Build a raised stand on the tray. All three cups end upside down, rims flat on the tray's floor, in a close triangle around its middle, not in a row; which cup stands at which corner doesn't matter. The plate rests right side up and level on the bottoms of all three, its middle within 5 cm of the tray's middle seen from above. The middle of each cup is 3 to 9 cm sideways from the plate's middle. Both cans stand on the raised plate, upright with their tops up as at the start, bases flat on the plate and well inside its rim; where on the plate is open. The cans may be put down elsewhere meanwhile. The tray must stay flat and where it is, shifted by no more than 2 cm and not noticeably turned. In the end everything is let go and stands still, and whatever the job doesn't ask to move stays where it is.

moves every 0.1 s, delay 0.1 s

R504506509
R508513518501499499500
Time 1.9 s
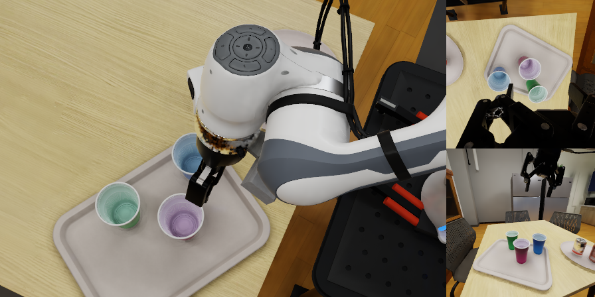C572 R498728313490598484453481414088e621631316

R513520529
R516524538503498500500
R517527542504497500500
R518527543504497500500
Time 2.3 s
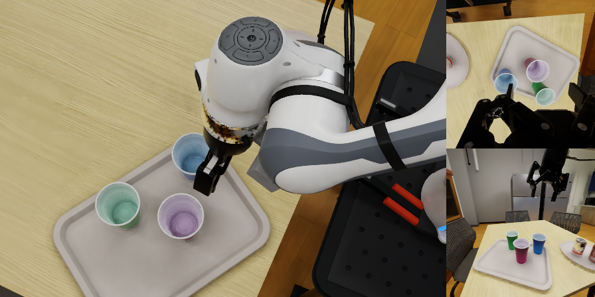C572 R501734319492598484452482414088e621631317

R519526542504497500500
R519526542504497500500
R514520533503497500500
R514520533503497500500
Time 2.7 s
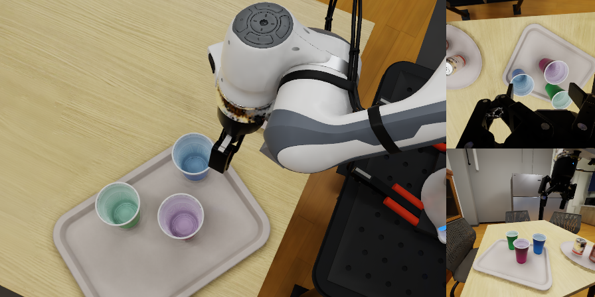C572 R507742331493599487453485413088e620631318

R514521534503497500500
R516524539504496500500
R513521533503497500500
R514522534503497500500
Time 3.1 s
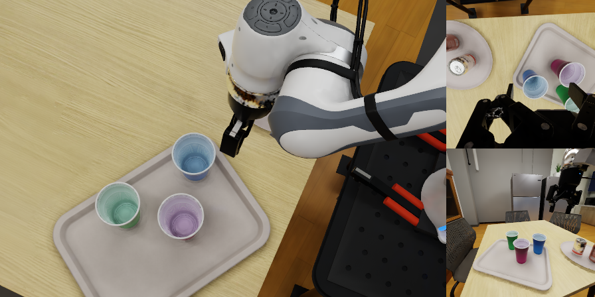C572 R511748340494599489455487412088e620631319

R514523535503497499500
R516525539504496499500
R513520533503497499500
R513521534503497500500
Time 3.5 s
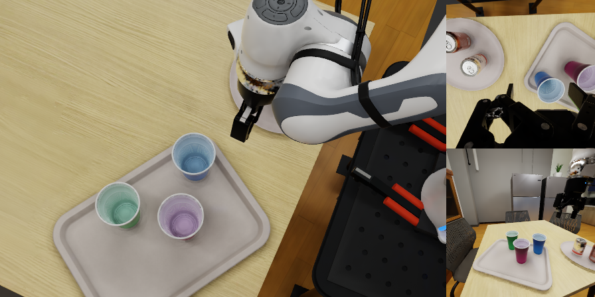C572 R516755349496600491456490411088e617631321

R513522536503497500500
R516525540504496499500
R514521534503497499500
R514522534503497499500
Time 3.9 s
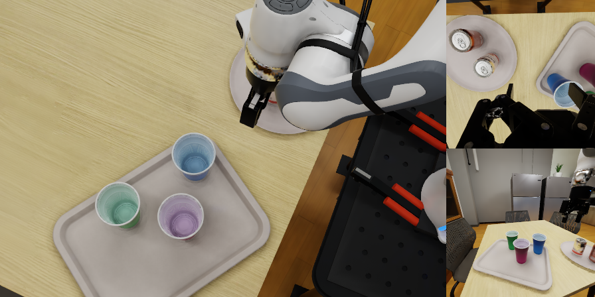C572 R520761358497600493457493410088e614632323

R514523535503497499500
R516525539503496499500
R513521533503497500500
R513522534503497500500
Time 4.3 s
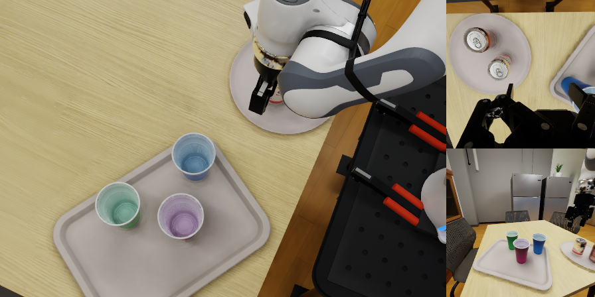C572 R524767366498600495458495409088e611632326

R512521532503497499500
R513520531503496499500
R512518529503497499500
R508514524502497500500
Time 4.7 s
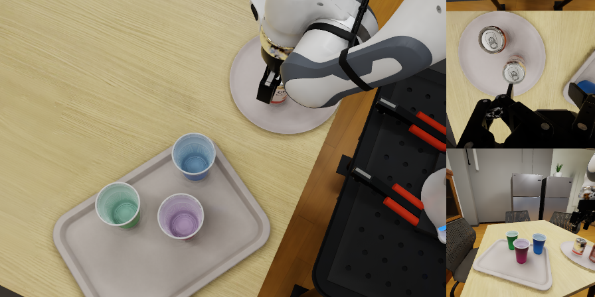C572 R528774375499600497459497409088e606633330

R506511521502497500500
R505509518502497500500
R504507517
R503506516
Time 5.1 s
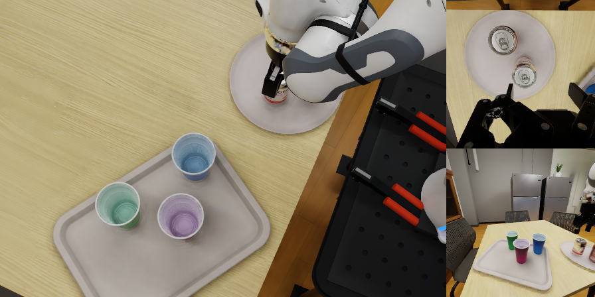C572 R531778380500600498460498408088e604634332

R503505516
R502505516
R502505516
R501504515
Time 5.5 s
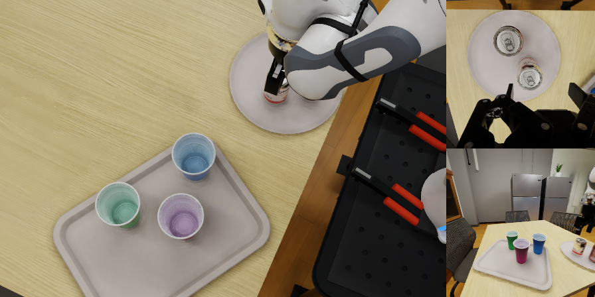C572 R532779382500600498461499408088e602635334

R500503513
R499501510
R498500509
R498499508
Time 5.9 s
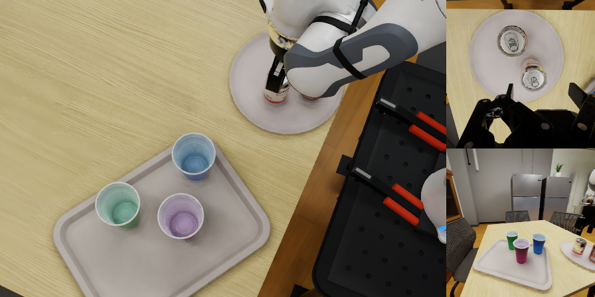C572 R533780383500600499461499408088e602635334

R498499508
R499500507
R500500505
R500501503
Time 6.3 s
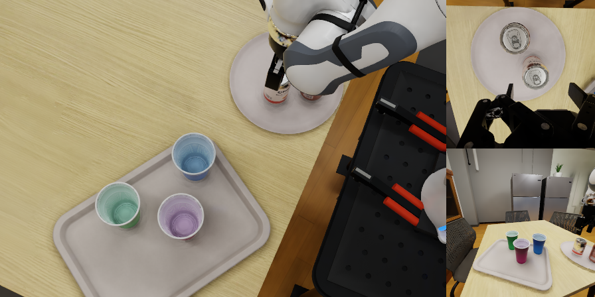C572 R532780385500600499462499408088e601635335

hold
hold
hold
hold
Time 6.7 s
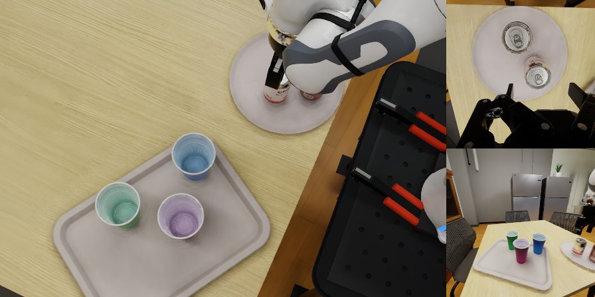C572 R532780386500600499462499407088e601635335

hold
R500510499
R500521499
R500530498
R501533497
R501530497
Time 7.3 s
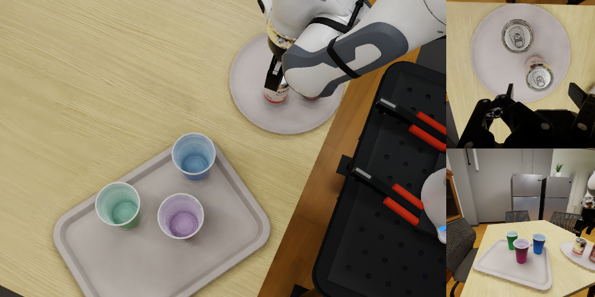C572 R532785386500600500462500407088e598637337

R500525496
R498517497
R497512497
R496510497
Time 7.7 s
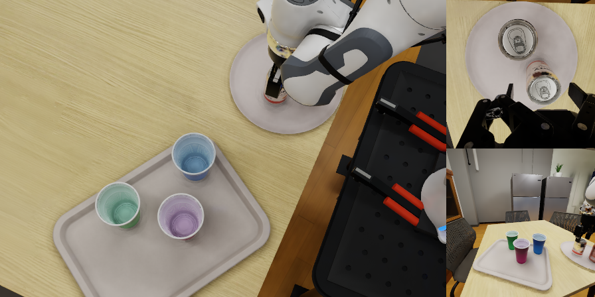C572 R533792386501600501463501407088e592639340

R496509496
R496510496
R497511496
R497510496
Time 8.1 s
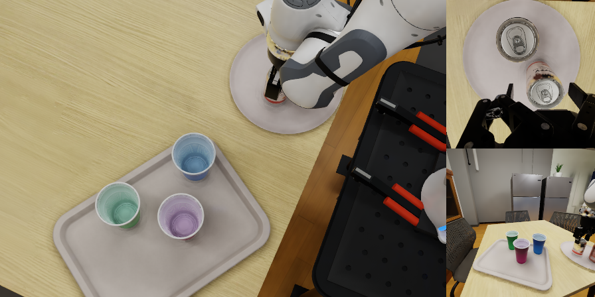C572 R533795386501600501463501407088e590641342

R497507496
R497504497
R496501497
R497500497
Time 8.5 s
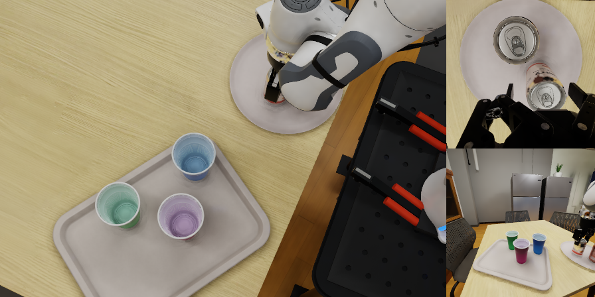C572 R533797386501600500463501407088e588642343

R497500497
R499500498
hold
hold
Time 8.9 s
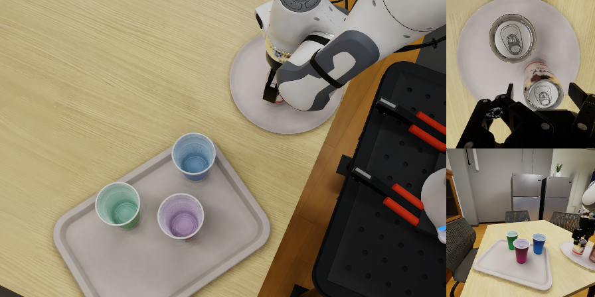C572 R532797385500600499462499407088e588642343

hold
R500500500501500499460
R500500500501500499460
R500500500501500499460
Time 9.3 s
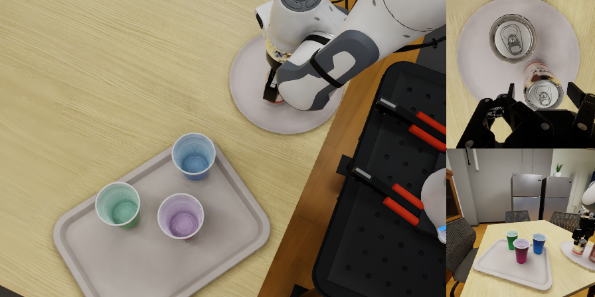C572 R532797385500600499462499407080e588642343

R500500500501500499460
R500500500501500499460
R500500500500500499460
R500500500500501500460
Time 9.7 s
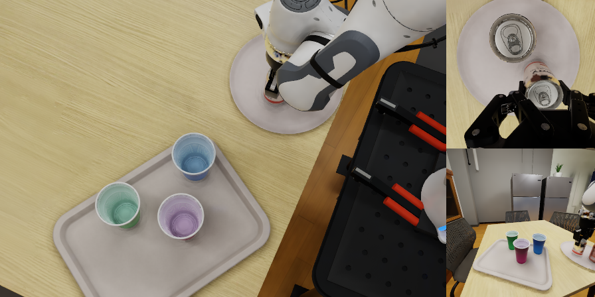C572 R532797385500600500463500407057e588642343

R500500500500501500460
hold
hold
hold
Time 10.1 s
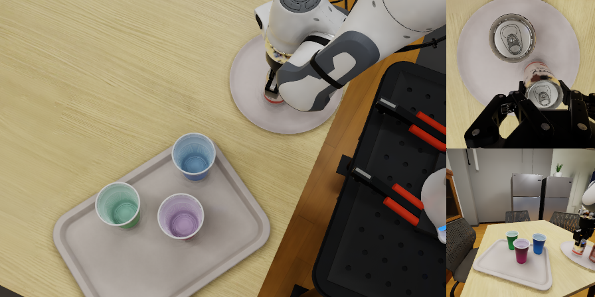C572 R532797385500600500463500407057e588642343

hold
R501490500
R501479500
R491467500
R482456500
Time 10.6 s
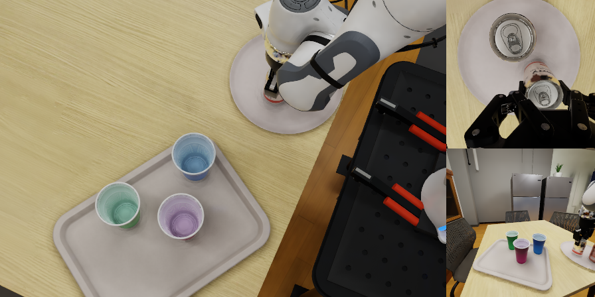C572 R532796386500600500462500407057e588641342

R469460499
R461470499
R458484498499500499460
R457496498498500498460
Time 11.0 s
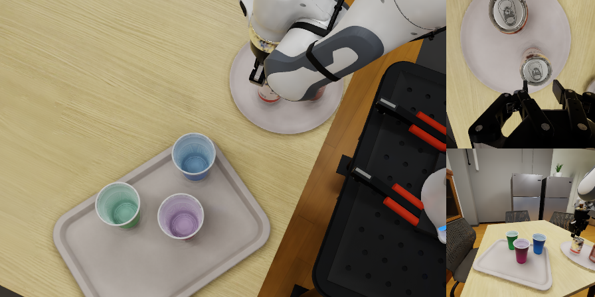C572 R522786387498600501462501408041e591640339

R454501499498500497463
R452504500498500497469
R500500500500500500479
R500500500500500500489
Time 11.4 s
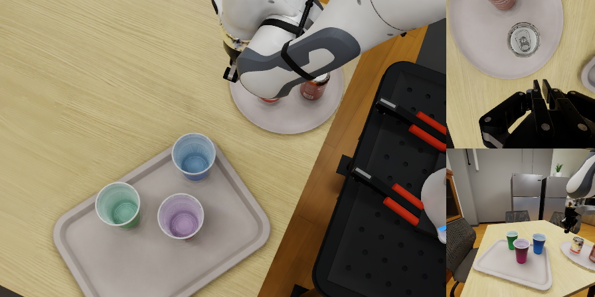C572 R509785387498600501462501408007e586642340

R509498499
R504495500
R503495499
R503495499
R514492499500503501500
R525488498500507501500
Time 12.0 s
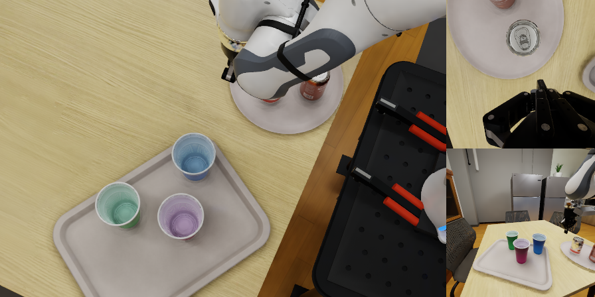C572 R510786387499600501461501408000e585643340

R536485498499511501500
R541484497499514501500
R539484496499514501500
R533486494499512501500
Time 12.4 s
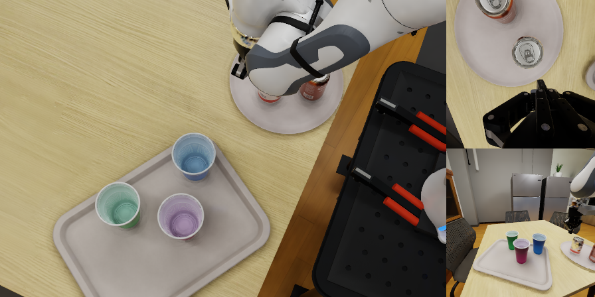C572 R517784387500600501452501412000e589640339

R528488493499509501540
R524490494500507501540
R521491495500505501540
R519492496500504500540
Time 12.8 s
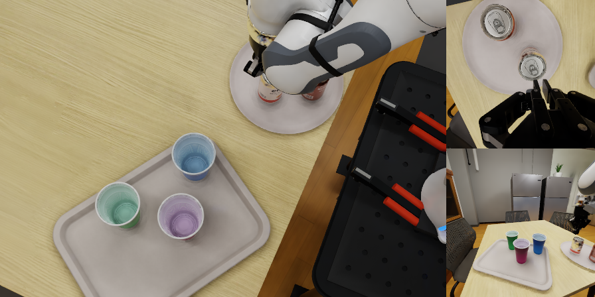C572 R523782387500600500444500417012e594638337

R517492497500503501540
R516493497500503501540
R516493497500503501540
R514494498500502500540
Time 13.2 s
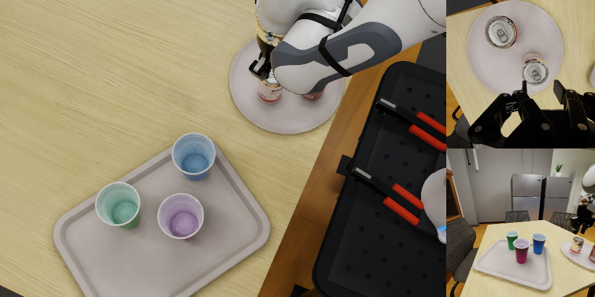C572 R527780386500600500441500419052e597636336

R511494498500501500531
R509495498500501501522
R507496498500500501513
R507496498499500500505
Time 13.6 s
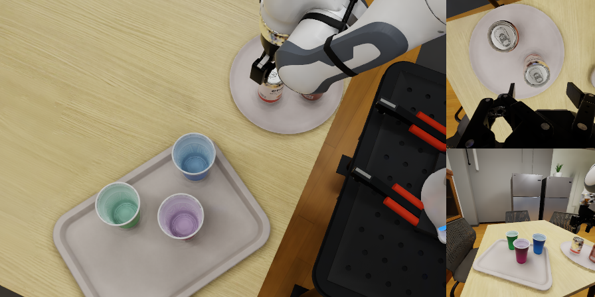C572 R528780386500600500440500420085e599636335

R506497498
R506497498
R504497498
R502498498
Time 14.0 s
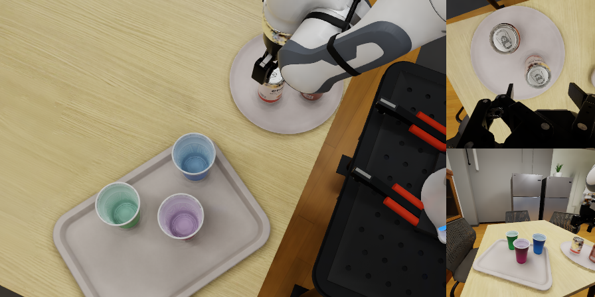C572 R530779386500600500439500421088e600636335

R501499498
R500500498
hold
hold
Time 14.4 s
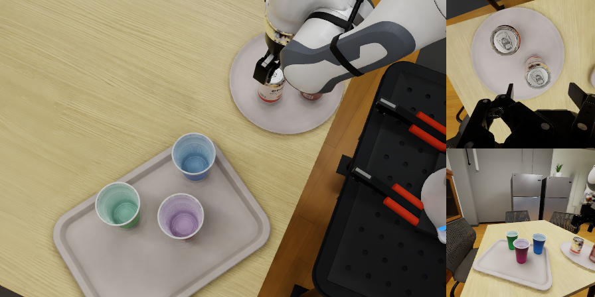C572 R530779386499600500439500421088e601635335

hold
hold
hold
hold
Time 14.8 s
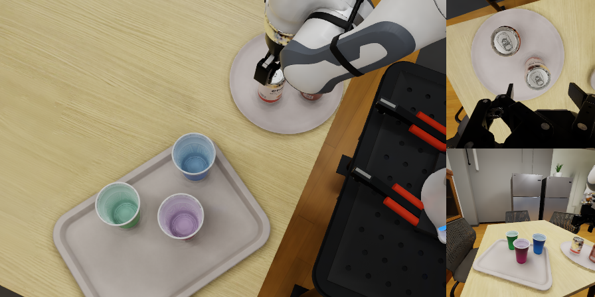C572 R530779386500600500440500420088e601635335

hold
R498511500
R497522500
R497532501
R495537502
R494537504
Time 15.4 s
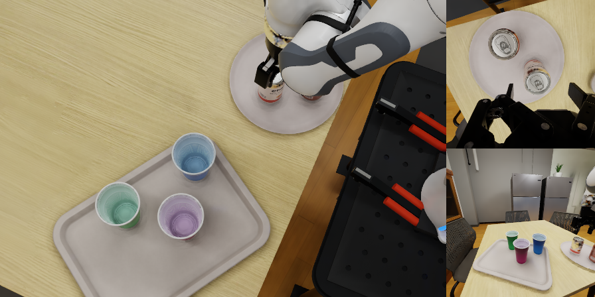C572 R531782384501600498440499420088e599636336

R494532505
R493524506
R493520507
R492517507502500502500
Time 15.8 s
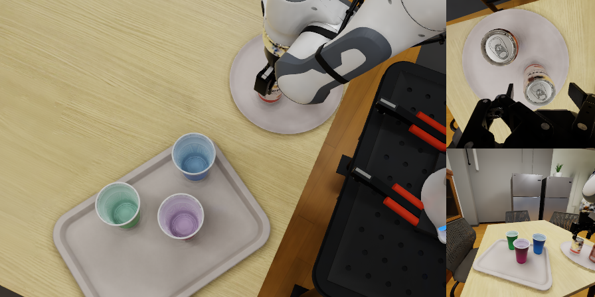C572 R531790384502600498440499420088e593639339

R493516506502500502500
R493516505502500502500
R493517505
R494516505
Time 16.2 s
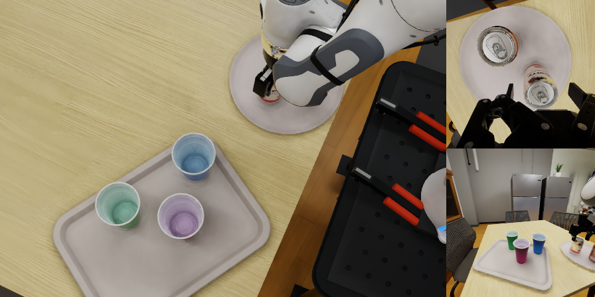C572 R531793384501600498440499420088e590640340

R494514506
R494511506
R494508506
R494507505502501502500
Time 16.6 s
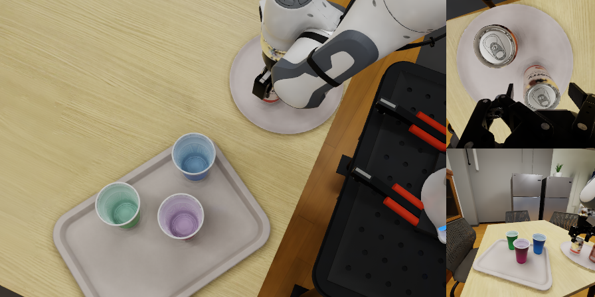C572 R531795384502600498440499420088e588641341

R495506505502501502500
R496506503
R497505502
R498503501
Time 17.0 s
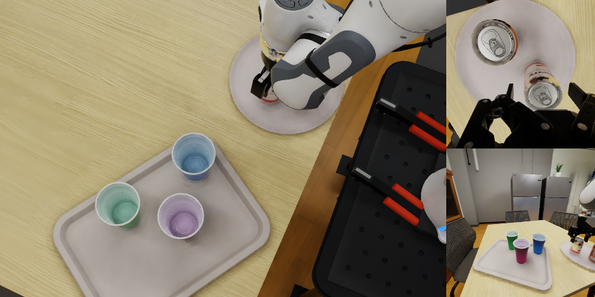C572 R530796385500600499440500420088e587642342

hold
hold
R500498499
R500498499
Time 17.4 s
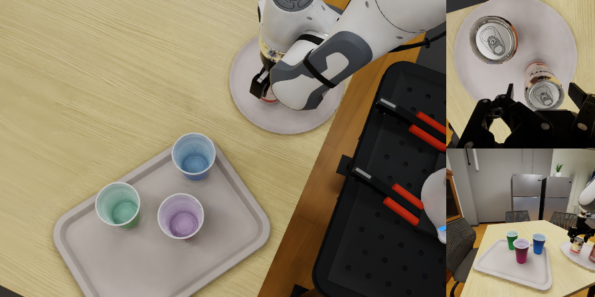C572 R529797386500600500440500420088e586643342

R501498499
R501498499
R501498499
R501498499
R501498499
R501498499
R501498499
R501498499
R501498499
R501499498
R501499498
R502500498
R502500498
R502500499
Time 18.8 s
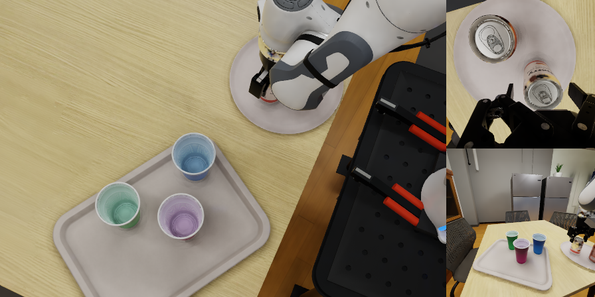C572 R529797386499600500440500420088e587642342

hold
hold
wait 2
R501500500500499500460
R501500500500499500460
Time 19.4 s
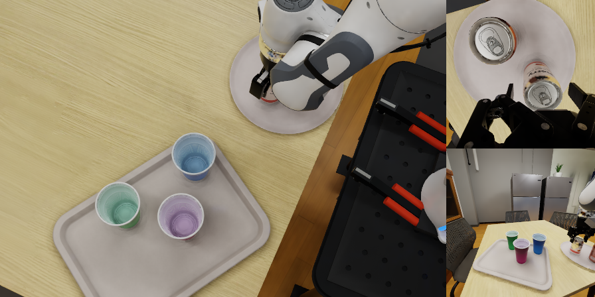C572 R529797385500600500439500420086e587642342

R501500500500499500460
R500500501500499500460
R500500501500499500460
R500500501500499500460
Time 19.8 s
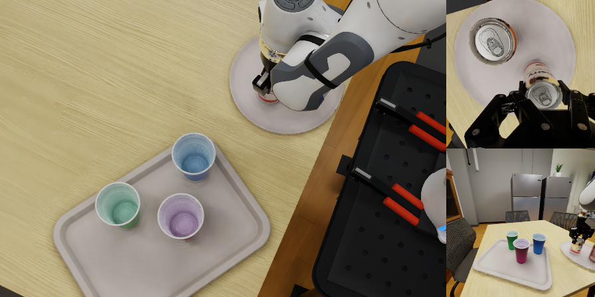C572 R529797385500600500439500420057e587642342

R500500501500499500460
R500500501500499500460
hold
hold
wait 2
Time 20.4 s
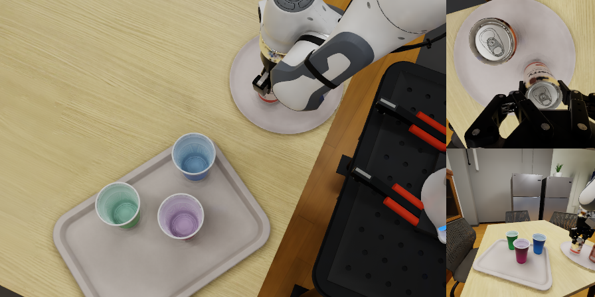C572 R529797385500600500440500420057e587642342

R500488501
R500477501
R486466501
R473459501
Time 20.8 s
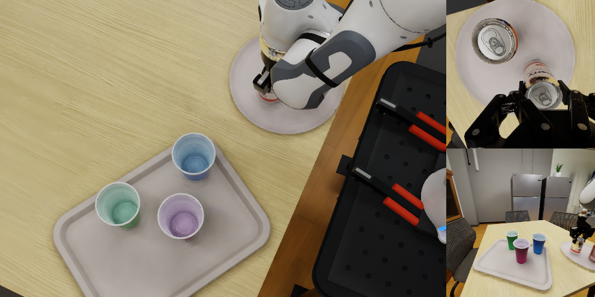C572 R529796385500600500440500420057e587642342

R459467501
R451479502
R447491503
R457500503501503499490
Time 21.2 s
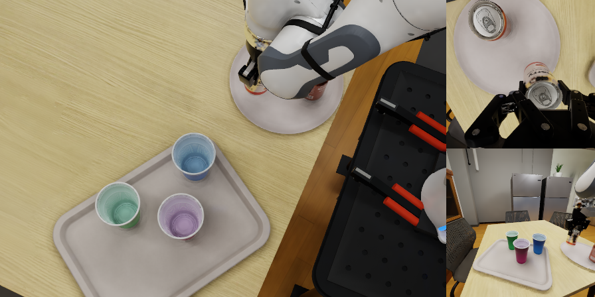C572 R520785385498600499442498419057e591639338

R455506504501503498490
R452509505500503498490
R446508505500503498490
R453508505501502498490
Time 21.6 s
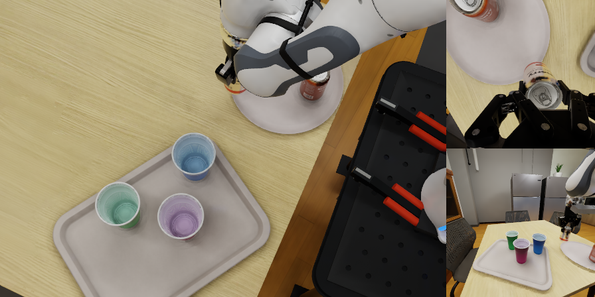C572 R508784386498600499442498419057e586642339

R454513504501503498490
R458517504501503498490
R464517504500503498490
R473522504
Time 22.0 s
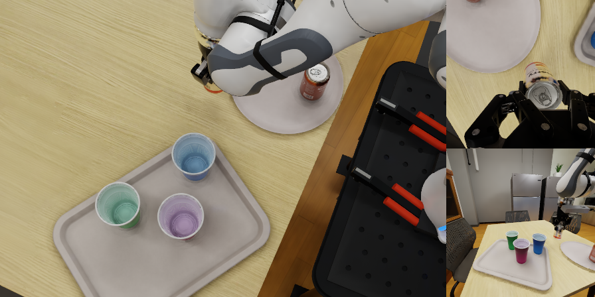C572 R497785386499600499441499419057e579646341

R482525503
R488526502
R490524501
R490521501
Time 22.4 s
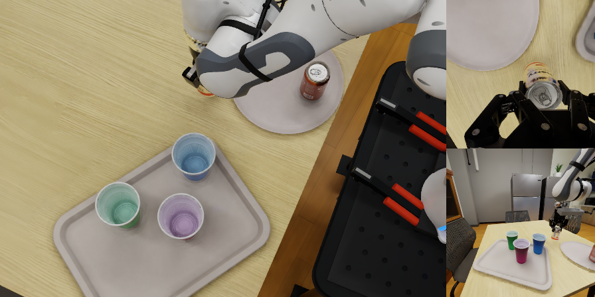C572 R495790387501600499442499419057e574650342

R489518501501503501490
R488515502501503502490
R488515502502503502490
R488516502501503503490
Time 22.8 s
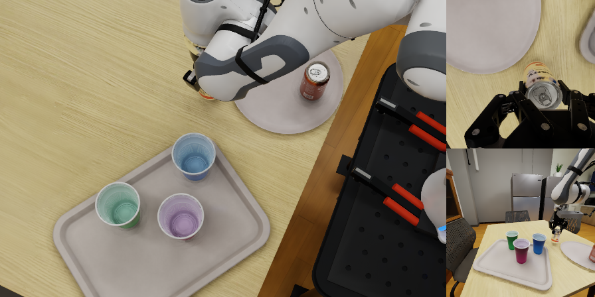C572 R495794386502600499442500419057e572652343

R488516501501503502490
R488513501501503502490
R488511501501503502490
R488508502501503503490
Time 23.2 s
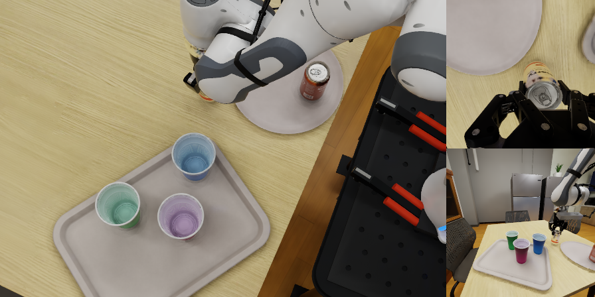C572 R495796386502600499442500419057e571653344

R488507502501503503490
R488507501501503503490
R489507501501503502490
R491507501501503502490
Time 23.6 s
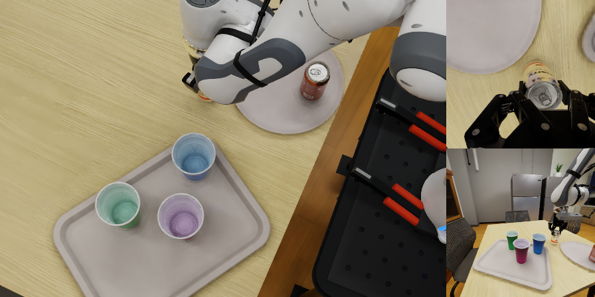C572 R494796387501600499442500419057e570653344

R494505502
R497503502
R499500502
hold
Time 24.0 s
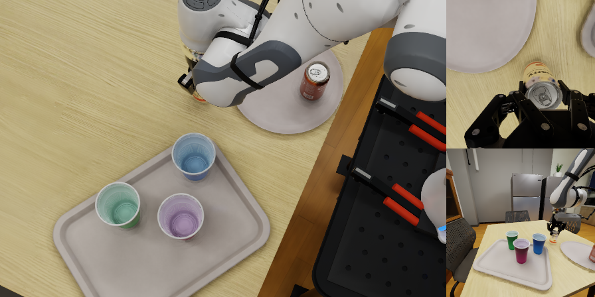C572 R492798386499600500439499420057e569655344

hold
hold
hold
hold
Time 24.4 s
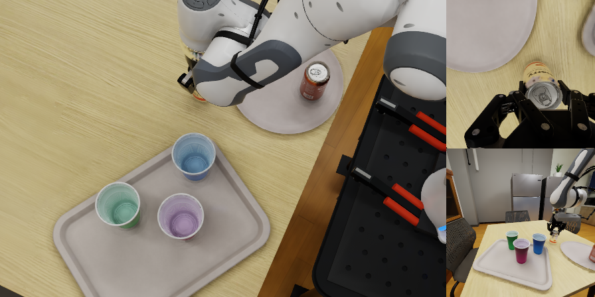C572 R492798387499600500439500421057e569655345

hold
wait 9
R501499499500500500531
R501499499500500500531
R501499499500500500531
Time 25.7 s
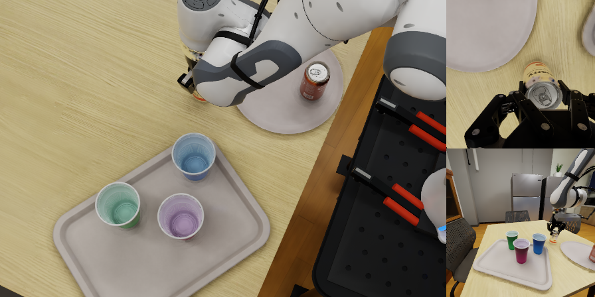C572 R491798387499600500440500420061e569655345

R502500499500500499523
R502501499500500499514
R503502499499500499505
R503502499
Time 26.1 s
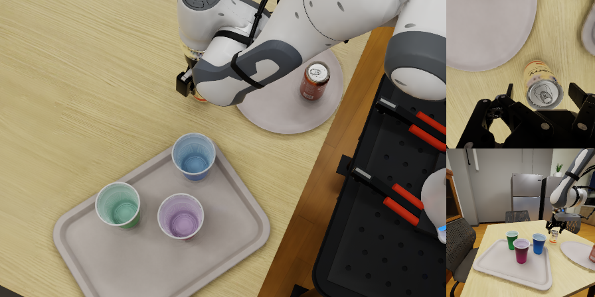C572 R491797387499600500440500420088e569655345

R502502499
R502501499
R502501499
hold
hold
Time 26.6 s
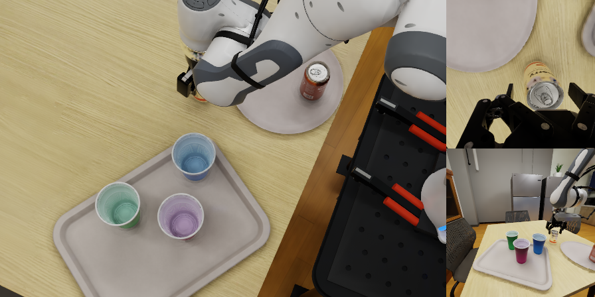C572 R492798387499600500440500420088e569655345

hold
R500490500
R500480501
R507468501
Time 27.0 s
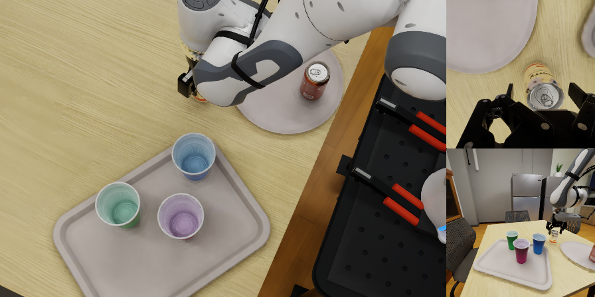C572 R492797387500600500440500420088e570654344

R514458501
R529462501
R543470500
R548479500
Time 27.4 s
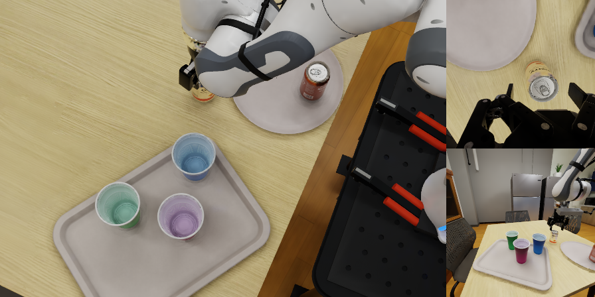C572 R495788387500600499438499421088e575649343

R553486499
R553490500501497501500
R551491501502497502500
R550492502503497502500
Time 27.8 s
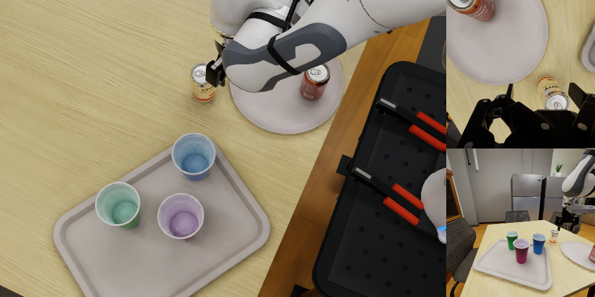C572 R509785386502600498438499422088e584643340

R550491502503497503500
R549491502503497503500
R549491502502497503500
R549490503503497503500
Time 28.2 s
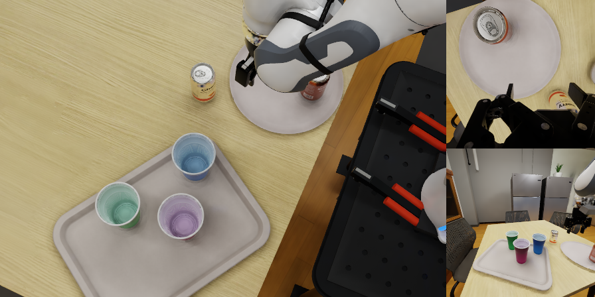C572 R524784386503600498438500422088e593639338

R548490503503497504500
R545490503503497504500
R540491503503498504500
R534491503503498504500
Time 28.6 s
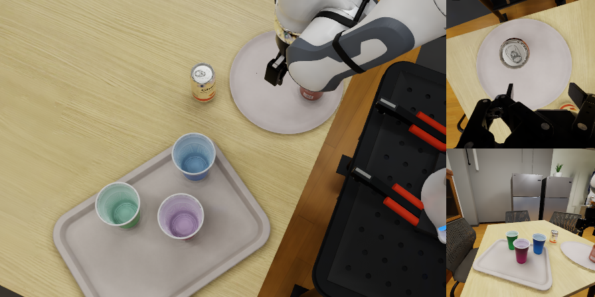C572 R538783386503600497438500422088e601635336

R527492503503497504500
R520493504503497503500
R516494504503497503500
R512494505503497503500
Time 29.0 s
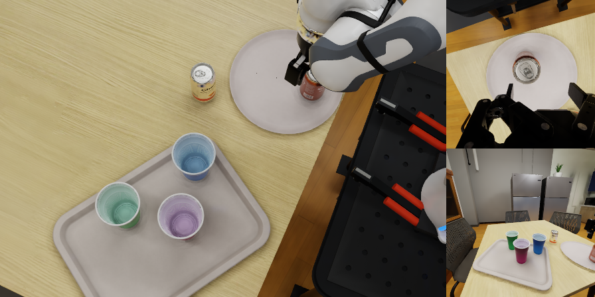C572 R547782386502600497438499422088e608634333

R510495506503497503500
R510495507503498503500
R509495507503498503500
R509495507503498503500
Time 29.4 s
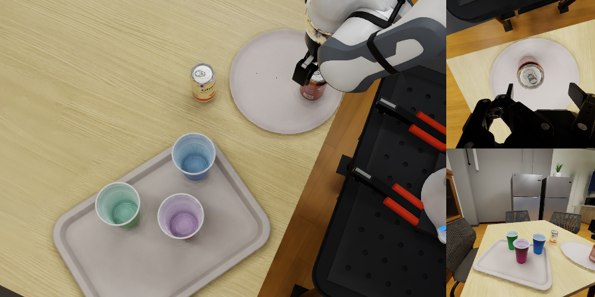C572 R550781385503600497438499422088e610633332

R508496507503497503500
R505496507503497503500
R502496507503497503500
R500496507503498503500
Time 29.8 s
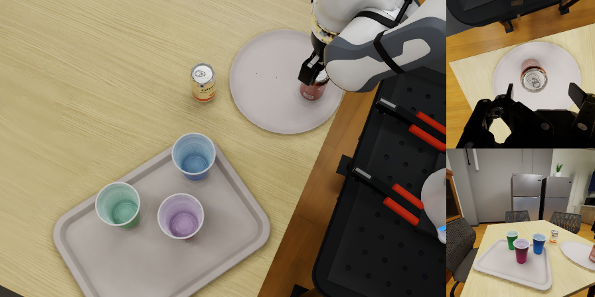C572 R553781385503600497438499421088e612633332

R499497507503498503500
R499497507503498503500
R499497507503498503500
R500497506502498503500
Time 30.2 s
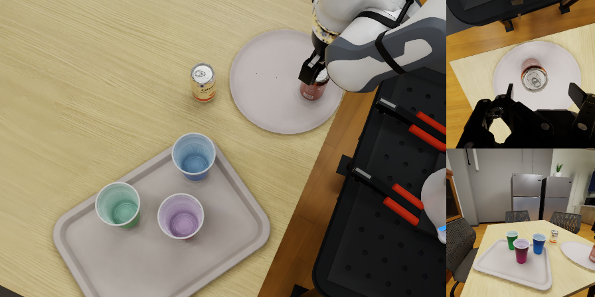C572 R553781386502600498438500421088e612633331

R500498504
R500499502
hold
hold
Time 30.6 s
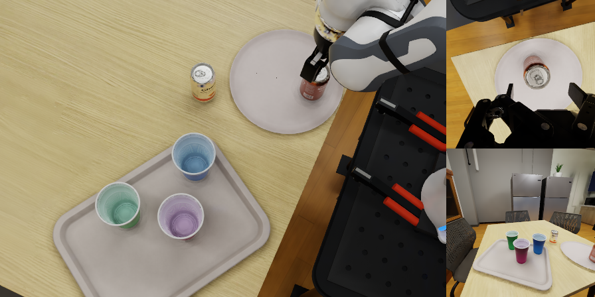C572 R553780387500600500440500420088e613632331

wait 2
R499511499
R499522499
R499531499
R499535500
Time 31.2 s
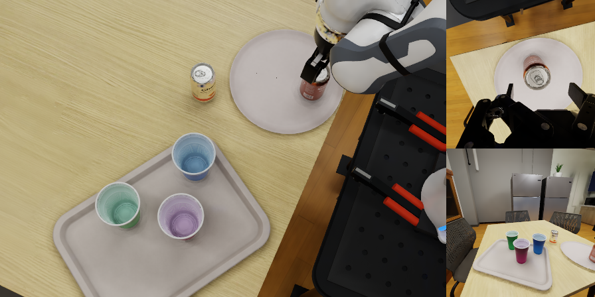C572 R553781387499600500440500420088e613633331

R498534501
R496530501
R494523500
R493519500
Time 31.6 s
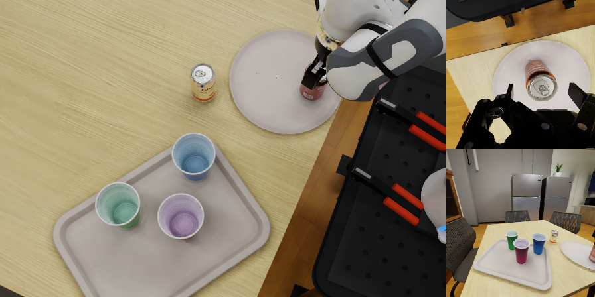C572 R555789387499600500440499420088e606635336

R491517500
R491516500
R491516500
R492516501
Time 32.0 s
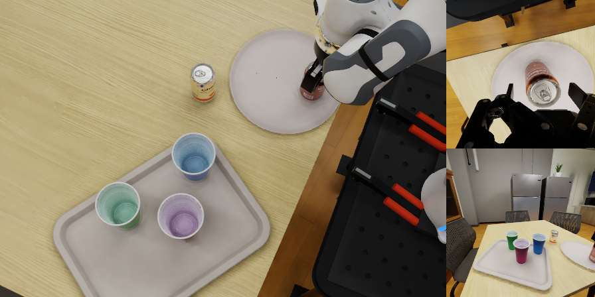C572 R555792387499600500440499420088e602636338

R492515501
R493513501
R493510501
R493508501
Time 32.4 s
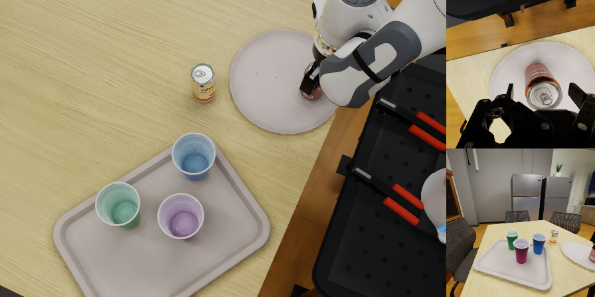C572 R554795387499600500440499420088e599637340

R493506501
R493506501
R493506501
R495506501
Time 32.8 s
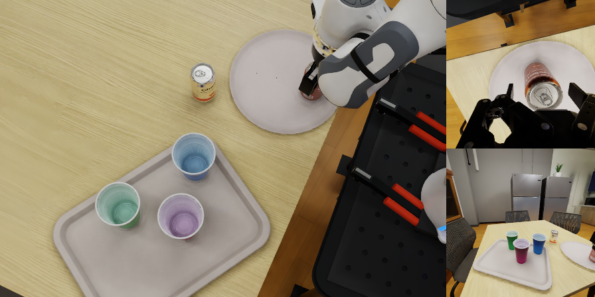C572 R554796387499600500440499420088e599637340

R497505501
R499503501
hold
hold
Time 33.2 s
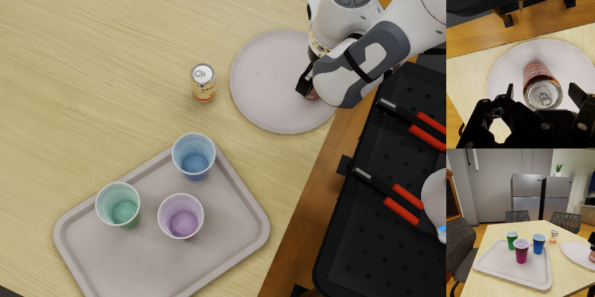C572 R553797387500600499440499420088e596638341

R500498500
R500498500
R501498500
R501498500
R501498500
R501498500
R501498499
R501498499
R500498499
R501498499
R501498499
R501499499
R502500498
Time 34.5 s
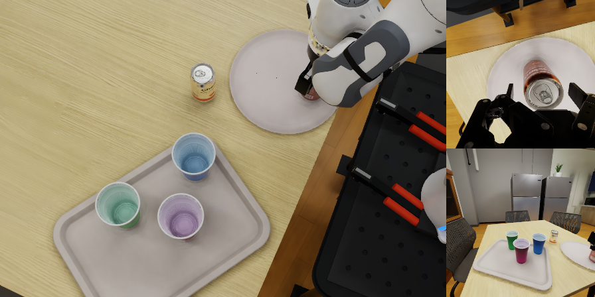C572 R552797388499600500440499420088e596638341

R502500498
R501500498
hold
hold
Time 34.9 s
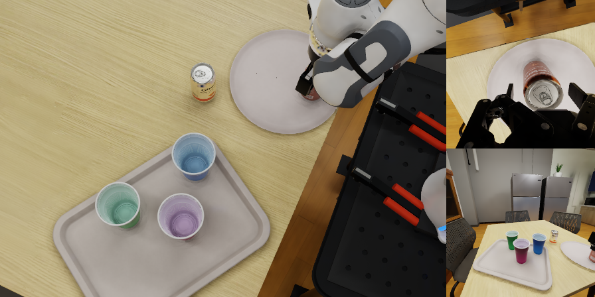C572 R553797387499600500440499420088e596638341

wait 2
R500500500500500499460
R500500500500500499460
R500500500500500499460
R500500500500500499460
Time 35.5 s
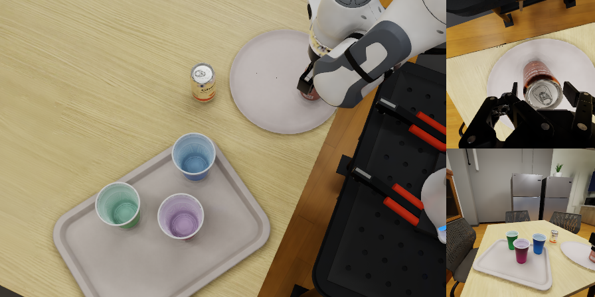C572 R553797387499600500440499420075e597638341

R500500500500500499460
R500500500500501499460
R500500500500501500460
R500500500500501500460
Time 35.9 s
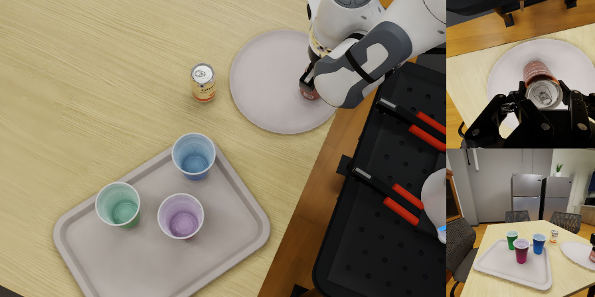C572 R553797387500600500440500420057e597638341

hold
hold
hold
hold
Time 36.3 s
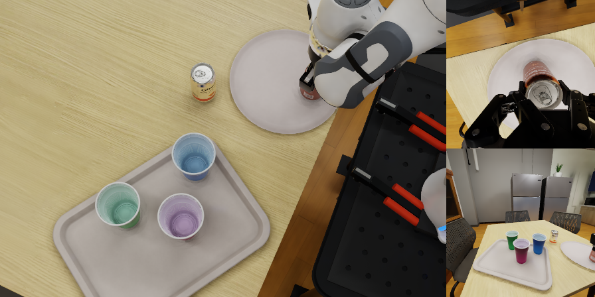C572 R553797387500600500440500420057e597638341

R499490499
R499480500
R491468504
R482458509
R469465515
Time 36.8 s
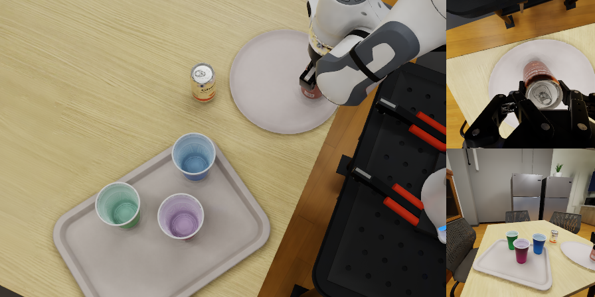C572 R553795387501600500440500420057e599637340

R460475520
R455488523
R453498524
R450504525
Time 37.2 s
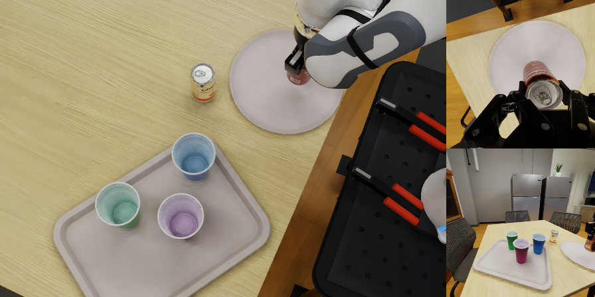C572 R544785391499600500440500420057e603635337

R448508525
R447509526
R446509526
R446509526
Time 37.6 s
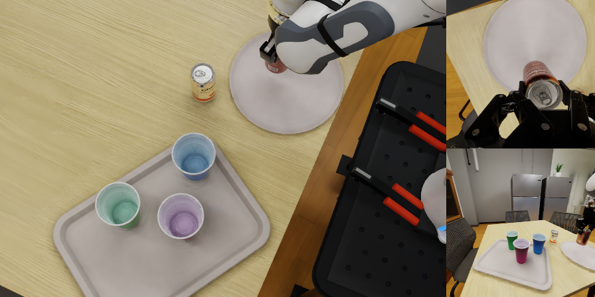C572 R530784399499600501440500420057e594639340

R445509525
R445509525
R445509524
R445509524
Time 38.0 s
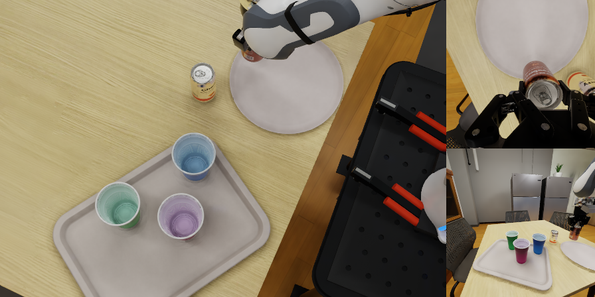C572 R517784405500600501440501420057e586644344

R444509525
R446510524
R454518520
R462526515
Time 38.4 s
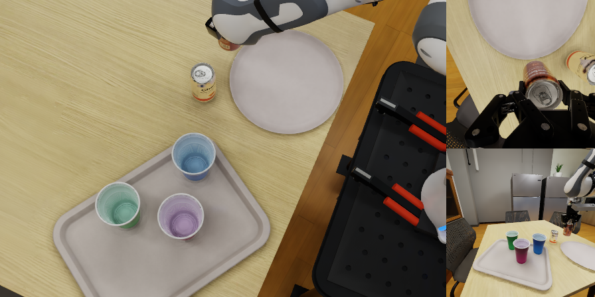C572 R504783412500600502440501420057e578649348

R474526509
R482528505
R487527503
R489525502
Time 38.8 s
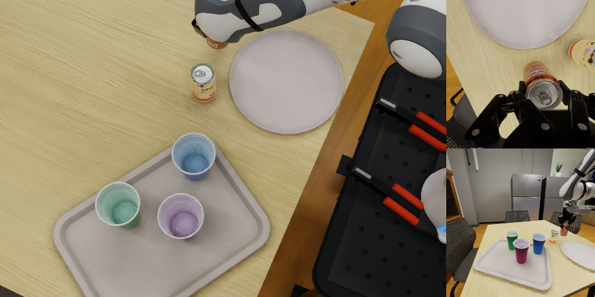C572 R499789415501600502440502420057e573655351

R490519502
R490517502
R489516502499501503490
R489517502499501503490
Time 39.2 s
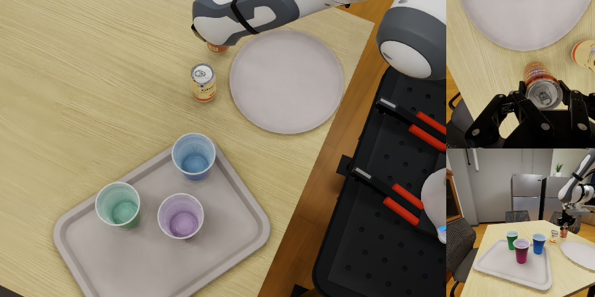C572 R499792415502600501440502420057e571657352

R489516502499501503490
R489517503499501503490
R489517503499501503490
R489517503499501504490
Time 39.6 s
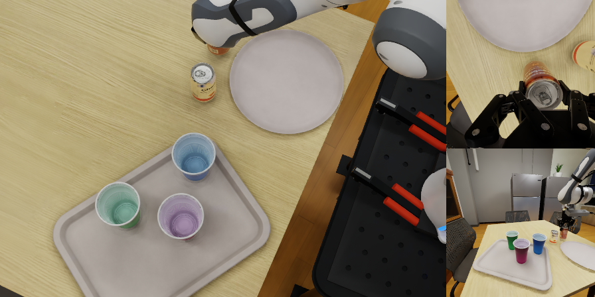C572 R499794414503600500440502420057e570658352

R489515503500501504490
R489512503500500504490
R490510503500500504490
R490509503499500503490
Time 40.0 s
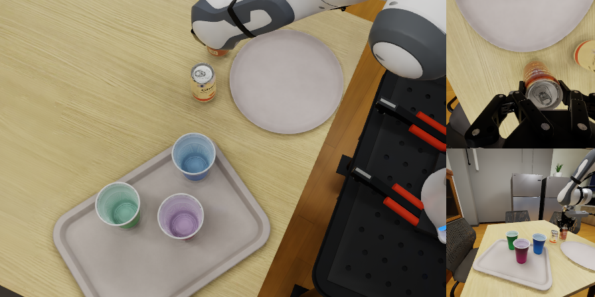C572 R499796414503600500440502420057e569659353

R490509503499500503490
R492508503
R494507503
R497504502
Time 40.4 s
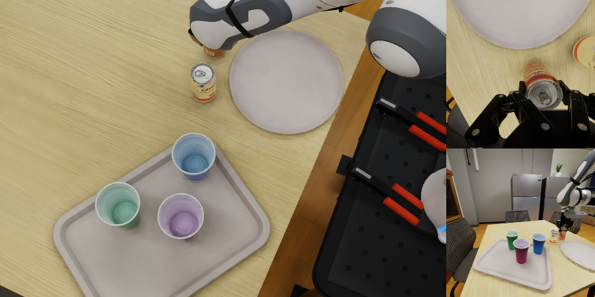C572 R497798415501600500439500421057e568661354

hold
hold
hold
hold
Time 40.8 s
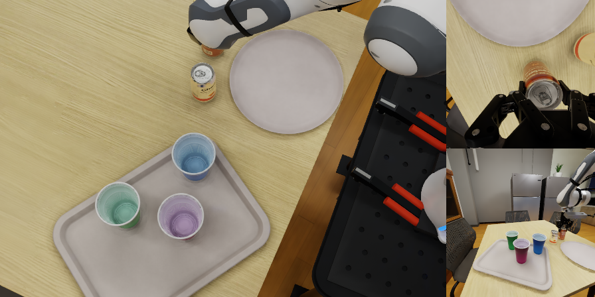C572 R496798415500600500439500421057e568661355

hold
hold
hold
hold
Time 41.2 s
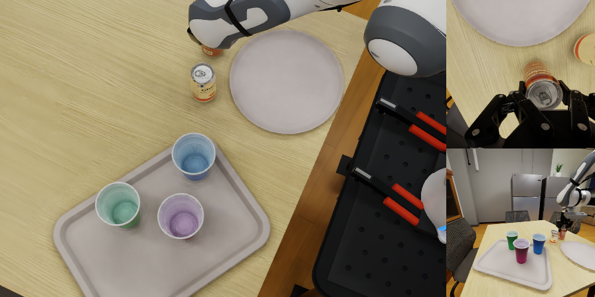C572 R496798415500600500440500420057e568661355

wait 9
R501501499500501500530
R501501499500501500530
R501501499500501500530
R501499500500500500523
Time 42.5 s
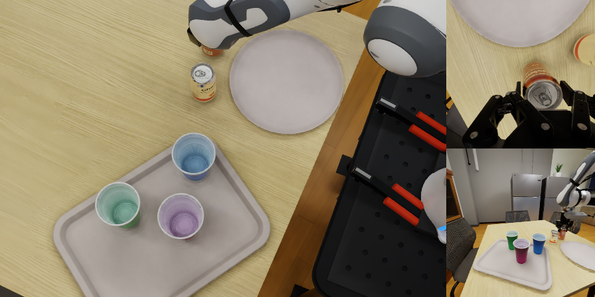C572 R496799415500600499440499420069e568662355

R500497502501500500514
R500496502501500501505
R500496502
R500496501
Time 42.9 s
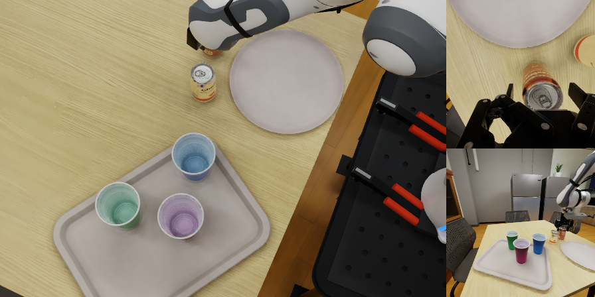C572 R496799415500600499440499420088e568662355

R501496501
R502497500
R502497500
R502498500
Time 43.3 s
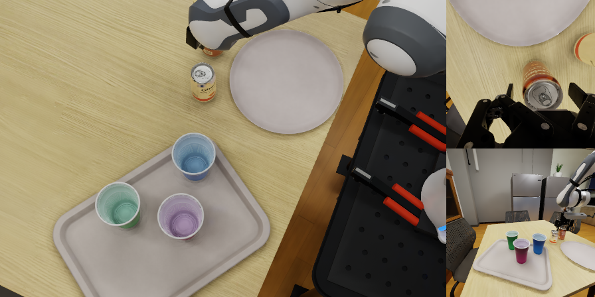C572 R496799415499600500440499420088e568662355

R502499500
R502488500
R501478500
R501464500
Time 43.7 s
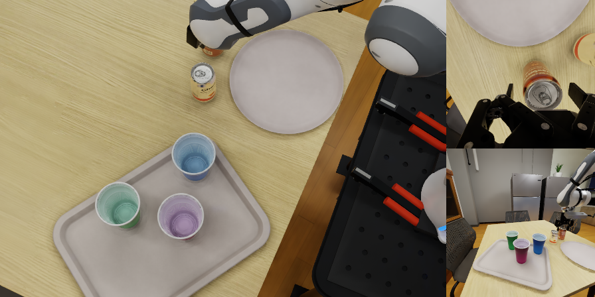C572 R496797415499600500440499420088e569661354

R503455499
R505446497501497498500
R507440497502494497500
R508437496506487496500
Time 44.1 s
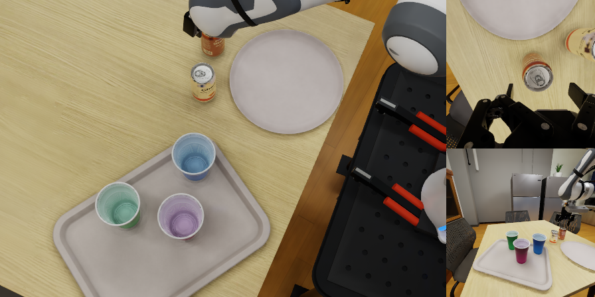C572 R494785416496600501440499420088e573655352

R508436495509482496500
R507438488511478496500
R507440481512476496500
R506454468512477495500
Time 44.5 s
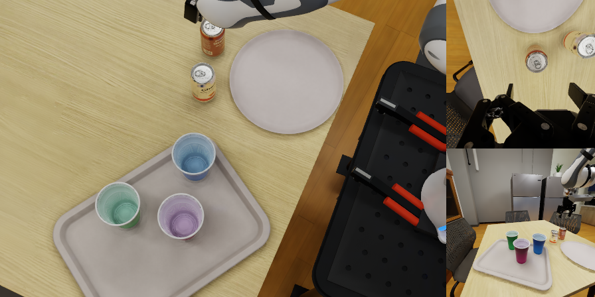C572 R494766416496599510454507411088e581647346

R506467459512478494500
R505481460510482495500
R503491458510484495500
R501497459511484496500
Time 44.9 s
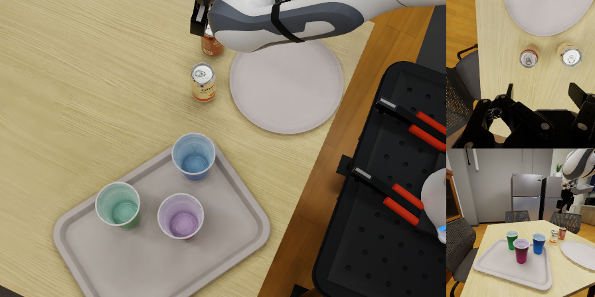C572 R494756407496598519473518405088e588640338

R499499463510487497500
R497500460511486497500
R496498458511486497500
R496497462510487497500
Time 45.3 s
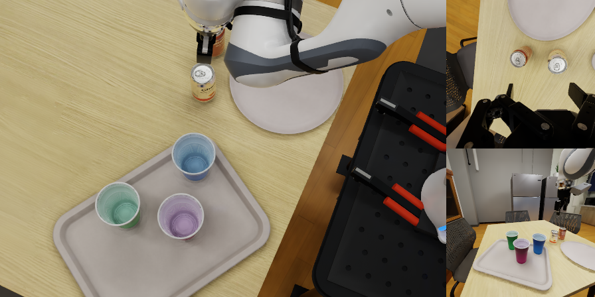C572 R494756393496596529493529405088e593638333

R495497460511487497500
R494496459512486496500
R495496463511487496500
R495496461511487495500
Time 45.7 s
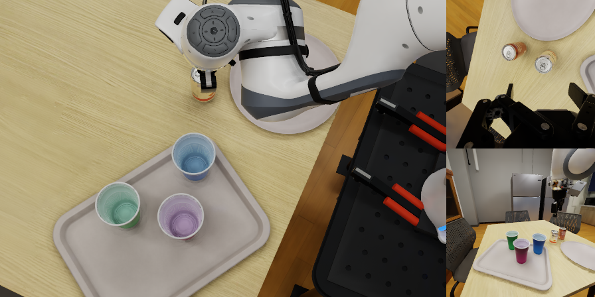C572 R492756380494592538509538408088e595636329

R496496460512487494500
R497495465512489494500
R497494463512489493500
R496493462513488493500
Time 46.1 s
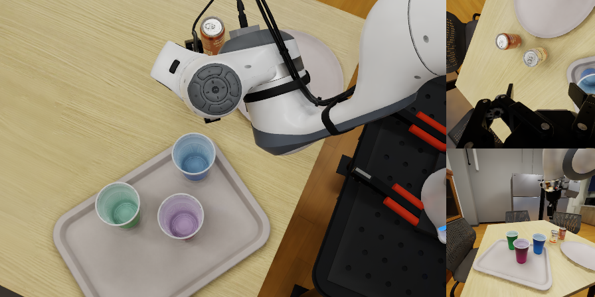C572 R491756367492589545525545414088e596636326

R496493467513490493500
R496493464513489493500
R495494463514489492500
R494494467513490493500
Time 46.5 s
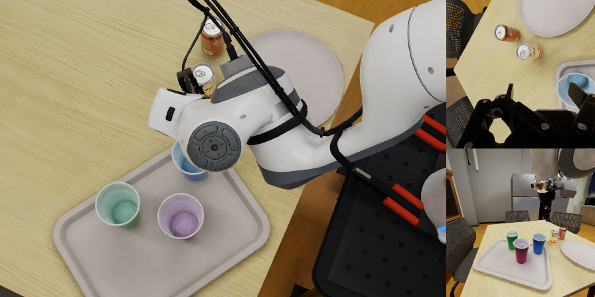C572 R490756356492585551539550423088e595635323

R492495464514490492500
R490495463514489492500
R488496466514490492500
R485497464514490492500
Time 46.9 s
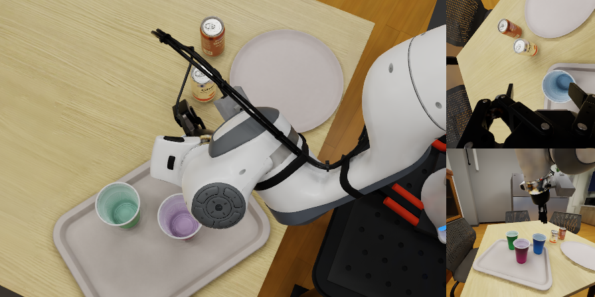C572 R491755342491580560554554436088e595636319

R483497462515489490500
R482498465513490491500
R481498462514489490500
R481497460514489489500
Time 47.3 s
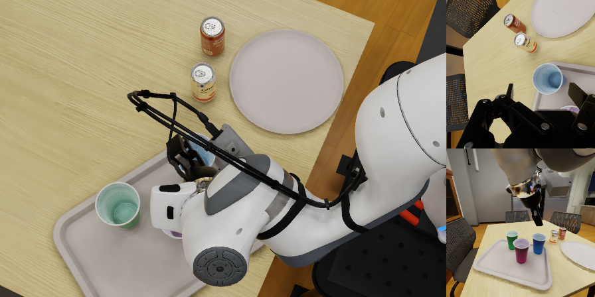C572 R491755332490574566564556447088e592637316

R482497464514490489500
R481497461514490488500
R481498458515489488500
R481498462513491489500
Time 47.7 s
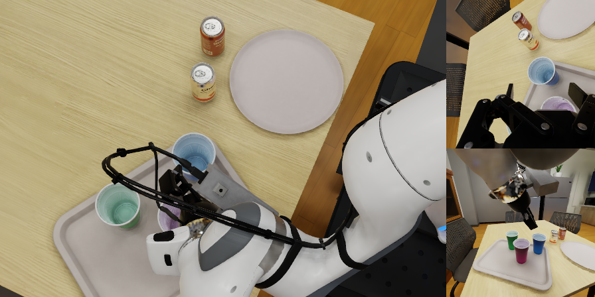C572 R489754319490567574576553463088e585640311

R481500458514491488500
R481501457514491487500
R481501460514492488500
R482512461514492488500
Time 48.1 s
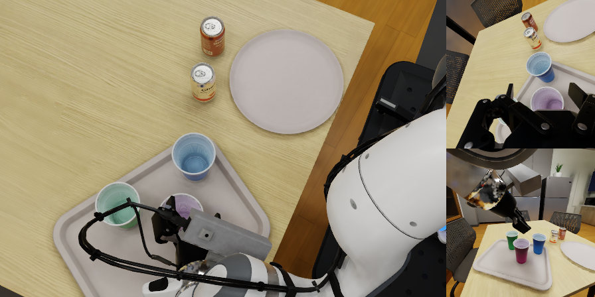C572 R488754309489560579585547476088e580644306

R482521463515492487500
R483524470514493488500
R484533478514493488500
R485539486515493487500
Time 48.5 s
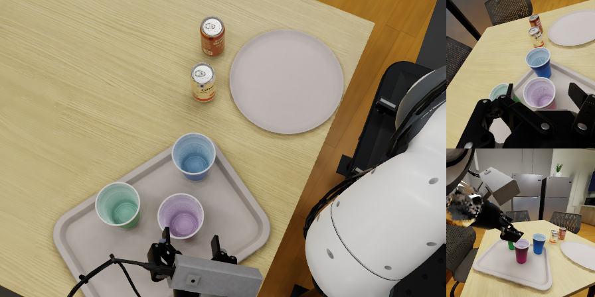C572 R487760297488552585592537491088e571652298

R487537492514494488500
R487541495514495487500
R487542496515494487500
R487538496514495488500
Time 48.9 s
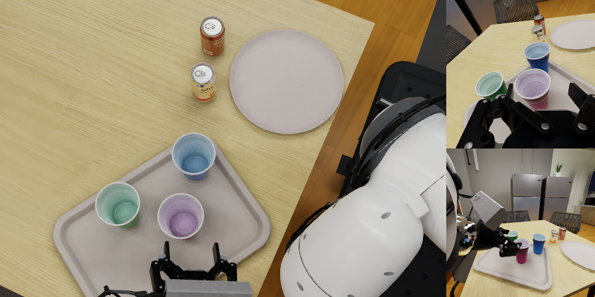C572 R486770295488545588597526500088e564660294

R487538496514495489500
R488535496514496490500
R488531496513496491500
R488526496512497492500
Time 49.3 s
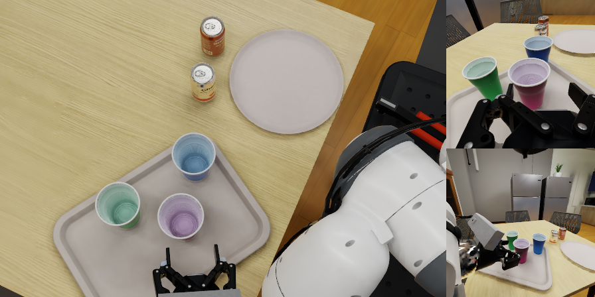C572 R486783295488537592599511509088e558672289

R488517496509498495500
R488513496508499497500
R489510496507499498500
R489509497507499499500
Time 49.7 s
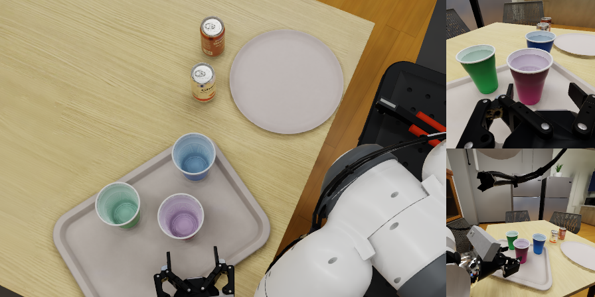C572 R486790295488532594599503512088e555680285

R490509497506499499500
R491509497506499500500
R491508497506499500500
R491508497506499500500
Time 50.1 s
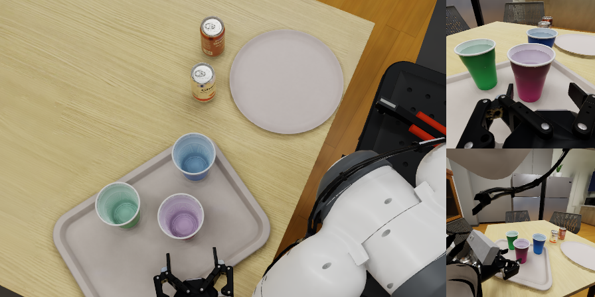C572 R485793295488531594599500513088e554683284

R491506497506499500500
R491503497506500501500
R491501498505500501500
R491499498505500501500
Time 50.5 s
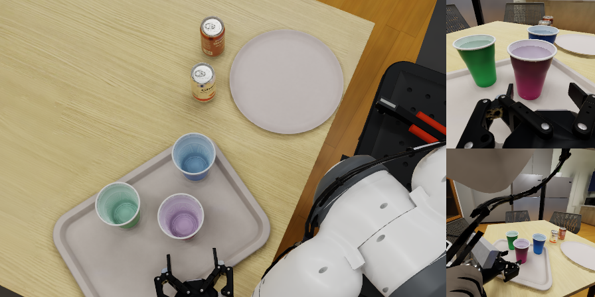C572 R485795295488530595599499513088e553685284

R491498498505500502500
R492498498505500502500
R493500497504500502500
R495501497
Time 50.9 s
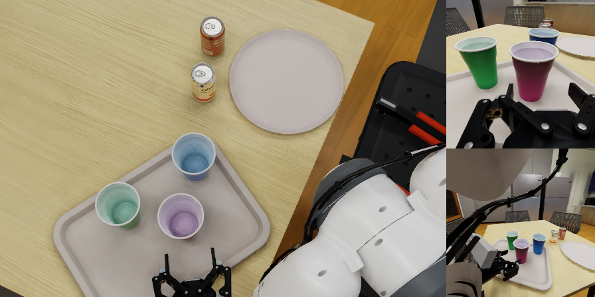C572 R484795295488528595599499513088e553686283

R496500498
R498499499
R499499501
hold
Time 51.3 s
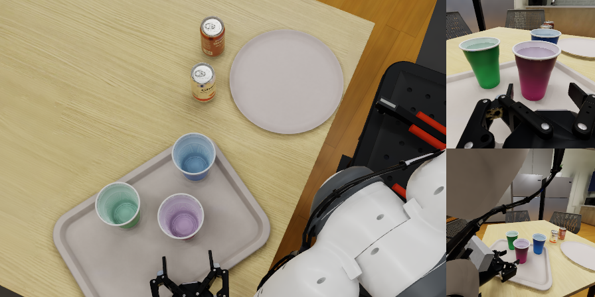C572 R483795294488525596599500513088e553690281

hold
hold
hold
hold
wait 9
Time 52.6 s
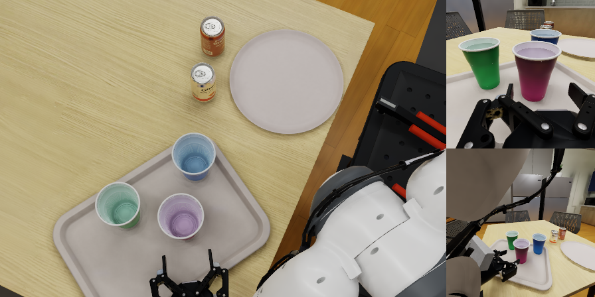C572 R483795295488525596599499513088e553689281

hold
hold
hold
R500502499
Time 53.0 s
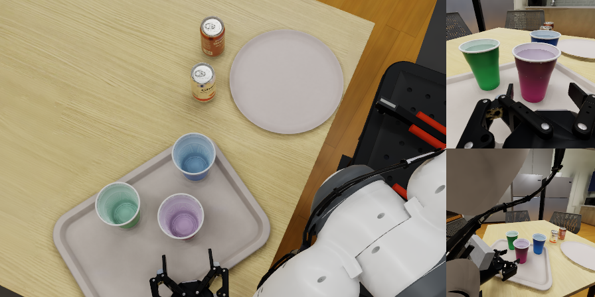C572 R483795295488525596599499513088e553689282

R500502499
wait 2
R498503507
R497505514
R496507525
R494508530
R494506526
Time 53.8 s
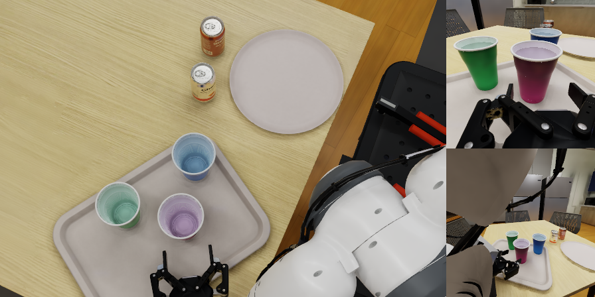C572 R483797298489526596599498512088e552689283

R495504523
R496503519
R496501516
R496501514
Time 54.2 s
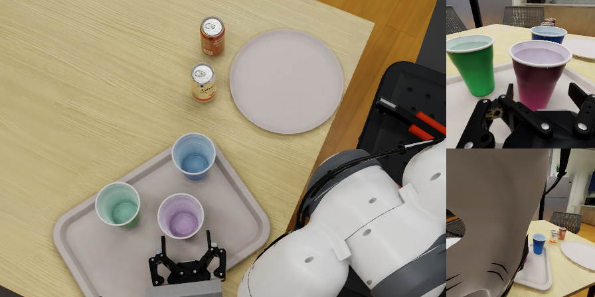C572 R482799305489527596599497512088e551688286

R496500512
R496500511
R496501511500498503500
R496501511500499503500
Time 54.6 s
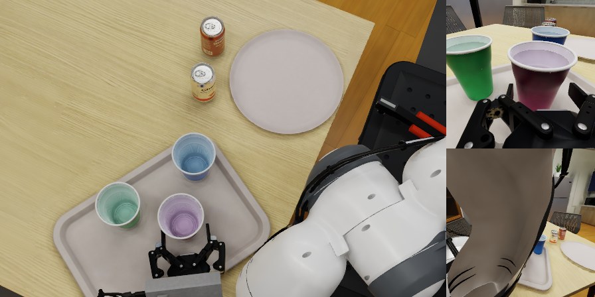C572 R482800308489527596599497512088e550688288

R496501511
R497499508
R497499506501499503500
R497498503501499503500
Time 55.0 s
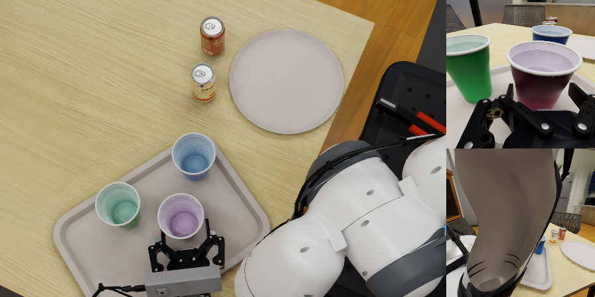C572 R482800311489527596599497512088e550687289

R497498502501499503500
R497498502501499503500
R497498502501499503500
R497498501
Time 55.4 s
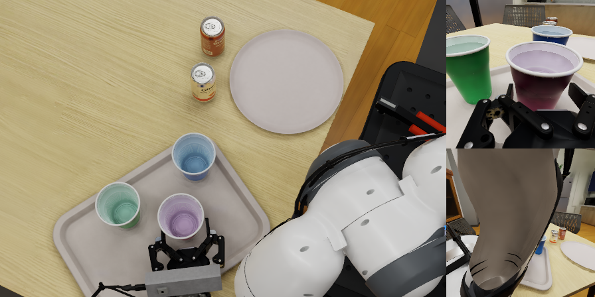C572 R481800311489527596599498512088e550687289

R498499500
R499499499
R499499498
hold
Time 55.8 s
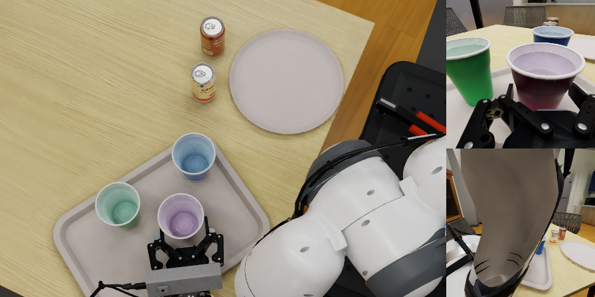C572 R481800312488527596599499512088e550687289

hold
hold
hold
hold
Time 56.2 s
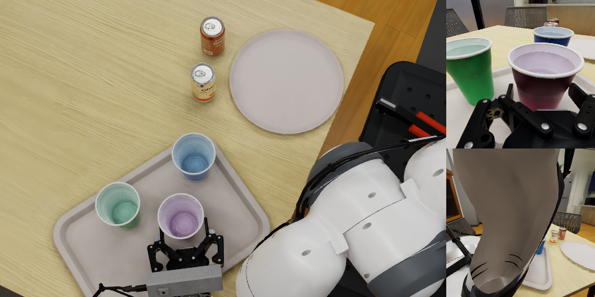C572 R481800311487526596599500513088e550687288

R500500501500500500460
R500500500500500499460
R500500500500500499460
R500500500500500499460
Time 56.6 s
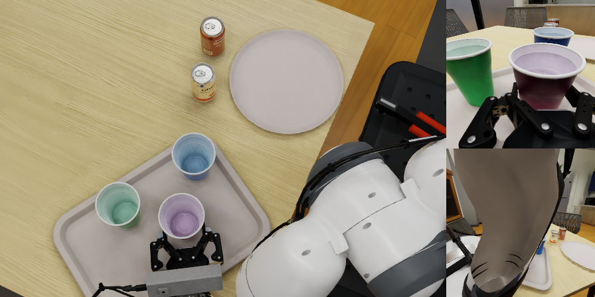C572 R481800312487526596599500513074e550687288

R501501500500500499460
R501501500500500499460
R501501500500500499460
hold
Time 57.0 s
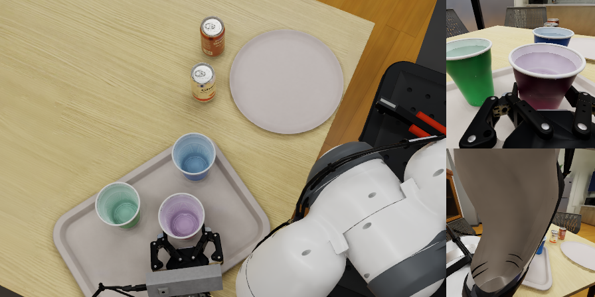C572 R481800312487526596599500513074e550687288

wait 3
R500492500
R500483500
R500477500499501501490
R501472500498502502490
R504472501495506504490
R507473503493510506490
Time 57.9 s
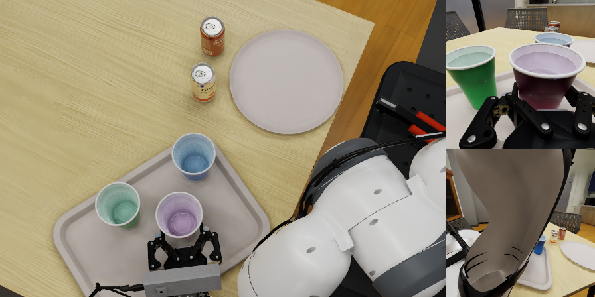C572 R480795311487526596599501513074e551684289

R513480507492511506490
R517486509492510506490
R516494508493514525490
R513498505493519544490
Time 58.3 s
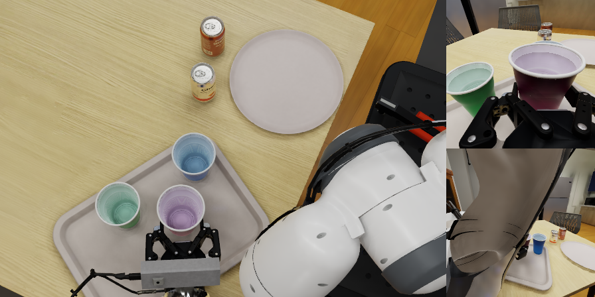C572 R481789313493531595600507505074e553678291

R510501501494523558490
R507501500494524565490
R505499499495525568490
R504498499496525569490
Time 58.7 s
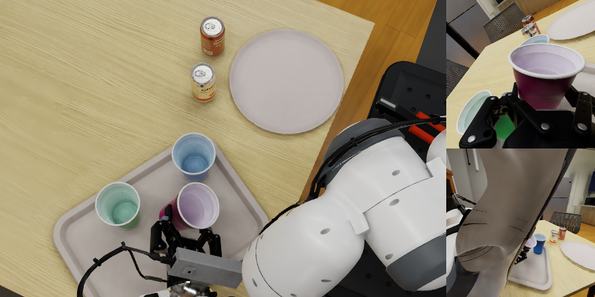C572 R483789314495533594586550487074e554676292

R504497498496526570490
R503497498496526570490
R503497498496526570490
R503498499496526570490
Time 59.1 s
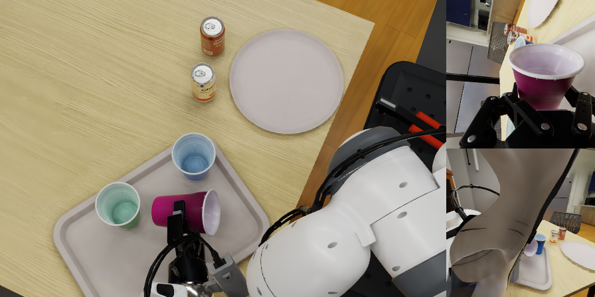C572 R483789314494533594521593468074e555675288

R503498499496526570490
R503499499496525570490
R502499499496525569490
R503500498496525569490
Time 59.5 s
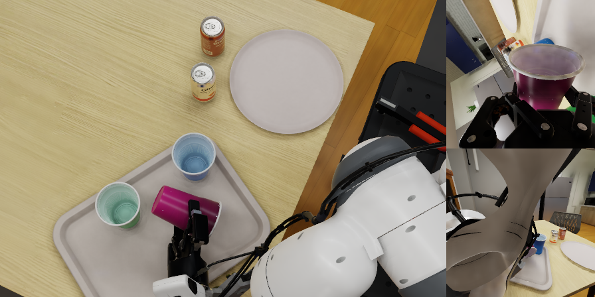C572 R483789314494533594457584468074e557675286

R503500498496526569490
R502501498496526569490
R506501501496521551490
R509502504496516532490
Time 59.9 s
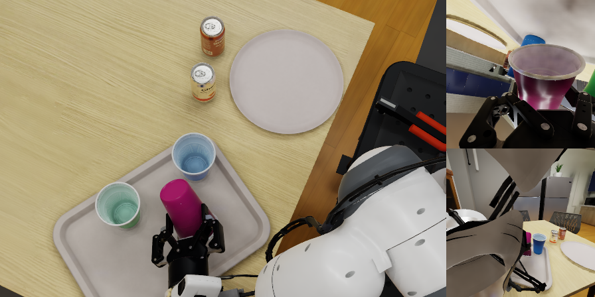C572 R484788314495534594405527485074e559675283

R511505505495514519490
R511507506493515514490
R509510503494512510490
R506514501495509507490
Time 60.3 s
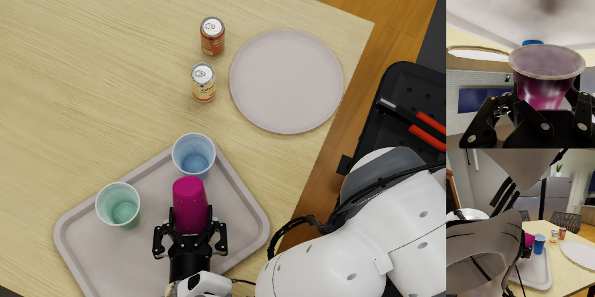C572 R486790315500537593400505497074e559675282

R503519500496506504490
R502524499497504503490
R501521499498503502490
R501516499499503502490
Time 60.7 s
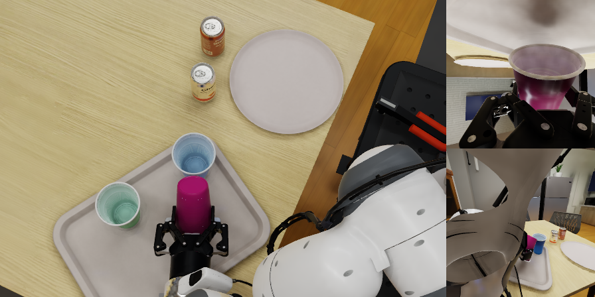C572 R487793316502540592400502501074e558676283

R500511499500503501490
R498507498500503502490
R498511498499503502490
R498515498498503502490
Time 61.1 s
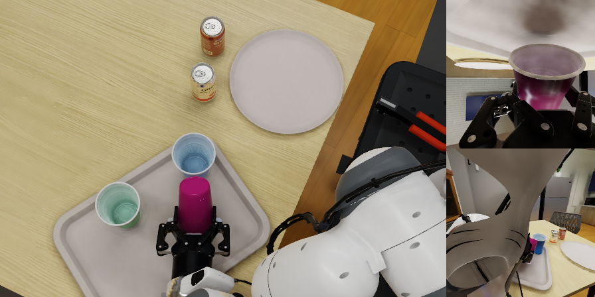C572 R488795316502540592400502501074e558677282

R498524497497502501490e495517493
R498531496497502501490e494521491
R497533493497502501490
R497539488496501500490
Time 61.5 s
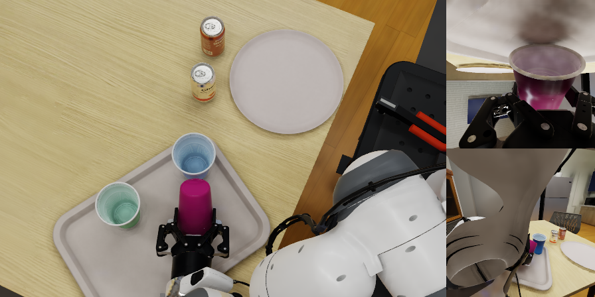C572 R488798316503541591400501503074e557679282

R497541482495501500490
R497542475495500500490
R497542476494500500490
R497542473494500500490
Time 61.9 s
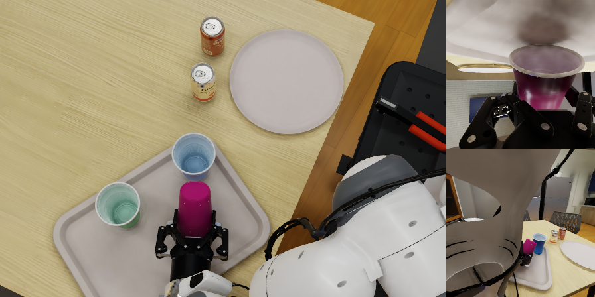C572 R487798314503541591400500504074e557680280

R498541474494500500490e496530485
R499540476495500499490e497529485
R500537481496500499490
R500535484496500498490
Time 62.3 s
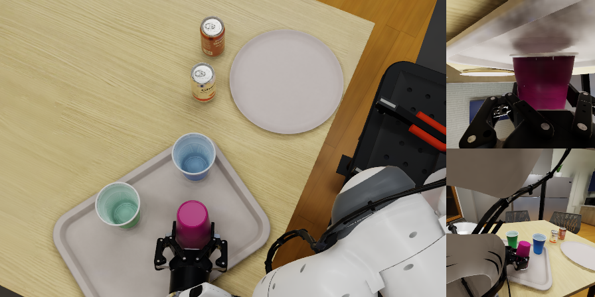C572 R487801308503542591400499503074e558683278

R500531487496501498490
R500528488496501498490
R500527488496501498490
R500527487496500498490
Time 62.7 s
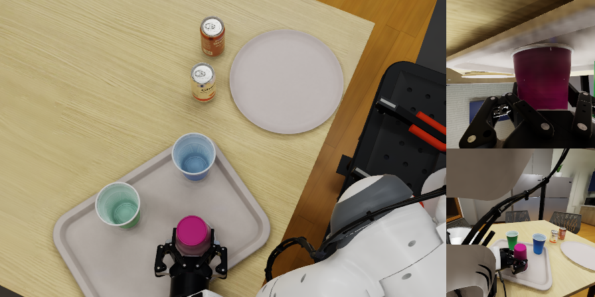C572 R487803306503543590400499503074e558685276

R500527487497500498490e498520490
R500527487497500498490e499520491
R500527487497500498490
R500527488496499498490
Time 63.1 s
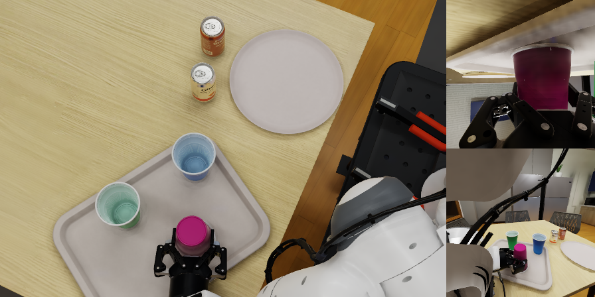C572 R487803306503542590400499504074e558685275

R500527488496499498490
R500527488496499498490
R500527488496499498490
R500527488496499498490
R500514494497500499490
R500500500499500499490
R500500500499500499514
R500500500499500499514
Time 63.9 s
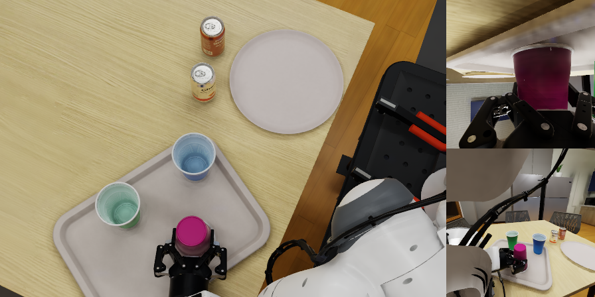C572 R486803306503542591400499504074e558686275

R501500500499500499514
R502500499499500499508
R502499499
R502499499
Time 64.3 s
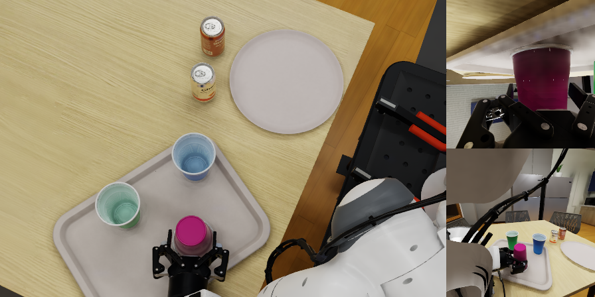C572 R486803306503543590400498504088e558686275

R502499500
R502499500
hold
hold
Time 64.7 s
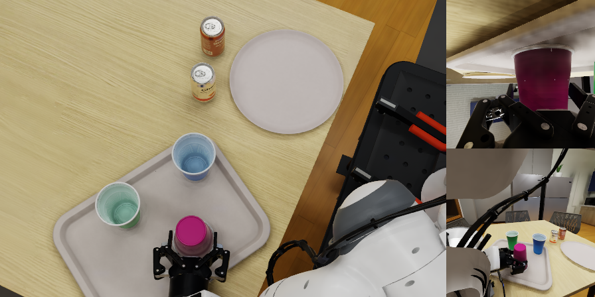C572 R487803306503543590400499504088e559685275

hold
R500489495
R499480489
R500470486
R501462485
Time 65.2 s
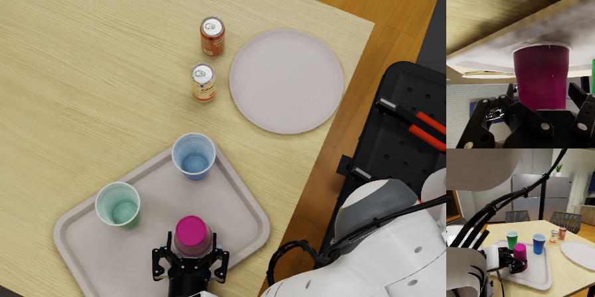C572 R486801304503544590400499503088e559684275

R504460489496501499500
R505461493492501499500
R506463498485501500500
R506466500478501500500
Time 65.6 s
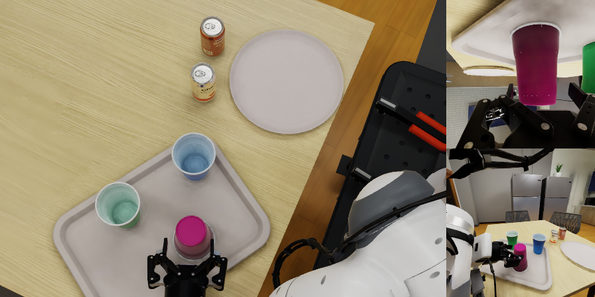C572 R485791300502549587400499503088e563676277

R504469503474501500500
R504469505472501500500
R501471508471501501500
R499473508471500501500
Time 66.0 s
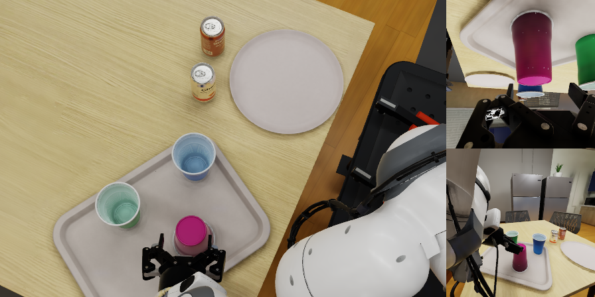C572 R484782300502568573400499504088e568661286

R495479511471500501500
R491484513471500501500
R488491515472500501500
R485496516472500500500
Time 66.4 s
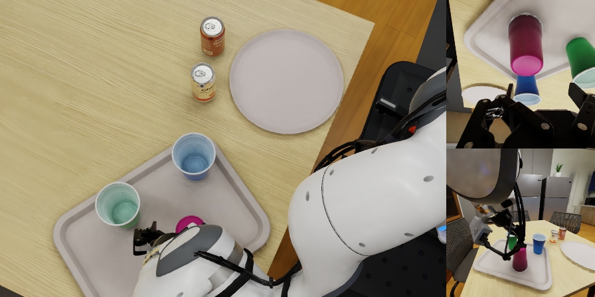C572 R480776304501587550400499504088e573650299

R484499516473499500500
R482501516473499501500
R481501515473499501500
R481501515473500501500
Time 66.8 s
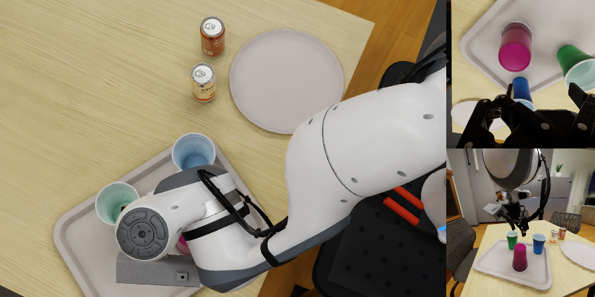C572 R475775309500597523400499504088e574647310

R480501514473500500500
R479501514473499500500
R476500513473499501500
R472502513473499501500
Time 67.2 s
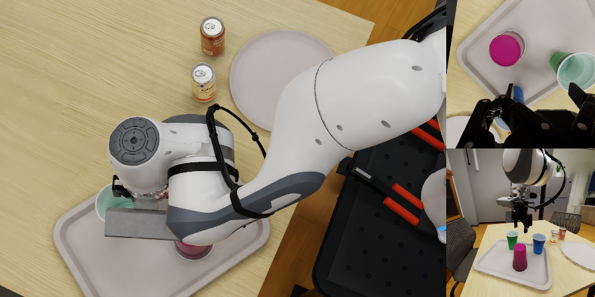C572 R471774315499600495400499505088e572647319

R470504512472499500500
R471506511472499499500
R470507510471498498500
R470506510470498498500
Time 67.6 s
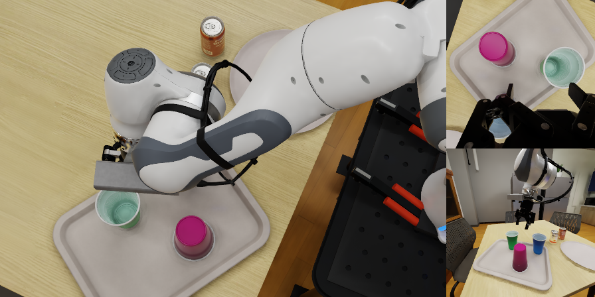C572 R465774321495595470400497505088e569651328

R469508510469498498500
R469509510469498498500
R470514510468498499500
R470517508468498499500
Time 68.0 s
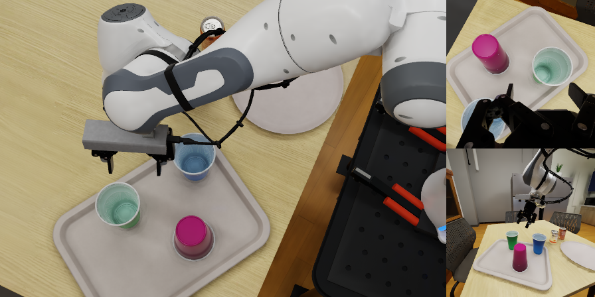C572 R459775326495584445400498505088e563659339

R474522506468499499500
R476525504467499499500
R481528502467499500500
R484529501467499500500
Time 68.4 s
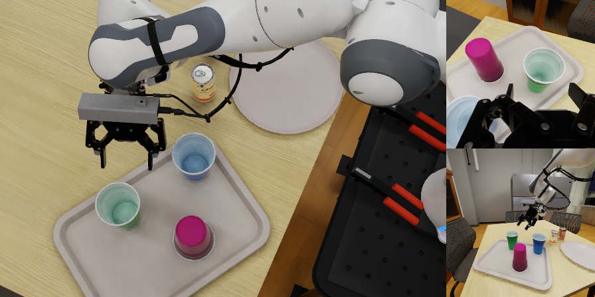C572 R454780329495565424400499505088e556674350

R487521501475499500500
R488518501477499500500
R490513500479499500500
R491511499480499500500
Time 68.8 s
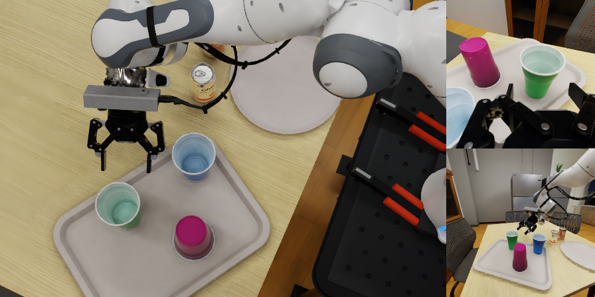C572 R452788329495546411400499505088e552692358

R493508501484499500500
R495509503487499499500
R496507503490499499500
R497506503491500499500
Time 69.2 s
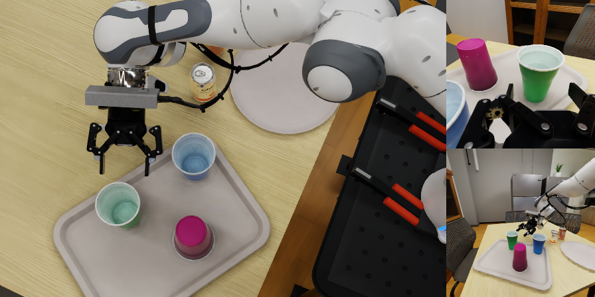C572 R451792328495535407400498504088e551703361

R498506503491500499500
R500507503491500498500
R500506504492499498500
R501504505493499498500
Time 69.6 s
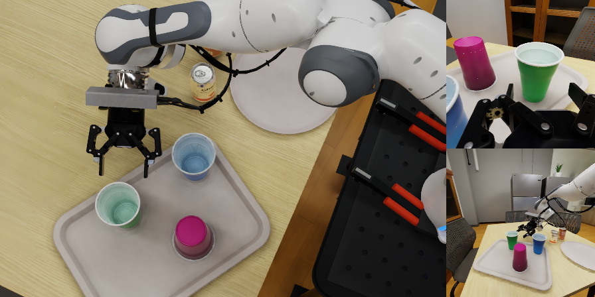C572 R450794328495531405400498505088e551709361

R500501505494500498500
R501500504495500498500
R502498504496500498500
R502497503496499498500
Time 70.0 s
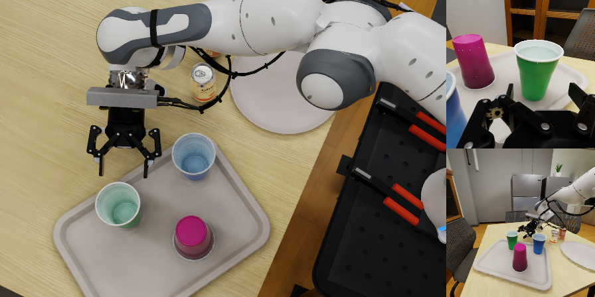C572 R450796328495530405400497505088e550712361

R502497504496499498500
R502499504496500497500
R501500504498500497500
R500501503
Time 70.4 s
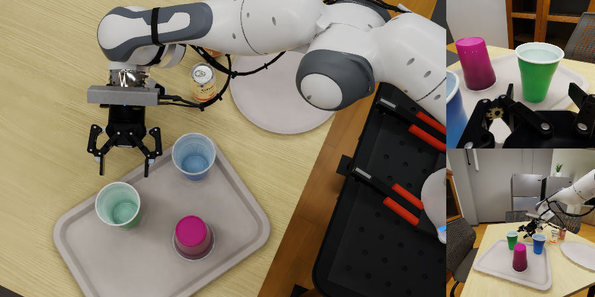C572 R451795328496526404400498504088e551714361

hold
hold
hold
hold
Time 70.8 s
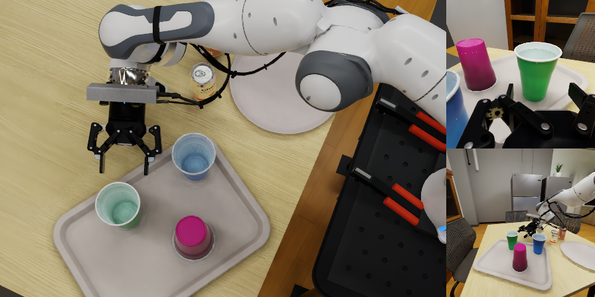C572 R450795329495525403400500505088e551717362

R501501498
R501501498
hold
hold
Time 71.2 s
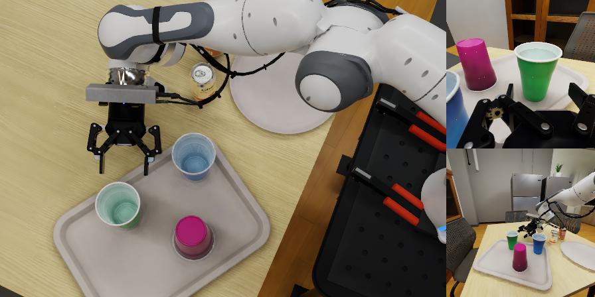C572 R450795329496526403400500504088e551717362

hold
hold
hold
hold
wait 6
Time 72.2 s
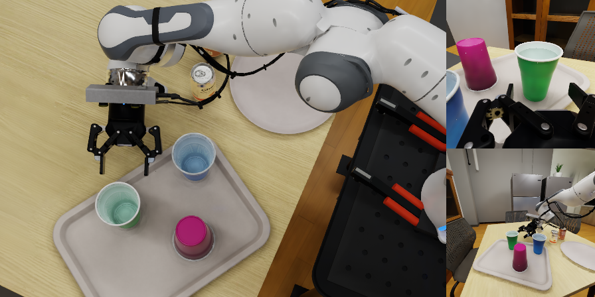C572 R450795329496526404400500504088e551717361

hold
hold
hold
hold
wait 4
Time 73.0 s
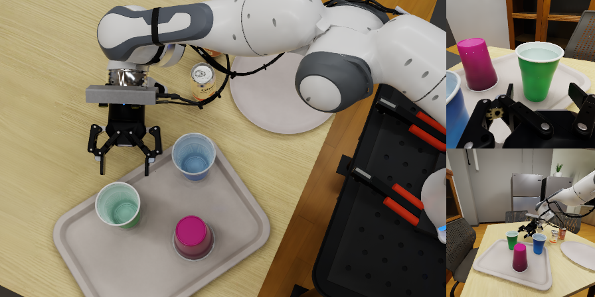C572 R451795328497527404400500503088e551716361

R498503490
R498507479
R497509471
R497508467
R496506470
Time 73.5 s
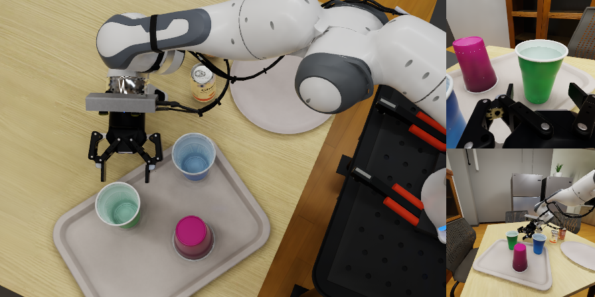C572 R451798324497527404400502503088e550715360

R496503475498501502500
R496500483498501502500
R497499487498502503500
R496499489498502503500
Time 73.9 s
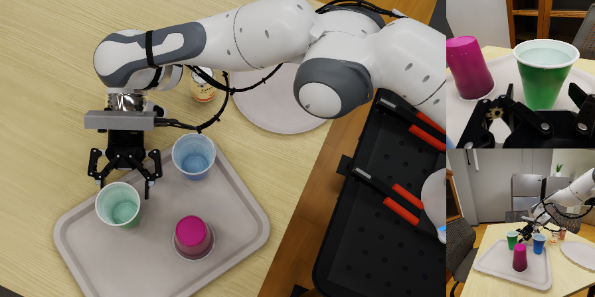C572 R451800317498528404400502503088e549714358

R496499489498501503500
R496499488498501502500
R496499487498501502500
R495499487498501502500
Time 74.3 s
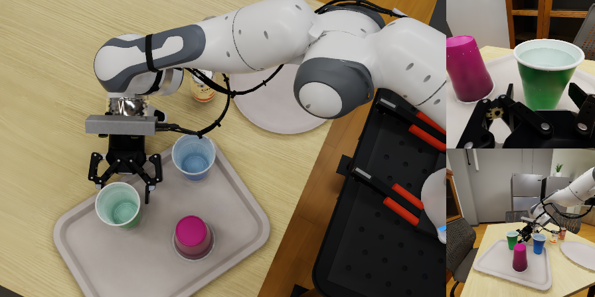C572 R451801315497528404400502503088e549713358

R495498490498501502500
R495498493498501502500
R495497495498501503500
R495497496498501503500
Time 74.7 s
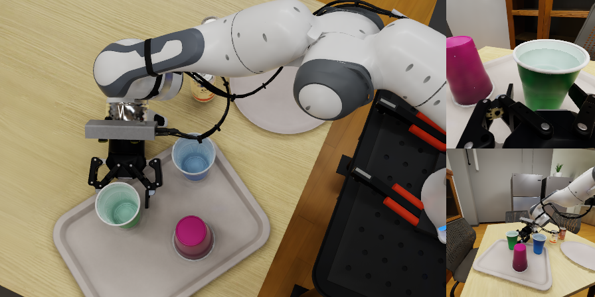C572 R451801313498527404400502503088e548713357

R495497496498501503500
R495497496498502502500
R496498497
R498498498
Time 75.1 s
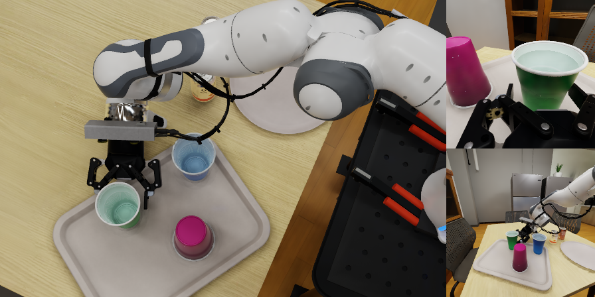C572 R450801312497527404400501503088e548713357

R499499500
hold
R500499502
hold
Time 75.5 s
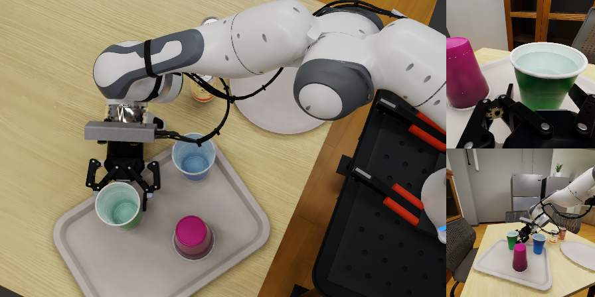C572 R450800312496526404400500504088e548713357

hold
hold
hold
hold
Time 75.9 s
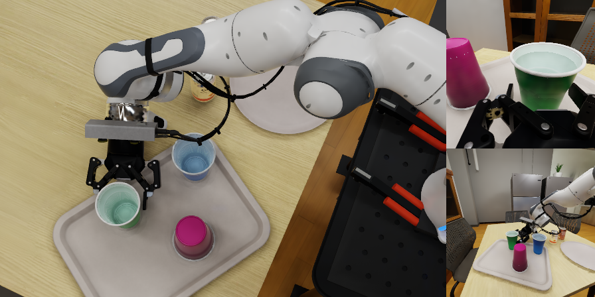C572 R450800312495526403400500505088e548713357

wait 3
R500500500501499500460
R500500500501499500460
R500500500501499500460
R500500500501499500460
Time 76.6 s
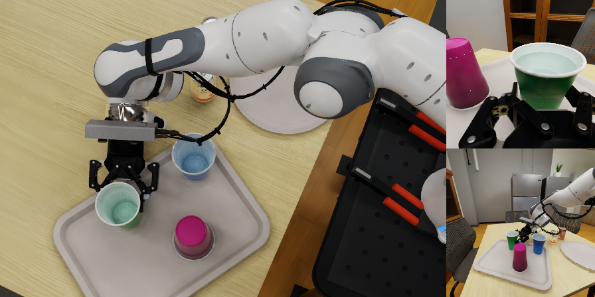C572 R450800312495525403400500505075e548713357

R500501500501499500460
R500501500501499500460
R500501500501499500460
hold
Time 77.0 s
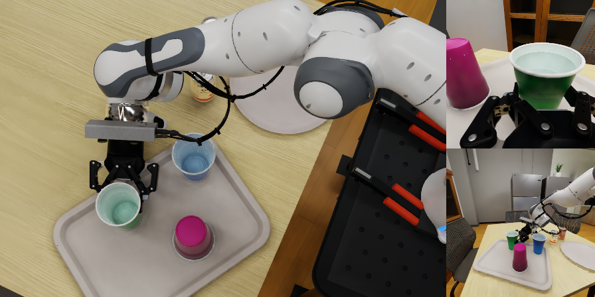C572 R450800312495526403400500505071e548713357

hold
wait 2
R501492501
R501483501
R501466501500499501490
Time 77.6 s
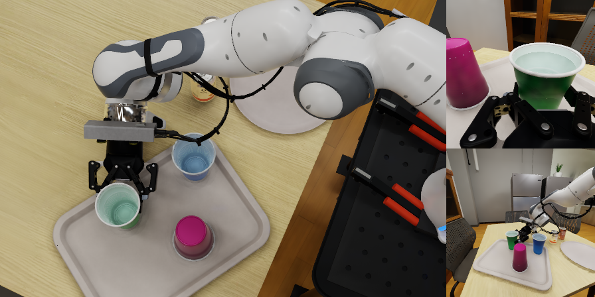C572 R449800312496526404400499504071e548712357

R503452500500497501490
R506439498501493504490
R509432497502488507490
R516434487503484509490
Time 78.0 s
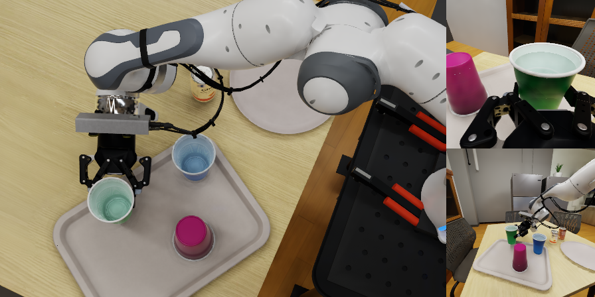C572 R447790312497528404400495502071e549707357

R521440478503482511490
R525459466502483511490
R529476458501483511490
R529489460501486509490
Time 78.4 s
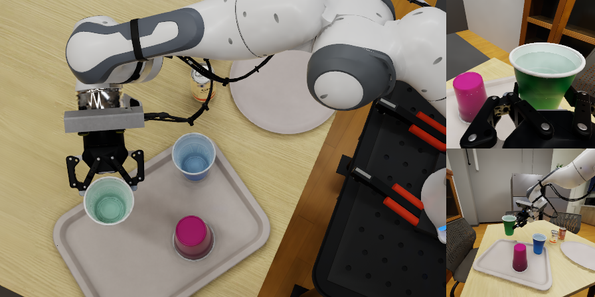C572 R449771306510533406403483484071e549695354

R529497461500488507490
R528499462500491505490
R521500475496488524490
R514500486492483542490
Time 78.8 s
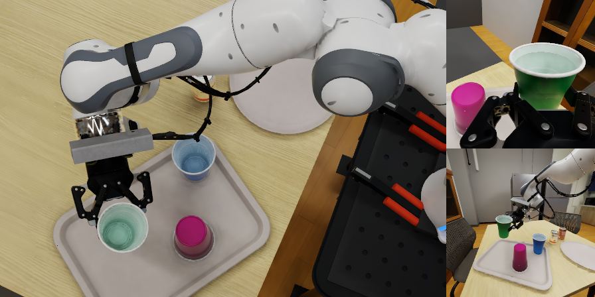C572 R456769294519534408408475471071e549690351

R510499496488479556490
R507497501486477562490
R505497503484477565490
R504498502483476567490
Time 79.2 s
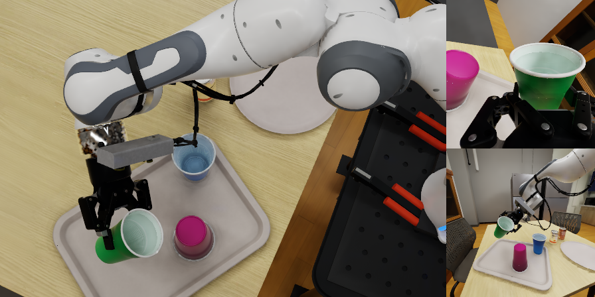C572 R458769292521536409442430459071e550688352

R502499500483476567490
R501500498482475567490
R500500497482475568490
R499500497482475568490e504513515
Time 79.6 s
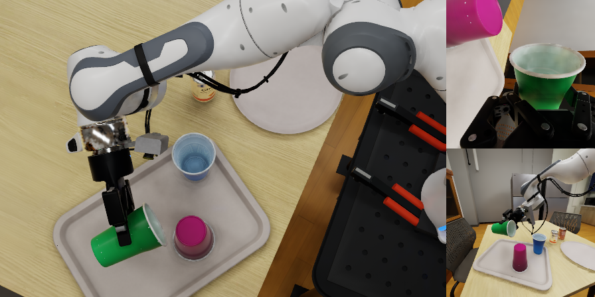C572 R459769293522536409510407465071e552689357

R498499498481476568490e505513515
R498499498482476568490
R498498499482476568490
R497498499482475569490
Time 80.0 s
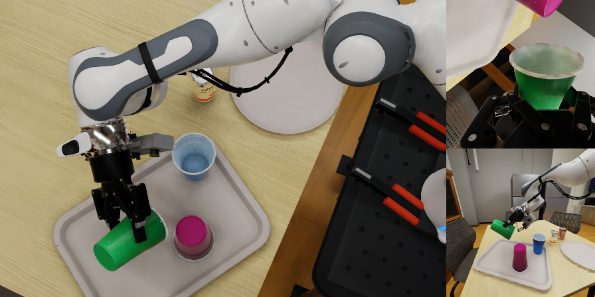C572 R459770292522536409573433491071e553692360

R503497485485481551490
R508497471490486533490
R508497472494492517490
R512500466496492512490
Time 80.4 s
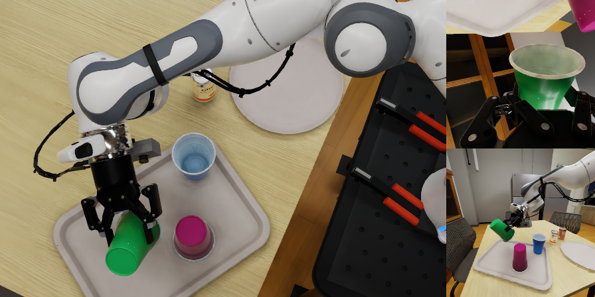C572 R460770290523536410595472513071e554695362

R514502463497490511490
R515505460498489512490
R512518465498487512490
R509529471498486513490
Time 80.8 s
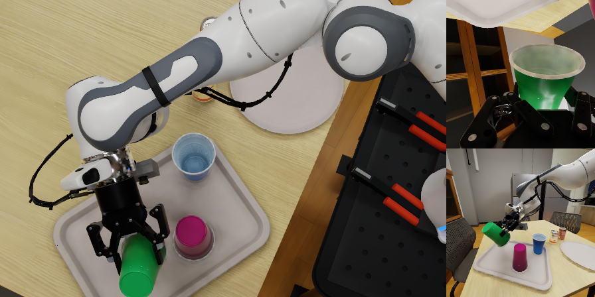C572 R465771280529537411595481523071e552695360

R505536479497487512490
R500543489496487511490
R496547496495486510490
R495536500495488508490
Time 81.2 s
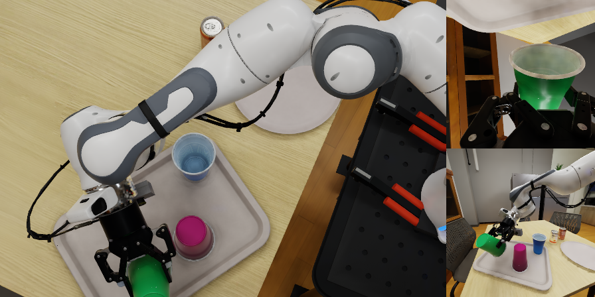C572 R469782272538542417592492538071e548701355

R493530501495492506490
R494525501495495504490
R495522502496496503490
R496521502496497502490
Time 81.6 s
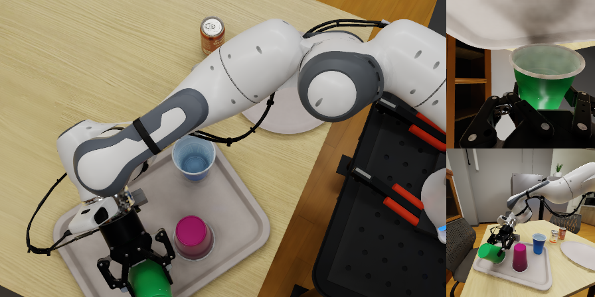C572 R469793272542542420589497545071e545710350

R496514502497498502490
R497507501497499501490
R497501501497499501490
R498497501497498501490
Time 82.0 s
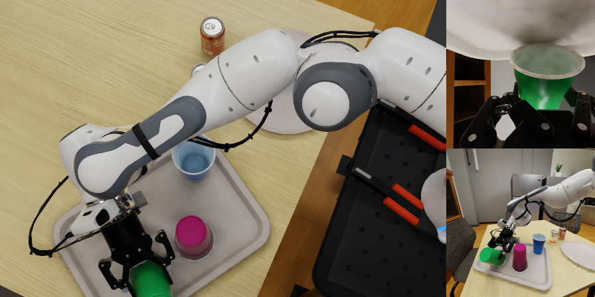C572 R468798272542542419589498545071e544715348

R498501501498498502490
R499506500498498502490
R498517501499499502490
R499525503500499502490
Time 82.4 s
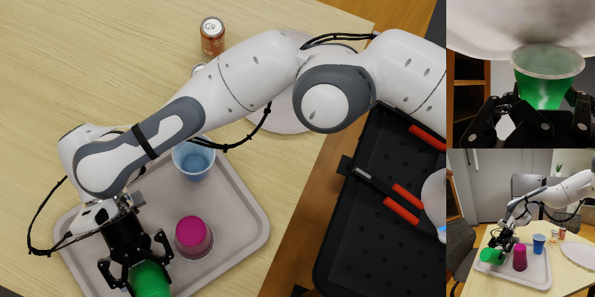C572 R468798272542542420589499546071e544715347

R497533506502499502490e496519484
R495541509503499503490e495523481
R492543515504500504490
R489544521505500504490
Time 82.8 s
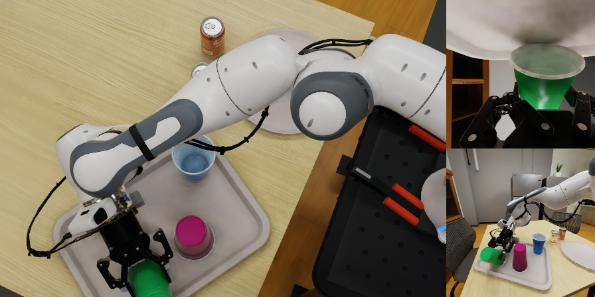C572 R468798272544540420588499548071e543717345

R489544520505501505490
R488544523505502505490
R488544523505502505490
R489543522505502504490
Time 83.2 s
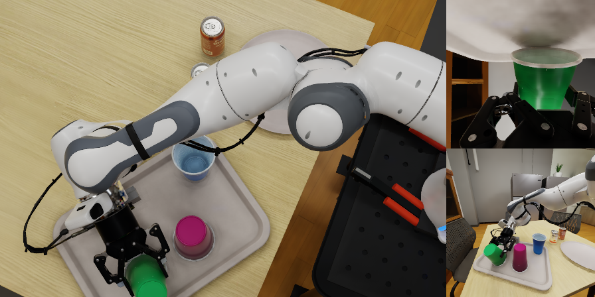C572 R466799276544541420588499548072e543720343

R492541517504501504490
R495538513504501503490
R496535510504500503490e499525479
R497531509503499502490e499527476
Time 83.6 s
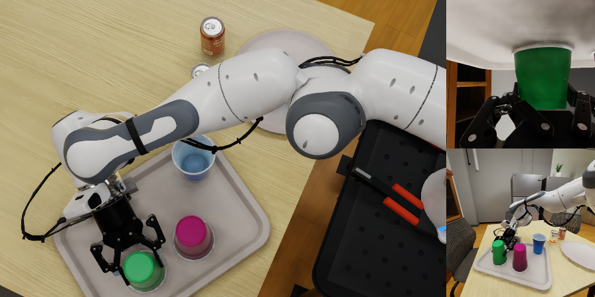C572 R463802280542542420589500546072e543725340

R497530510503499502490
R496530510503500502490e502532477
R497530510503501502490
R497530509503502502490e503520491
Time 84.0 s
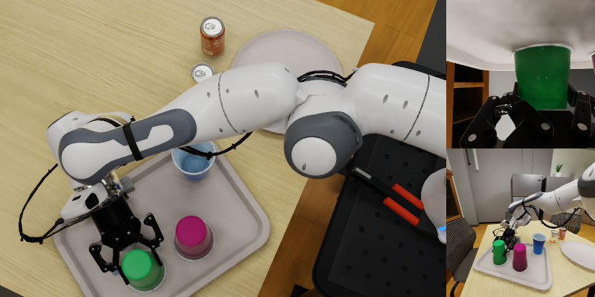C572 R463802281544543421587499549071e542728336

R497531509503503502490e503515495
R498531509503503502490e502512498
R498530509503503502490e502510499
R498530509503503502490
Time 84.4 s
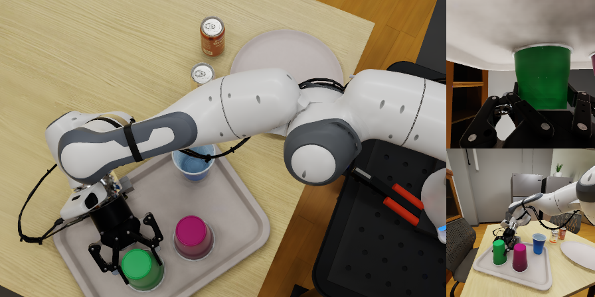C572 R463802281545542421587500549071e542731333

R498530509503503502490
R498530508503503502490
R498530509503503502490
R499515504502502502490
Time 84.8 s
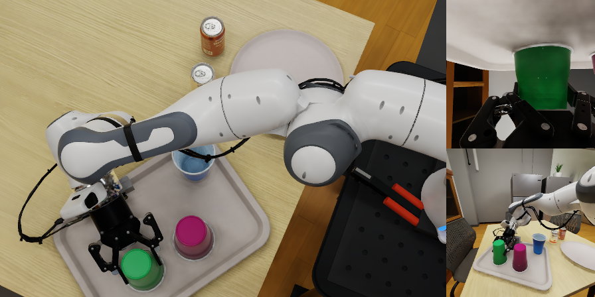C572 R462802281544542421587500549071e542731333

R500500500501501501490
R500500500501501501516
R501500501501501501516
R501501502500501501516
R501500503499501500511
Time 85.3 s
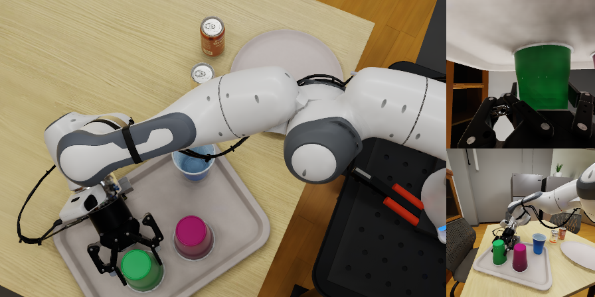C572 R462802281545544422587499549077e542729334

R501500503
R500500503e500492508
hold
Re500492507
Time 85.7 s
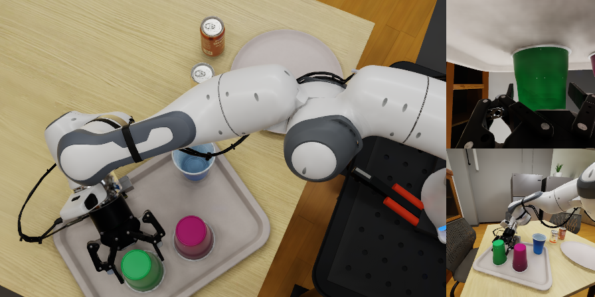C572 R462803282544544422587499549087e542728335

R501499498e500493505
R501499497e500493504
R500499497e500494502
R500500498
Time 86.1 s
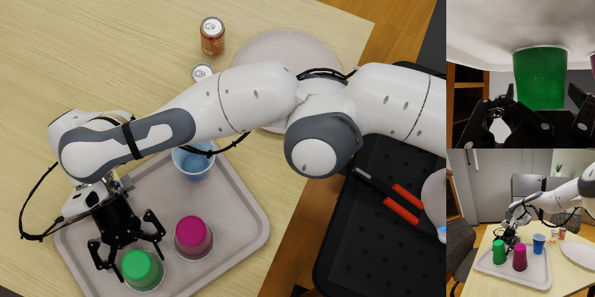C572 R463803282544543421588500548087e542727336

R497491504e499493502
R495482509e499491503
R493468513e499481507
R493457516
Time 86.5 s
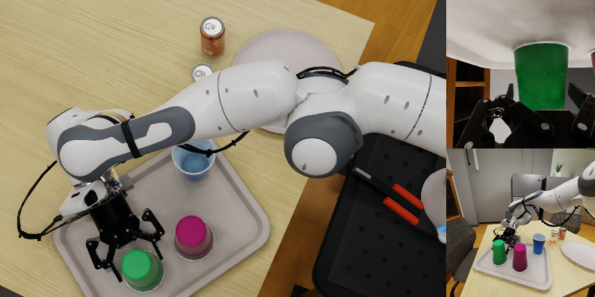C572 R461800282543543421588501548087e542726337

R496448514501503500500e503447527
R501456510501504498500e505445529
R505450506502508498500e512424539
R508444505502515498500
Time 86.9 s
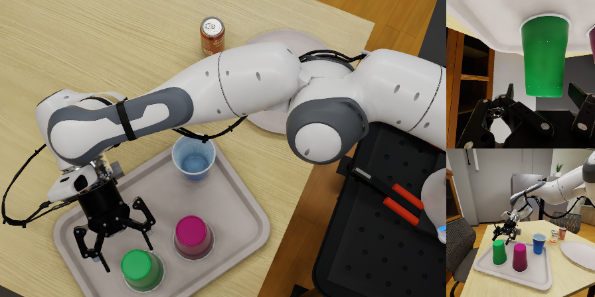C572 R457788285539544419589504545087e543716341

R512436505503521498500
R527438516503524498500
R551450521502523495500
R569482503501512491500
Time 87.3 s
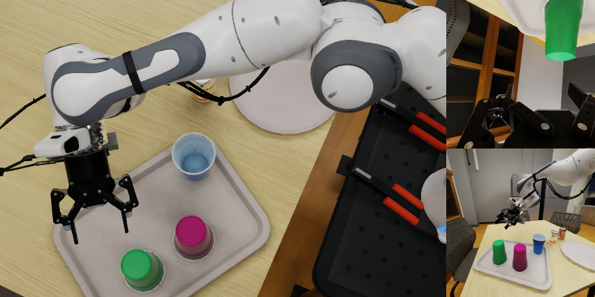C572 R446765296511547412597513520087e550693353

R579515478500502487500
R567532459499496488500
R540520477499503495500
R524500503499510501500
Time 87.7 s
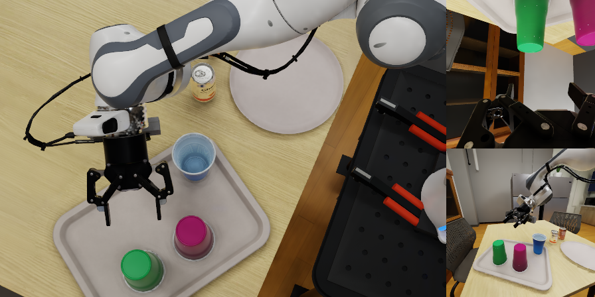C572 R463766298509546412599503512087e562674361

R520487522499514503500
R524482534499516504500
R526483535500516504500
R525485529500515504500
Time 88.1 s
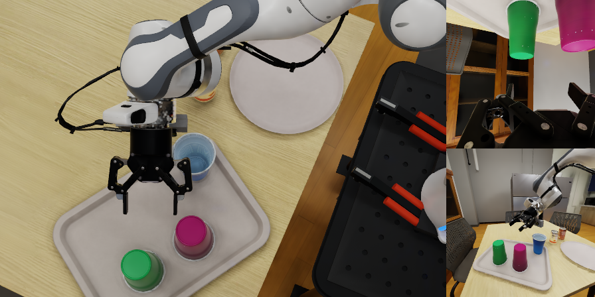C572 R469768305495544411600504496087e569668364

R525486526500512504500
R524486524500509504500
R517486515500505504500
R507486505496512483500
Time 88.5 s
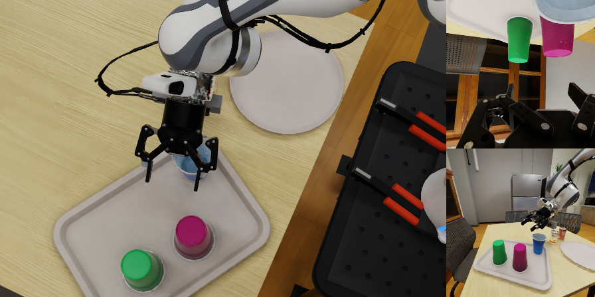C572 R477768316482544412598505482087e579661367

R498485494491520463500
R493485488487526446500
R491486487485529438500
R491486487484530434500
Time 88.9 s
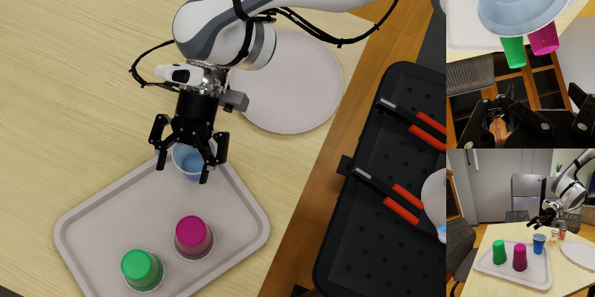C572 R481768321477543413587468461087e583657365

R491485487483531433500
R492484487482531432500
R493484487481531432500
R494483486480531432500
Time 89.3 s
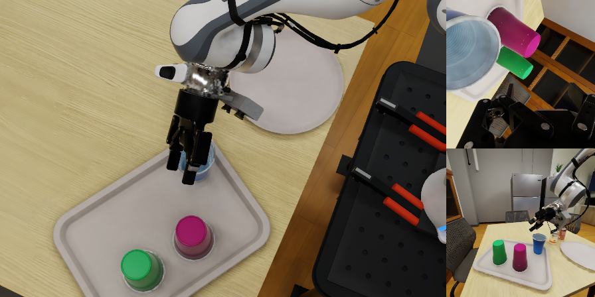C572 R480768321476545414530419449087e581655361

R494484486480532432500
R494484485480532432500
R494484485480531431500
R495484484479531431500
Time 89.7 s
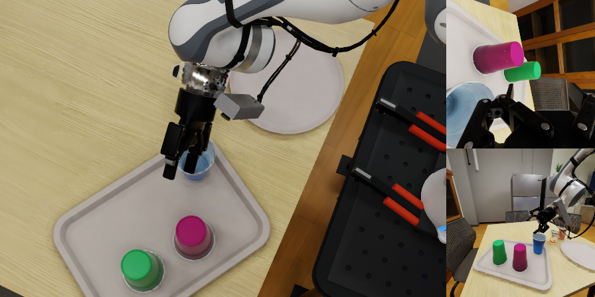C572 R480768322475546415455417469087e579653357

R494484484479532431500
R493484484479531433500
R493485484484522450500
R493485484484522449500
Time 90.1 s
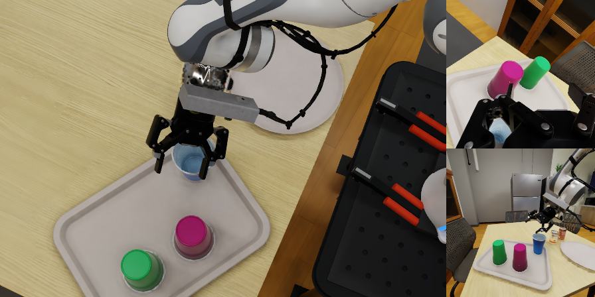C572 R481768322475546415411455502087e579652354

R500486496487517465500
R508486508489513477500
R515486519491511489500
R521485524492511495500
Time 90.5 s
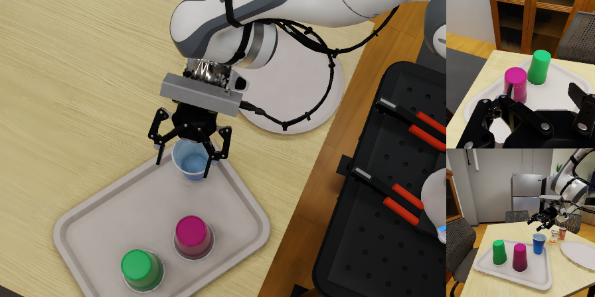C572 R482768325473547416404493527087e579651353

R522485523492511498500
R523484523493511501500
R522485522493511502500
R521485520493511503500
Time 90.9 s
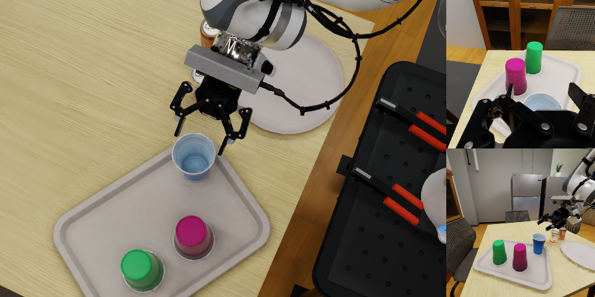C572 R489768338460544419410497543087e585648354

R519494518493511504500
R517503517493512504500
R513508513493510504500
R506519505493510505500
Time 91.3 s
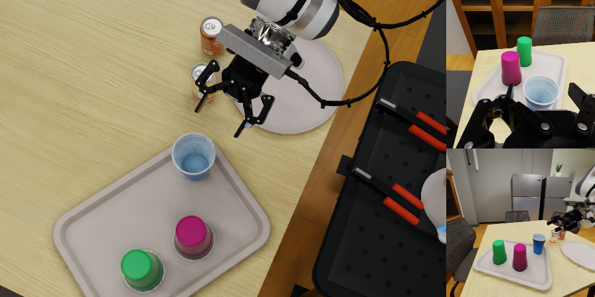C572 R498770349447541426418497557087e590646356

R498528498492511505500
R492535493492510505500
R488540491493510505500
R486538491493509505500
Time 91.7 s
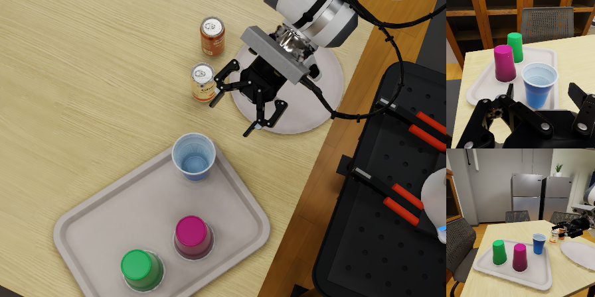C572 R502778352435535433428498569087e590649360

R484533491494507505500
R484527492494506504500
R483519492495504504500
R482514493496502504500
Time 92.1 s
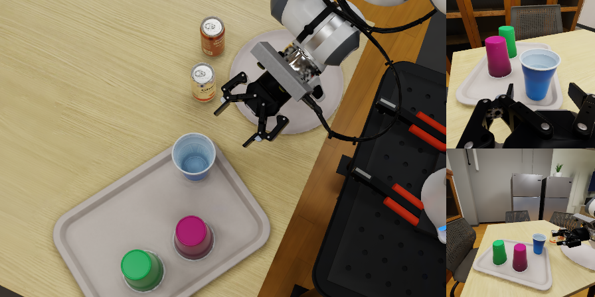C572 R503787351428532439435499576087e587655367

R481510494497501504500
R480508494497500503500
R480508494497500503500
R480508494497499503500
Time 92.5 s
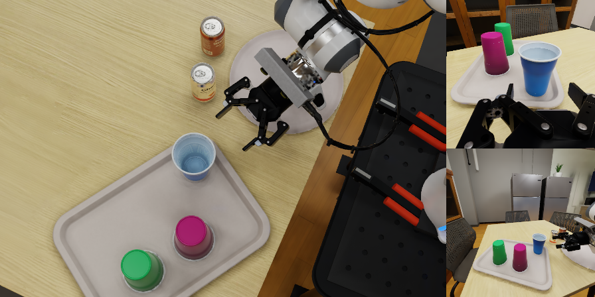C572 R503792351424530442439499579087e586659370

R480509494496499504500
R481508494496499504500
R481505494497499504500
R481502494497498504500
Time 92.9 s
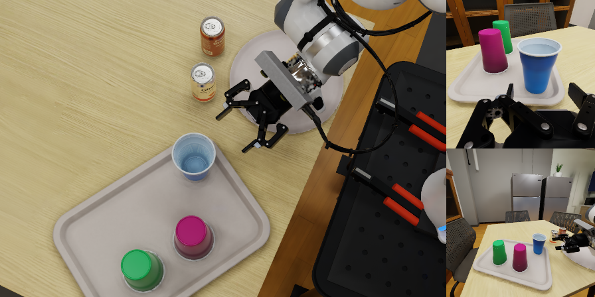C572 R503795351423530443440499580087e585661372

R480499494497498503500
R480497494497498503500
R480497493497498503500
R481497493497498503500
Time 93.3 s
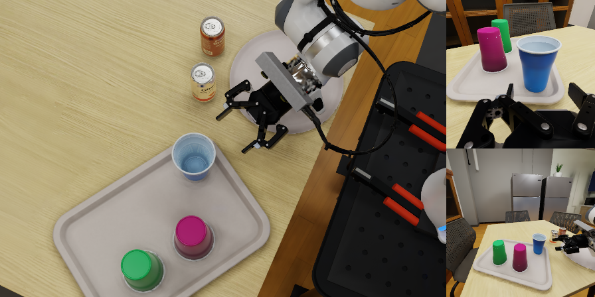C572 R502796352423530444441499581087e585662373

R482497493497498503500
R487498493497498502500
R493498495497499501500
R498498498
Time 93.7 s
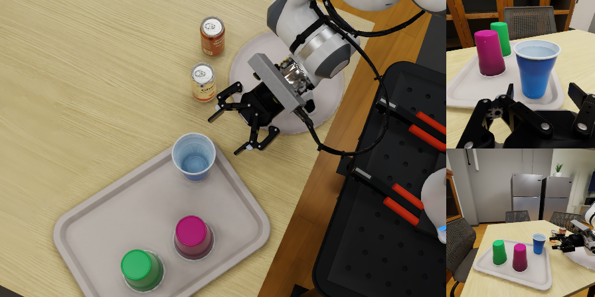C572 R498796350423527442440498580087e584664373

R501498499
R502497500
R502497500
R502497500
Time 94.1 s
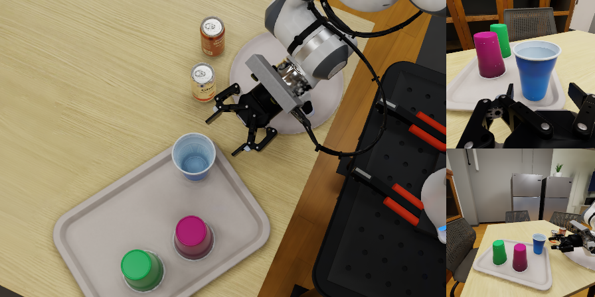C572 R497796350423526442440500580087e583665374

R503498501
R503498501
R503498501
R502498501
R502498501
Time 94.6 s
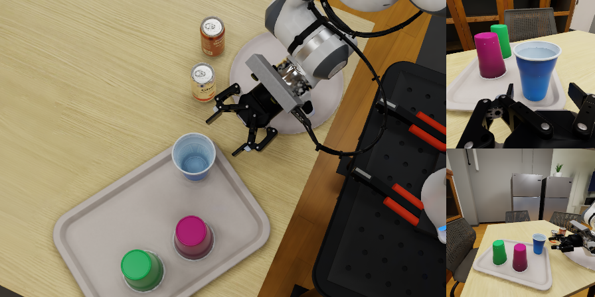C572 R497796350423526441439500580087e583665374

R501498501
R501498500
hold
hold
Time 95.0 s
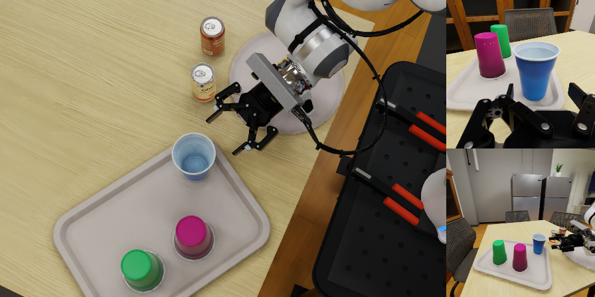C572 R498795350423526441439500579087e583665374

R501500498
R502500498
R501500498
hold
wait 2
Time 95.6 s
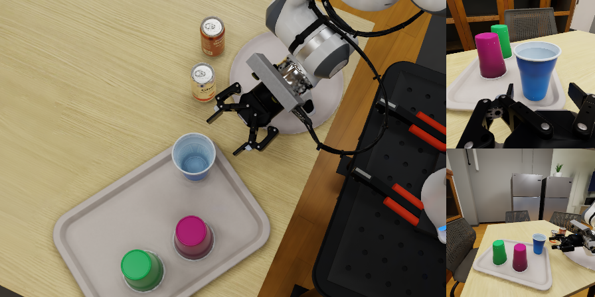C572 R498795350423526441439500579087e583665374

hold
R494502495
R488505490
R480508484
R474511480
R475513483
R475517486
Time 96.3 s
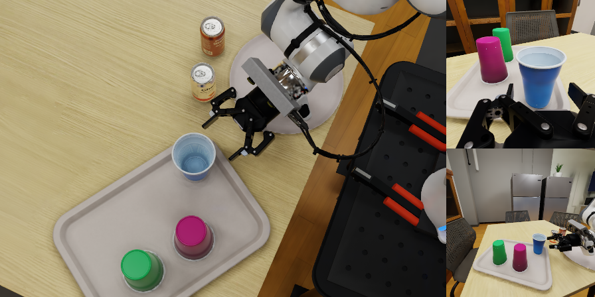C572 R495794346424524440438501579087e582665373

R477519490
R478520492503502499500
R480520493503502499500
R482519495503501499500
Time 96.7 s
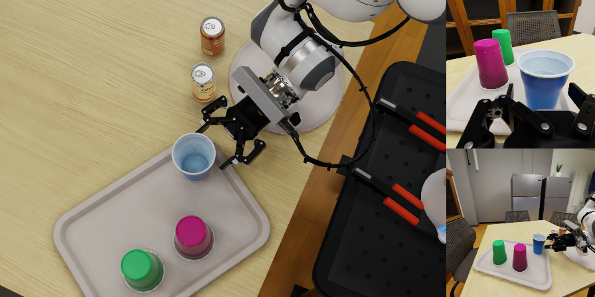C572 R491795342424524440438501579087e579666372

R483518495503501499500
R484518496503502500500
R484518495503502500500
R484518495503502499500
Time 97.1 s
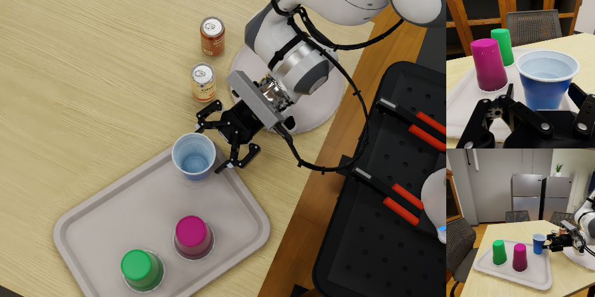C572 R488796340424524439438502578087e578667372

R486517496503501499500
R488516498503501499500
R490515500503502499500
R491515501503502499500
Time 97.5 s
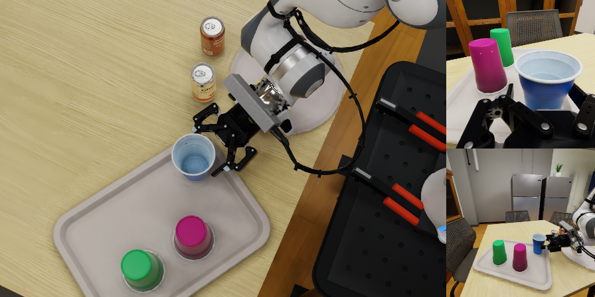C572 R487796339424524439438502578087e576668372

R491515501503502499500
R492512499
R495509499
R497505500
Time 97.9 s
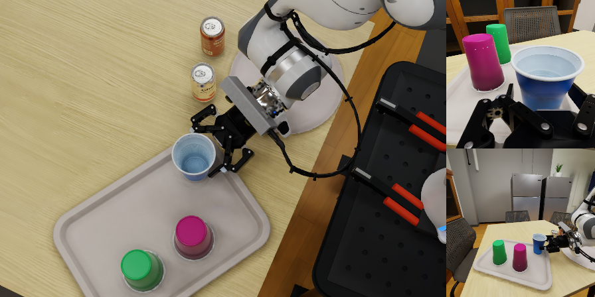C572 R485799339424526441439501579087e576670372

R499502501
hold
R501498501
R501498501
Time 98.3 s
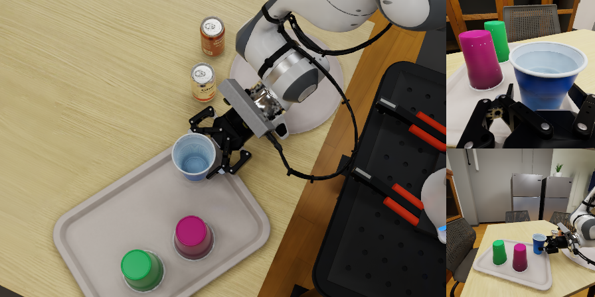C572 R484801339423526441439500579087e575672373

R502498500
R502498500
R502498500
R502498500
R502498500
R502498500
R502498500
R502498500
R502498500
R502498500
R501498501
R501498501
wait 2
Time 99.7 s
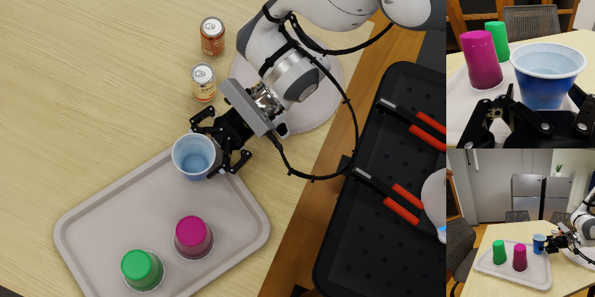C572 R484800339423526441439500579087e575671373

hold
hold
hold
R499500500500500500460
R499500500500500500460
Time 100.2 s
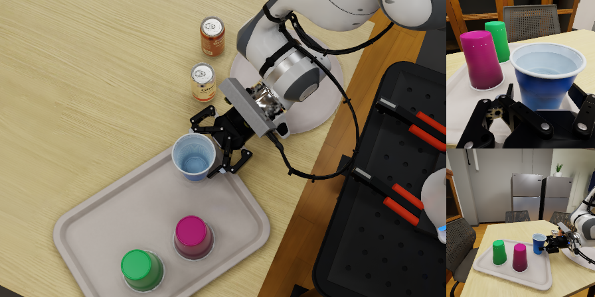C572 R485800339423526441439500579086e575671373

R499500500500500500460
R499500500500500500460
R499500499500500500460
R499500499500500500460
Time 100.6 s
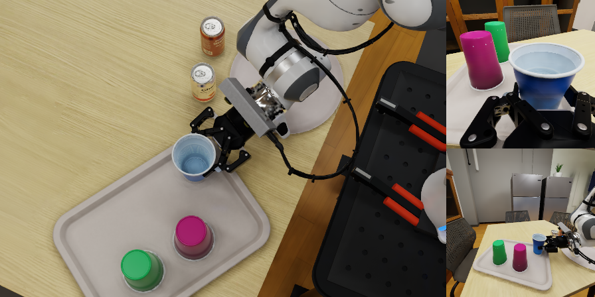C572 R484800339423526441439500579072e575671372

R499500499500500500460
R499500499
R499500499
hold
R500501500
R500491500
R500481500
R500463500502498501490
R502448500503497501490
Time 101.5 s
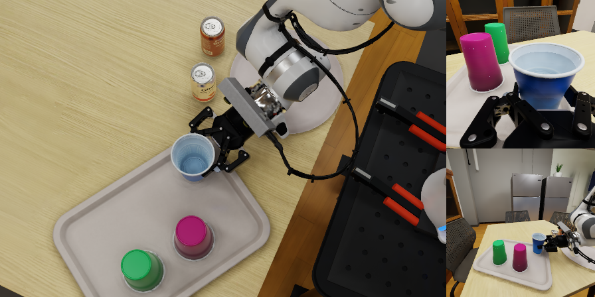C572 R484798339423526441439499579072e576669371

R503436500507494503490
R505429499511490504490
R498433488514487505490
R491439478516485506490
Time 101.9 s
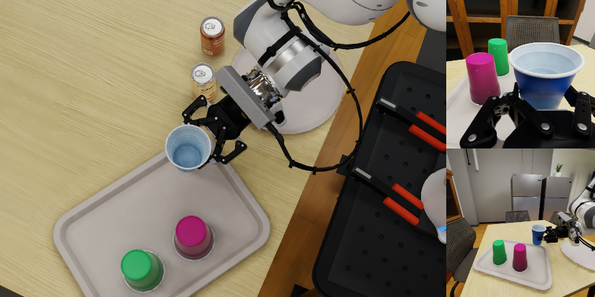C572 R482785339424526440436491577072e580659366

R483459468515485506490
R478478462515485505490
R478493464513487504490
R474501467510489504490
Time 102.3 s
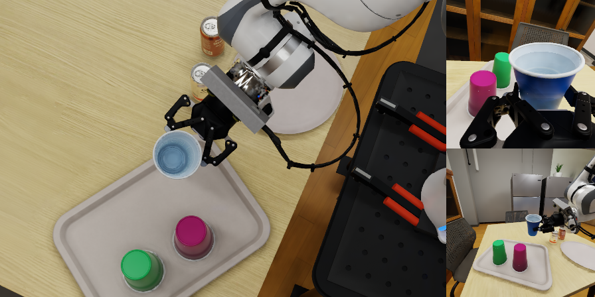C572 R476768330431530434428474564072e584649354

R470505470509491504490
R476506481521486518490
R483508490533481533490
R489508499541477543490
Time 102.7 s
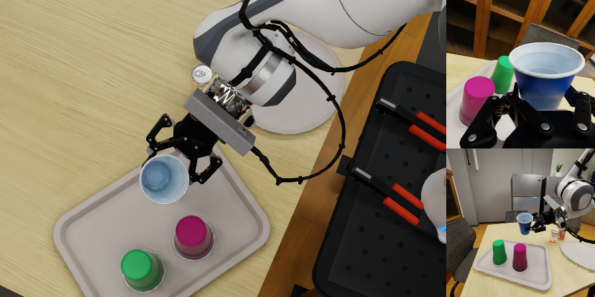C572 R470767320436534431425457550072e581649350

R493509504532482535490
R494508505535481538490
R494507505539479543490e492506501
R494506505543477548490
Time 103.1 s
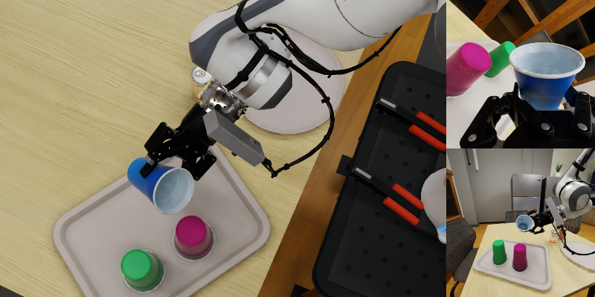C572 R469767319436534431439423518072e580650351

R494505504533482538490
R494503502535481540490
R494501501538478544490
R494501501544475551490
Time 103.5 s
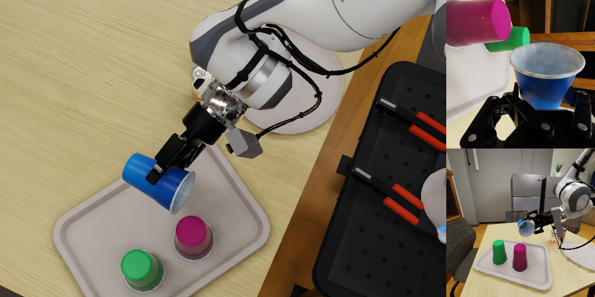C572 R469769320436536432475407475072e579650350

R494500502545474552490
R494500502534480540490
R494500502535479541490
R494500501538477545490
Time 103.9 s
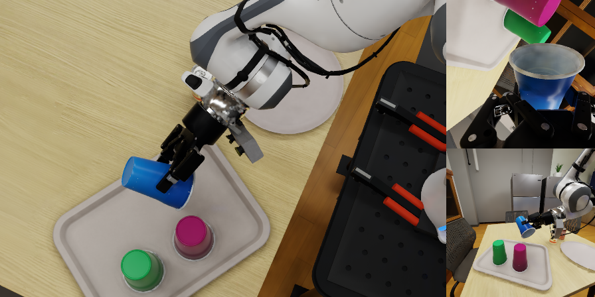C572 R469769320436536432526427437072e579650350

R484500490531480537490
R474501479521484525490
R474501479511490514490
R468505474509490510490
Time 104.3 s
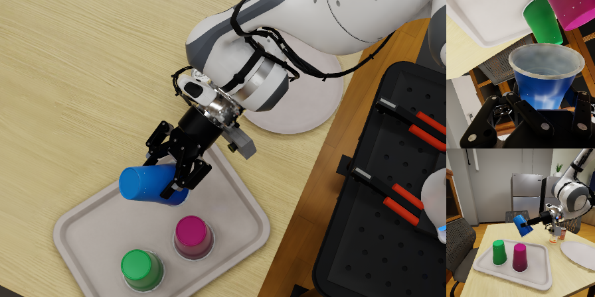C572 R467768317437535431560465428072e577651349

R465510474510490509490
R461513471511489509490
R469513479509491507490
R473526483509490508490
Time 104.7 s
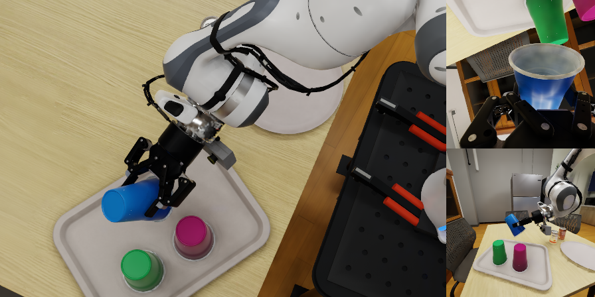C572 R459767308440536428568476431072e572653347

R477538488510489509490
R478547490511487509490
R482556494511487509490
R485561499511486510490
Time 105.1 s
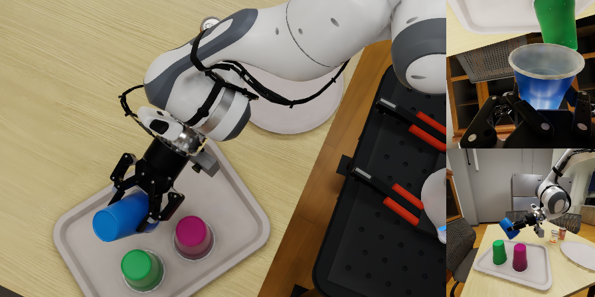C572 R454773303445538425576486437072e566659347

R488555502509488509490
R490549504507491507490
R491543504505493506490
R492539503504495504490
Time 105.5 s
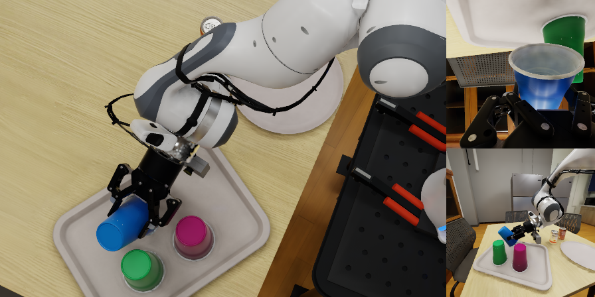C572 R453787302450540423582496444072e559669350

R493537503503496503490
R494528502503497502490
R495521502503497502490
R496515503503497502490
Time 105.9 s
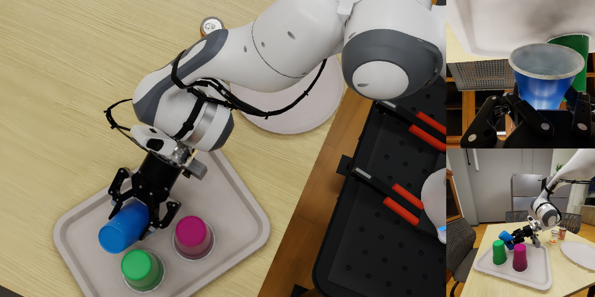C572 R452793302450539423583497445072e556674351

R496512503503497502490
R497515503503497501490
R497520503504497501490
R498529504504498500490
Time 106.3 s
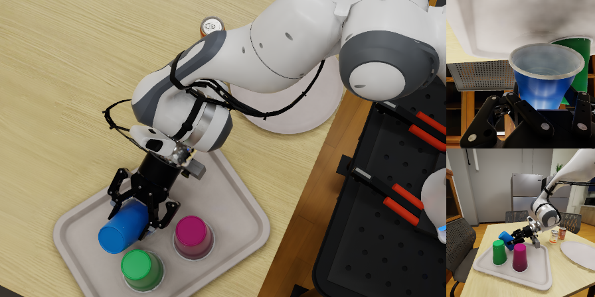C572 R452795302450540423584498445072e555676351

R500535504504498499490
R502539507504498499490
R503540510505498499490
R509542516505498498490
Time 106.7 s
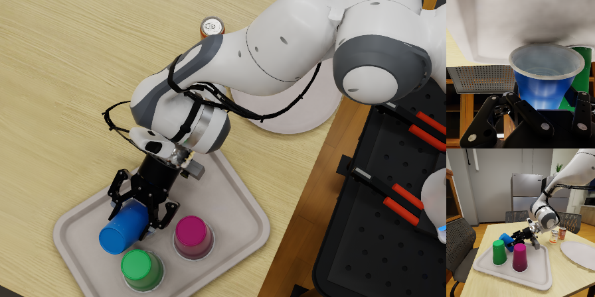C572 R451798303451541423584499446072e554678351

R513543521506499498490
R513543521506499498490
R515543525506499497490
R517544528506499497490
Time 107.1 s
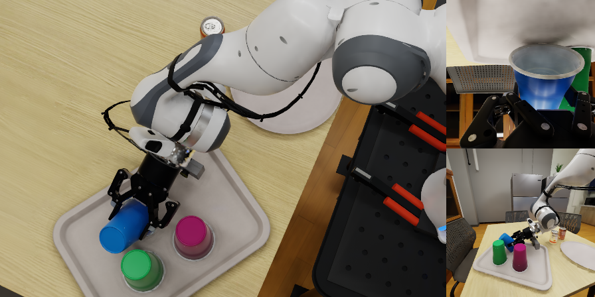C572 R451798303451540423584499446072e554678351

R519544530506499497490
R518544529506500497490
R519544528506500497490
R519543526506500497490
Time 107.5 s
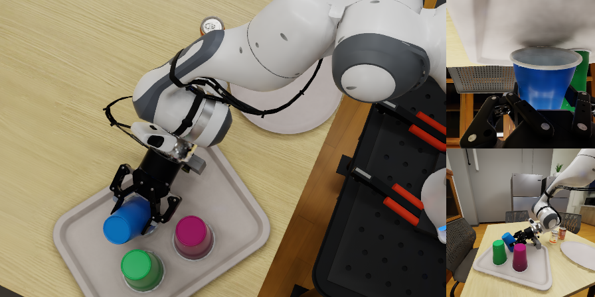C572 R452799306451540423584499446072e554678352

R519542524506499497490
R519541521506499498490
R518537516505498498490
R516533510504498498490
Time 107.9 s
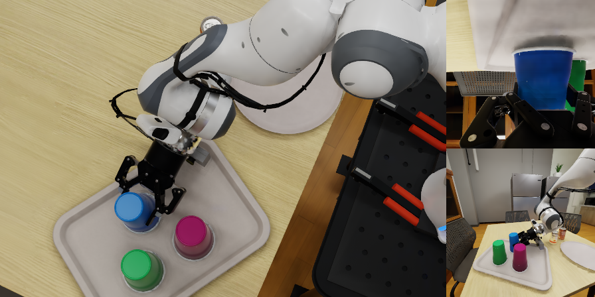C572 R454802311451542424584500445072e555679354

R513529506503498498490e497515509
R513529506503499498490e497515508
R512529506503499497490
R512529506503499497490
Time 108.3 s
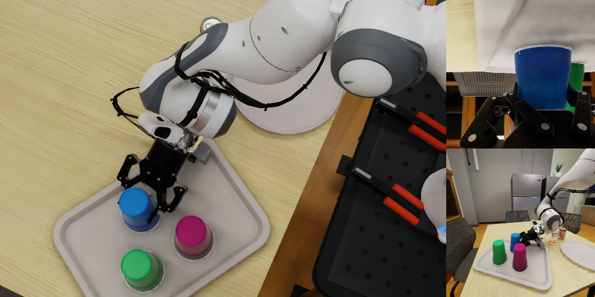C572 R455803312451542424584501446072e555679354

R512529506503499497490
R512529506503499497490
R512529506503499497490
R507514503502499498490
R501500500501500499490
R501500500501500499516
R501500500501500499516
R502500501501500499516
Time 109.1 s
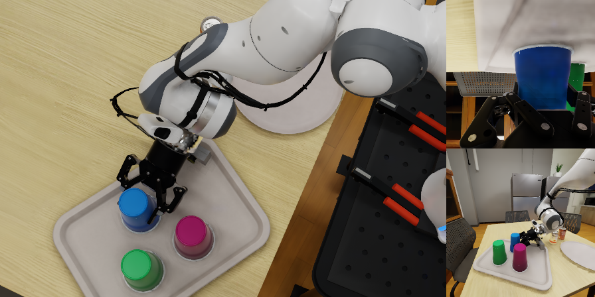C572 R455803312451543424584501446075e555679354

R502500502500500499510
R503500502
R503500501
R503500500
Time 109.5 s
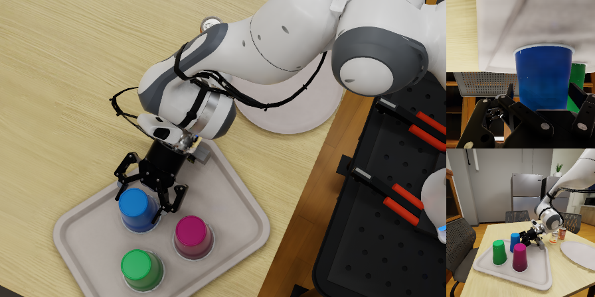C572 R455803312451543424584501446088e555679355

R502501499
R501501499
R501500499
hold
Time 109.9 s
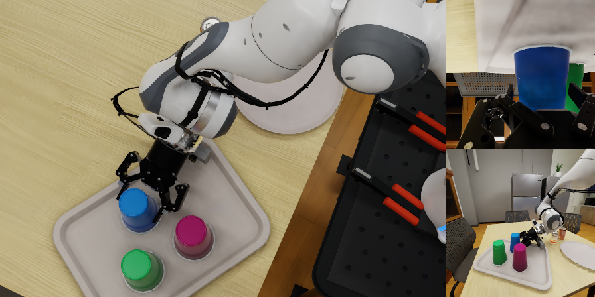C572 R455803312451543424584500446088e556679355

hold
R503491505
R505481509
R508466513
R510454515
R510437511499501497500
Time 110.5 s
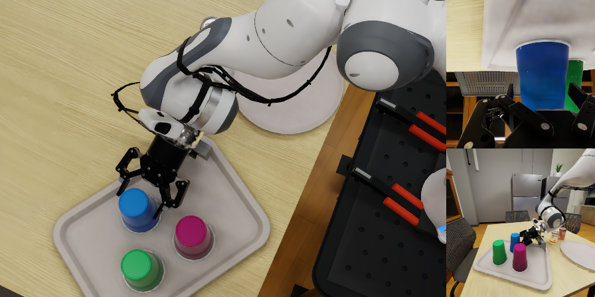C572 R456799315451544425584500445088e558676355

R510425505497502494500
R516419506495503490460
R522418510494505487460
R532438519494505487460
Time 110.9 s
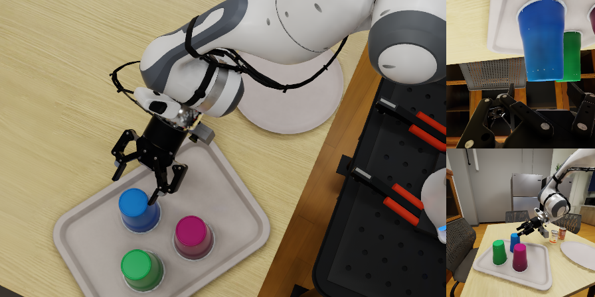C572 R456781318451546426581494442080e565663352

R540458527494505488460
R545476532494505489461
R536487525494504492470
R534491524494503493480
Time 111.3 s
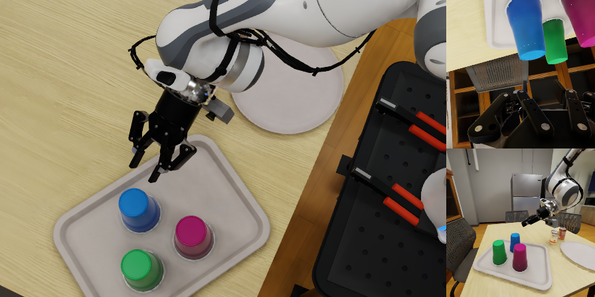C572 R463769325452550428577484438047e574652349

R533492524494503493489
R535492528494504492500
R528490523495503494500
R529489524495503494500
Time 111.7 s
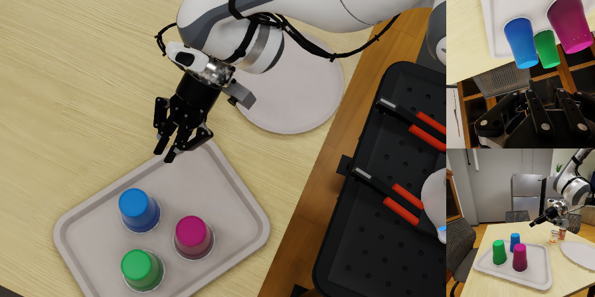C572 R474770335453552428571474435026e579649350

R530489525494504493500
R533489529494504492500
R527489523495503494500
R528489524495504494500
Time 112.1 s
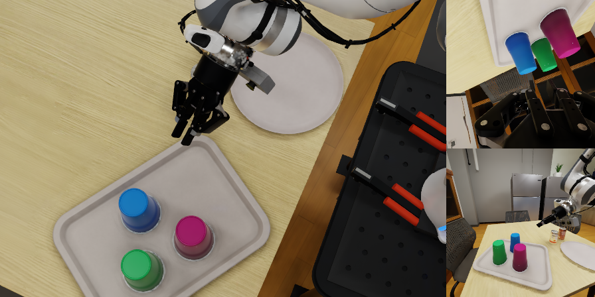C572 R482770344454553429565466432026e583647350

R529489525494504493500
R533489528494505492500
R527489523495504494500
R527489524495504494500
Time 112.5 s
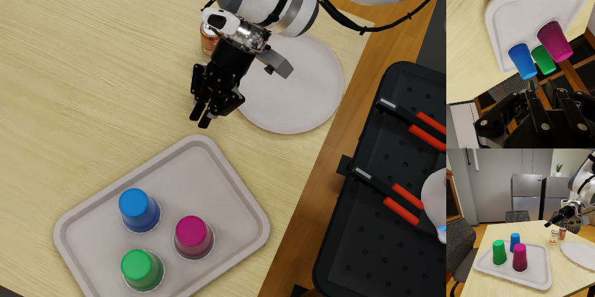C572 R490770353455555430558459430026e587646351

R529489525494504494500
R532489528494505493500
R526489523495504495500
R526489524495504495500
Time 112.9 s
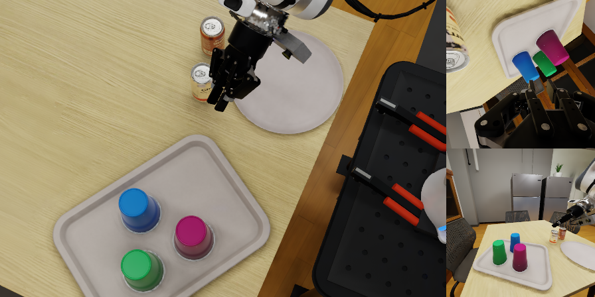C572 R499770361455557431551453428026e590645352

R528489525494505494500
R531489528494505493500
R525489522495504494500
R525488524495504494500
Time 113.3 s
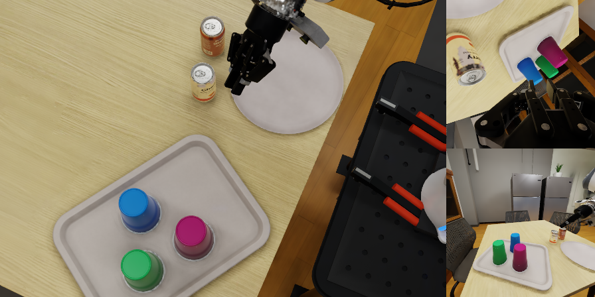C572 R507770370456559432543448427026e593644353

R526488526494505494500
R529489530494505493500
R522489525495504495500
R523489527495505495500
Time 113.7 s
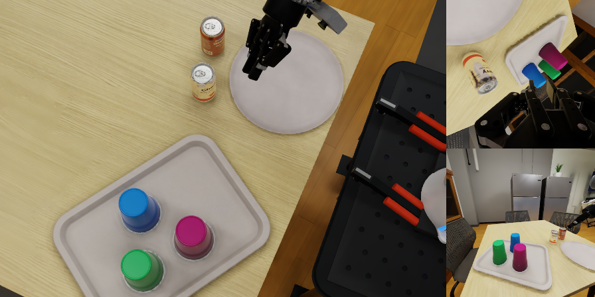C572 R516770378457561433534442426026e595644355

R523489529495505495500
R527489532494505493500
R521489527495504495500
R522489528494505495500
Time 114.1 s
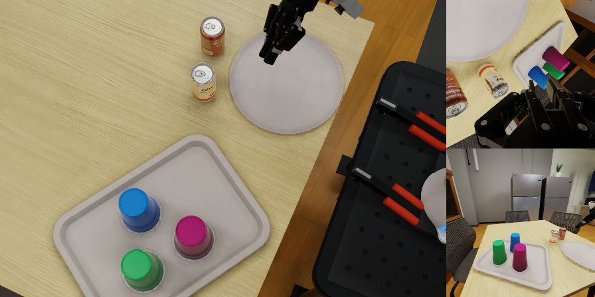C572 R524769386457563435525439425026e597644356

R523491530494505495500
R527492533494505493500
R521493528495504495500
R522495530494504495500
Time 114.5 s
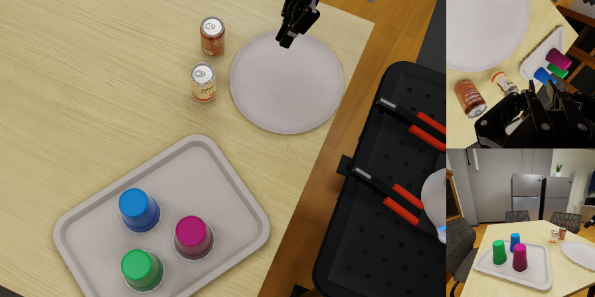C572 R531768393458564436517436425026e599644358

R523496531494505494500
R526497535494505493500
R520496529494504495500
R522496530494504495500
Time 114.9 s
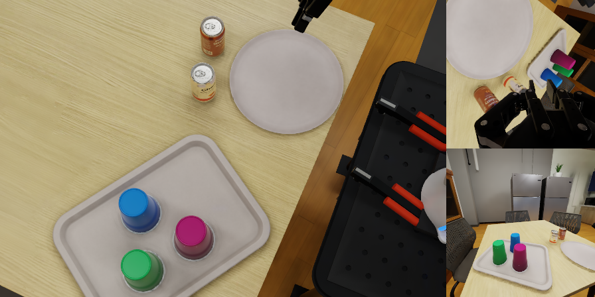C572 R539768402459566437507433426026e601645360

R523497532494505494500
R527498536494506493500
R521498529494504495500
R520507527494505495500
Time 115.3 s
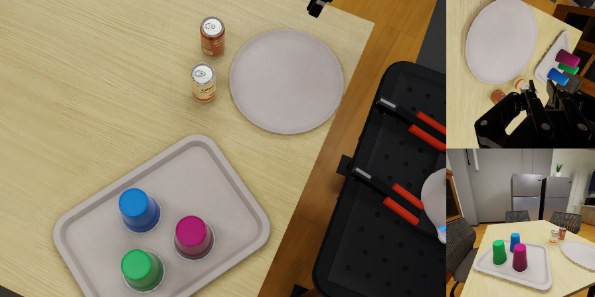C572 R548768412459567438496431427026e602647364

R519518526494505494500
R520526527494506493500
R514536522494506492500
R508543516494507492500
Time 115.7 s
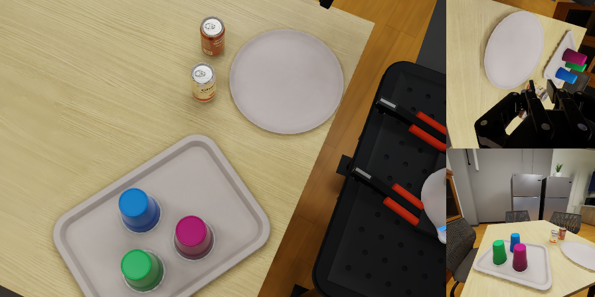C572 R555773418459568439486430430026e602650368

R502548512495507492500
R498539509496505494500
R495538509497506494500
R492536509498506495500e491523518
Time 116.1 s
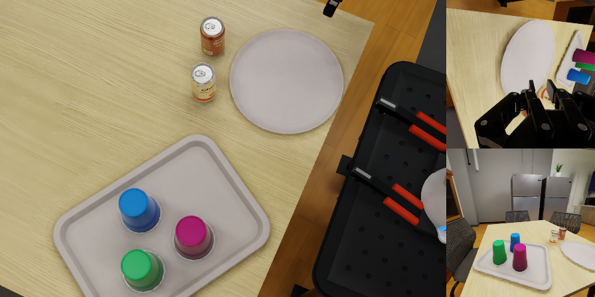C572 R559785420462569438476428435026e599656375

R490535509498507495500e491522517
R490532508498506496500
R491525508498506498500
R492521509498505499500
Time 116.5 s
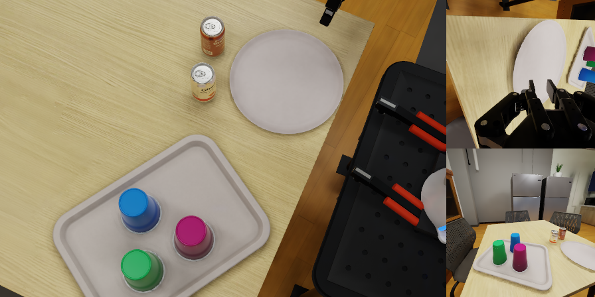C572 R558794420464571439469429437026e597661378

R492517509499504500500
R491514509499504500500
R491513508499504501500
R491512507499504501500
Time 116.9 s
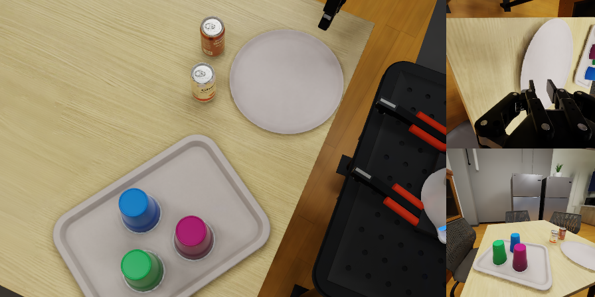C572 R559800420464571439465430438026e596664380

R491513507499503501500
R492513507499503501500
R491511507
R491508508
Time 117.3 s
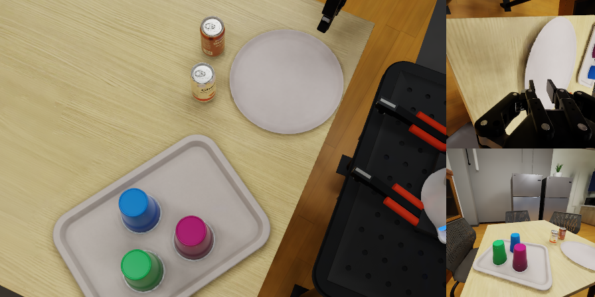C572 R559803420464571439463430439026e596665381

R492505508
R492503508
R492502507
R492502507
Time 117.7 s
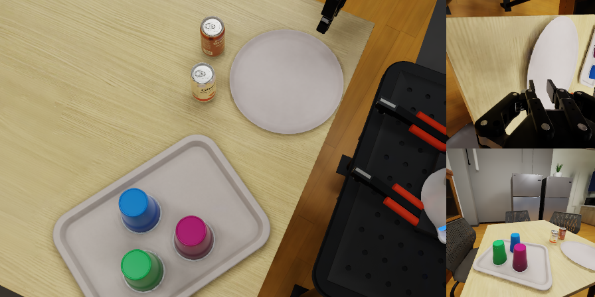C572 R558804420464571440463430440026e595666382

R494502505
R496502503
R498501501
hold
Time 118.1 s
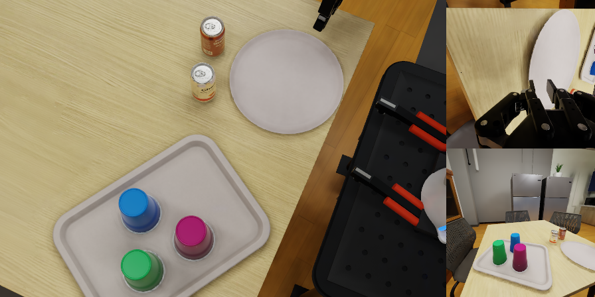C572 R557805422462571440462429440026e595667382

R500498499
R500497498
R500497498
R500497498
R500497498
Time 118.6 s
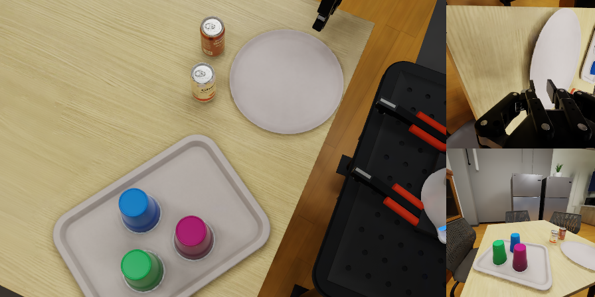C572 R556805422462571440462429440026e595668383

R501498499
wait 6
R499507498
R498514497
R498518496
R498521496
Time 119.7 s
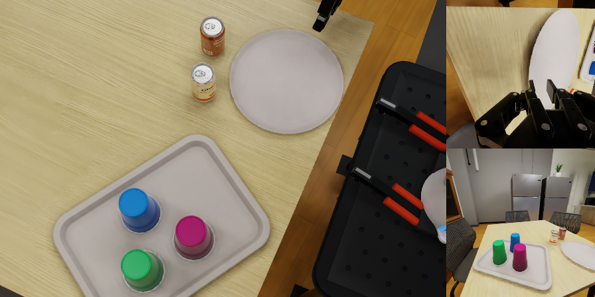C572 R556805422462570439463428441026e595668383

R498521497
R498519499
R498517502
R497516503503500499500
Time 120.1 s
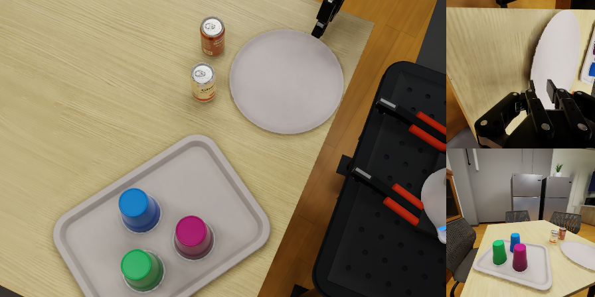C572 R556808419462568438463427442026e594670384

R497516503504500499500
R497517503504500499500
R496516500503500499500
R495516497503500499500
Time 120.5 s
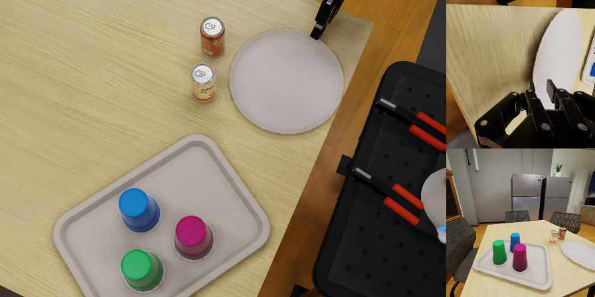C572 R555809419462569438463427442026e594671384

R494514496503500499500
R494513494503500499500
R495512493503500499500
R495511492503500499500
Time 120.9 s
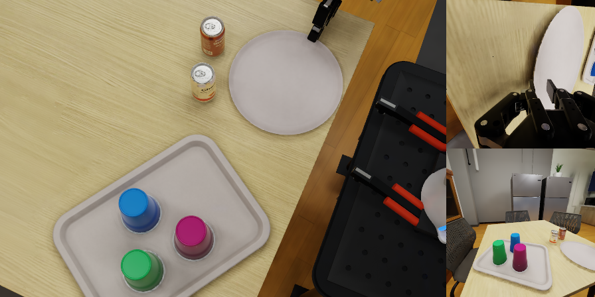C572 R554811418461568438463427442026e593671384

R495510491504500499500
R496510492504500499500
R498508494504500499500
R500507495503500499500
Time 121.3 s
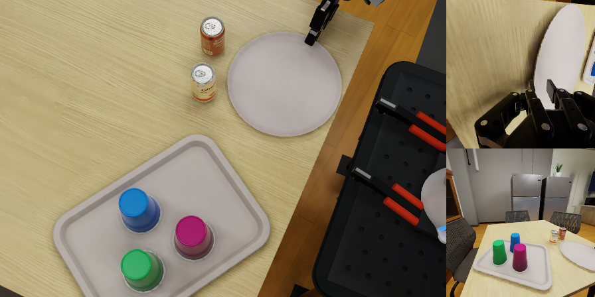C572 R552812416461568438463427443026e593671384

R500506497503500499500
R501506498504500499500
R501506498504500499500
R501504497503500499500
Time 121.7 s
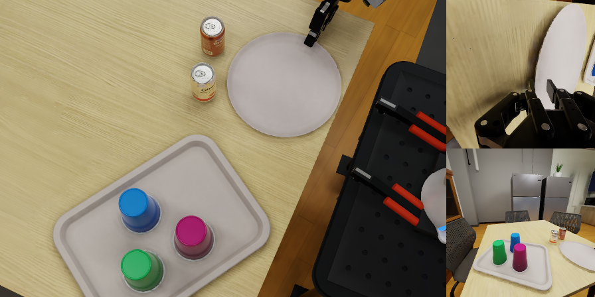C572 R552812416461569439463427442026e592671384

R501504497
R501504498
R501503498
R502503499
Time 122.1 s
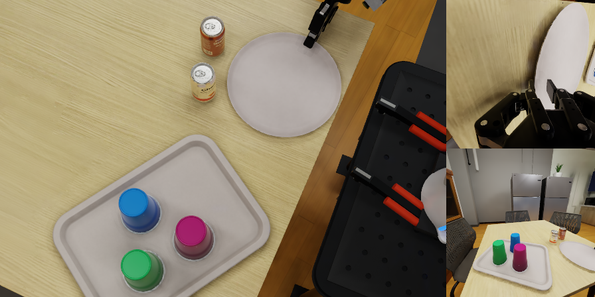C572 R552812415461570440463429440026e592670383

R502503499
R502503499
R502503499
R503505501500499499494
R504507502500499499494
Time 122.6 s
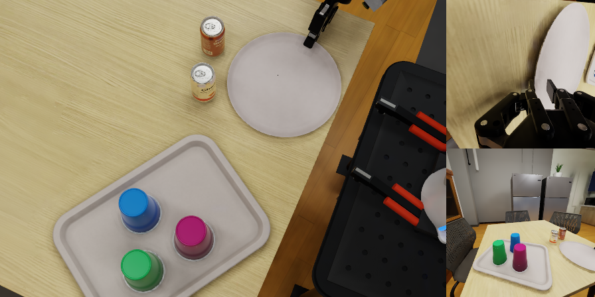C572 R552812415461571441463429440025e592670383

R504507503499499499488
R504507505499499499492
R503506505499499500482
R502504505499499500488
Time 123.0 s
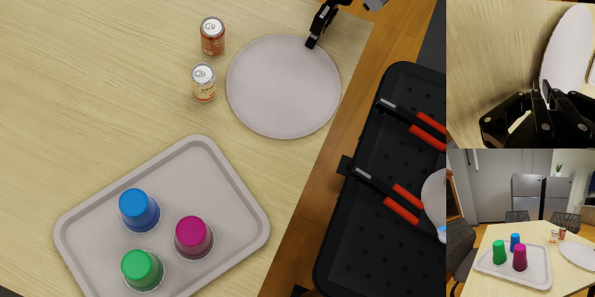C572 R552814415462571441462430440012e592670383

R502504505499499500491
R502503506499499500493
R502503506499499500493
R502503506499499500493
R502503506
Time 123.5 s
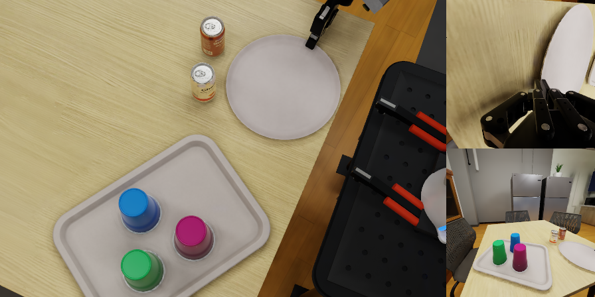C572 R553814415462571441462430440008e592670383

R502503505
R502503504
R502503504
R502493504
R502482504
R502470504498500500493
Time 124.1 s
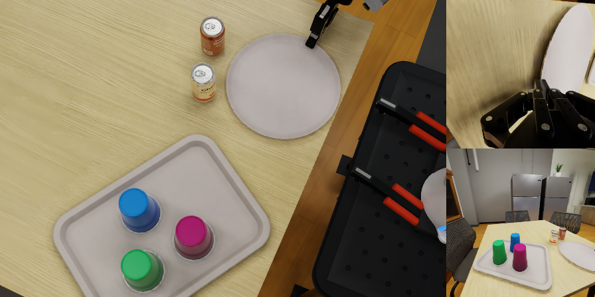C572 R553814416462571441462429440007e592671383

R501458502
R501449499492499504493
R500444497487500506493
R501443496482500509494
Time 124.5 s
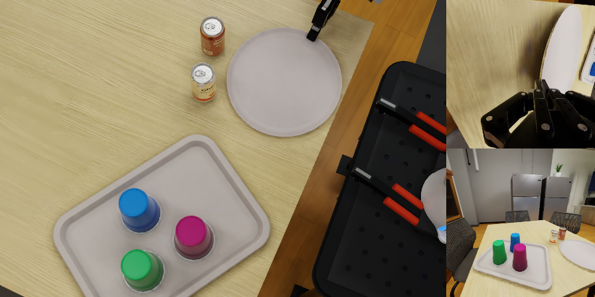C572 R552807417460568439465427441006e593668382

R503446497479500510495
R504448499481500509500
R503450500483500507500
R501463499488500503500
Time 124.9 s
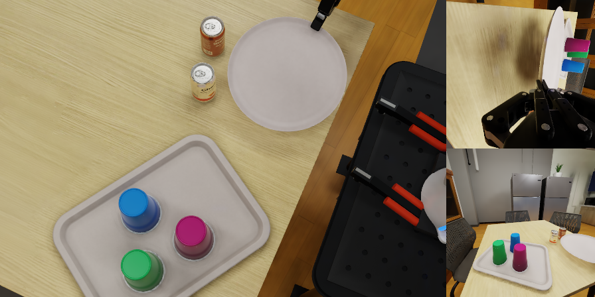C572 R553793416453554430474416453004e597668383

R498474498491500501496
R497483497493499499496
R498486496494499499496
R499487497495499499496
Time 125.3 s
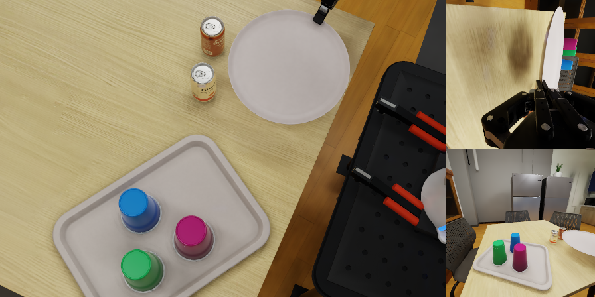C572 R553789417452549428476413457004e599668384

R500487497495500499496
R500489499496500499496
R501492500
R501495500
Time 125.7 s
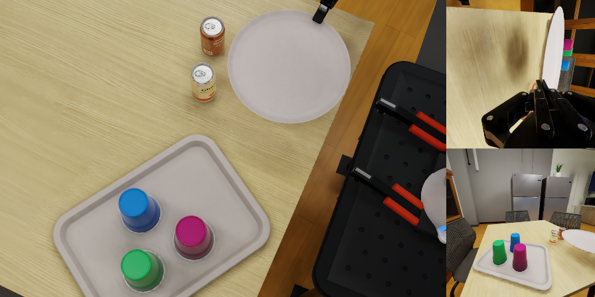C572 R553786416453547426475412460004e600668385

R500498499
hold
hold
hold
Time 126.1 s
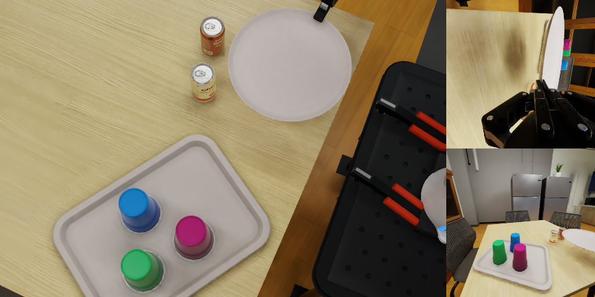C572 R553785416453546425475411461004e601668385

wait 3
R500488499
R500477499
R493460489
R486446479
R479455468
R473467459
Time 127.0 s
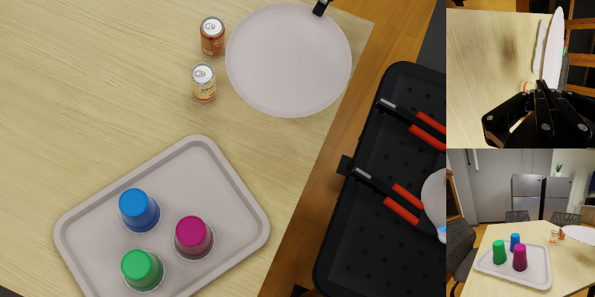C572 R551776415453546425476411461004e601663381

R470482454
R475494463
R474500465502503500496
R473502467502504500496
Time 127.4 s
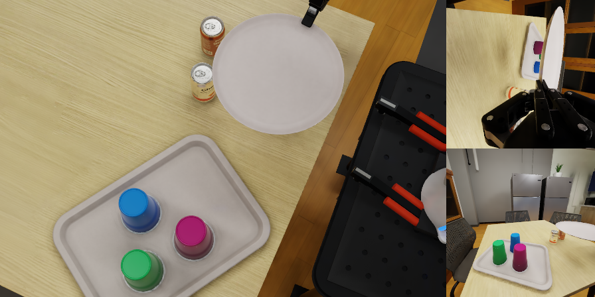C572 R543769403456545423477411462004e600655373

R470502465502505500496
R475501471502505500496
R474500470503504499496
R473499469503504499496
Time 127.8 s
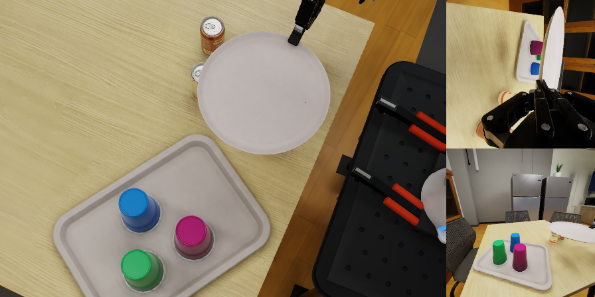C572 R537770394455544422477410462004e598653370

R469499466503504500496
R474500471503504500496
R474500470503504500496
R474501469503504499496
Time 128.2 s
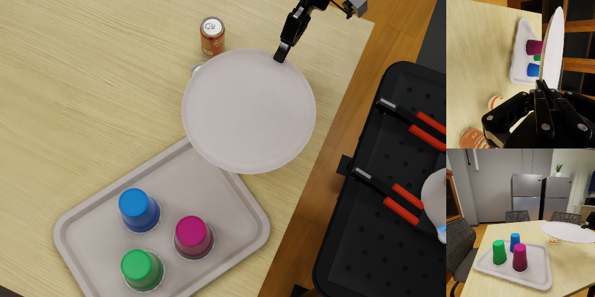C572 R528769383455544422477410462004e596650365

R471500466502504499496
R476500472502504499496
R475500471503504499496
R474501471503504499496
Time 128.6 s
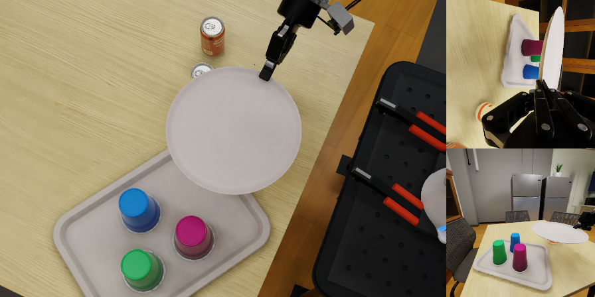C572 R521769373456544422476410463004e594648361

R471501467503505500496
R476501473503504500496
R476501471503504499496
R475501471503504499496
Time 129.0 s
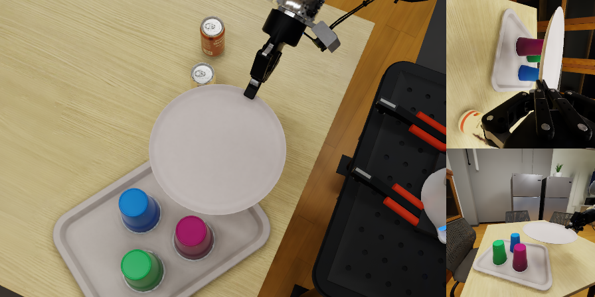C572 R513769364455544422477410462004e592646357

R472501468502504499496
R477501474502504499496
R476501472503504499496
R475501472503504499496
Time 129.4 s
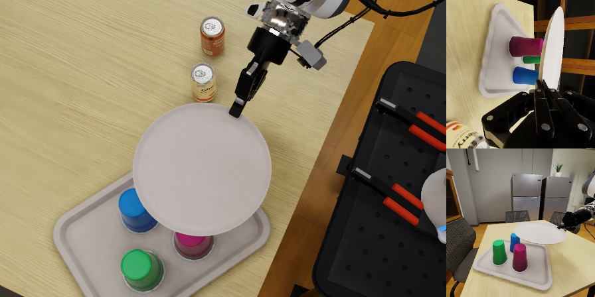C572 R506769354455544422476410463004e590646354

R472501468503504499496
R477501474503504499496
R476502472503504499496
R476502472503504499496
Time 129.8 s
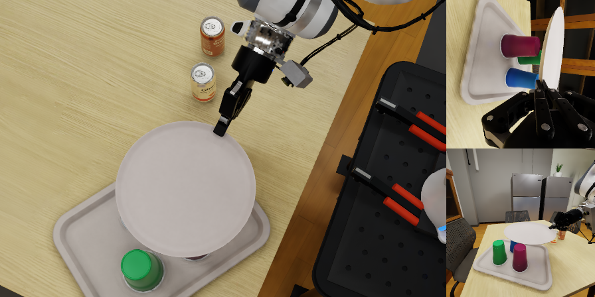C572 R498769344455544422477410463004e588645351

R473502469502504499496
R478502475502504499496
R476505474502504498496
R475507473503504498496
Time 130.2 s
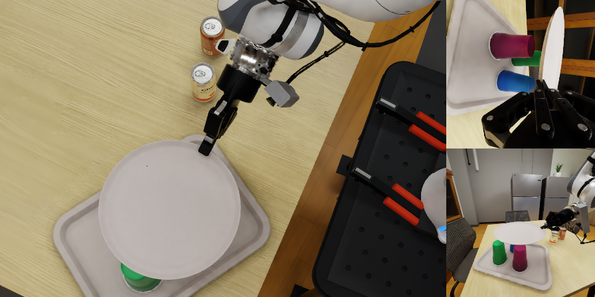C572 R491768335455544422476410463004e586645348

R474509474502504499496
R480518482502503499496
R486526492502503499496
R490527502502504499496
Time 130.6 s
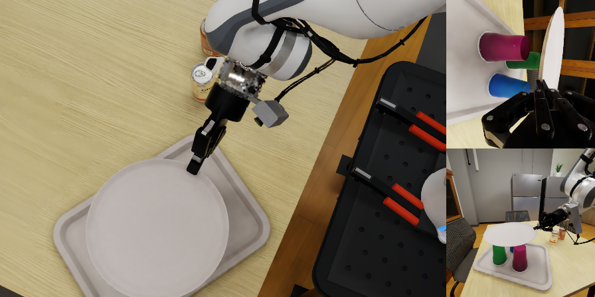C572 R486769326455545423476411462004e583646346

R492528507502504500496
R492526507502503501496
R492524507502503502496
R492520507502503502496
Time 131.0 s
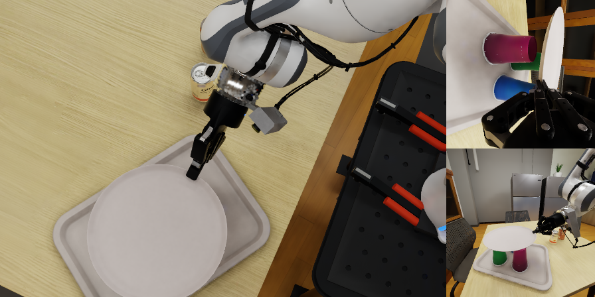C572 R486775325456545423474411463004e580648348

R492518507503503502496
R493518507503503502496
R494516507503502502496
R494517507503502501496
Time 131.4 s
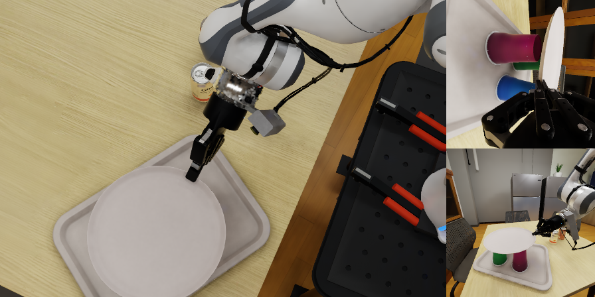C572 R486778325455545423474411463004e578650350

R494518507503502501496
R494517507503502501496
R495515507503502502496
R495513507503502502496
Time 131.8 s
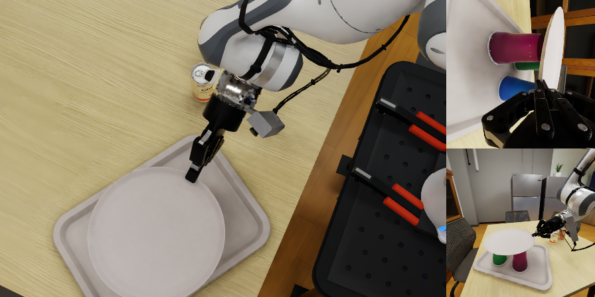C572 R485780325455545423473411464004e577651351

R495511507503502502496
R495510507503502502496
R496509507503503501496
R497508506503502501496
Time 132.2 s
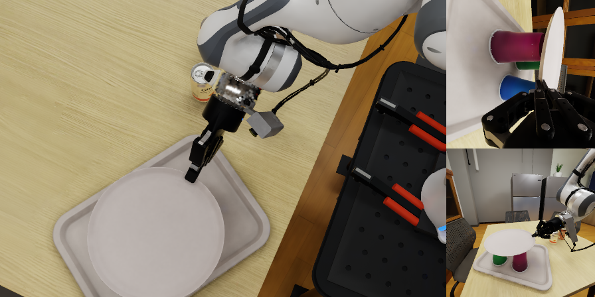C572 R485781326455545423474411463004e577652351

R498506503
R498504501
R499502500
R500502500
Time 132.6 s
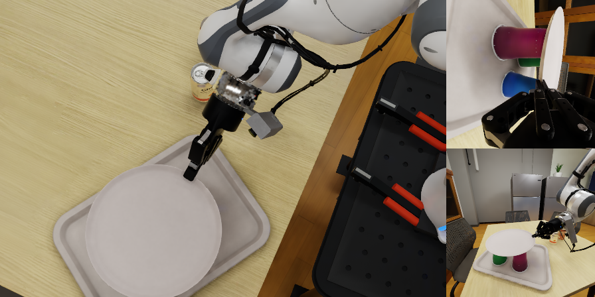C572 R484782327453545424475411462004e576653351

R501502500
R501502500
R501502500
hold
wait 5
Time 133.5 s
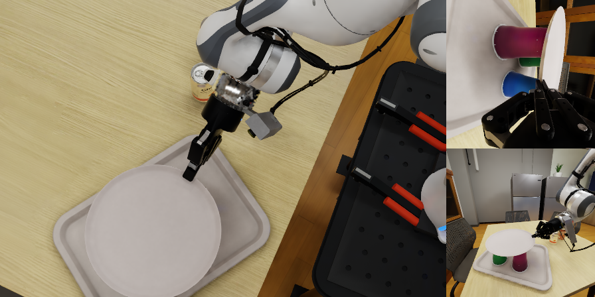C572 R484782327453546425474411462004e576653351

hold
R501500500500500500520
R501500500500500500520
R501499500500500500519
R501498499499500500509
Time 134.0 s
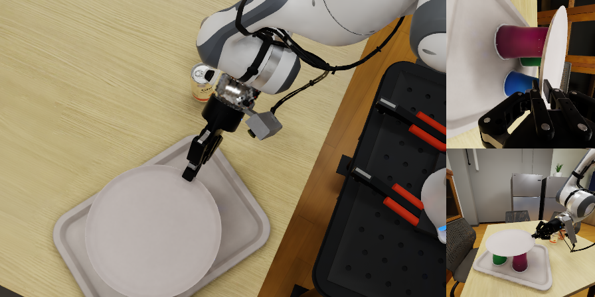C572 R484783327453547425474412461019e576653351

R501497499
R501497499
R501497499
R501497499
R501497499
R501497499
R501497499
R500497499
R506495508
R511493517
R516492530
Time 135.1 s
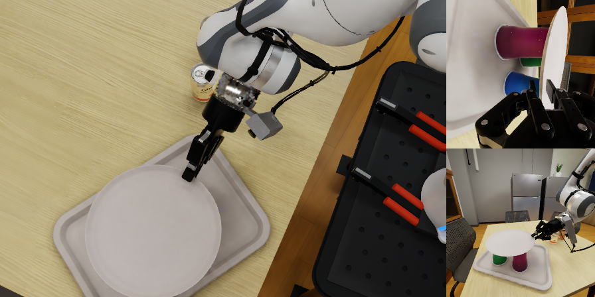C572 R484783328453547425474412461024e576653351

R520491540
R518491542503499498540
R514493541506499495540
R508494537512499490540
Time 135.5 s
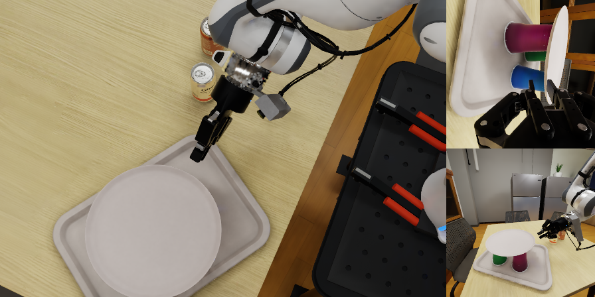C572 R489782338452548426473412460031e578652353

R503495534516500487540
R499497536521500484540
R498498536523501483534
R497499537524501483525
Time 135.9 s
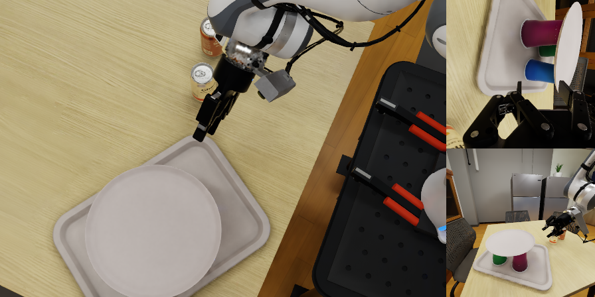C572 R491781349459562434465422449067e581649350

R497500538525502483516
R497501540525502484508
R497501541525503484500
R496500542524503485500
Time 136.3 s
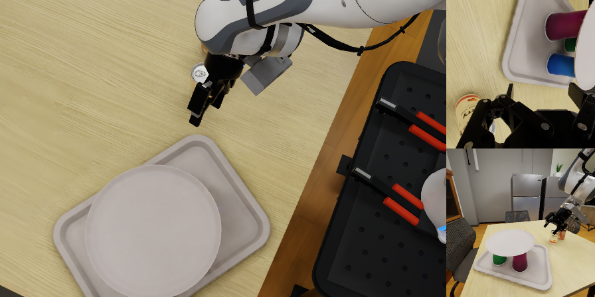C572 R491781359471582451453443433088e582646344

R496500542524503485500
R495500542525503486500
R494500542525503486500
R493500530518503491500
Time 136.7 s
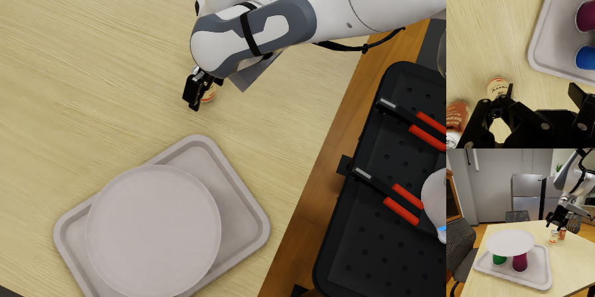C572 R493782370485595472445468423088e581645341

R492500528516503492500
R492501528515502493500
R492503529516502492500
R490504523512501494500
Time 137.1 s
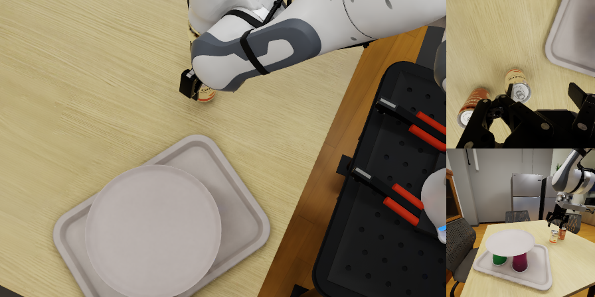C572 R493780377494599487441485421088e579645338

R490505519509501496500
R490505518507500497500
R492504519506500498500
R492504519506500498500
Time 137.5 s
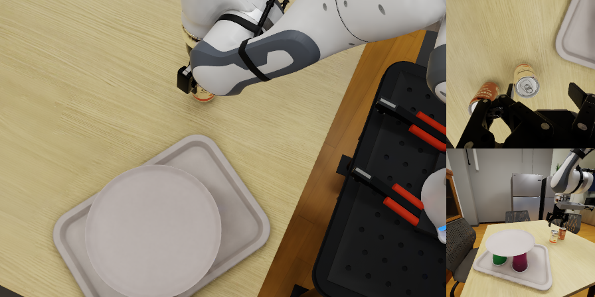C572 R493781380497600494440493420088e578646337

R492503517505500498500
R491503516505500498500
R491503513505500498500
R492504510504500498500
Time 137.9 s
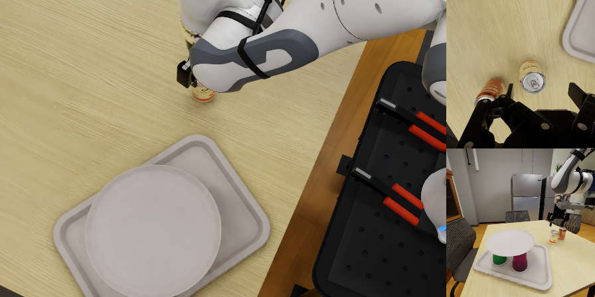C572 R493781384498600497440496420088e577646337

R492504508503500498500
R492503506
R493503506
R493503506
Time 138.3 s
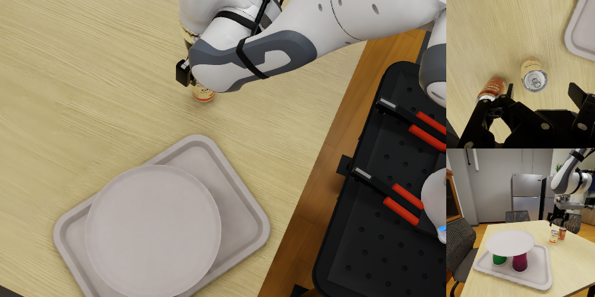C572 R492781385499600498439498420088e576647337

R494503505
R496502503
R498501501
hold
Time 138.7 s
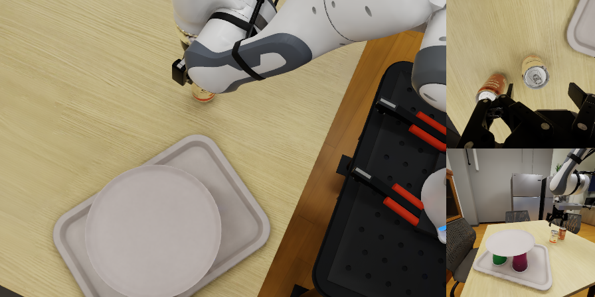C572 R490782387500600500440500420088e575648338

hold
R502499500
R502499499
R502499499
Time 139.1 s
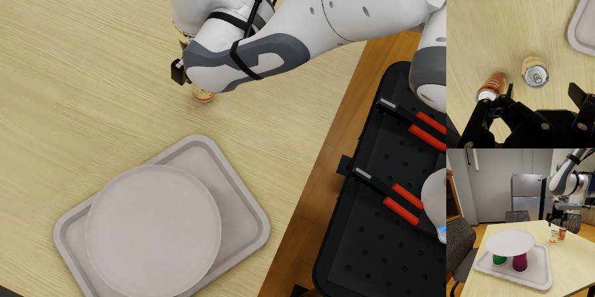C572 R490782387500600500440500420088e574649338

R501499499
R501499499
R501499499
R501499499
R501499499
R501499499
R501499499
R501499499
R501499499
R501499499
R501499499
R501499499
R502510499
R502521499
R501529499
R498533501
R494534502
R492531503500500503500
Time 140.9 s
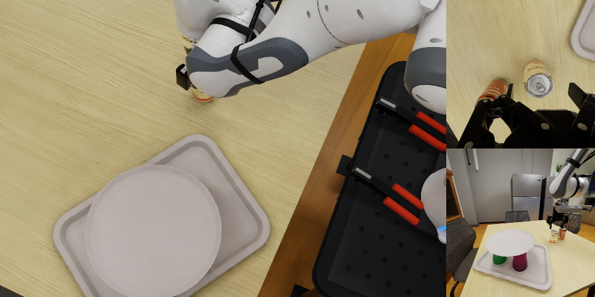C572 R493786386503600500440501420088e573649338

R491525503500500503500
R490521504500500504500
R490518504500500504500
R490517504500500504500
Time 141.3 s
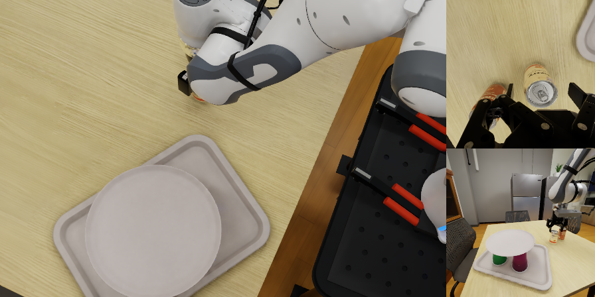C572 R493792385503600500439502420088e570652339

R490518504500500504500
R491518505500500503500
R491517505500499503500
R491515505500499503500
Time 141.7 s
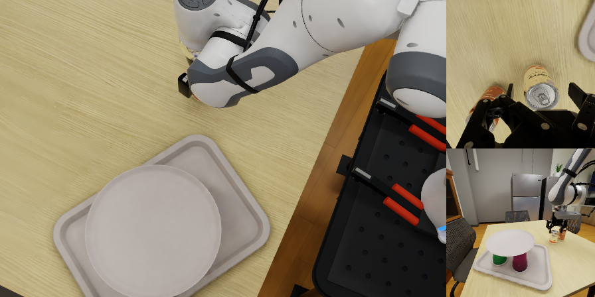C572 R493795385503600500439502421088e569653339

R489512505500499504500
R489510505500499504500
R489508505499500504500
R490508505499500504500
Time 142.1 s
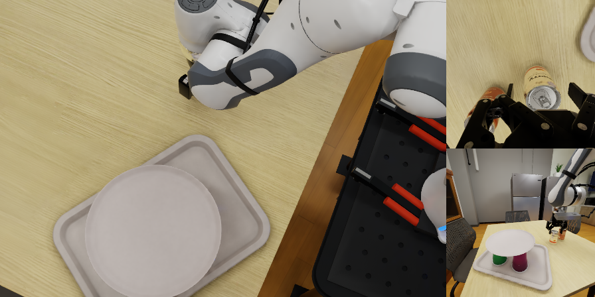C572 R494796385503600500439502421088e568654339

R490508505499499504500
R491508505
R494506503
R495504502
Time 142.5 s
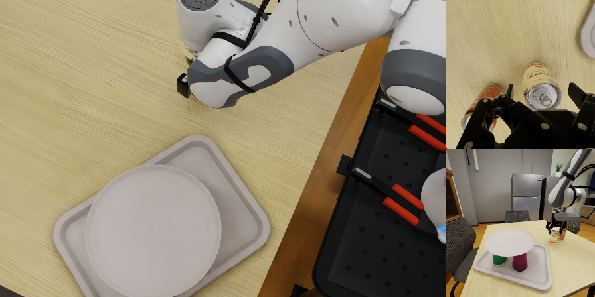C572 R492798386500600500440500420088e567655340

R497501500
hold
R500498499
R501498499
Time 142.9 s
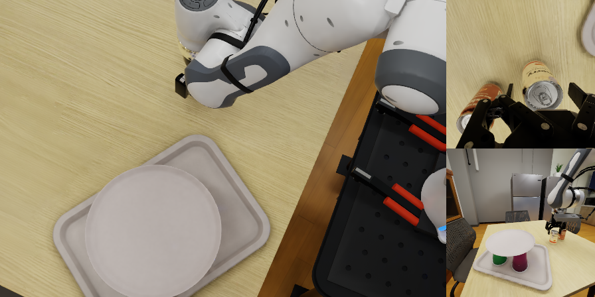C572 R491799387500600500440499420088e566656341

R502499499
R502499499
R502499499
R502499499
R502499499
R502499499
R502499499
R502499499
R502499499
R502499499
R502499499
R502498499
R501498500
R501498500
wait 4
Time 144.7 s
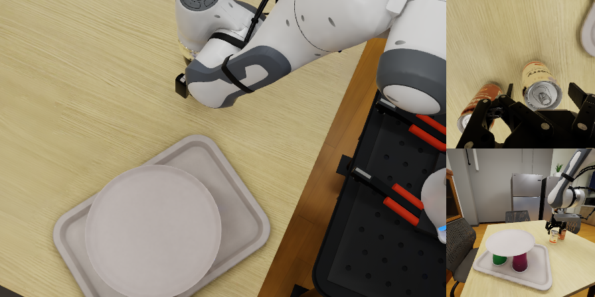C572 R491798387499600499440499420088e567656341

hold
R500500500500500499460
R500500500500500499460
R500500500500500499460
R500500500500500499460
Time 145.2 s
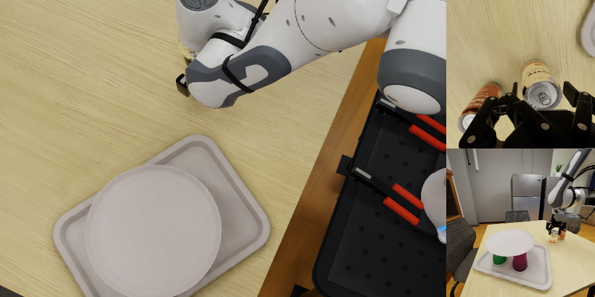C572 R491798386499600499440499420070e567656341

R500500500500500499460
R500500500500500499460
R500500500500500499460
R500500500500500500460
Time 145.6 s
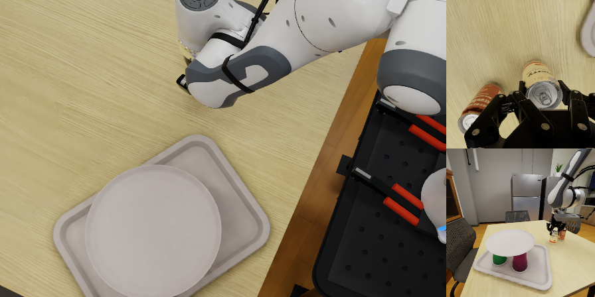C572 R491798386500600500440499420057e567656341

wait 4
R500490500
R500479500
R499458501
R499439501501498500490
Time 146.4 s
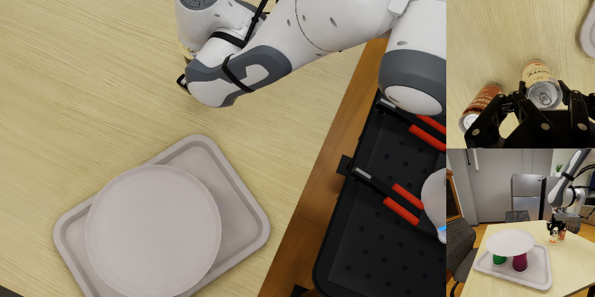C572 R491798386500600499440499420057e567655340

R499424501501494500490
R500416500501491501490
R499415495501489501490
R499418491501486501490
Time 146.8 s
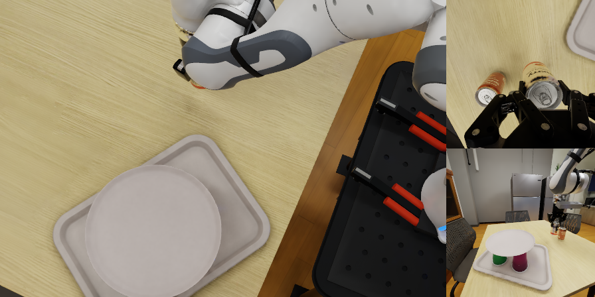C572 R491777386501600499444500417057e576647337

R495438479501486501490
R491457469501487501490
R488473461501488501490
R487487456502489500490
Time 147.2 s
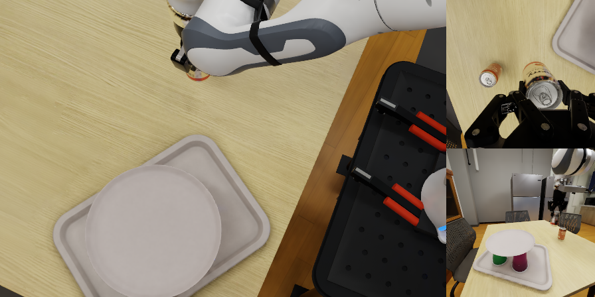C572 R490759382500600499453499412057e586641334

R487494455502489500490
R487497454502490500490
R491498468502493501490
R491497468502494501490
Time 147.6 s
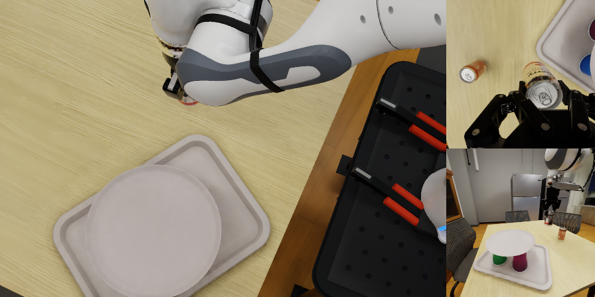C572 R485756368501600499464499407057e587640330

R490496467502494501490
R488496460501493501490
R490496468501495502490
R489496466502494502490
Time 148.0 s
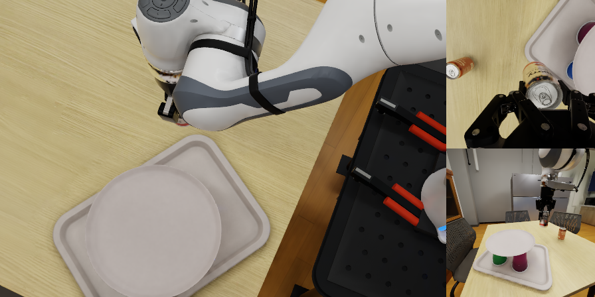C572 R482757355501600498472499404057e586640328

R489496465502494502490
R487496460502493502490
R488496468502495502490
R487496467502495502490
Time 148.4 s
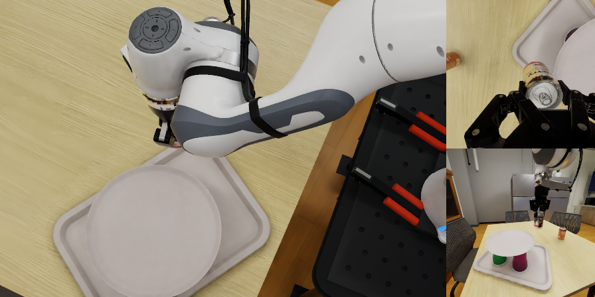C572 R480757346501600498479499402057e586640326

R485496465502494502490
R482496460502493502490
R483496469502495502490
R482497467501495501490
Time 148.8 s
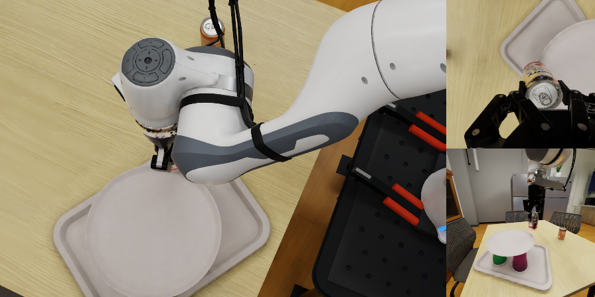C572 R478756333501600499487499401057e585640324

R480499466501494501490
R478500461501493501490
R480501469502495501490
R479501466502494501490
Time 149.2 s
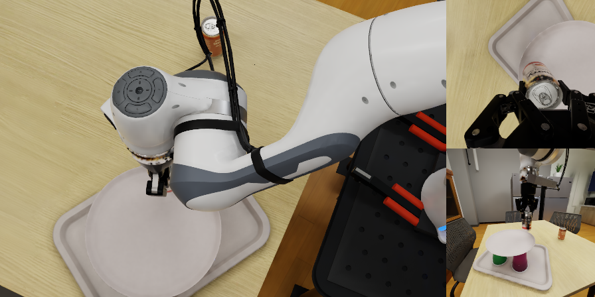C572 R475755322501600498494499400057e584640321

R479501464502494501490
R477500459501493501490
R479500468501495501490
R479500466501495501490
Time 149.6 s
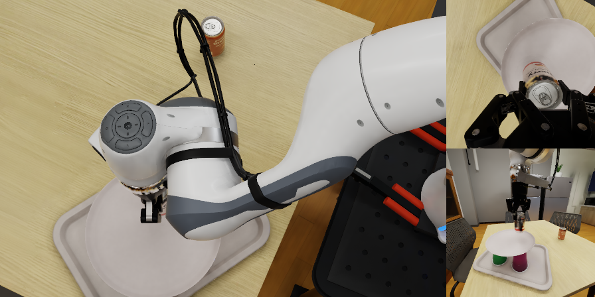C572 R472755311501600499502499400057e581641319

R478501464501494501490
R476501458501493501490
R479501467501495501490
R480506469501496501490
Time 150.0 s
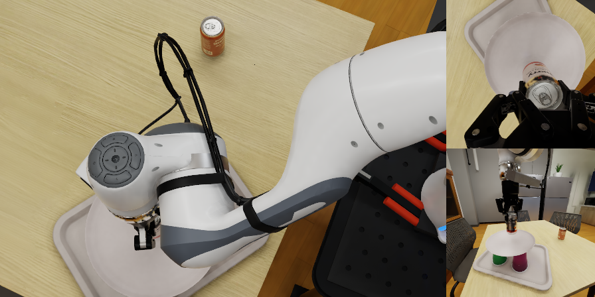C572 R469755300501600499509499400057e579643317

R481510474501496501490
R483510480501497501490
R485515487
R486517493
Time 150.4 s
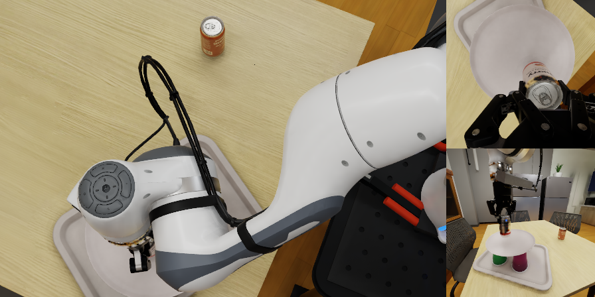C572 R467758293501600499514499401057e575645315

R487518497
R487517497
R486514497500501503490
R485512497500501504490
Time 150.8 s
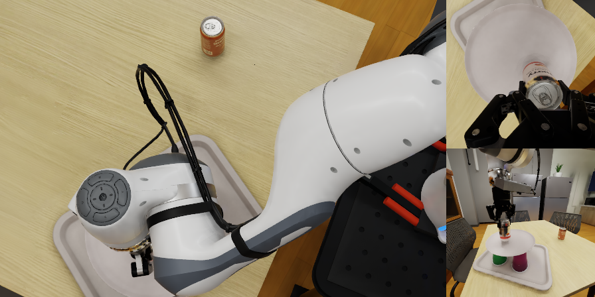C572 R467762293504600500515499401057e573647314

R484510497500501504490
R484510497500501504490
R485510497500501504490
R485510497500501505490
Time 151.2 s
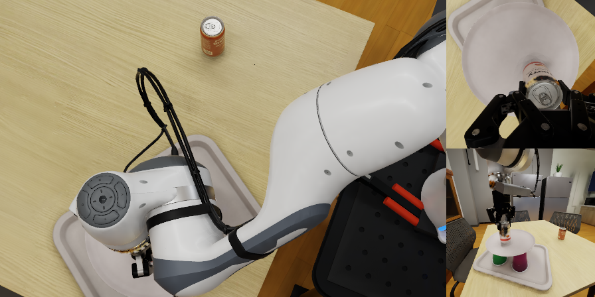C572 R467765293504600500515499401057e572648314

R485508497500501505490
R485505497500501505490
R486504498500501504490
R487504498500501504490
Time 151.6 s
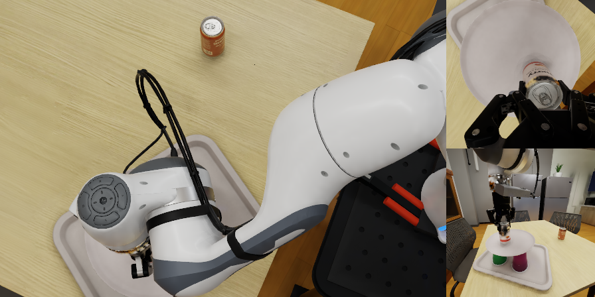C572 R467766292504600500515499401057e571649314

R487504498500501504490
R487504498500501504490
R489504498500501503490
R492504498
R495504498
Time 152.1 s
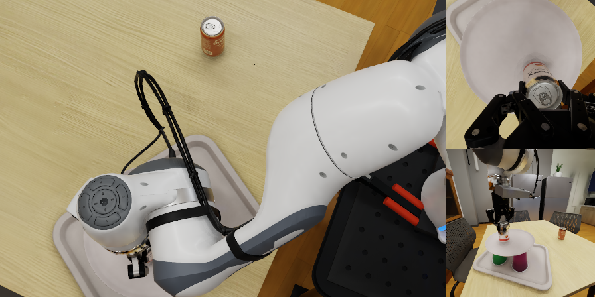C572 R464766292501600500514500401057e570649314

R497504499
R499504499
R500504500
R502504500
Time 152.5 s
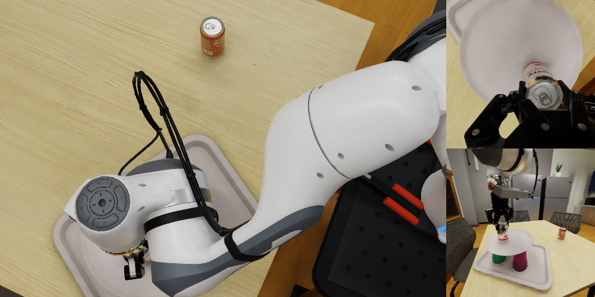C572 R463766292500600500514500401057e570650314

R502504500
R502504500500500500531
R502504500500500500531
R502504500500500500531
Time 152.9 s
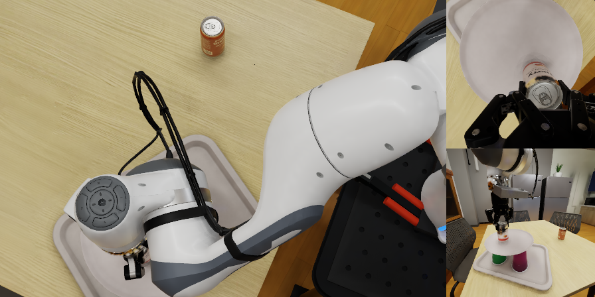C572 R463766292500600500514500401061e570650314

R503502500500500499523
R503497501501500500514
R502494501501500500505
R502494500
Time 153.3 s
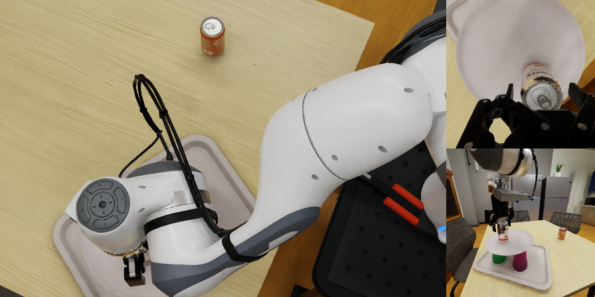C572 R463769292500600500514500401088e569651314

R502494500
R503494500
R503496501
R504497501
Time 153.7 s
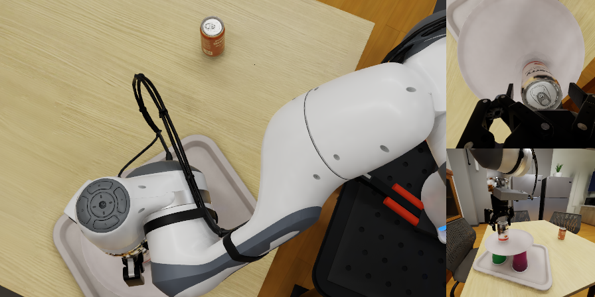C572 R463768292500600500514500401088e569650314

R504499501
R505501501
R505490501
R504478500
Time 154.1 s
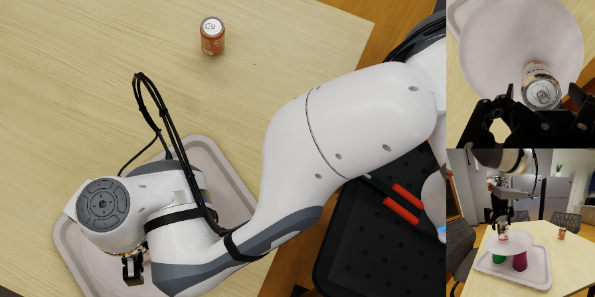C572 R463767292499600500514500401088e570650314

R503461500
R501448500
R503446513499502500500
R506448525499504500500
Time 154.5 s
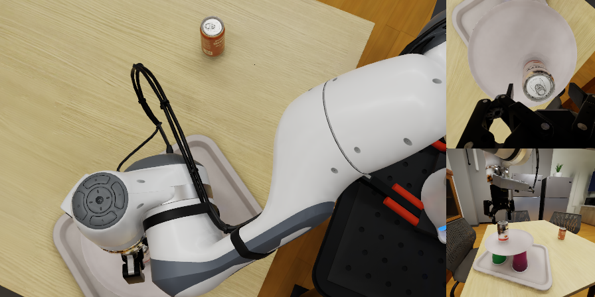C572 R464759292500600501514501401088e573647314

R509467538498506500500
R511483546498507499500
R514497548497507499500
R512503535497505499500
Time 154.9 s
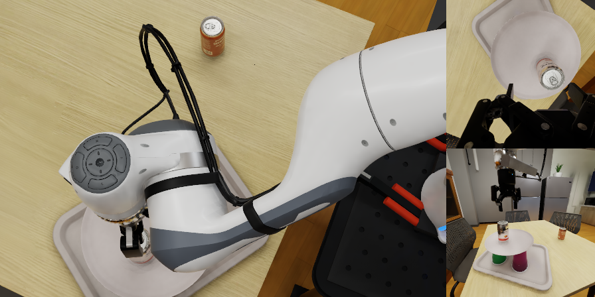C572 R465745301499600502509502400088e580643317

R512504533497504499500
R511502534497504500500
R512501539496504501500
R509500533496503501500
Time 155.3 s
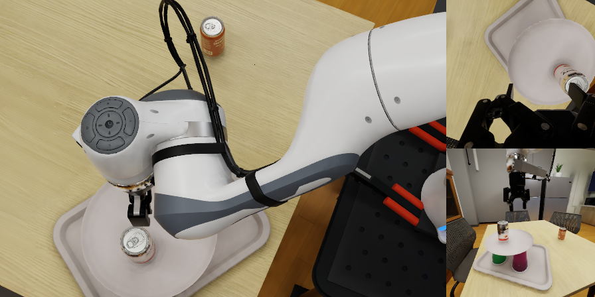C572 R470746315502600503500503400088e582641320

R509500535496503502500
R508500536497504503500
R509500540497504503500
R506501532497503503500
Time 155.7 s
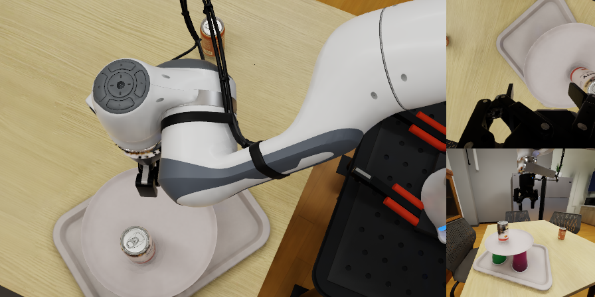C572 R473746326503600503495503400088e585640322

R506501534496503503500
R505501535496503503500
R506501541497504504500
R504501534497503504500
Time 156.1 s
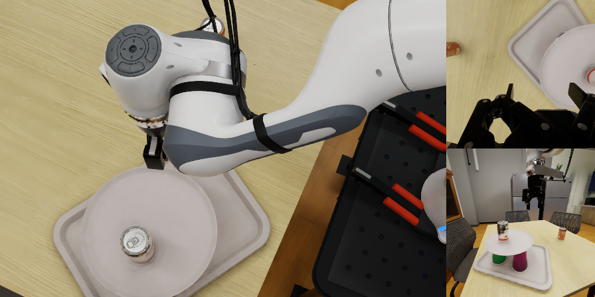C572 R477746339503600503488503401088e588639324

R504501535497503504500
R505501536497503504500
R505501540497504504500
R503501533497503504500
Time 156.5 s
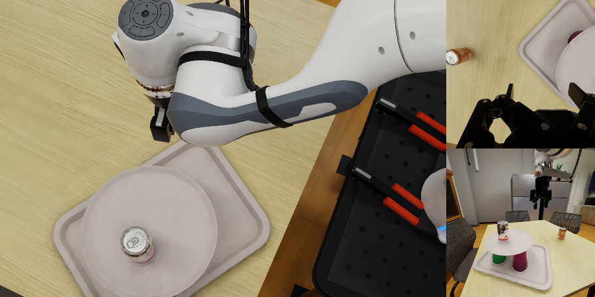C572 R480746350503600502482503402088e589638327

R503501535497503504500
R503501537497503504500
R504501542498504504500
R502501535498503504500
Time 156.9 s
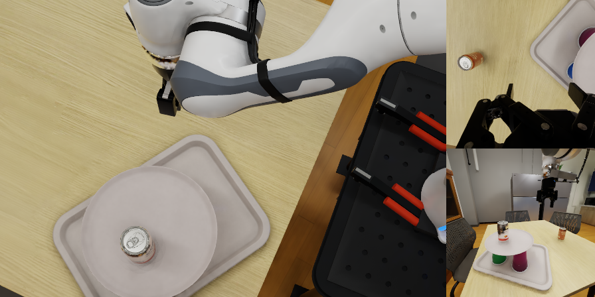C572 R483746360503600502477503403088e590638328

R502501537498503504500
R502501538498503504500
R503501543498504504500
R500501536498503504500
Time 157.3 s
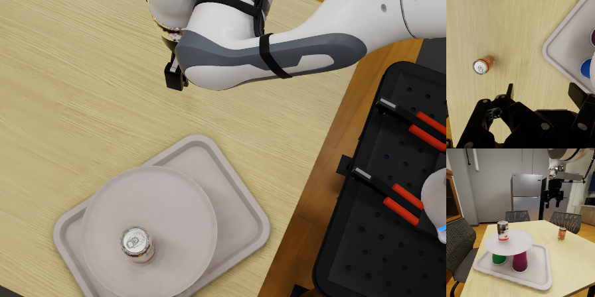C572 R487746371504600502471503404088e590638331

R499501539498503504500
R497501541498503504500
R498501546498504504500
R495502540498503504500
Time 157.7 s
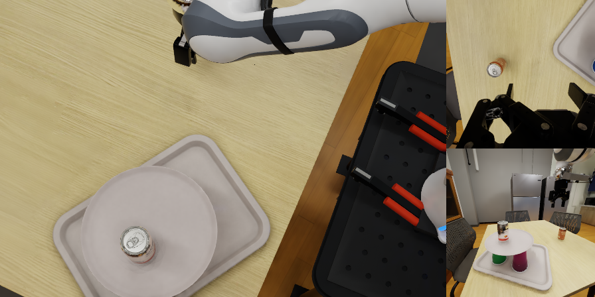C572 R491746384503600501464502407088e591638333

R495503542498503503500
R496504543498503503500
R497505548499504503500
R496505541498503502500
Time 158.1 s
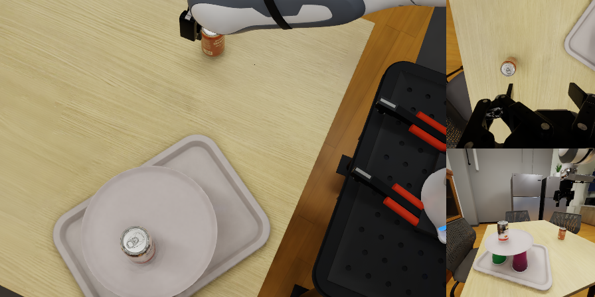C572 R494745394502600501459502409088e591639335

R496511541498503502500
R496518541498503502500
R497523544498504502500
R495520537499502502500
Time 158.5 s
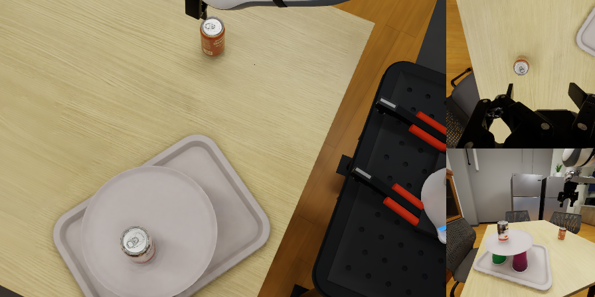C572 R497747406502600501453502412088e588641339

R491530528499503503500
R488539520500503503500
R487548515500504503500
R488542513500504503500
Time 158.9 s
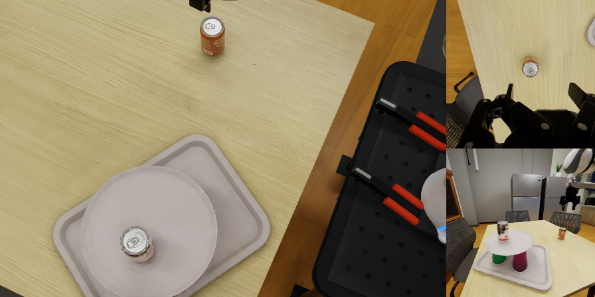C572 R499754412503600500449501414088e584644342

R489544512500505503500
R490542510500506503500
R491540509501506504500
R492537508501506504500
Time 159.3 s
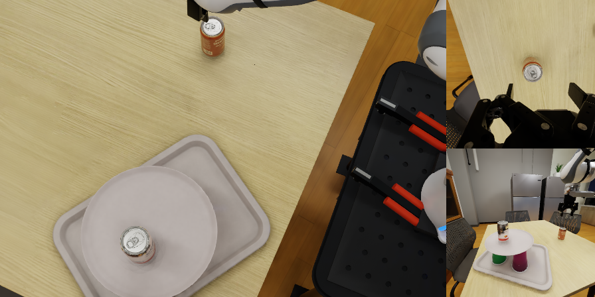C572 R498766413503600499446501416088e579647345

R492530508501505503500
R492525507500504503500
R492521507500503503500
R491518507500503504500
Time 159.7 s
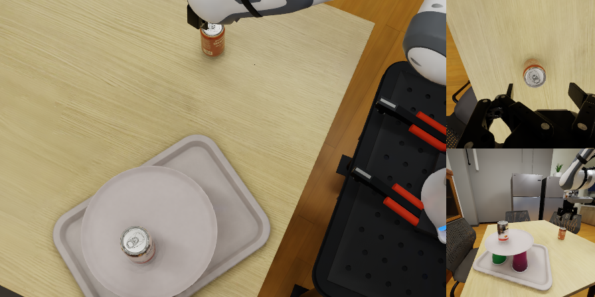C572 R498774413503600499442501418088e576650346

R491517507501502504500
R492517507501502504500
R493517507501502503500
R493517506500503503500
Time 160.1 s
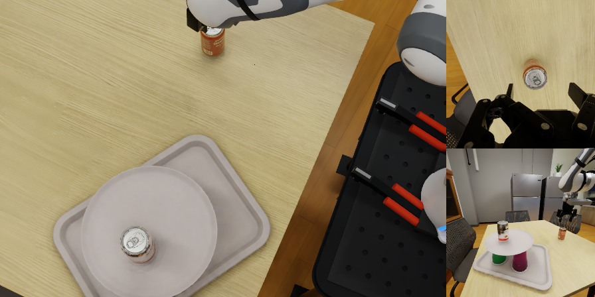C572 R498777414503600500442501419088e575651347

R492515506500502503500
R492512506500502504500
R492509507501501504500
R492507507501501504500
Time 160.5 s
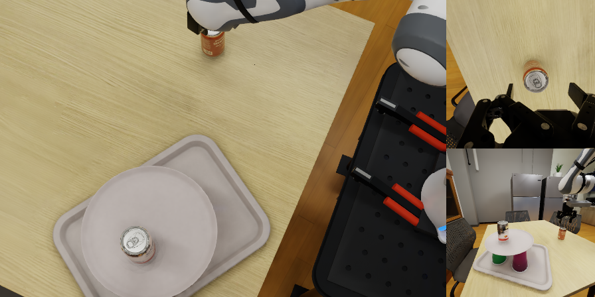C572 R498780413503600499441501420088e574652347

R492506507501501503500
R493507506500501503500
R494506505
R495505505
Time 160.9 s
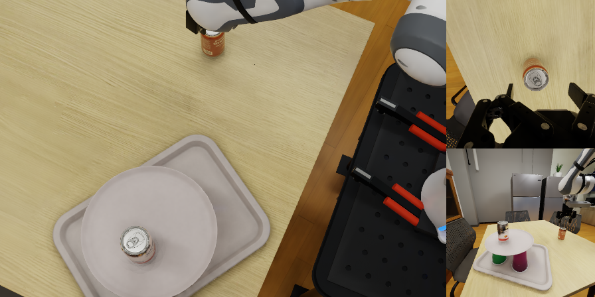C572 R497780414501600500440501420088e573653348

R496502503
R496500502
R497499501
R498499500
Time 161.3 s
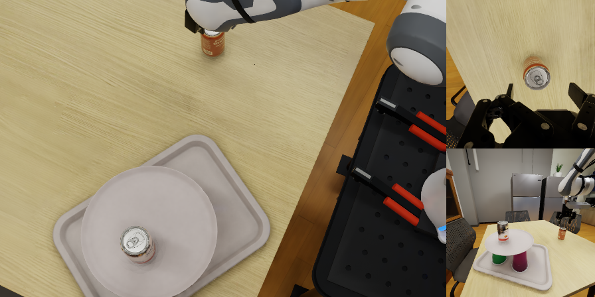C572 R496782415500600500439500421088e573654348

hold
hold
hold
hold
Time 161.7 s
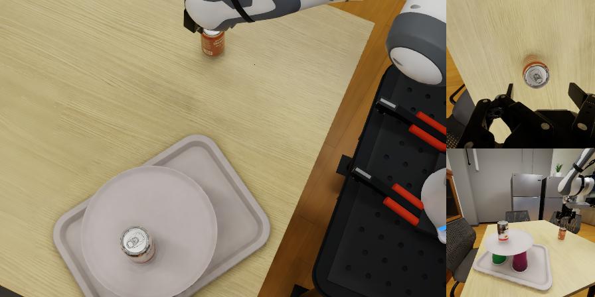C572 R496781415500600500440500420088e572654348

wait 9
R501510500
R501521500
R501529500
R499532502
R497529504
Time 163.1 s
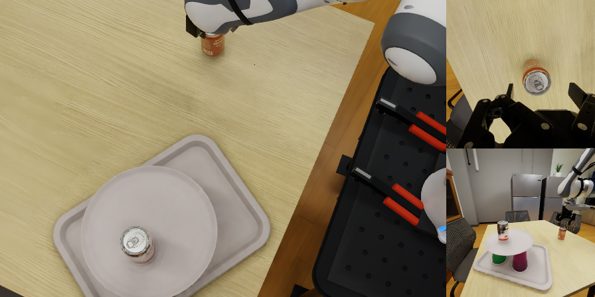C572 R497786414501600498440499420088e571656349

R495524505503500502500
R494516506503500502500
R494512505503500502500
R494510505502500502500
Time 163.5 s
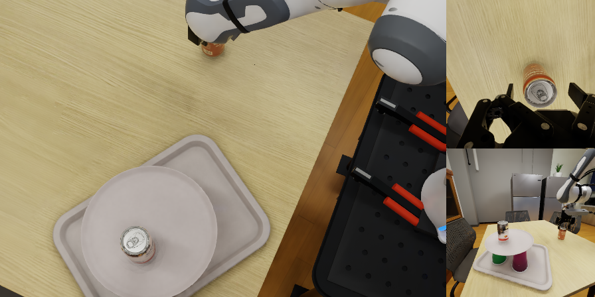C572 R498793414502600498440500420088e568659351

R494510505502500502500
R494511505502500502500
R494512506502500503500
R495510506503500503500
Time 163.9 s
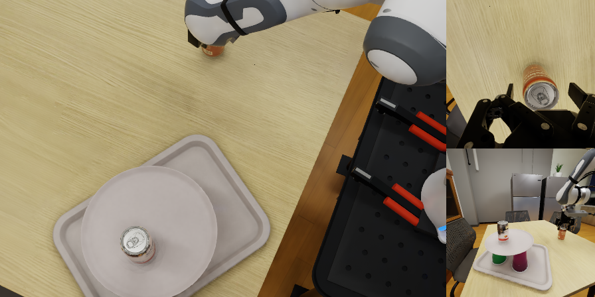C572 R497796414502600498439500421088e567660351

R495507506503500502500
R495504505503499502500
R495502504502499502500
R495501505502499502500
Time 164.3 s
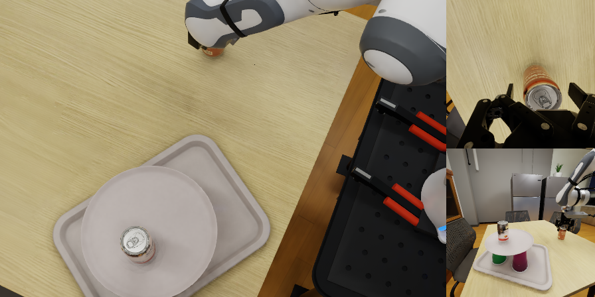C572 R497798414502600498439499421088e566661352

R495501505502500502500
R496501504
R498501502
hold
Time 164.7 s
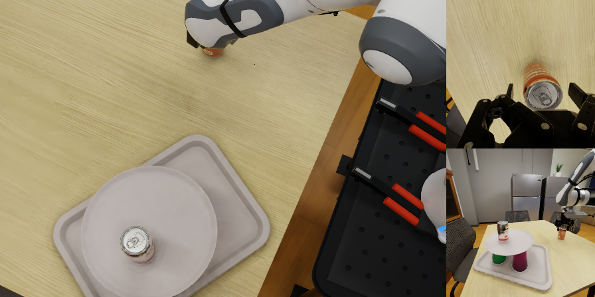C572 R496798415501600499440500420088e566662352

hold
hold
hold
R500500500500500500460
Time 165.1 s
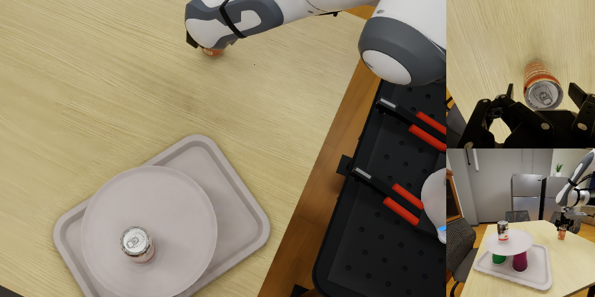C572 R496798415500600500440500420088e566662352

R500500500500500500460
R500500500500500500460
R500500500500500500460
R500500500500500500460
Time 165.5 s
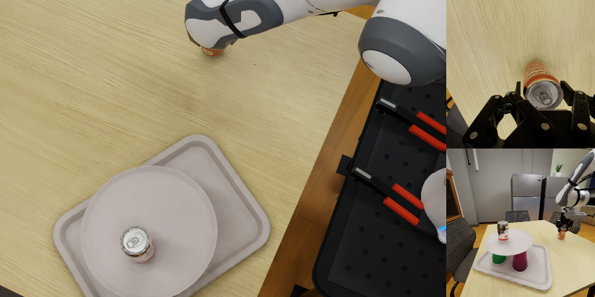C572 R496798415500600500440500420061e566662352

R500500500500500500460
R500500500500500500460
R500500500500500500460
hold
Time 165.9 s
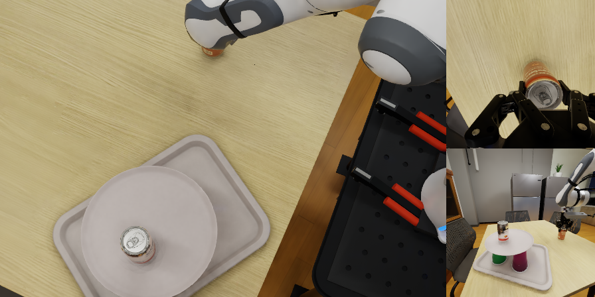C572 R496798415500600500440500420057e566662352

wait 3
R500488500
R500476500
R500454500500498500490
R501433499500496500490
R505415497500489499490
R509430497500490498490
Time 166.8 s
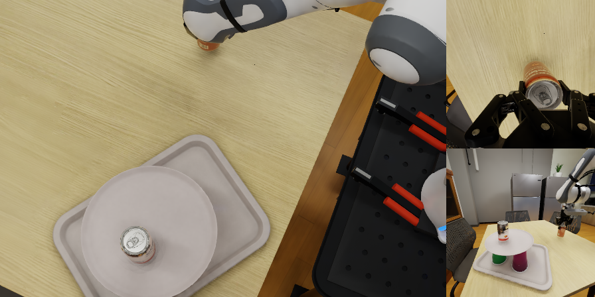C572 R494790416498600500441499419057e569659351

R511427496500486497490
R511429488500483496490
R510425480500479496490
R505438467500479496490
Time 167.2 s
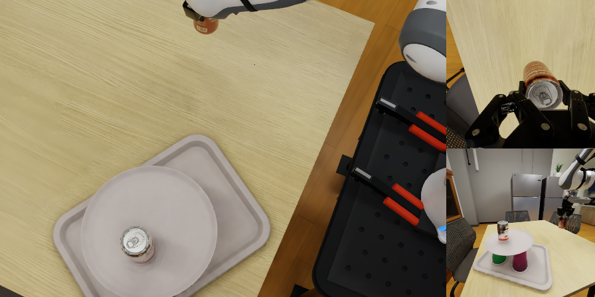C572 R493770416497600500453499412057e576650347

R501454457500481497490
R499471449500483497490
R504484458500487497490
R506491458501488496490
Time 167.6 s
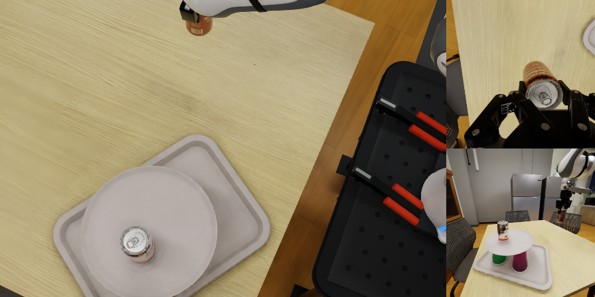C572 R489758405497600499469498405057e582645342

R506492458501487496490
R504492454501486497490
R504491461501488498490
R504490460502488498490
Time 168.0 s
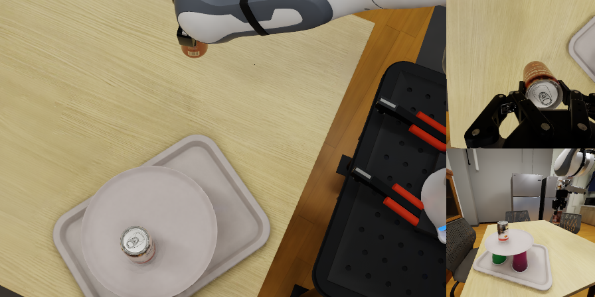C572 R487758393499600498481498402057e583643339

R503490460502487498490
R501491456502486499490
R502491463502488499490
R502492462502488499490
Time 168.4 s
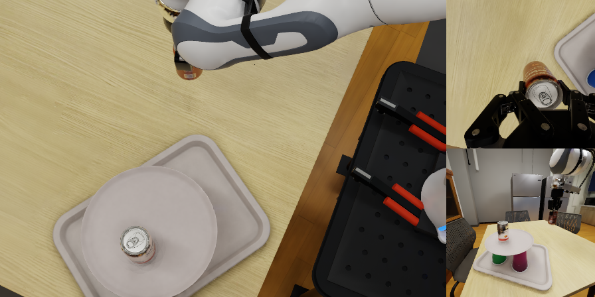C572 R485758383499600498491498400057e584642336

R501492462503487499490
R500492458503486500490
R501492465503488500490
R500492464503488500490
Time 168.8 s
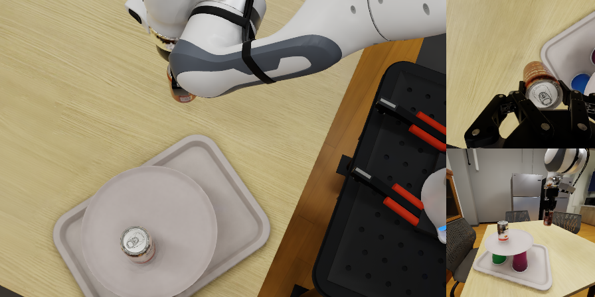C572 R482758369500600497505497400057e584641333

R499492463503487500490
R498492459503486500490
R499492467503488500490
R499492466503488500490
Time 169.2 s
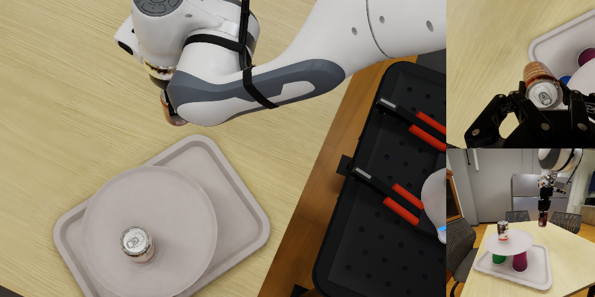C572 R480757358500600497515497401057e584641331

R499492465503487501490
R498492461503486501490
R499492468503488501490
R498493466503488500490
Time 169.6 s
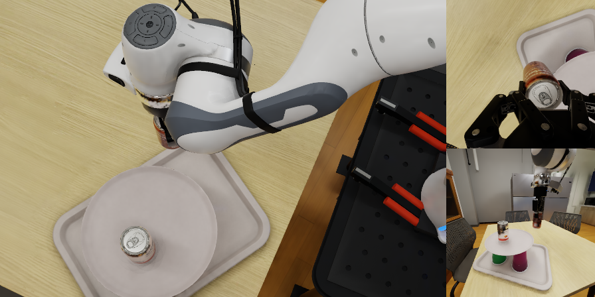C572 R477757345500600497528497404057e584641328

R497493465503487500490
R495493461503486500490
R496493469503488500490
R494494467503488500490
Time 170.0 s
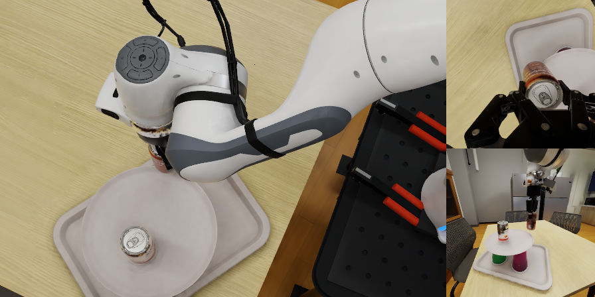C572 R475757334500600497538497408057e584641326

R492494467503487500490
R489495462503486500490
R490495469503488500490
R490499469503488500490
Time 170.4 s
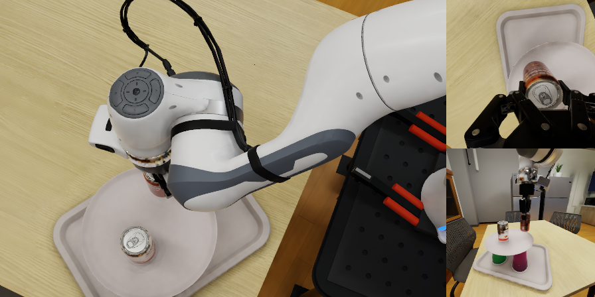C572 R473756322500600498549498413057e583641324

R490502472503488499490
R491503477503490499490
R493510486503493499490
R495514495503496499490
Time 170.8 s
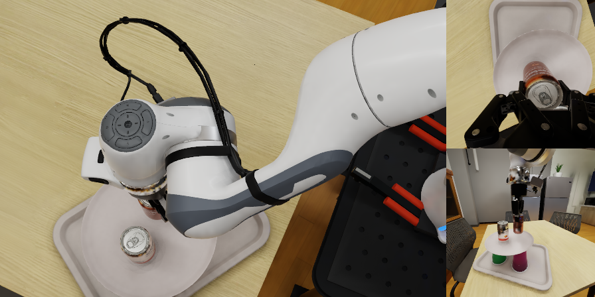C572 R471758311500600498559498419057e580642322

R496515502503497500490
R496514504503498500490
R496511505503498501490
R497508505503498501490
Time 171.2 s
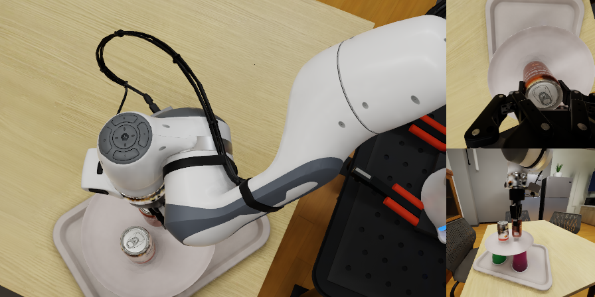C572 R471763310501600498560498420057e577644322

R498506505503498501490
R499505505503499501490
R499506505503499501490
R499506505503499501490
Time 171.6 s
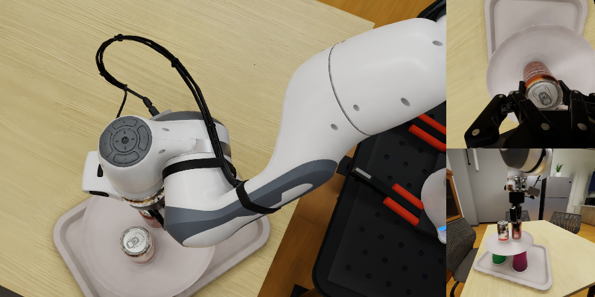C572 R470765309501600498561498420057e576645322

R500504505503499500490
R500501505503499500490
R501502505503499500490
R501502505503499500490
R501502505503499500490
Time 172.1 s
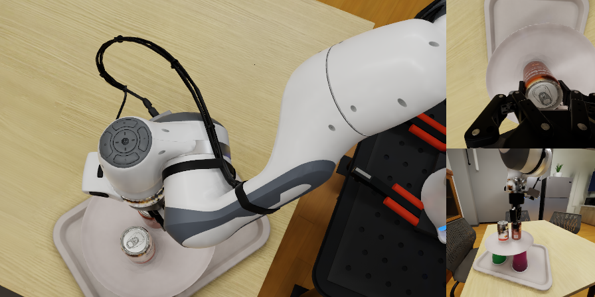C572 R470766309501600498561498421057e575645322

R501502505
R501501504
R501501503
R501501502
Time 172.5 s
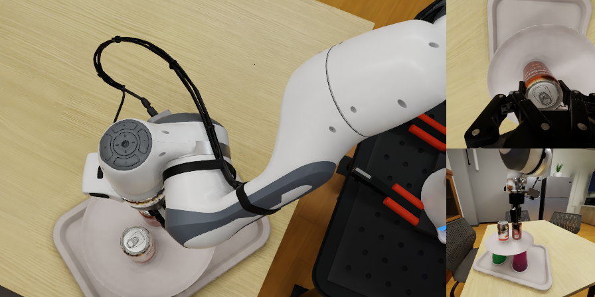C572 R470766310500600499562499422057e575645322

R501501502
R501501502
R501501502
R501501501
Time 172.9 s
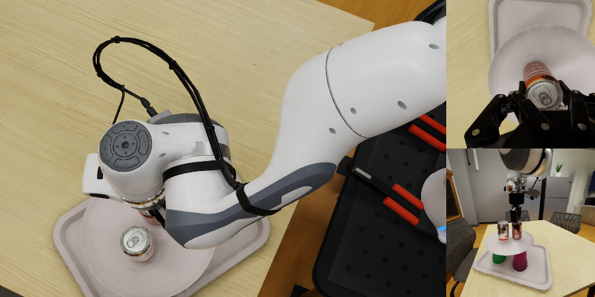C572 R470766310500600500562500422057e575645321

hold
hold
hold
R501501500500500500530
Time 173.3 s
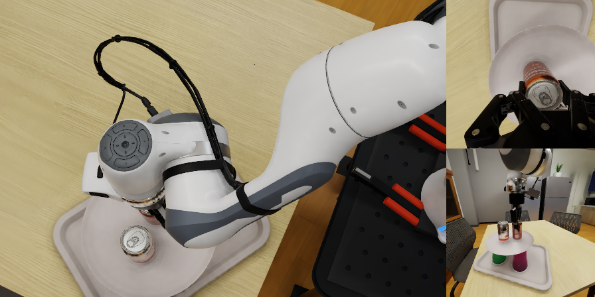C572 R470766311500600500561500421057e575645321

R501501500500500500530
R501501500500500500530
R500499498499500500523
R499497497499500501514
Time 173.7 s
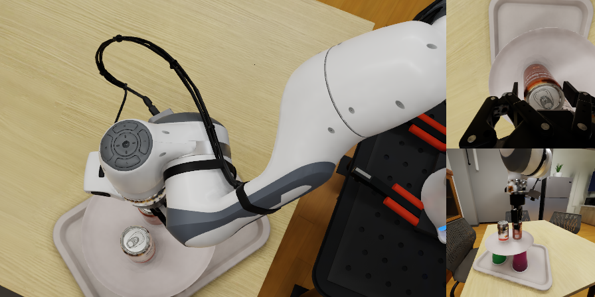C572 R470768312501600501561500421078e575646321

R498496496499500501505
R498496496
R499496496
R499496497
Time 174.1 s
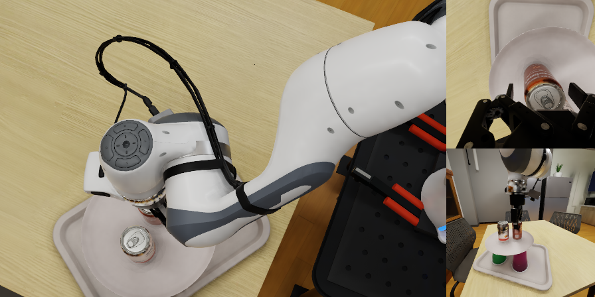C572 R470768312501600501561500421088e575646321

R500496497
R500497498
R500498499
hold
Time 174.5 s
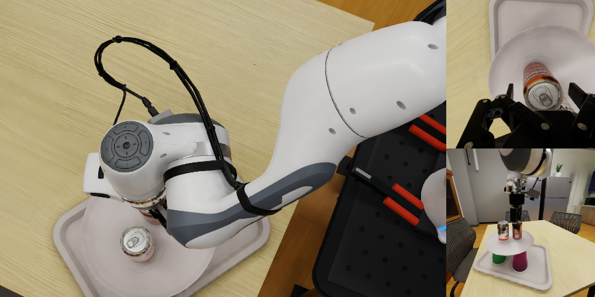C572 R470767311500600500561500421088e575645321

R501491500
R501482500
R501466501
R503454501
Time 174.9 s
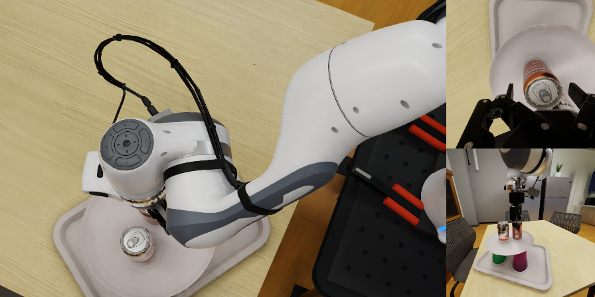C572 R469765311499600500561501421088e576645321

R505445501
R506441501
R506446502
R506452502500499497500
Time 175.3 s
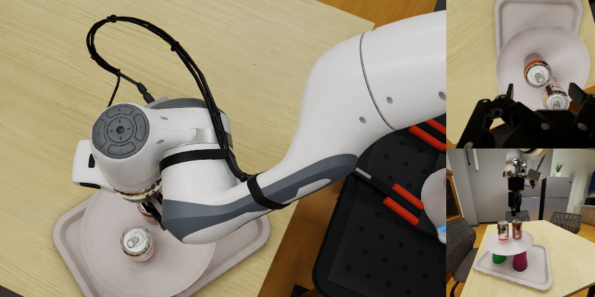C572 R468749310498600500560501420088e582641321

R505470502500498497500
R504486502500498497500
R504497502500498497500
R504503503500498497500
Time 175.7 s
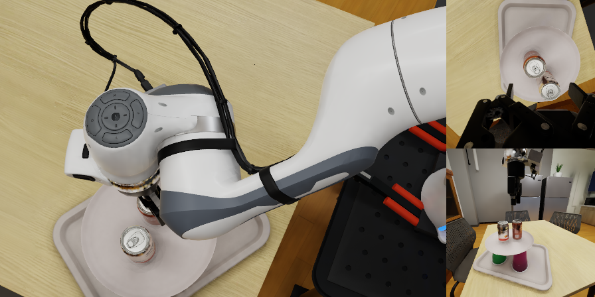C572 R469739310497600500560502420088e586639320

R504503503500498497500
R503503503500498497500
R502502503499498498500
R500502502
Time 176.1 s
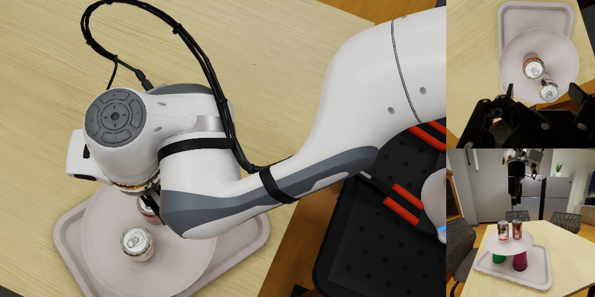C572 R470739310499600500560501420088e586639320

hold
R498501499
R498500499
R498500499
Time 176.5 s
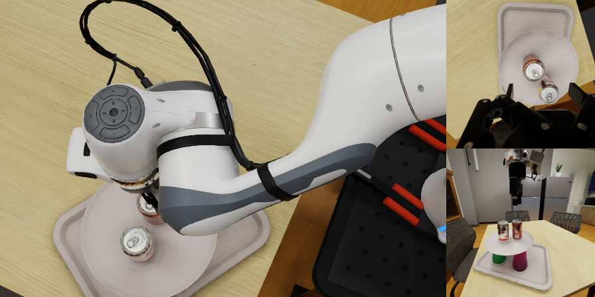C572 R470739311500600500562500421088e586639321

hold
hold
hold
hold
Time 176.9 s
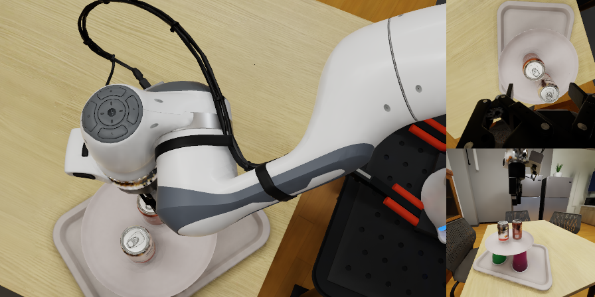C572 R470739311500600500562500421088e585639321

hold
hold
hold
hold
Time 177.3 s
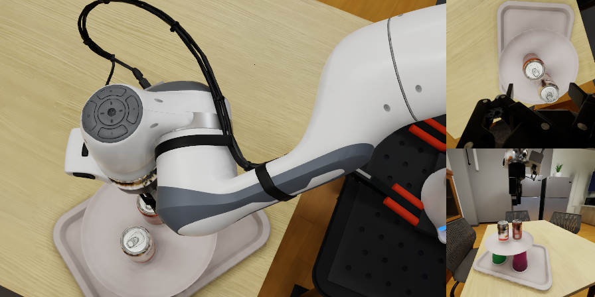C572 R470739311500600500562500421088e585639321

hold
hold
hold
hold
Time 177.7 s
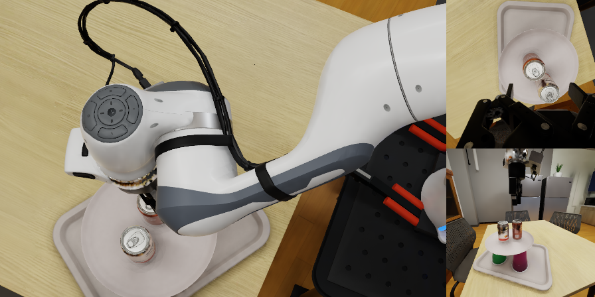C572 R470739311500600500562500421088e585639321

hold
hold
hold
hold
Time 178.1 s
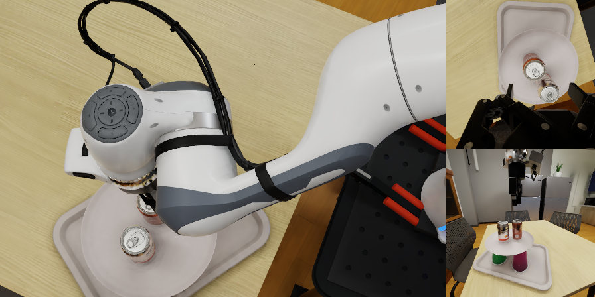C572 R470739311500600500562500421088e585639321

done
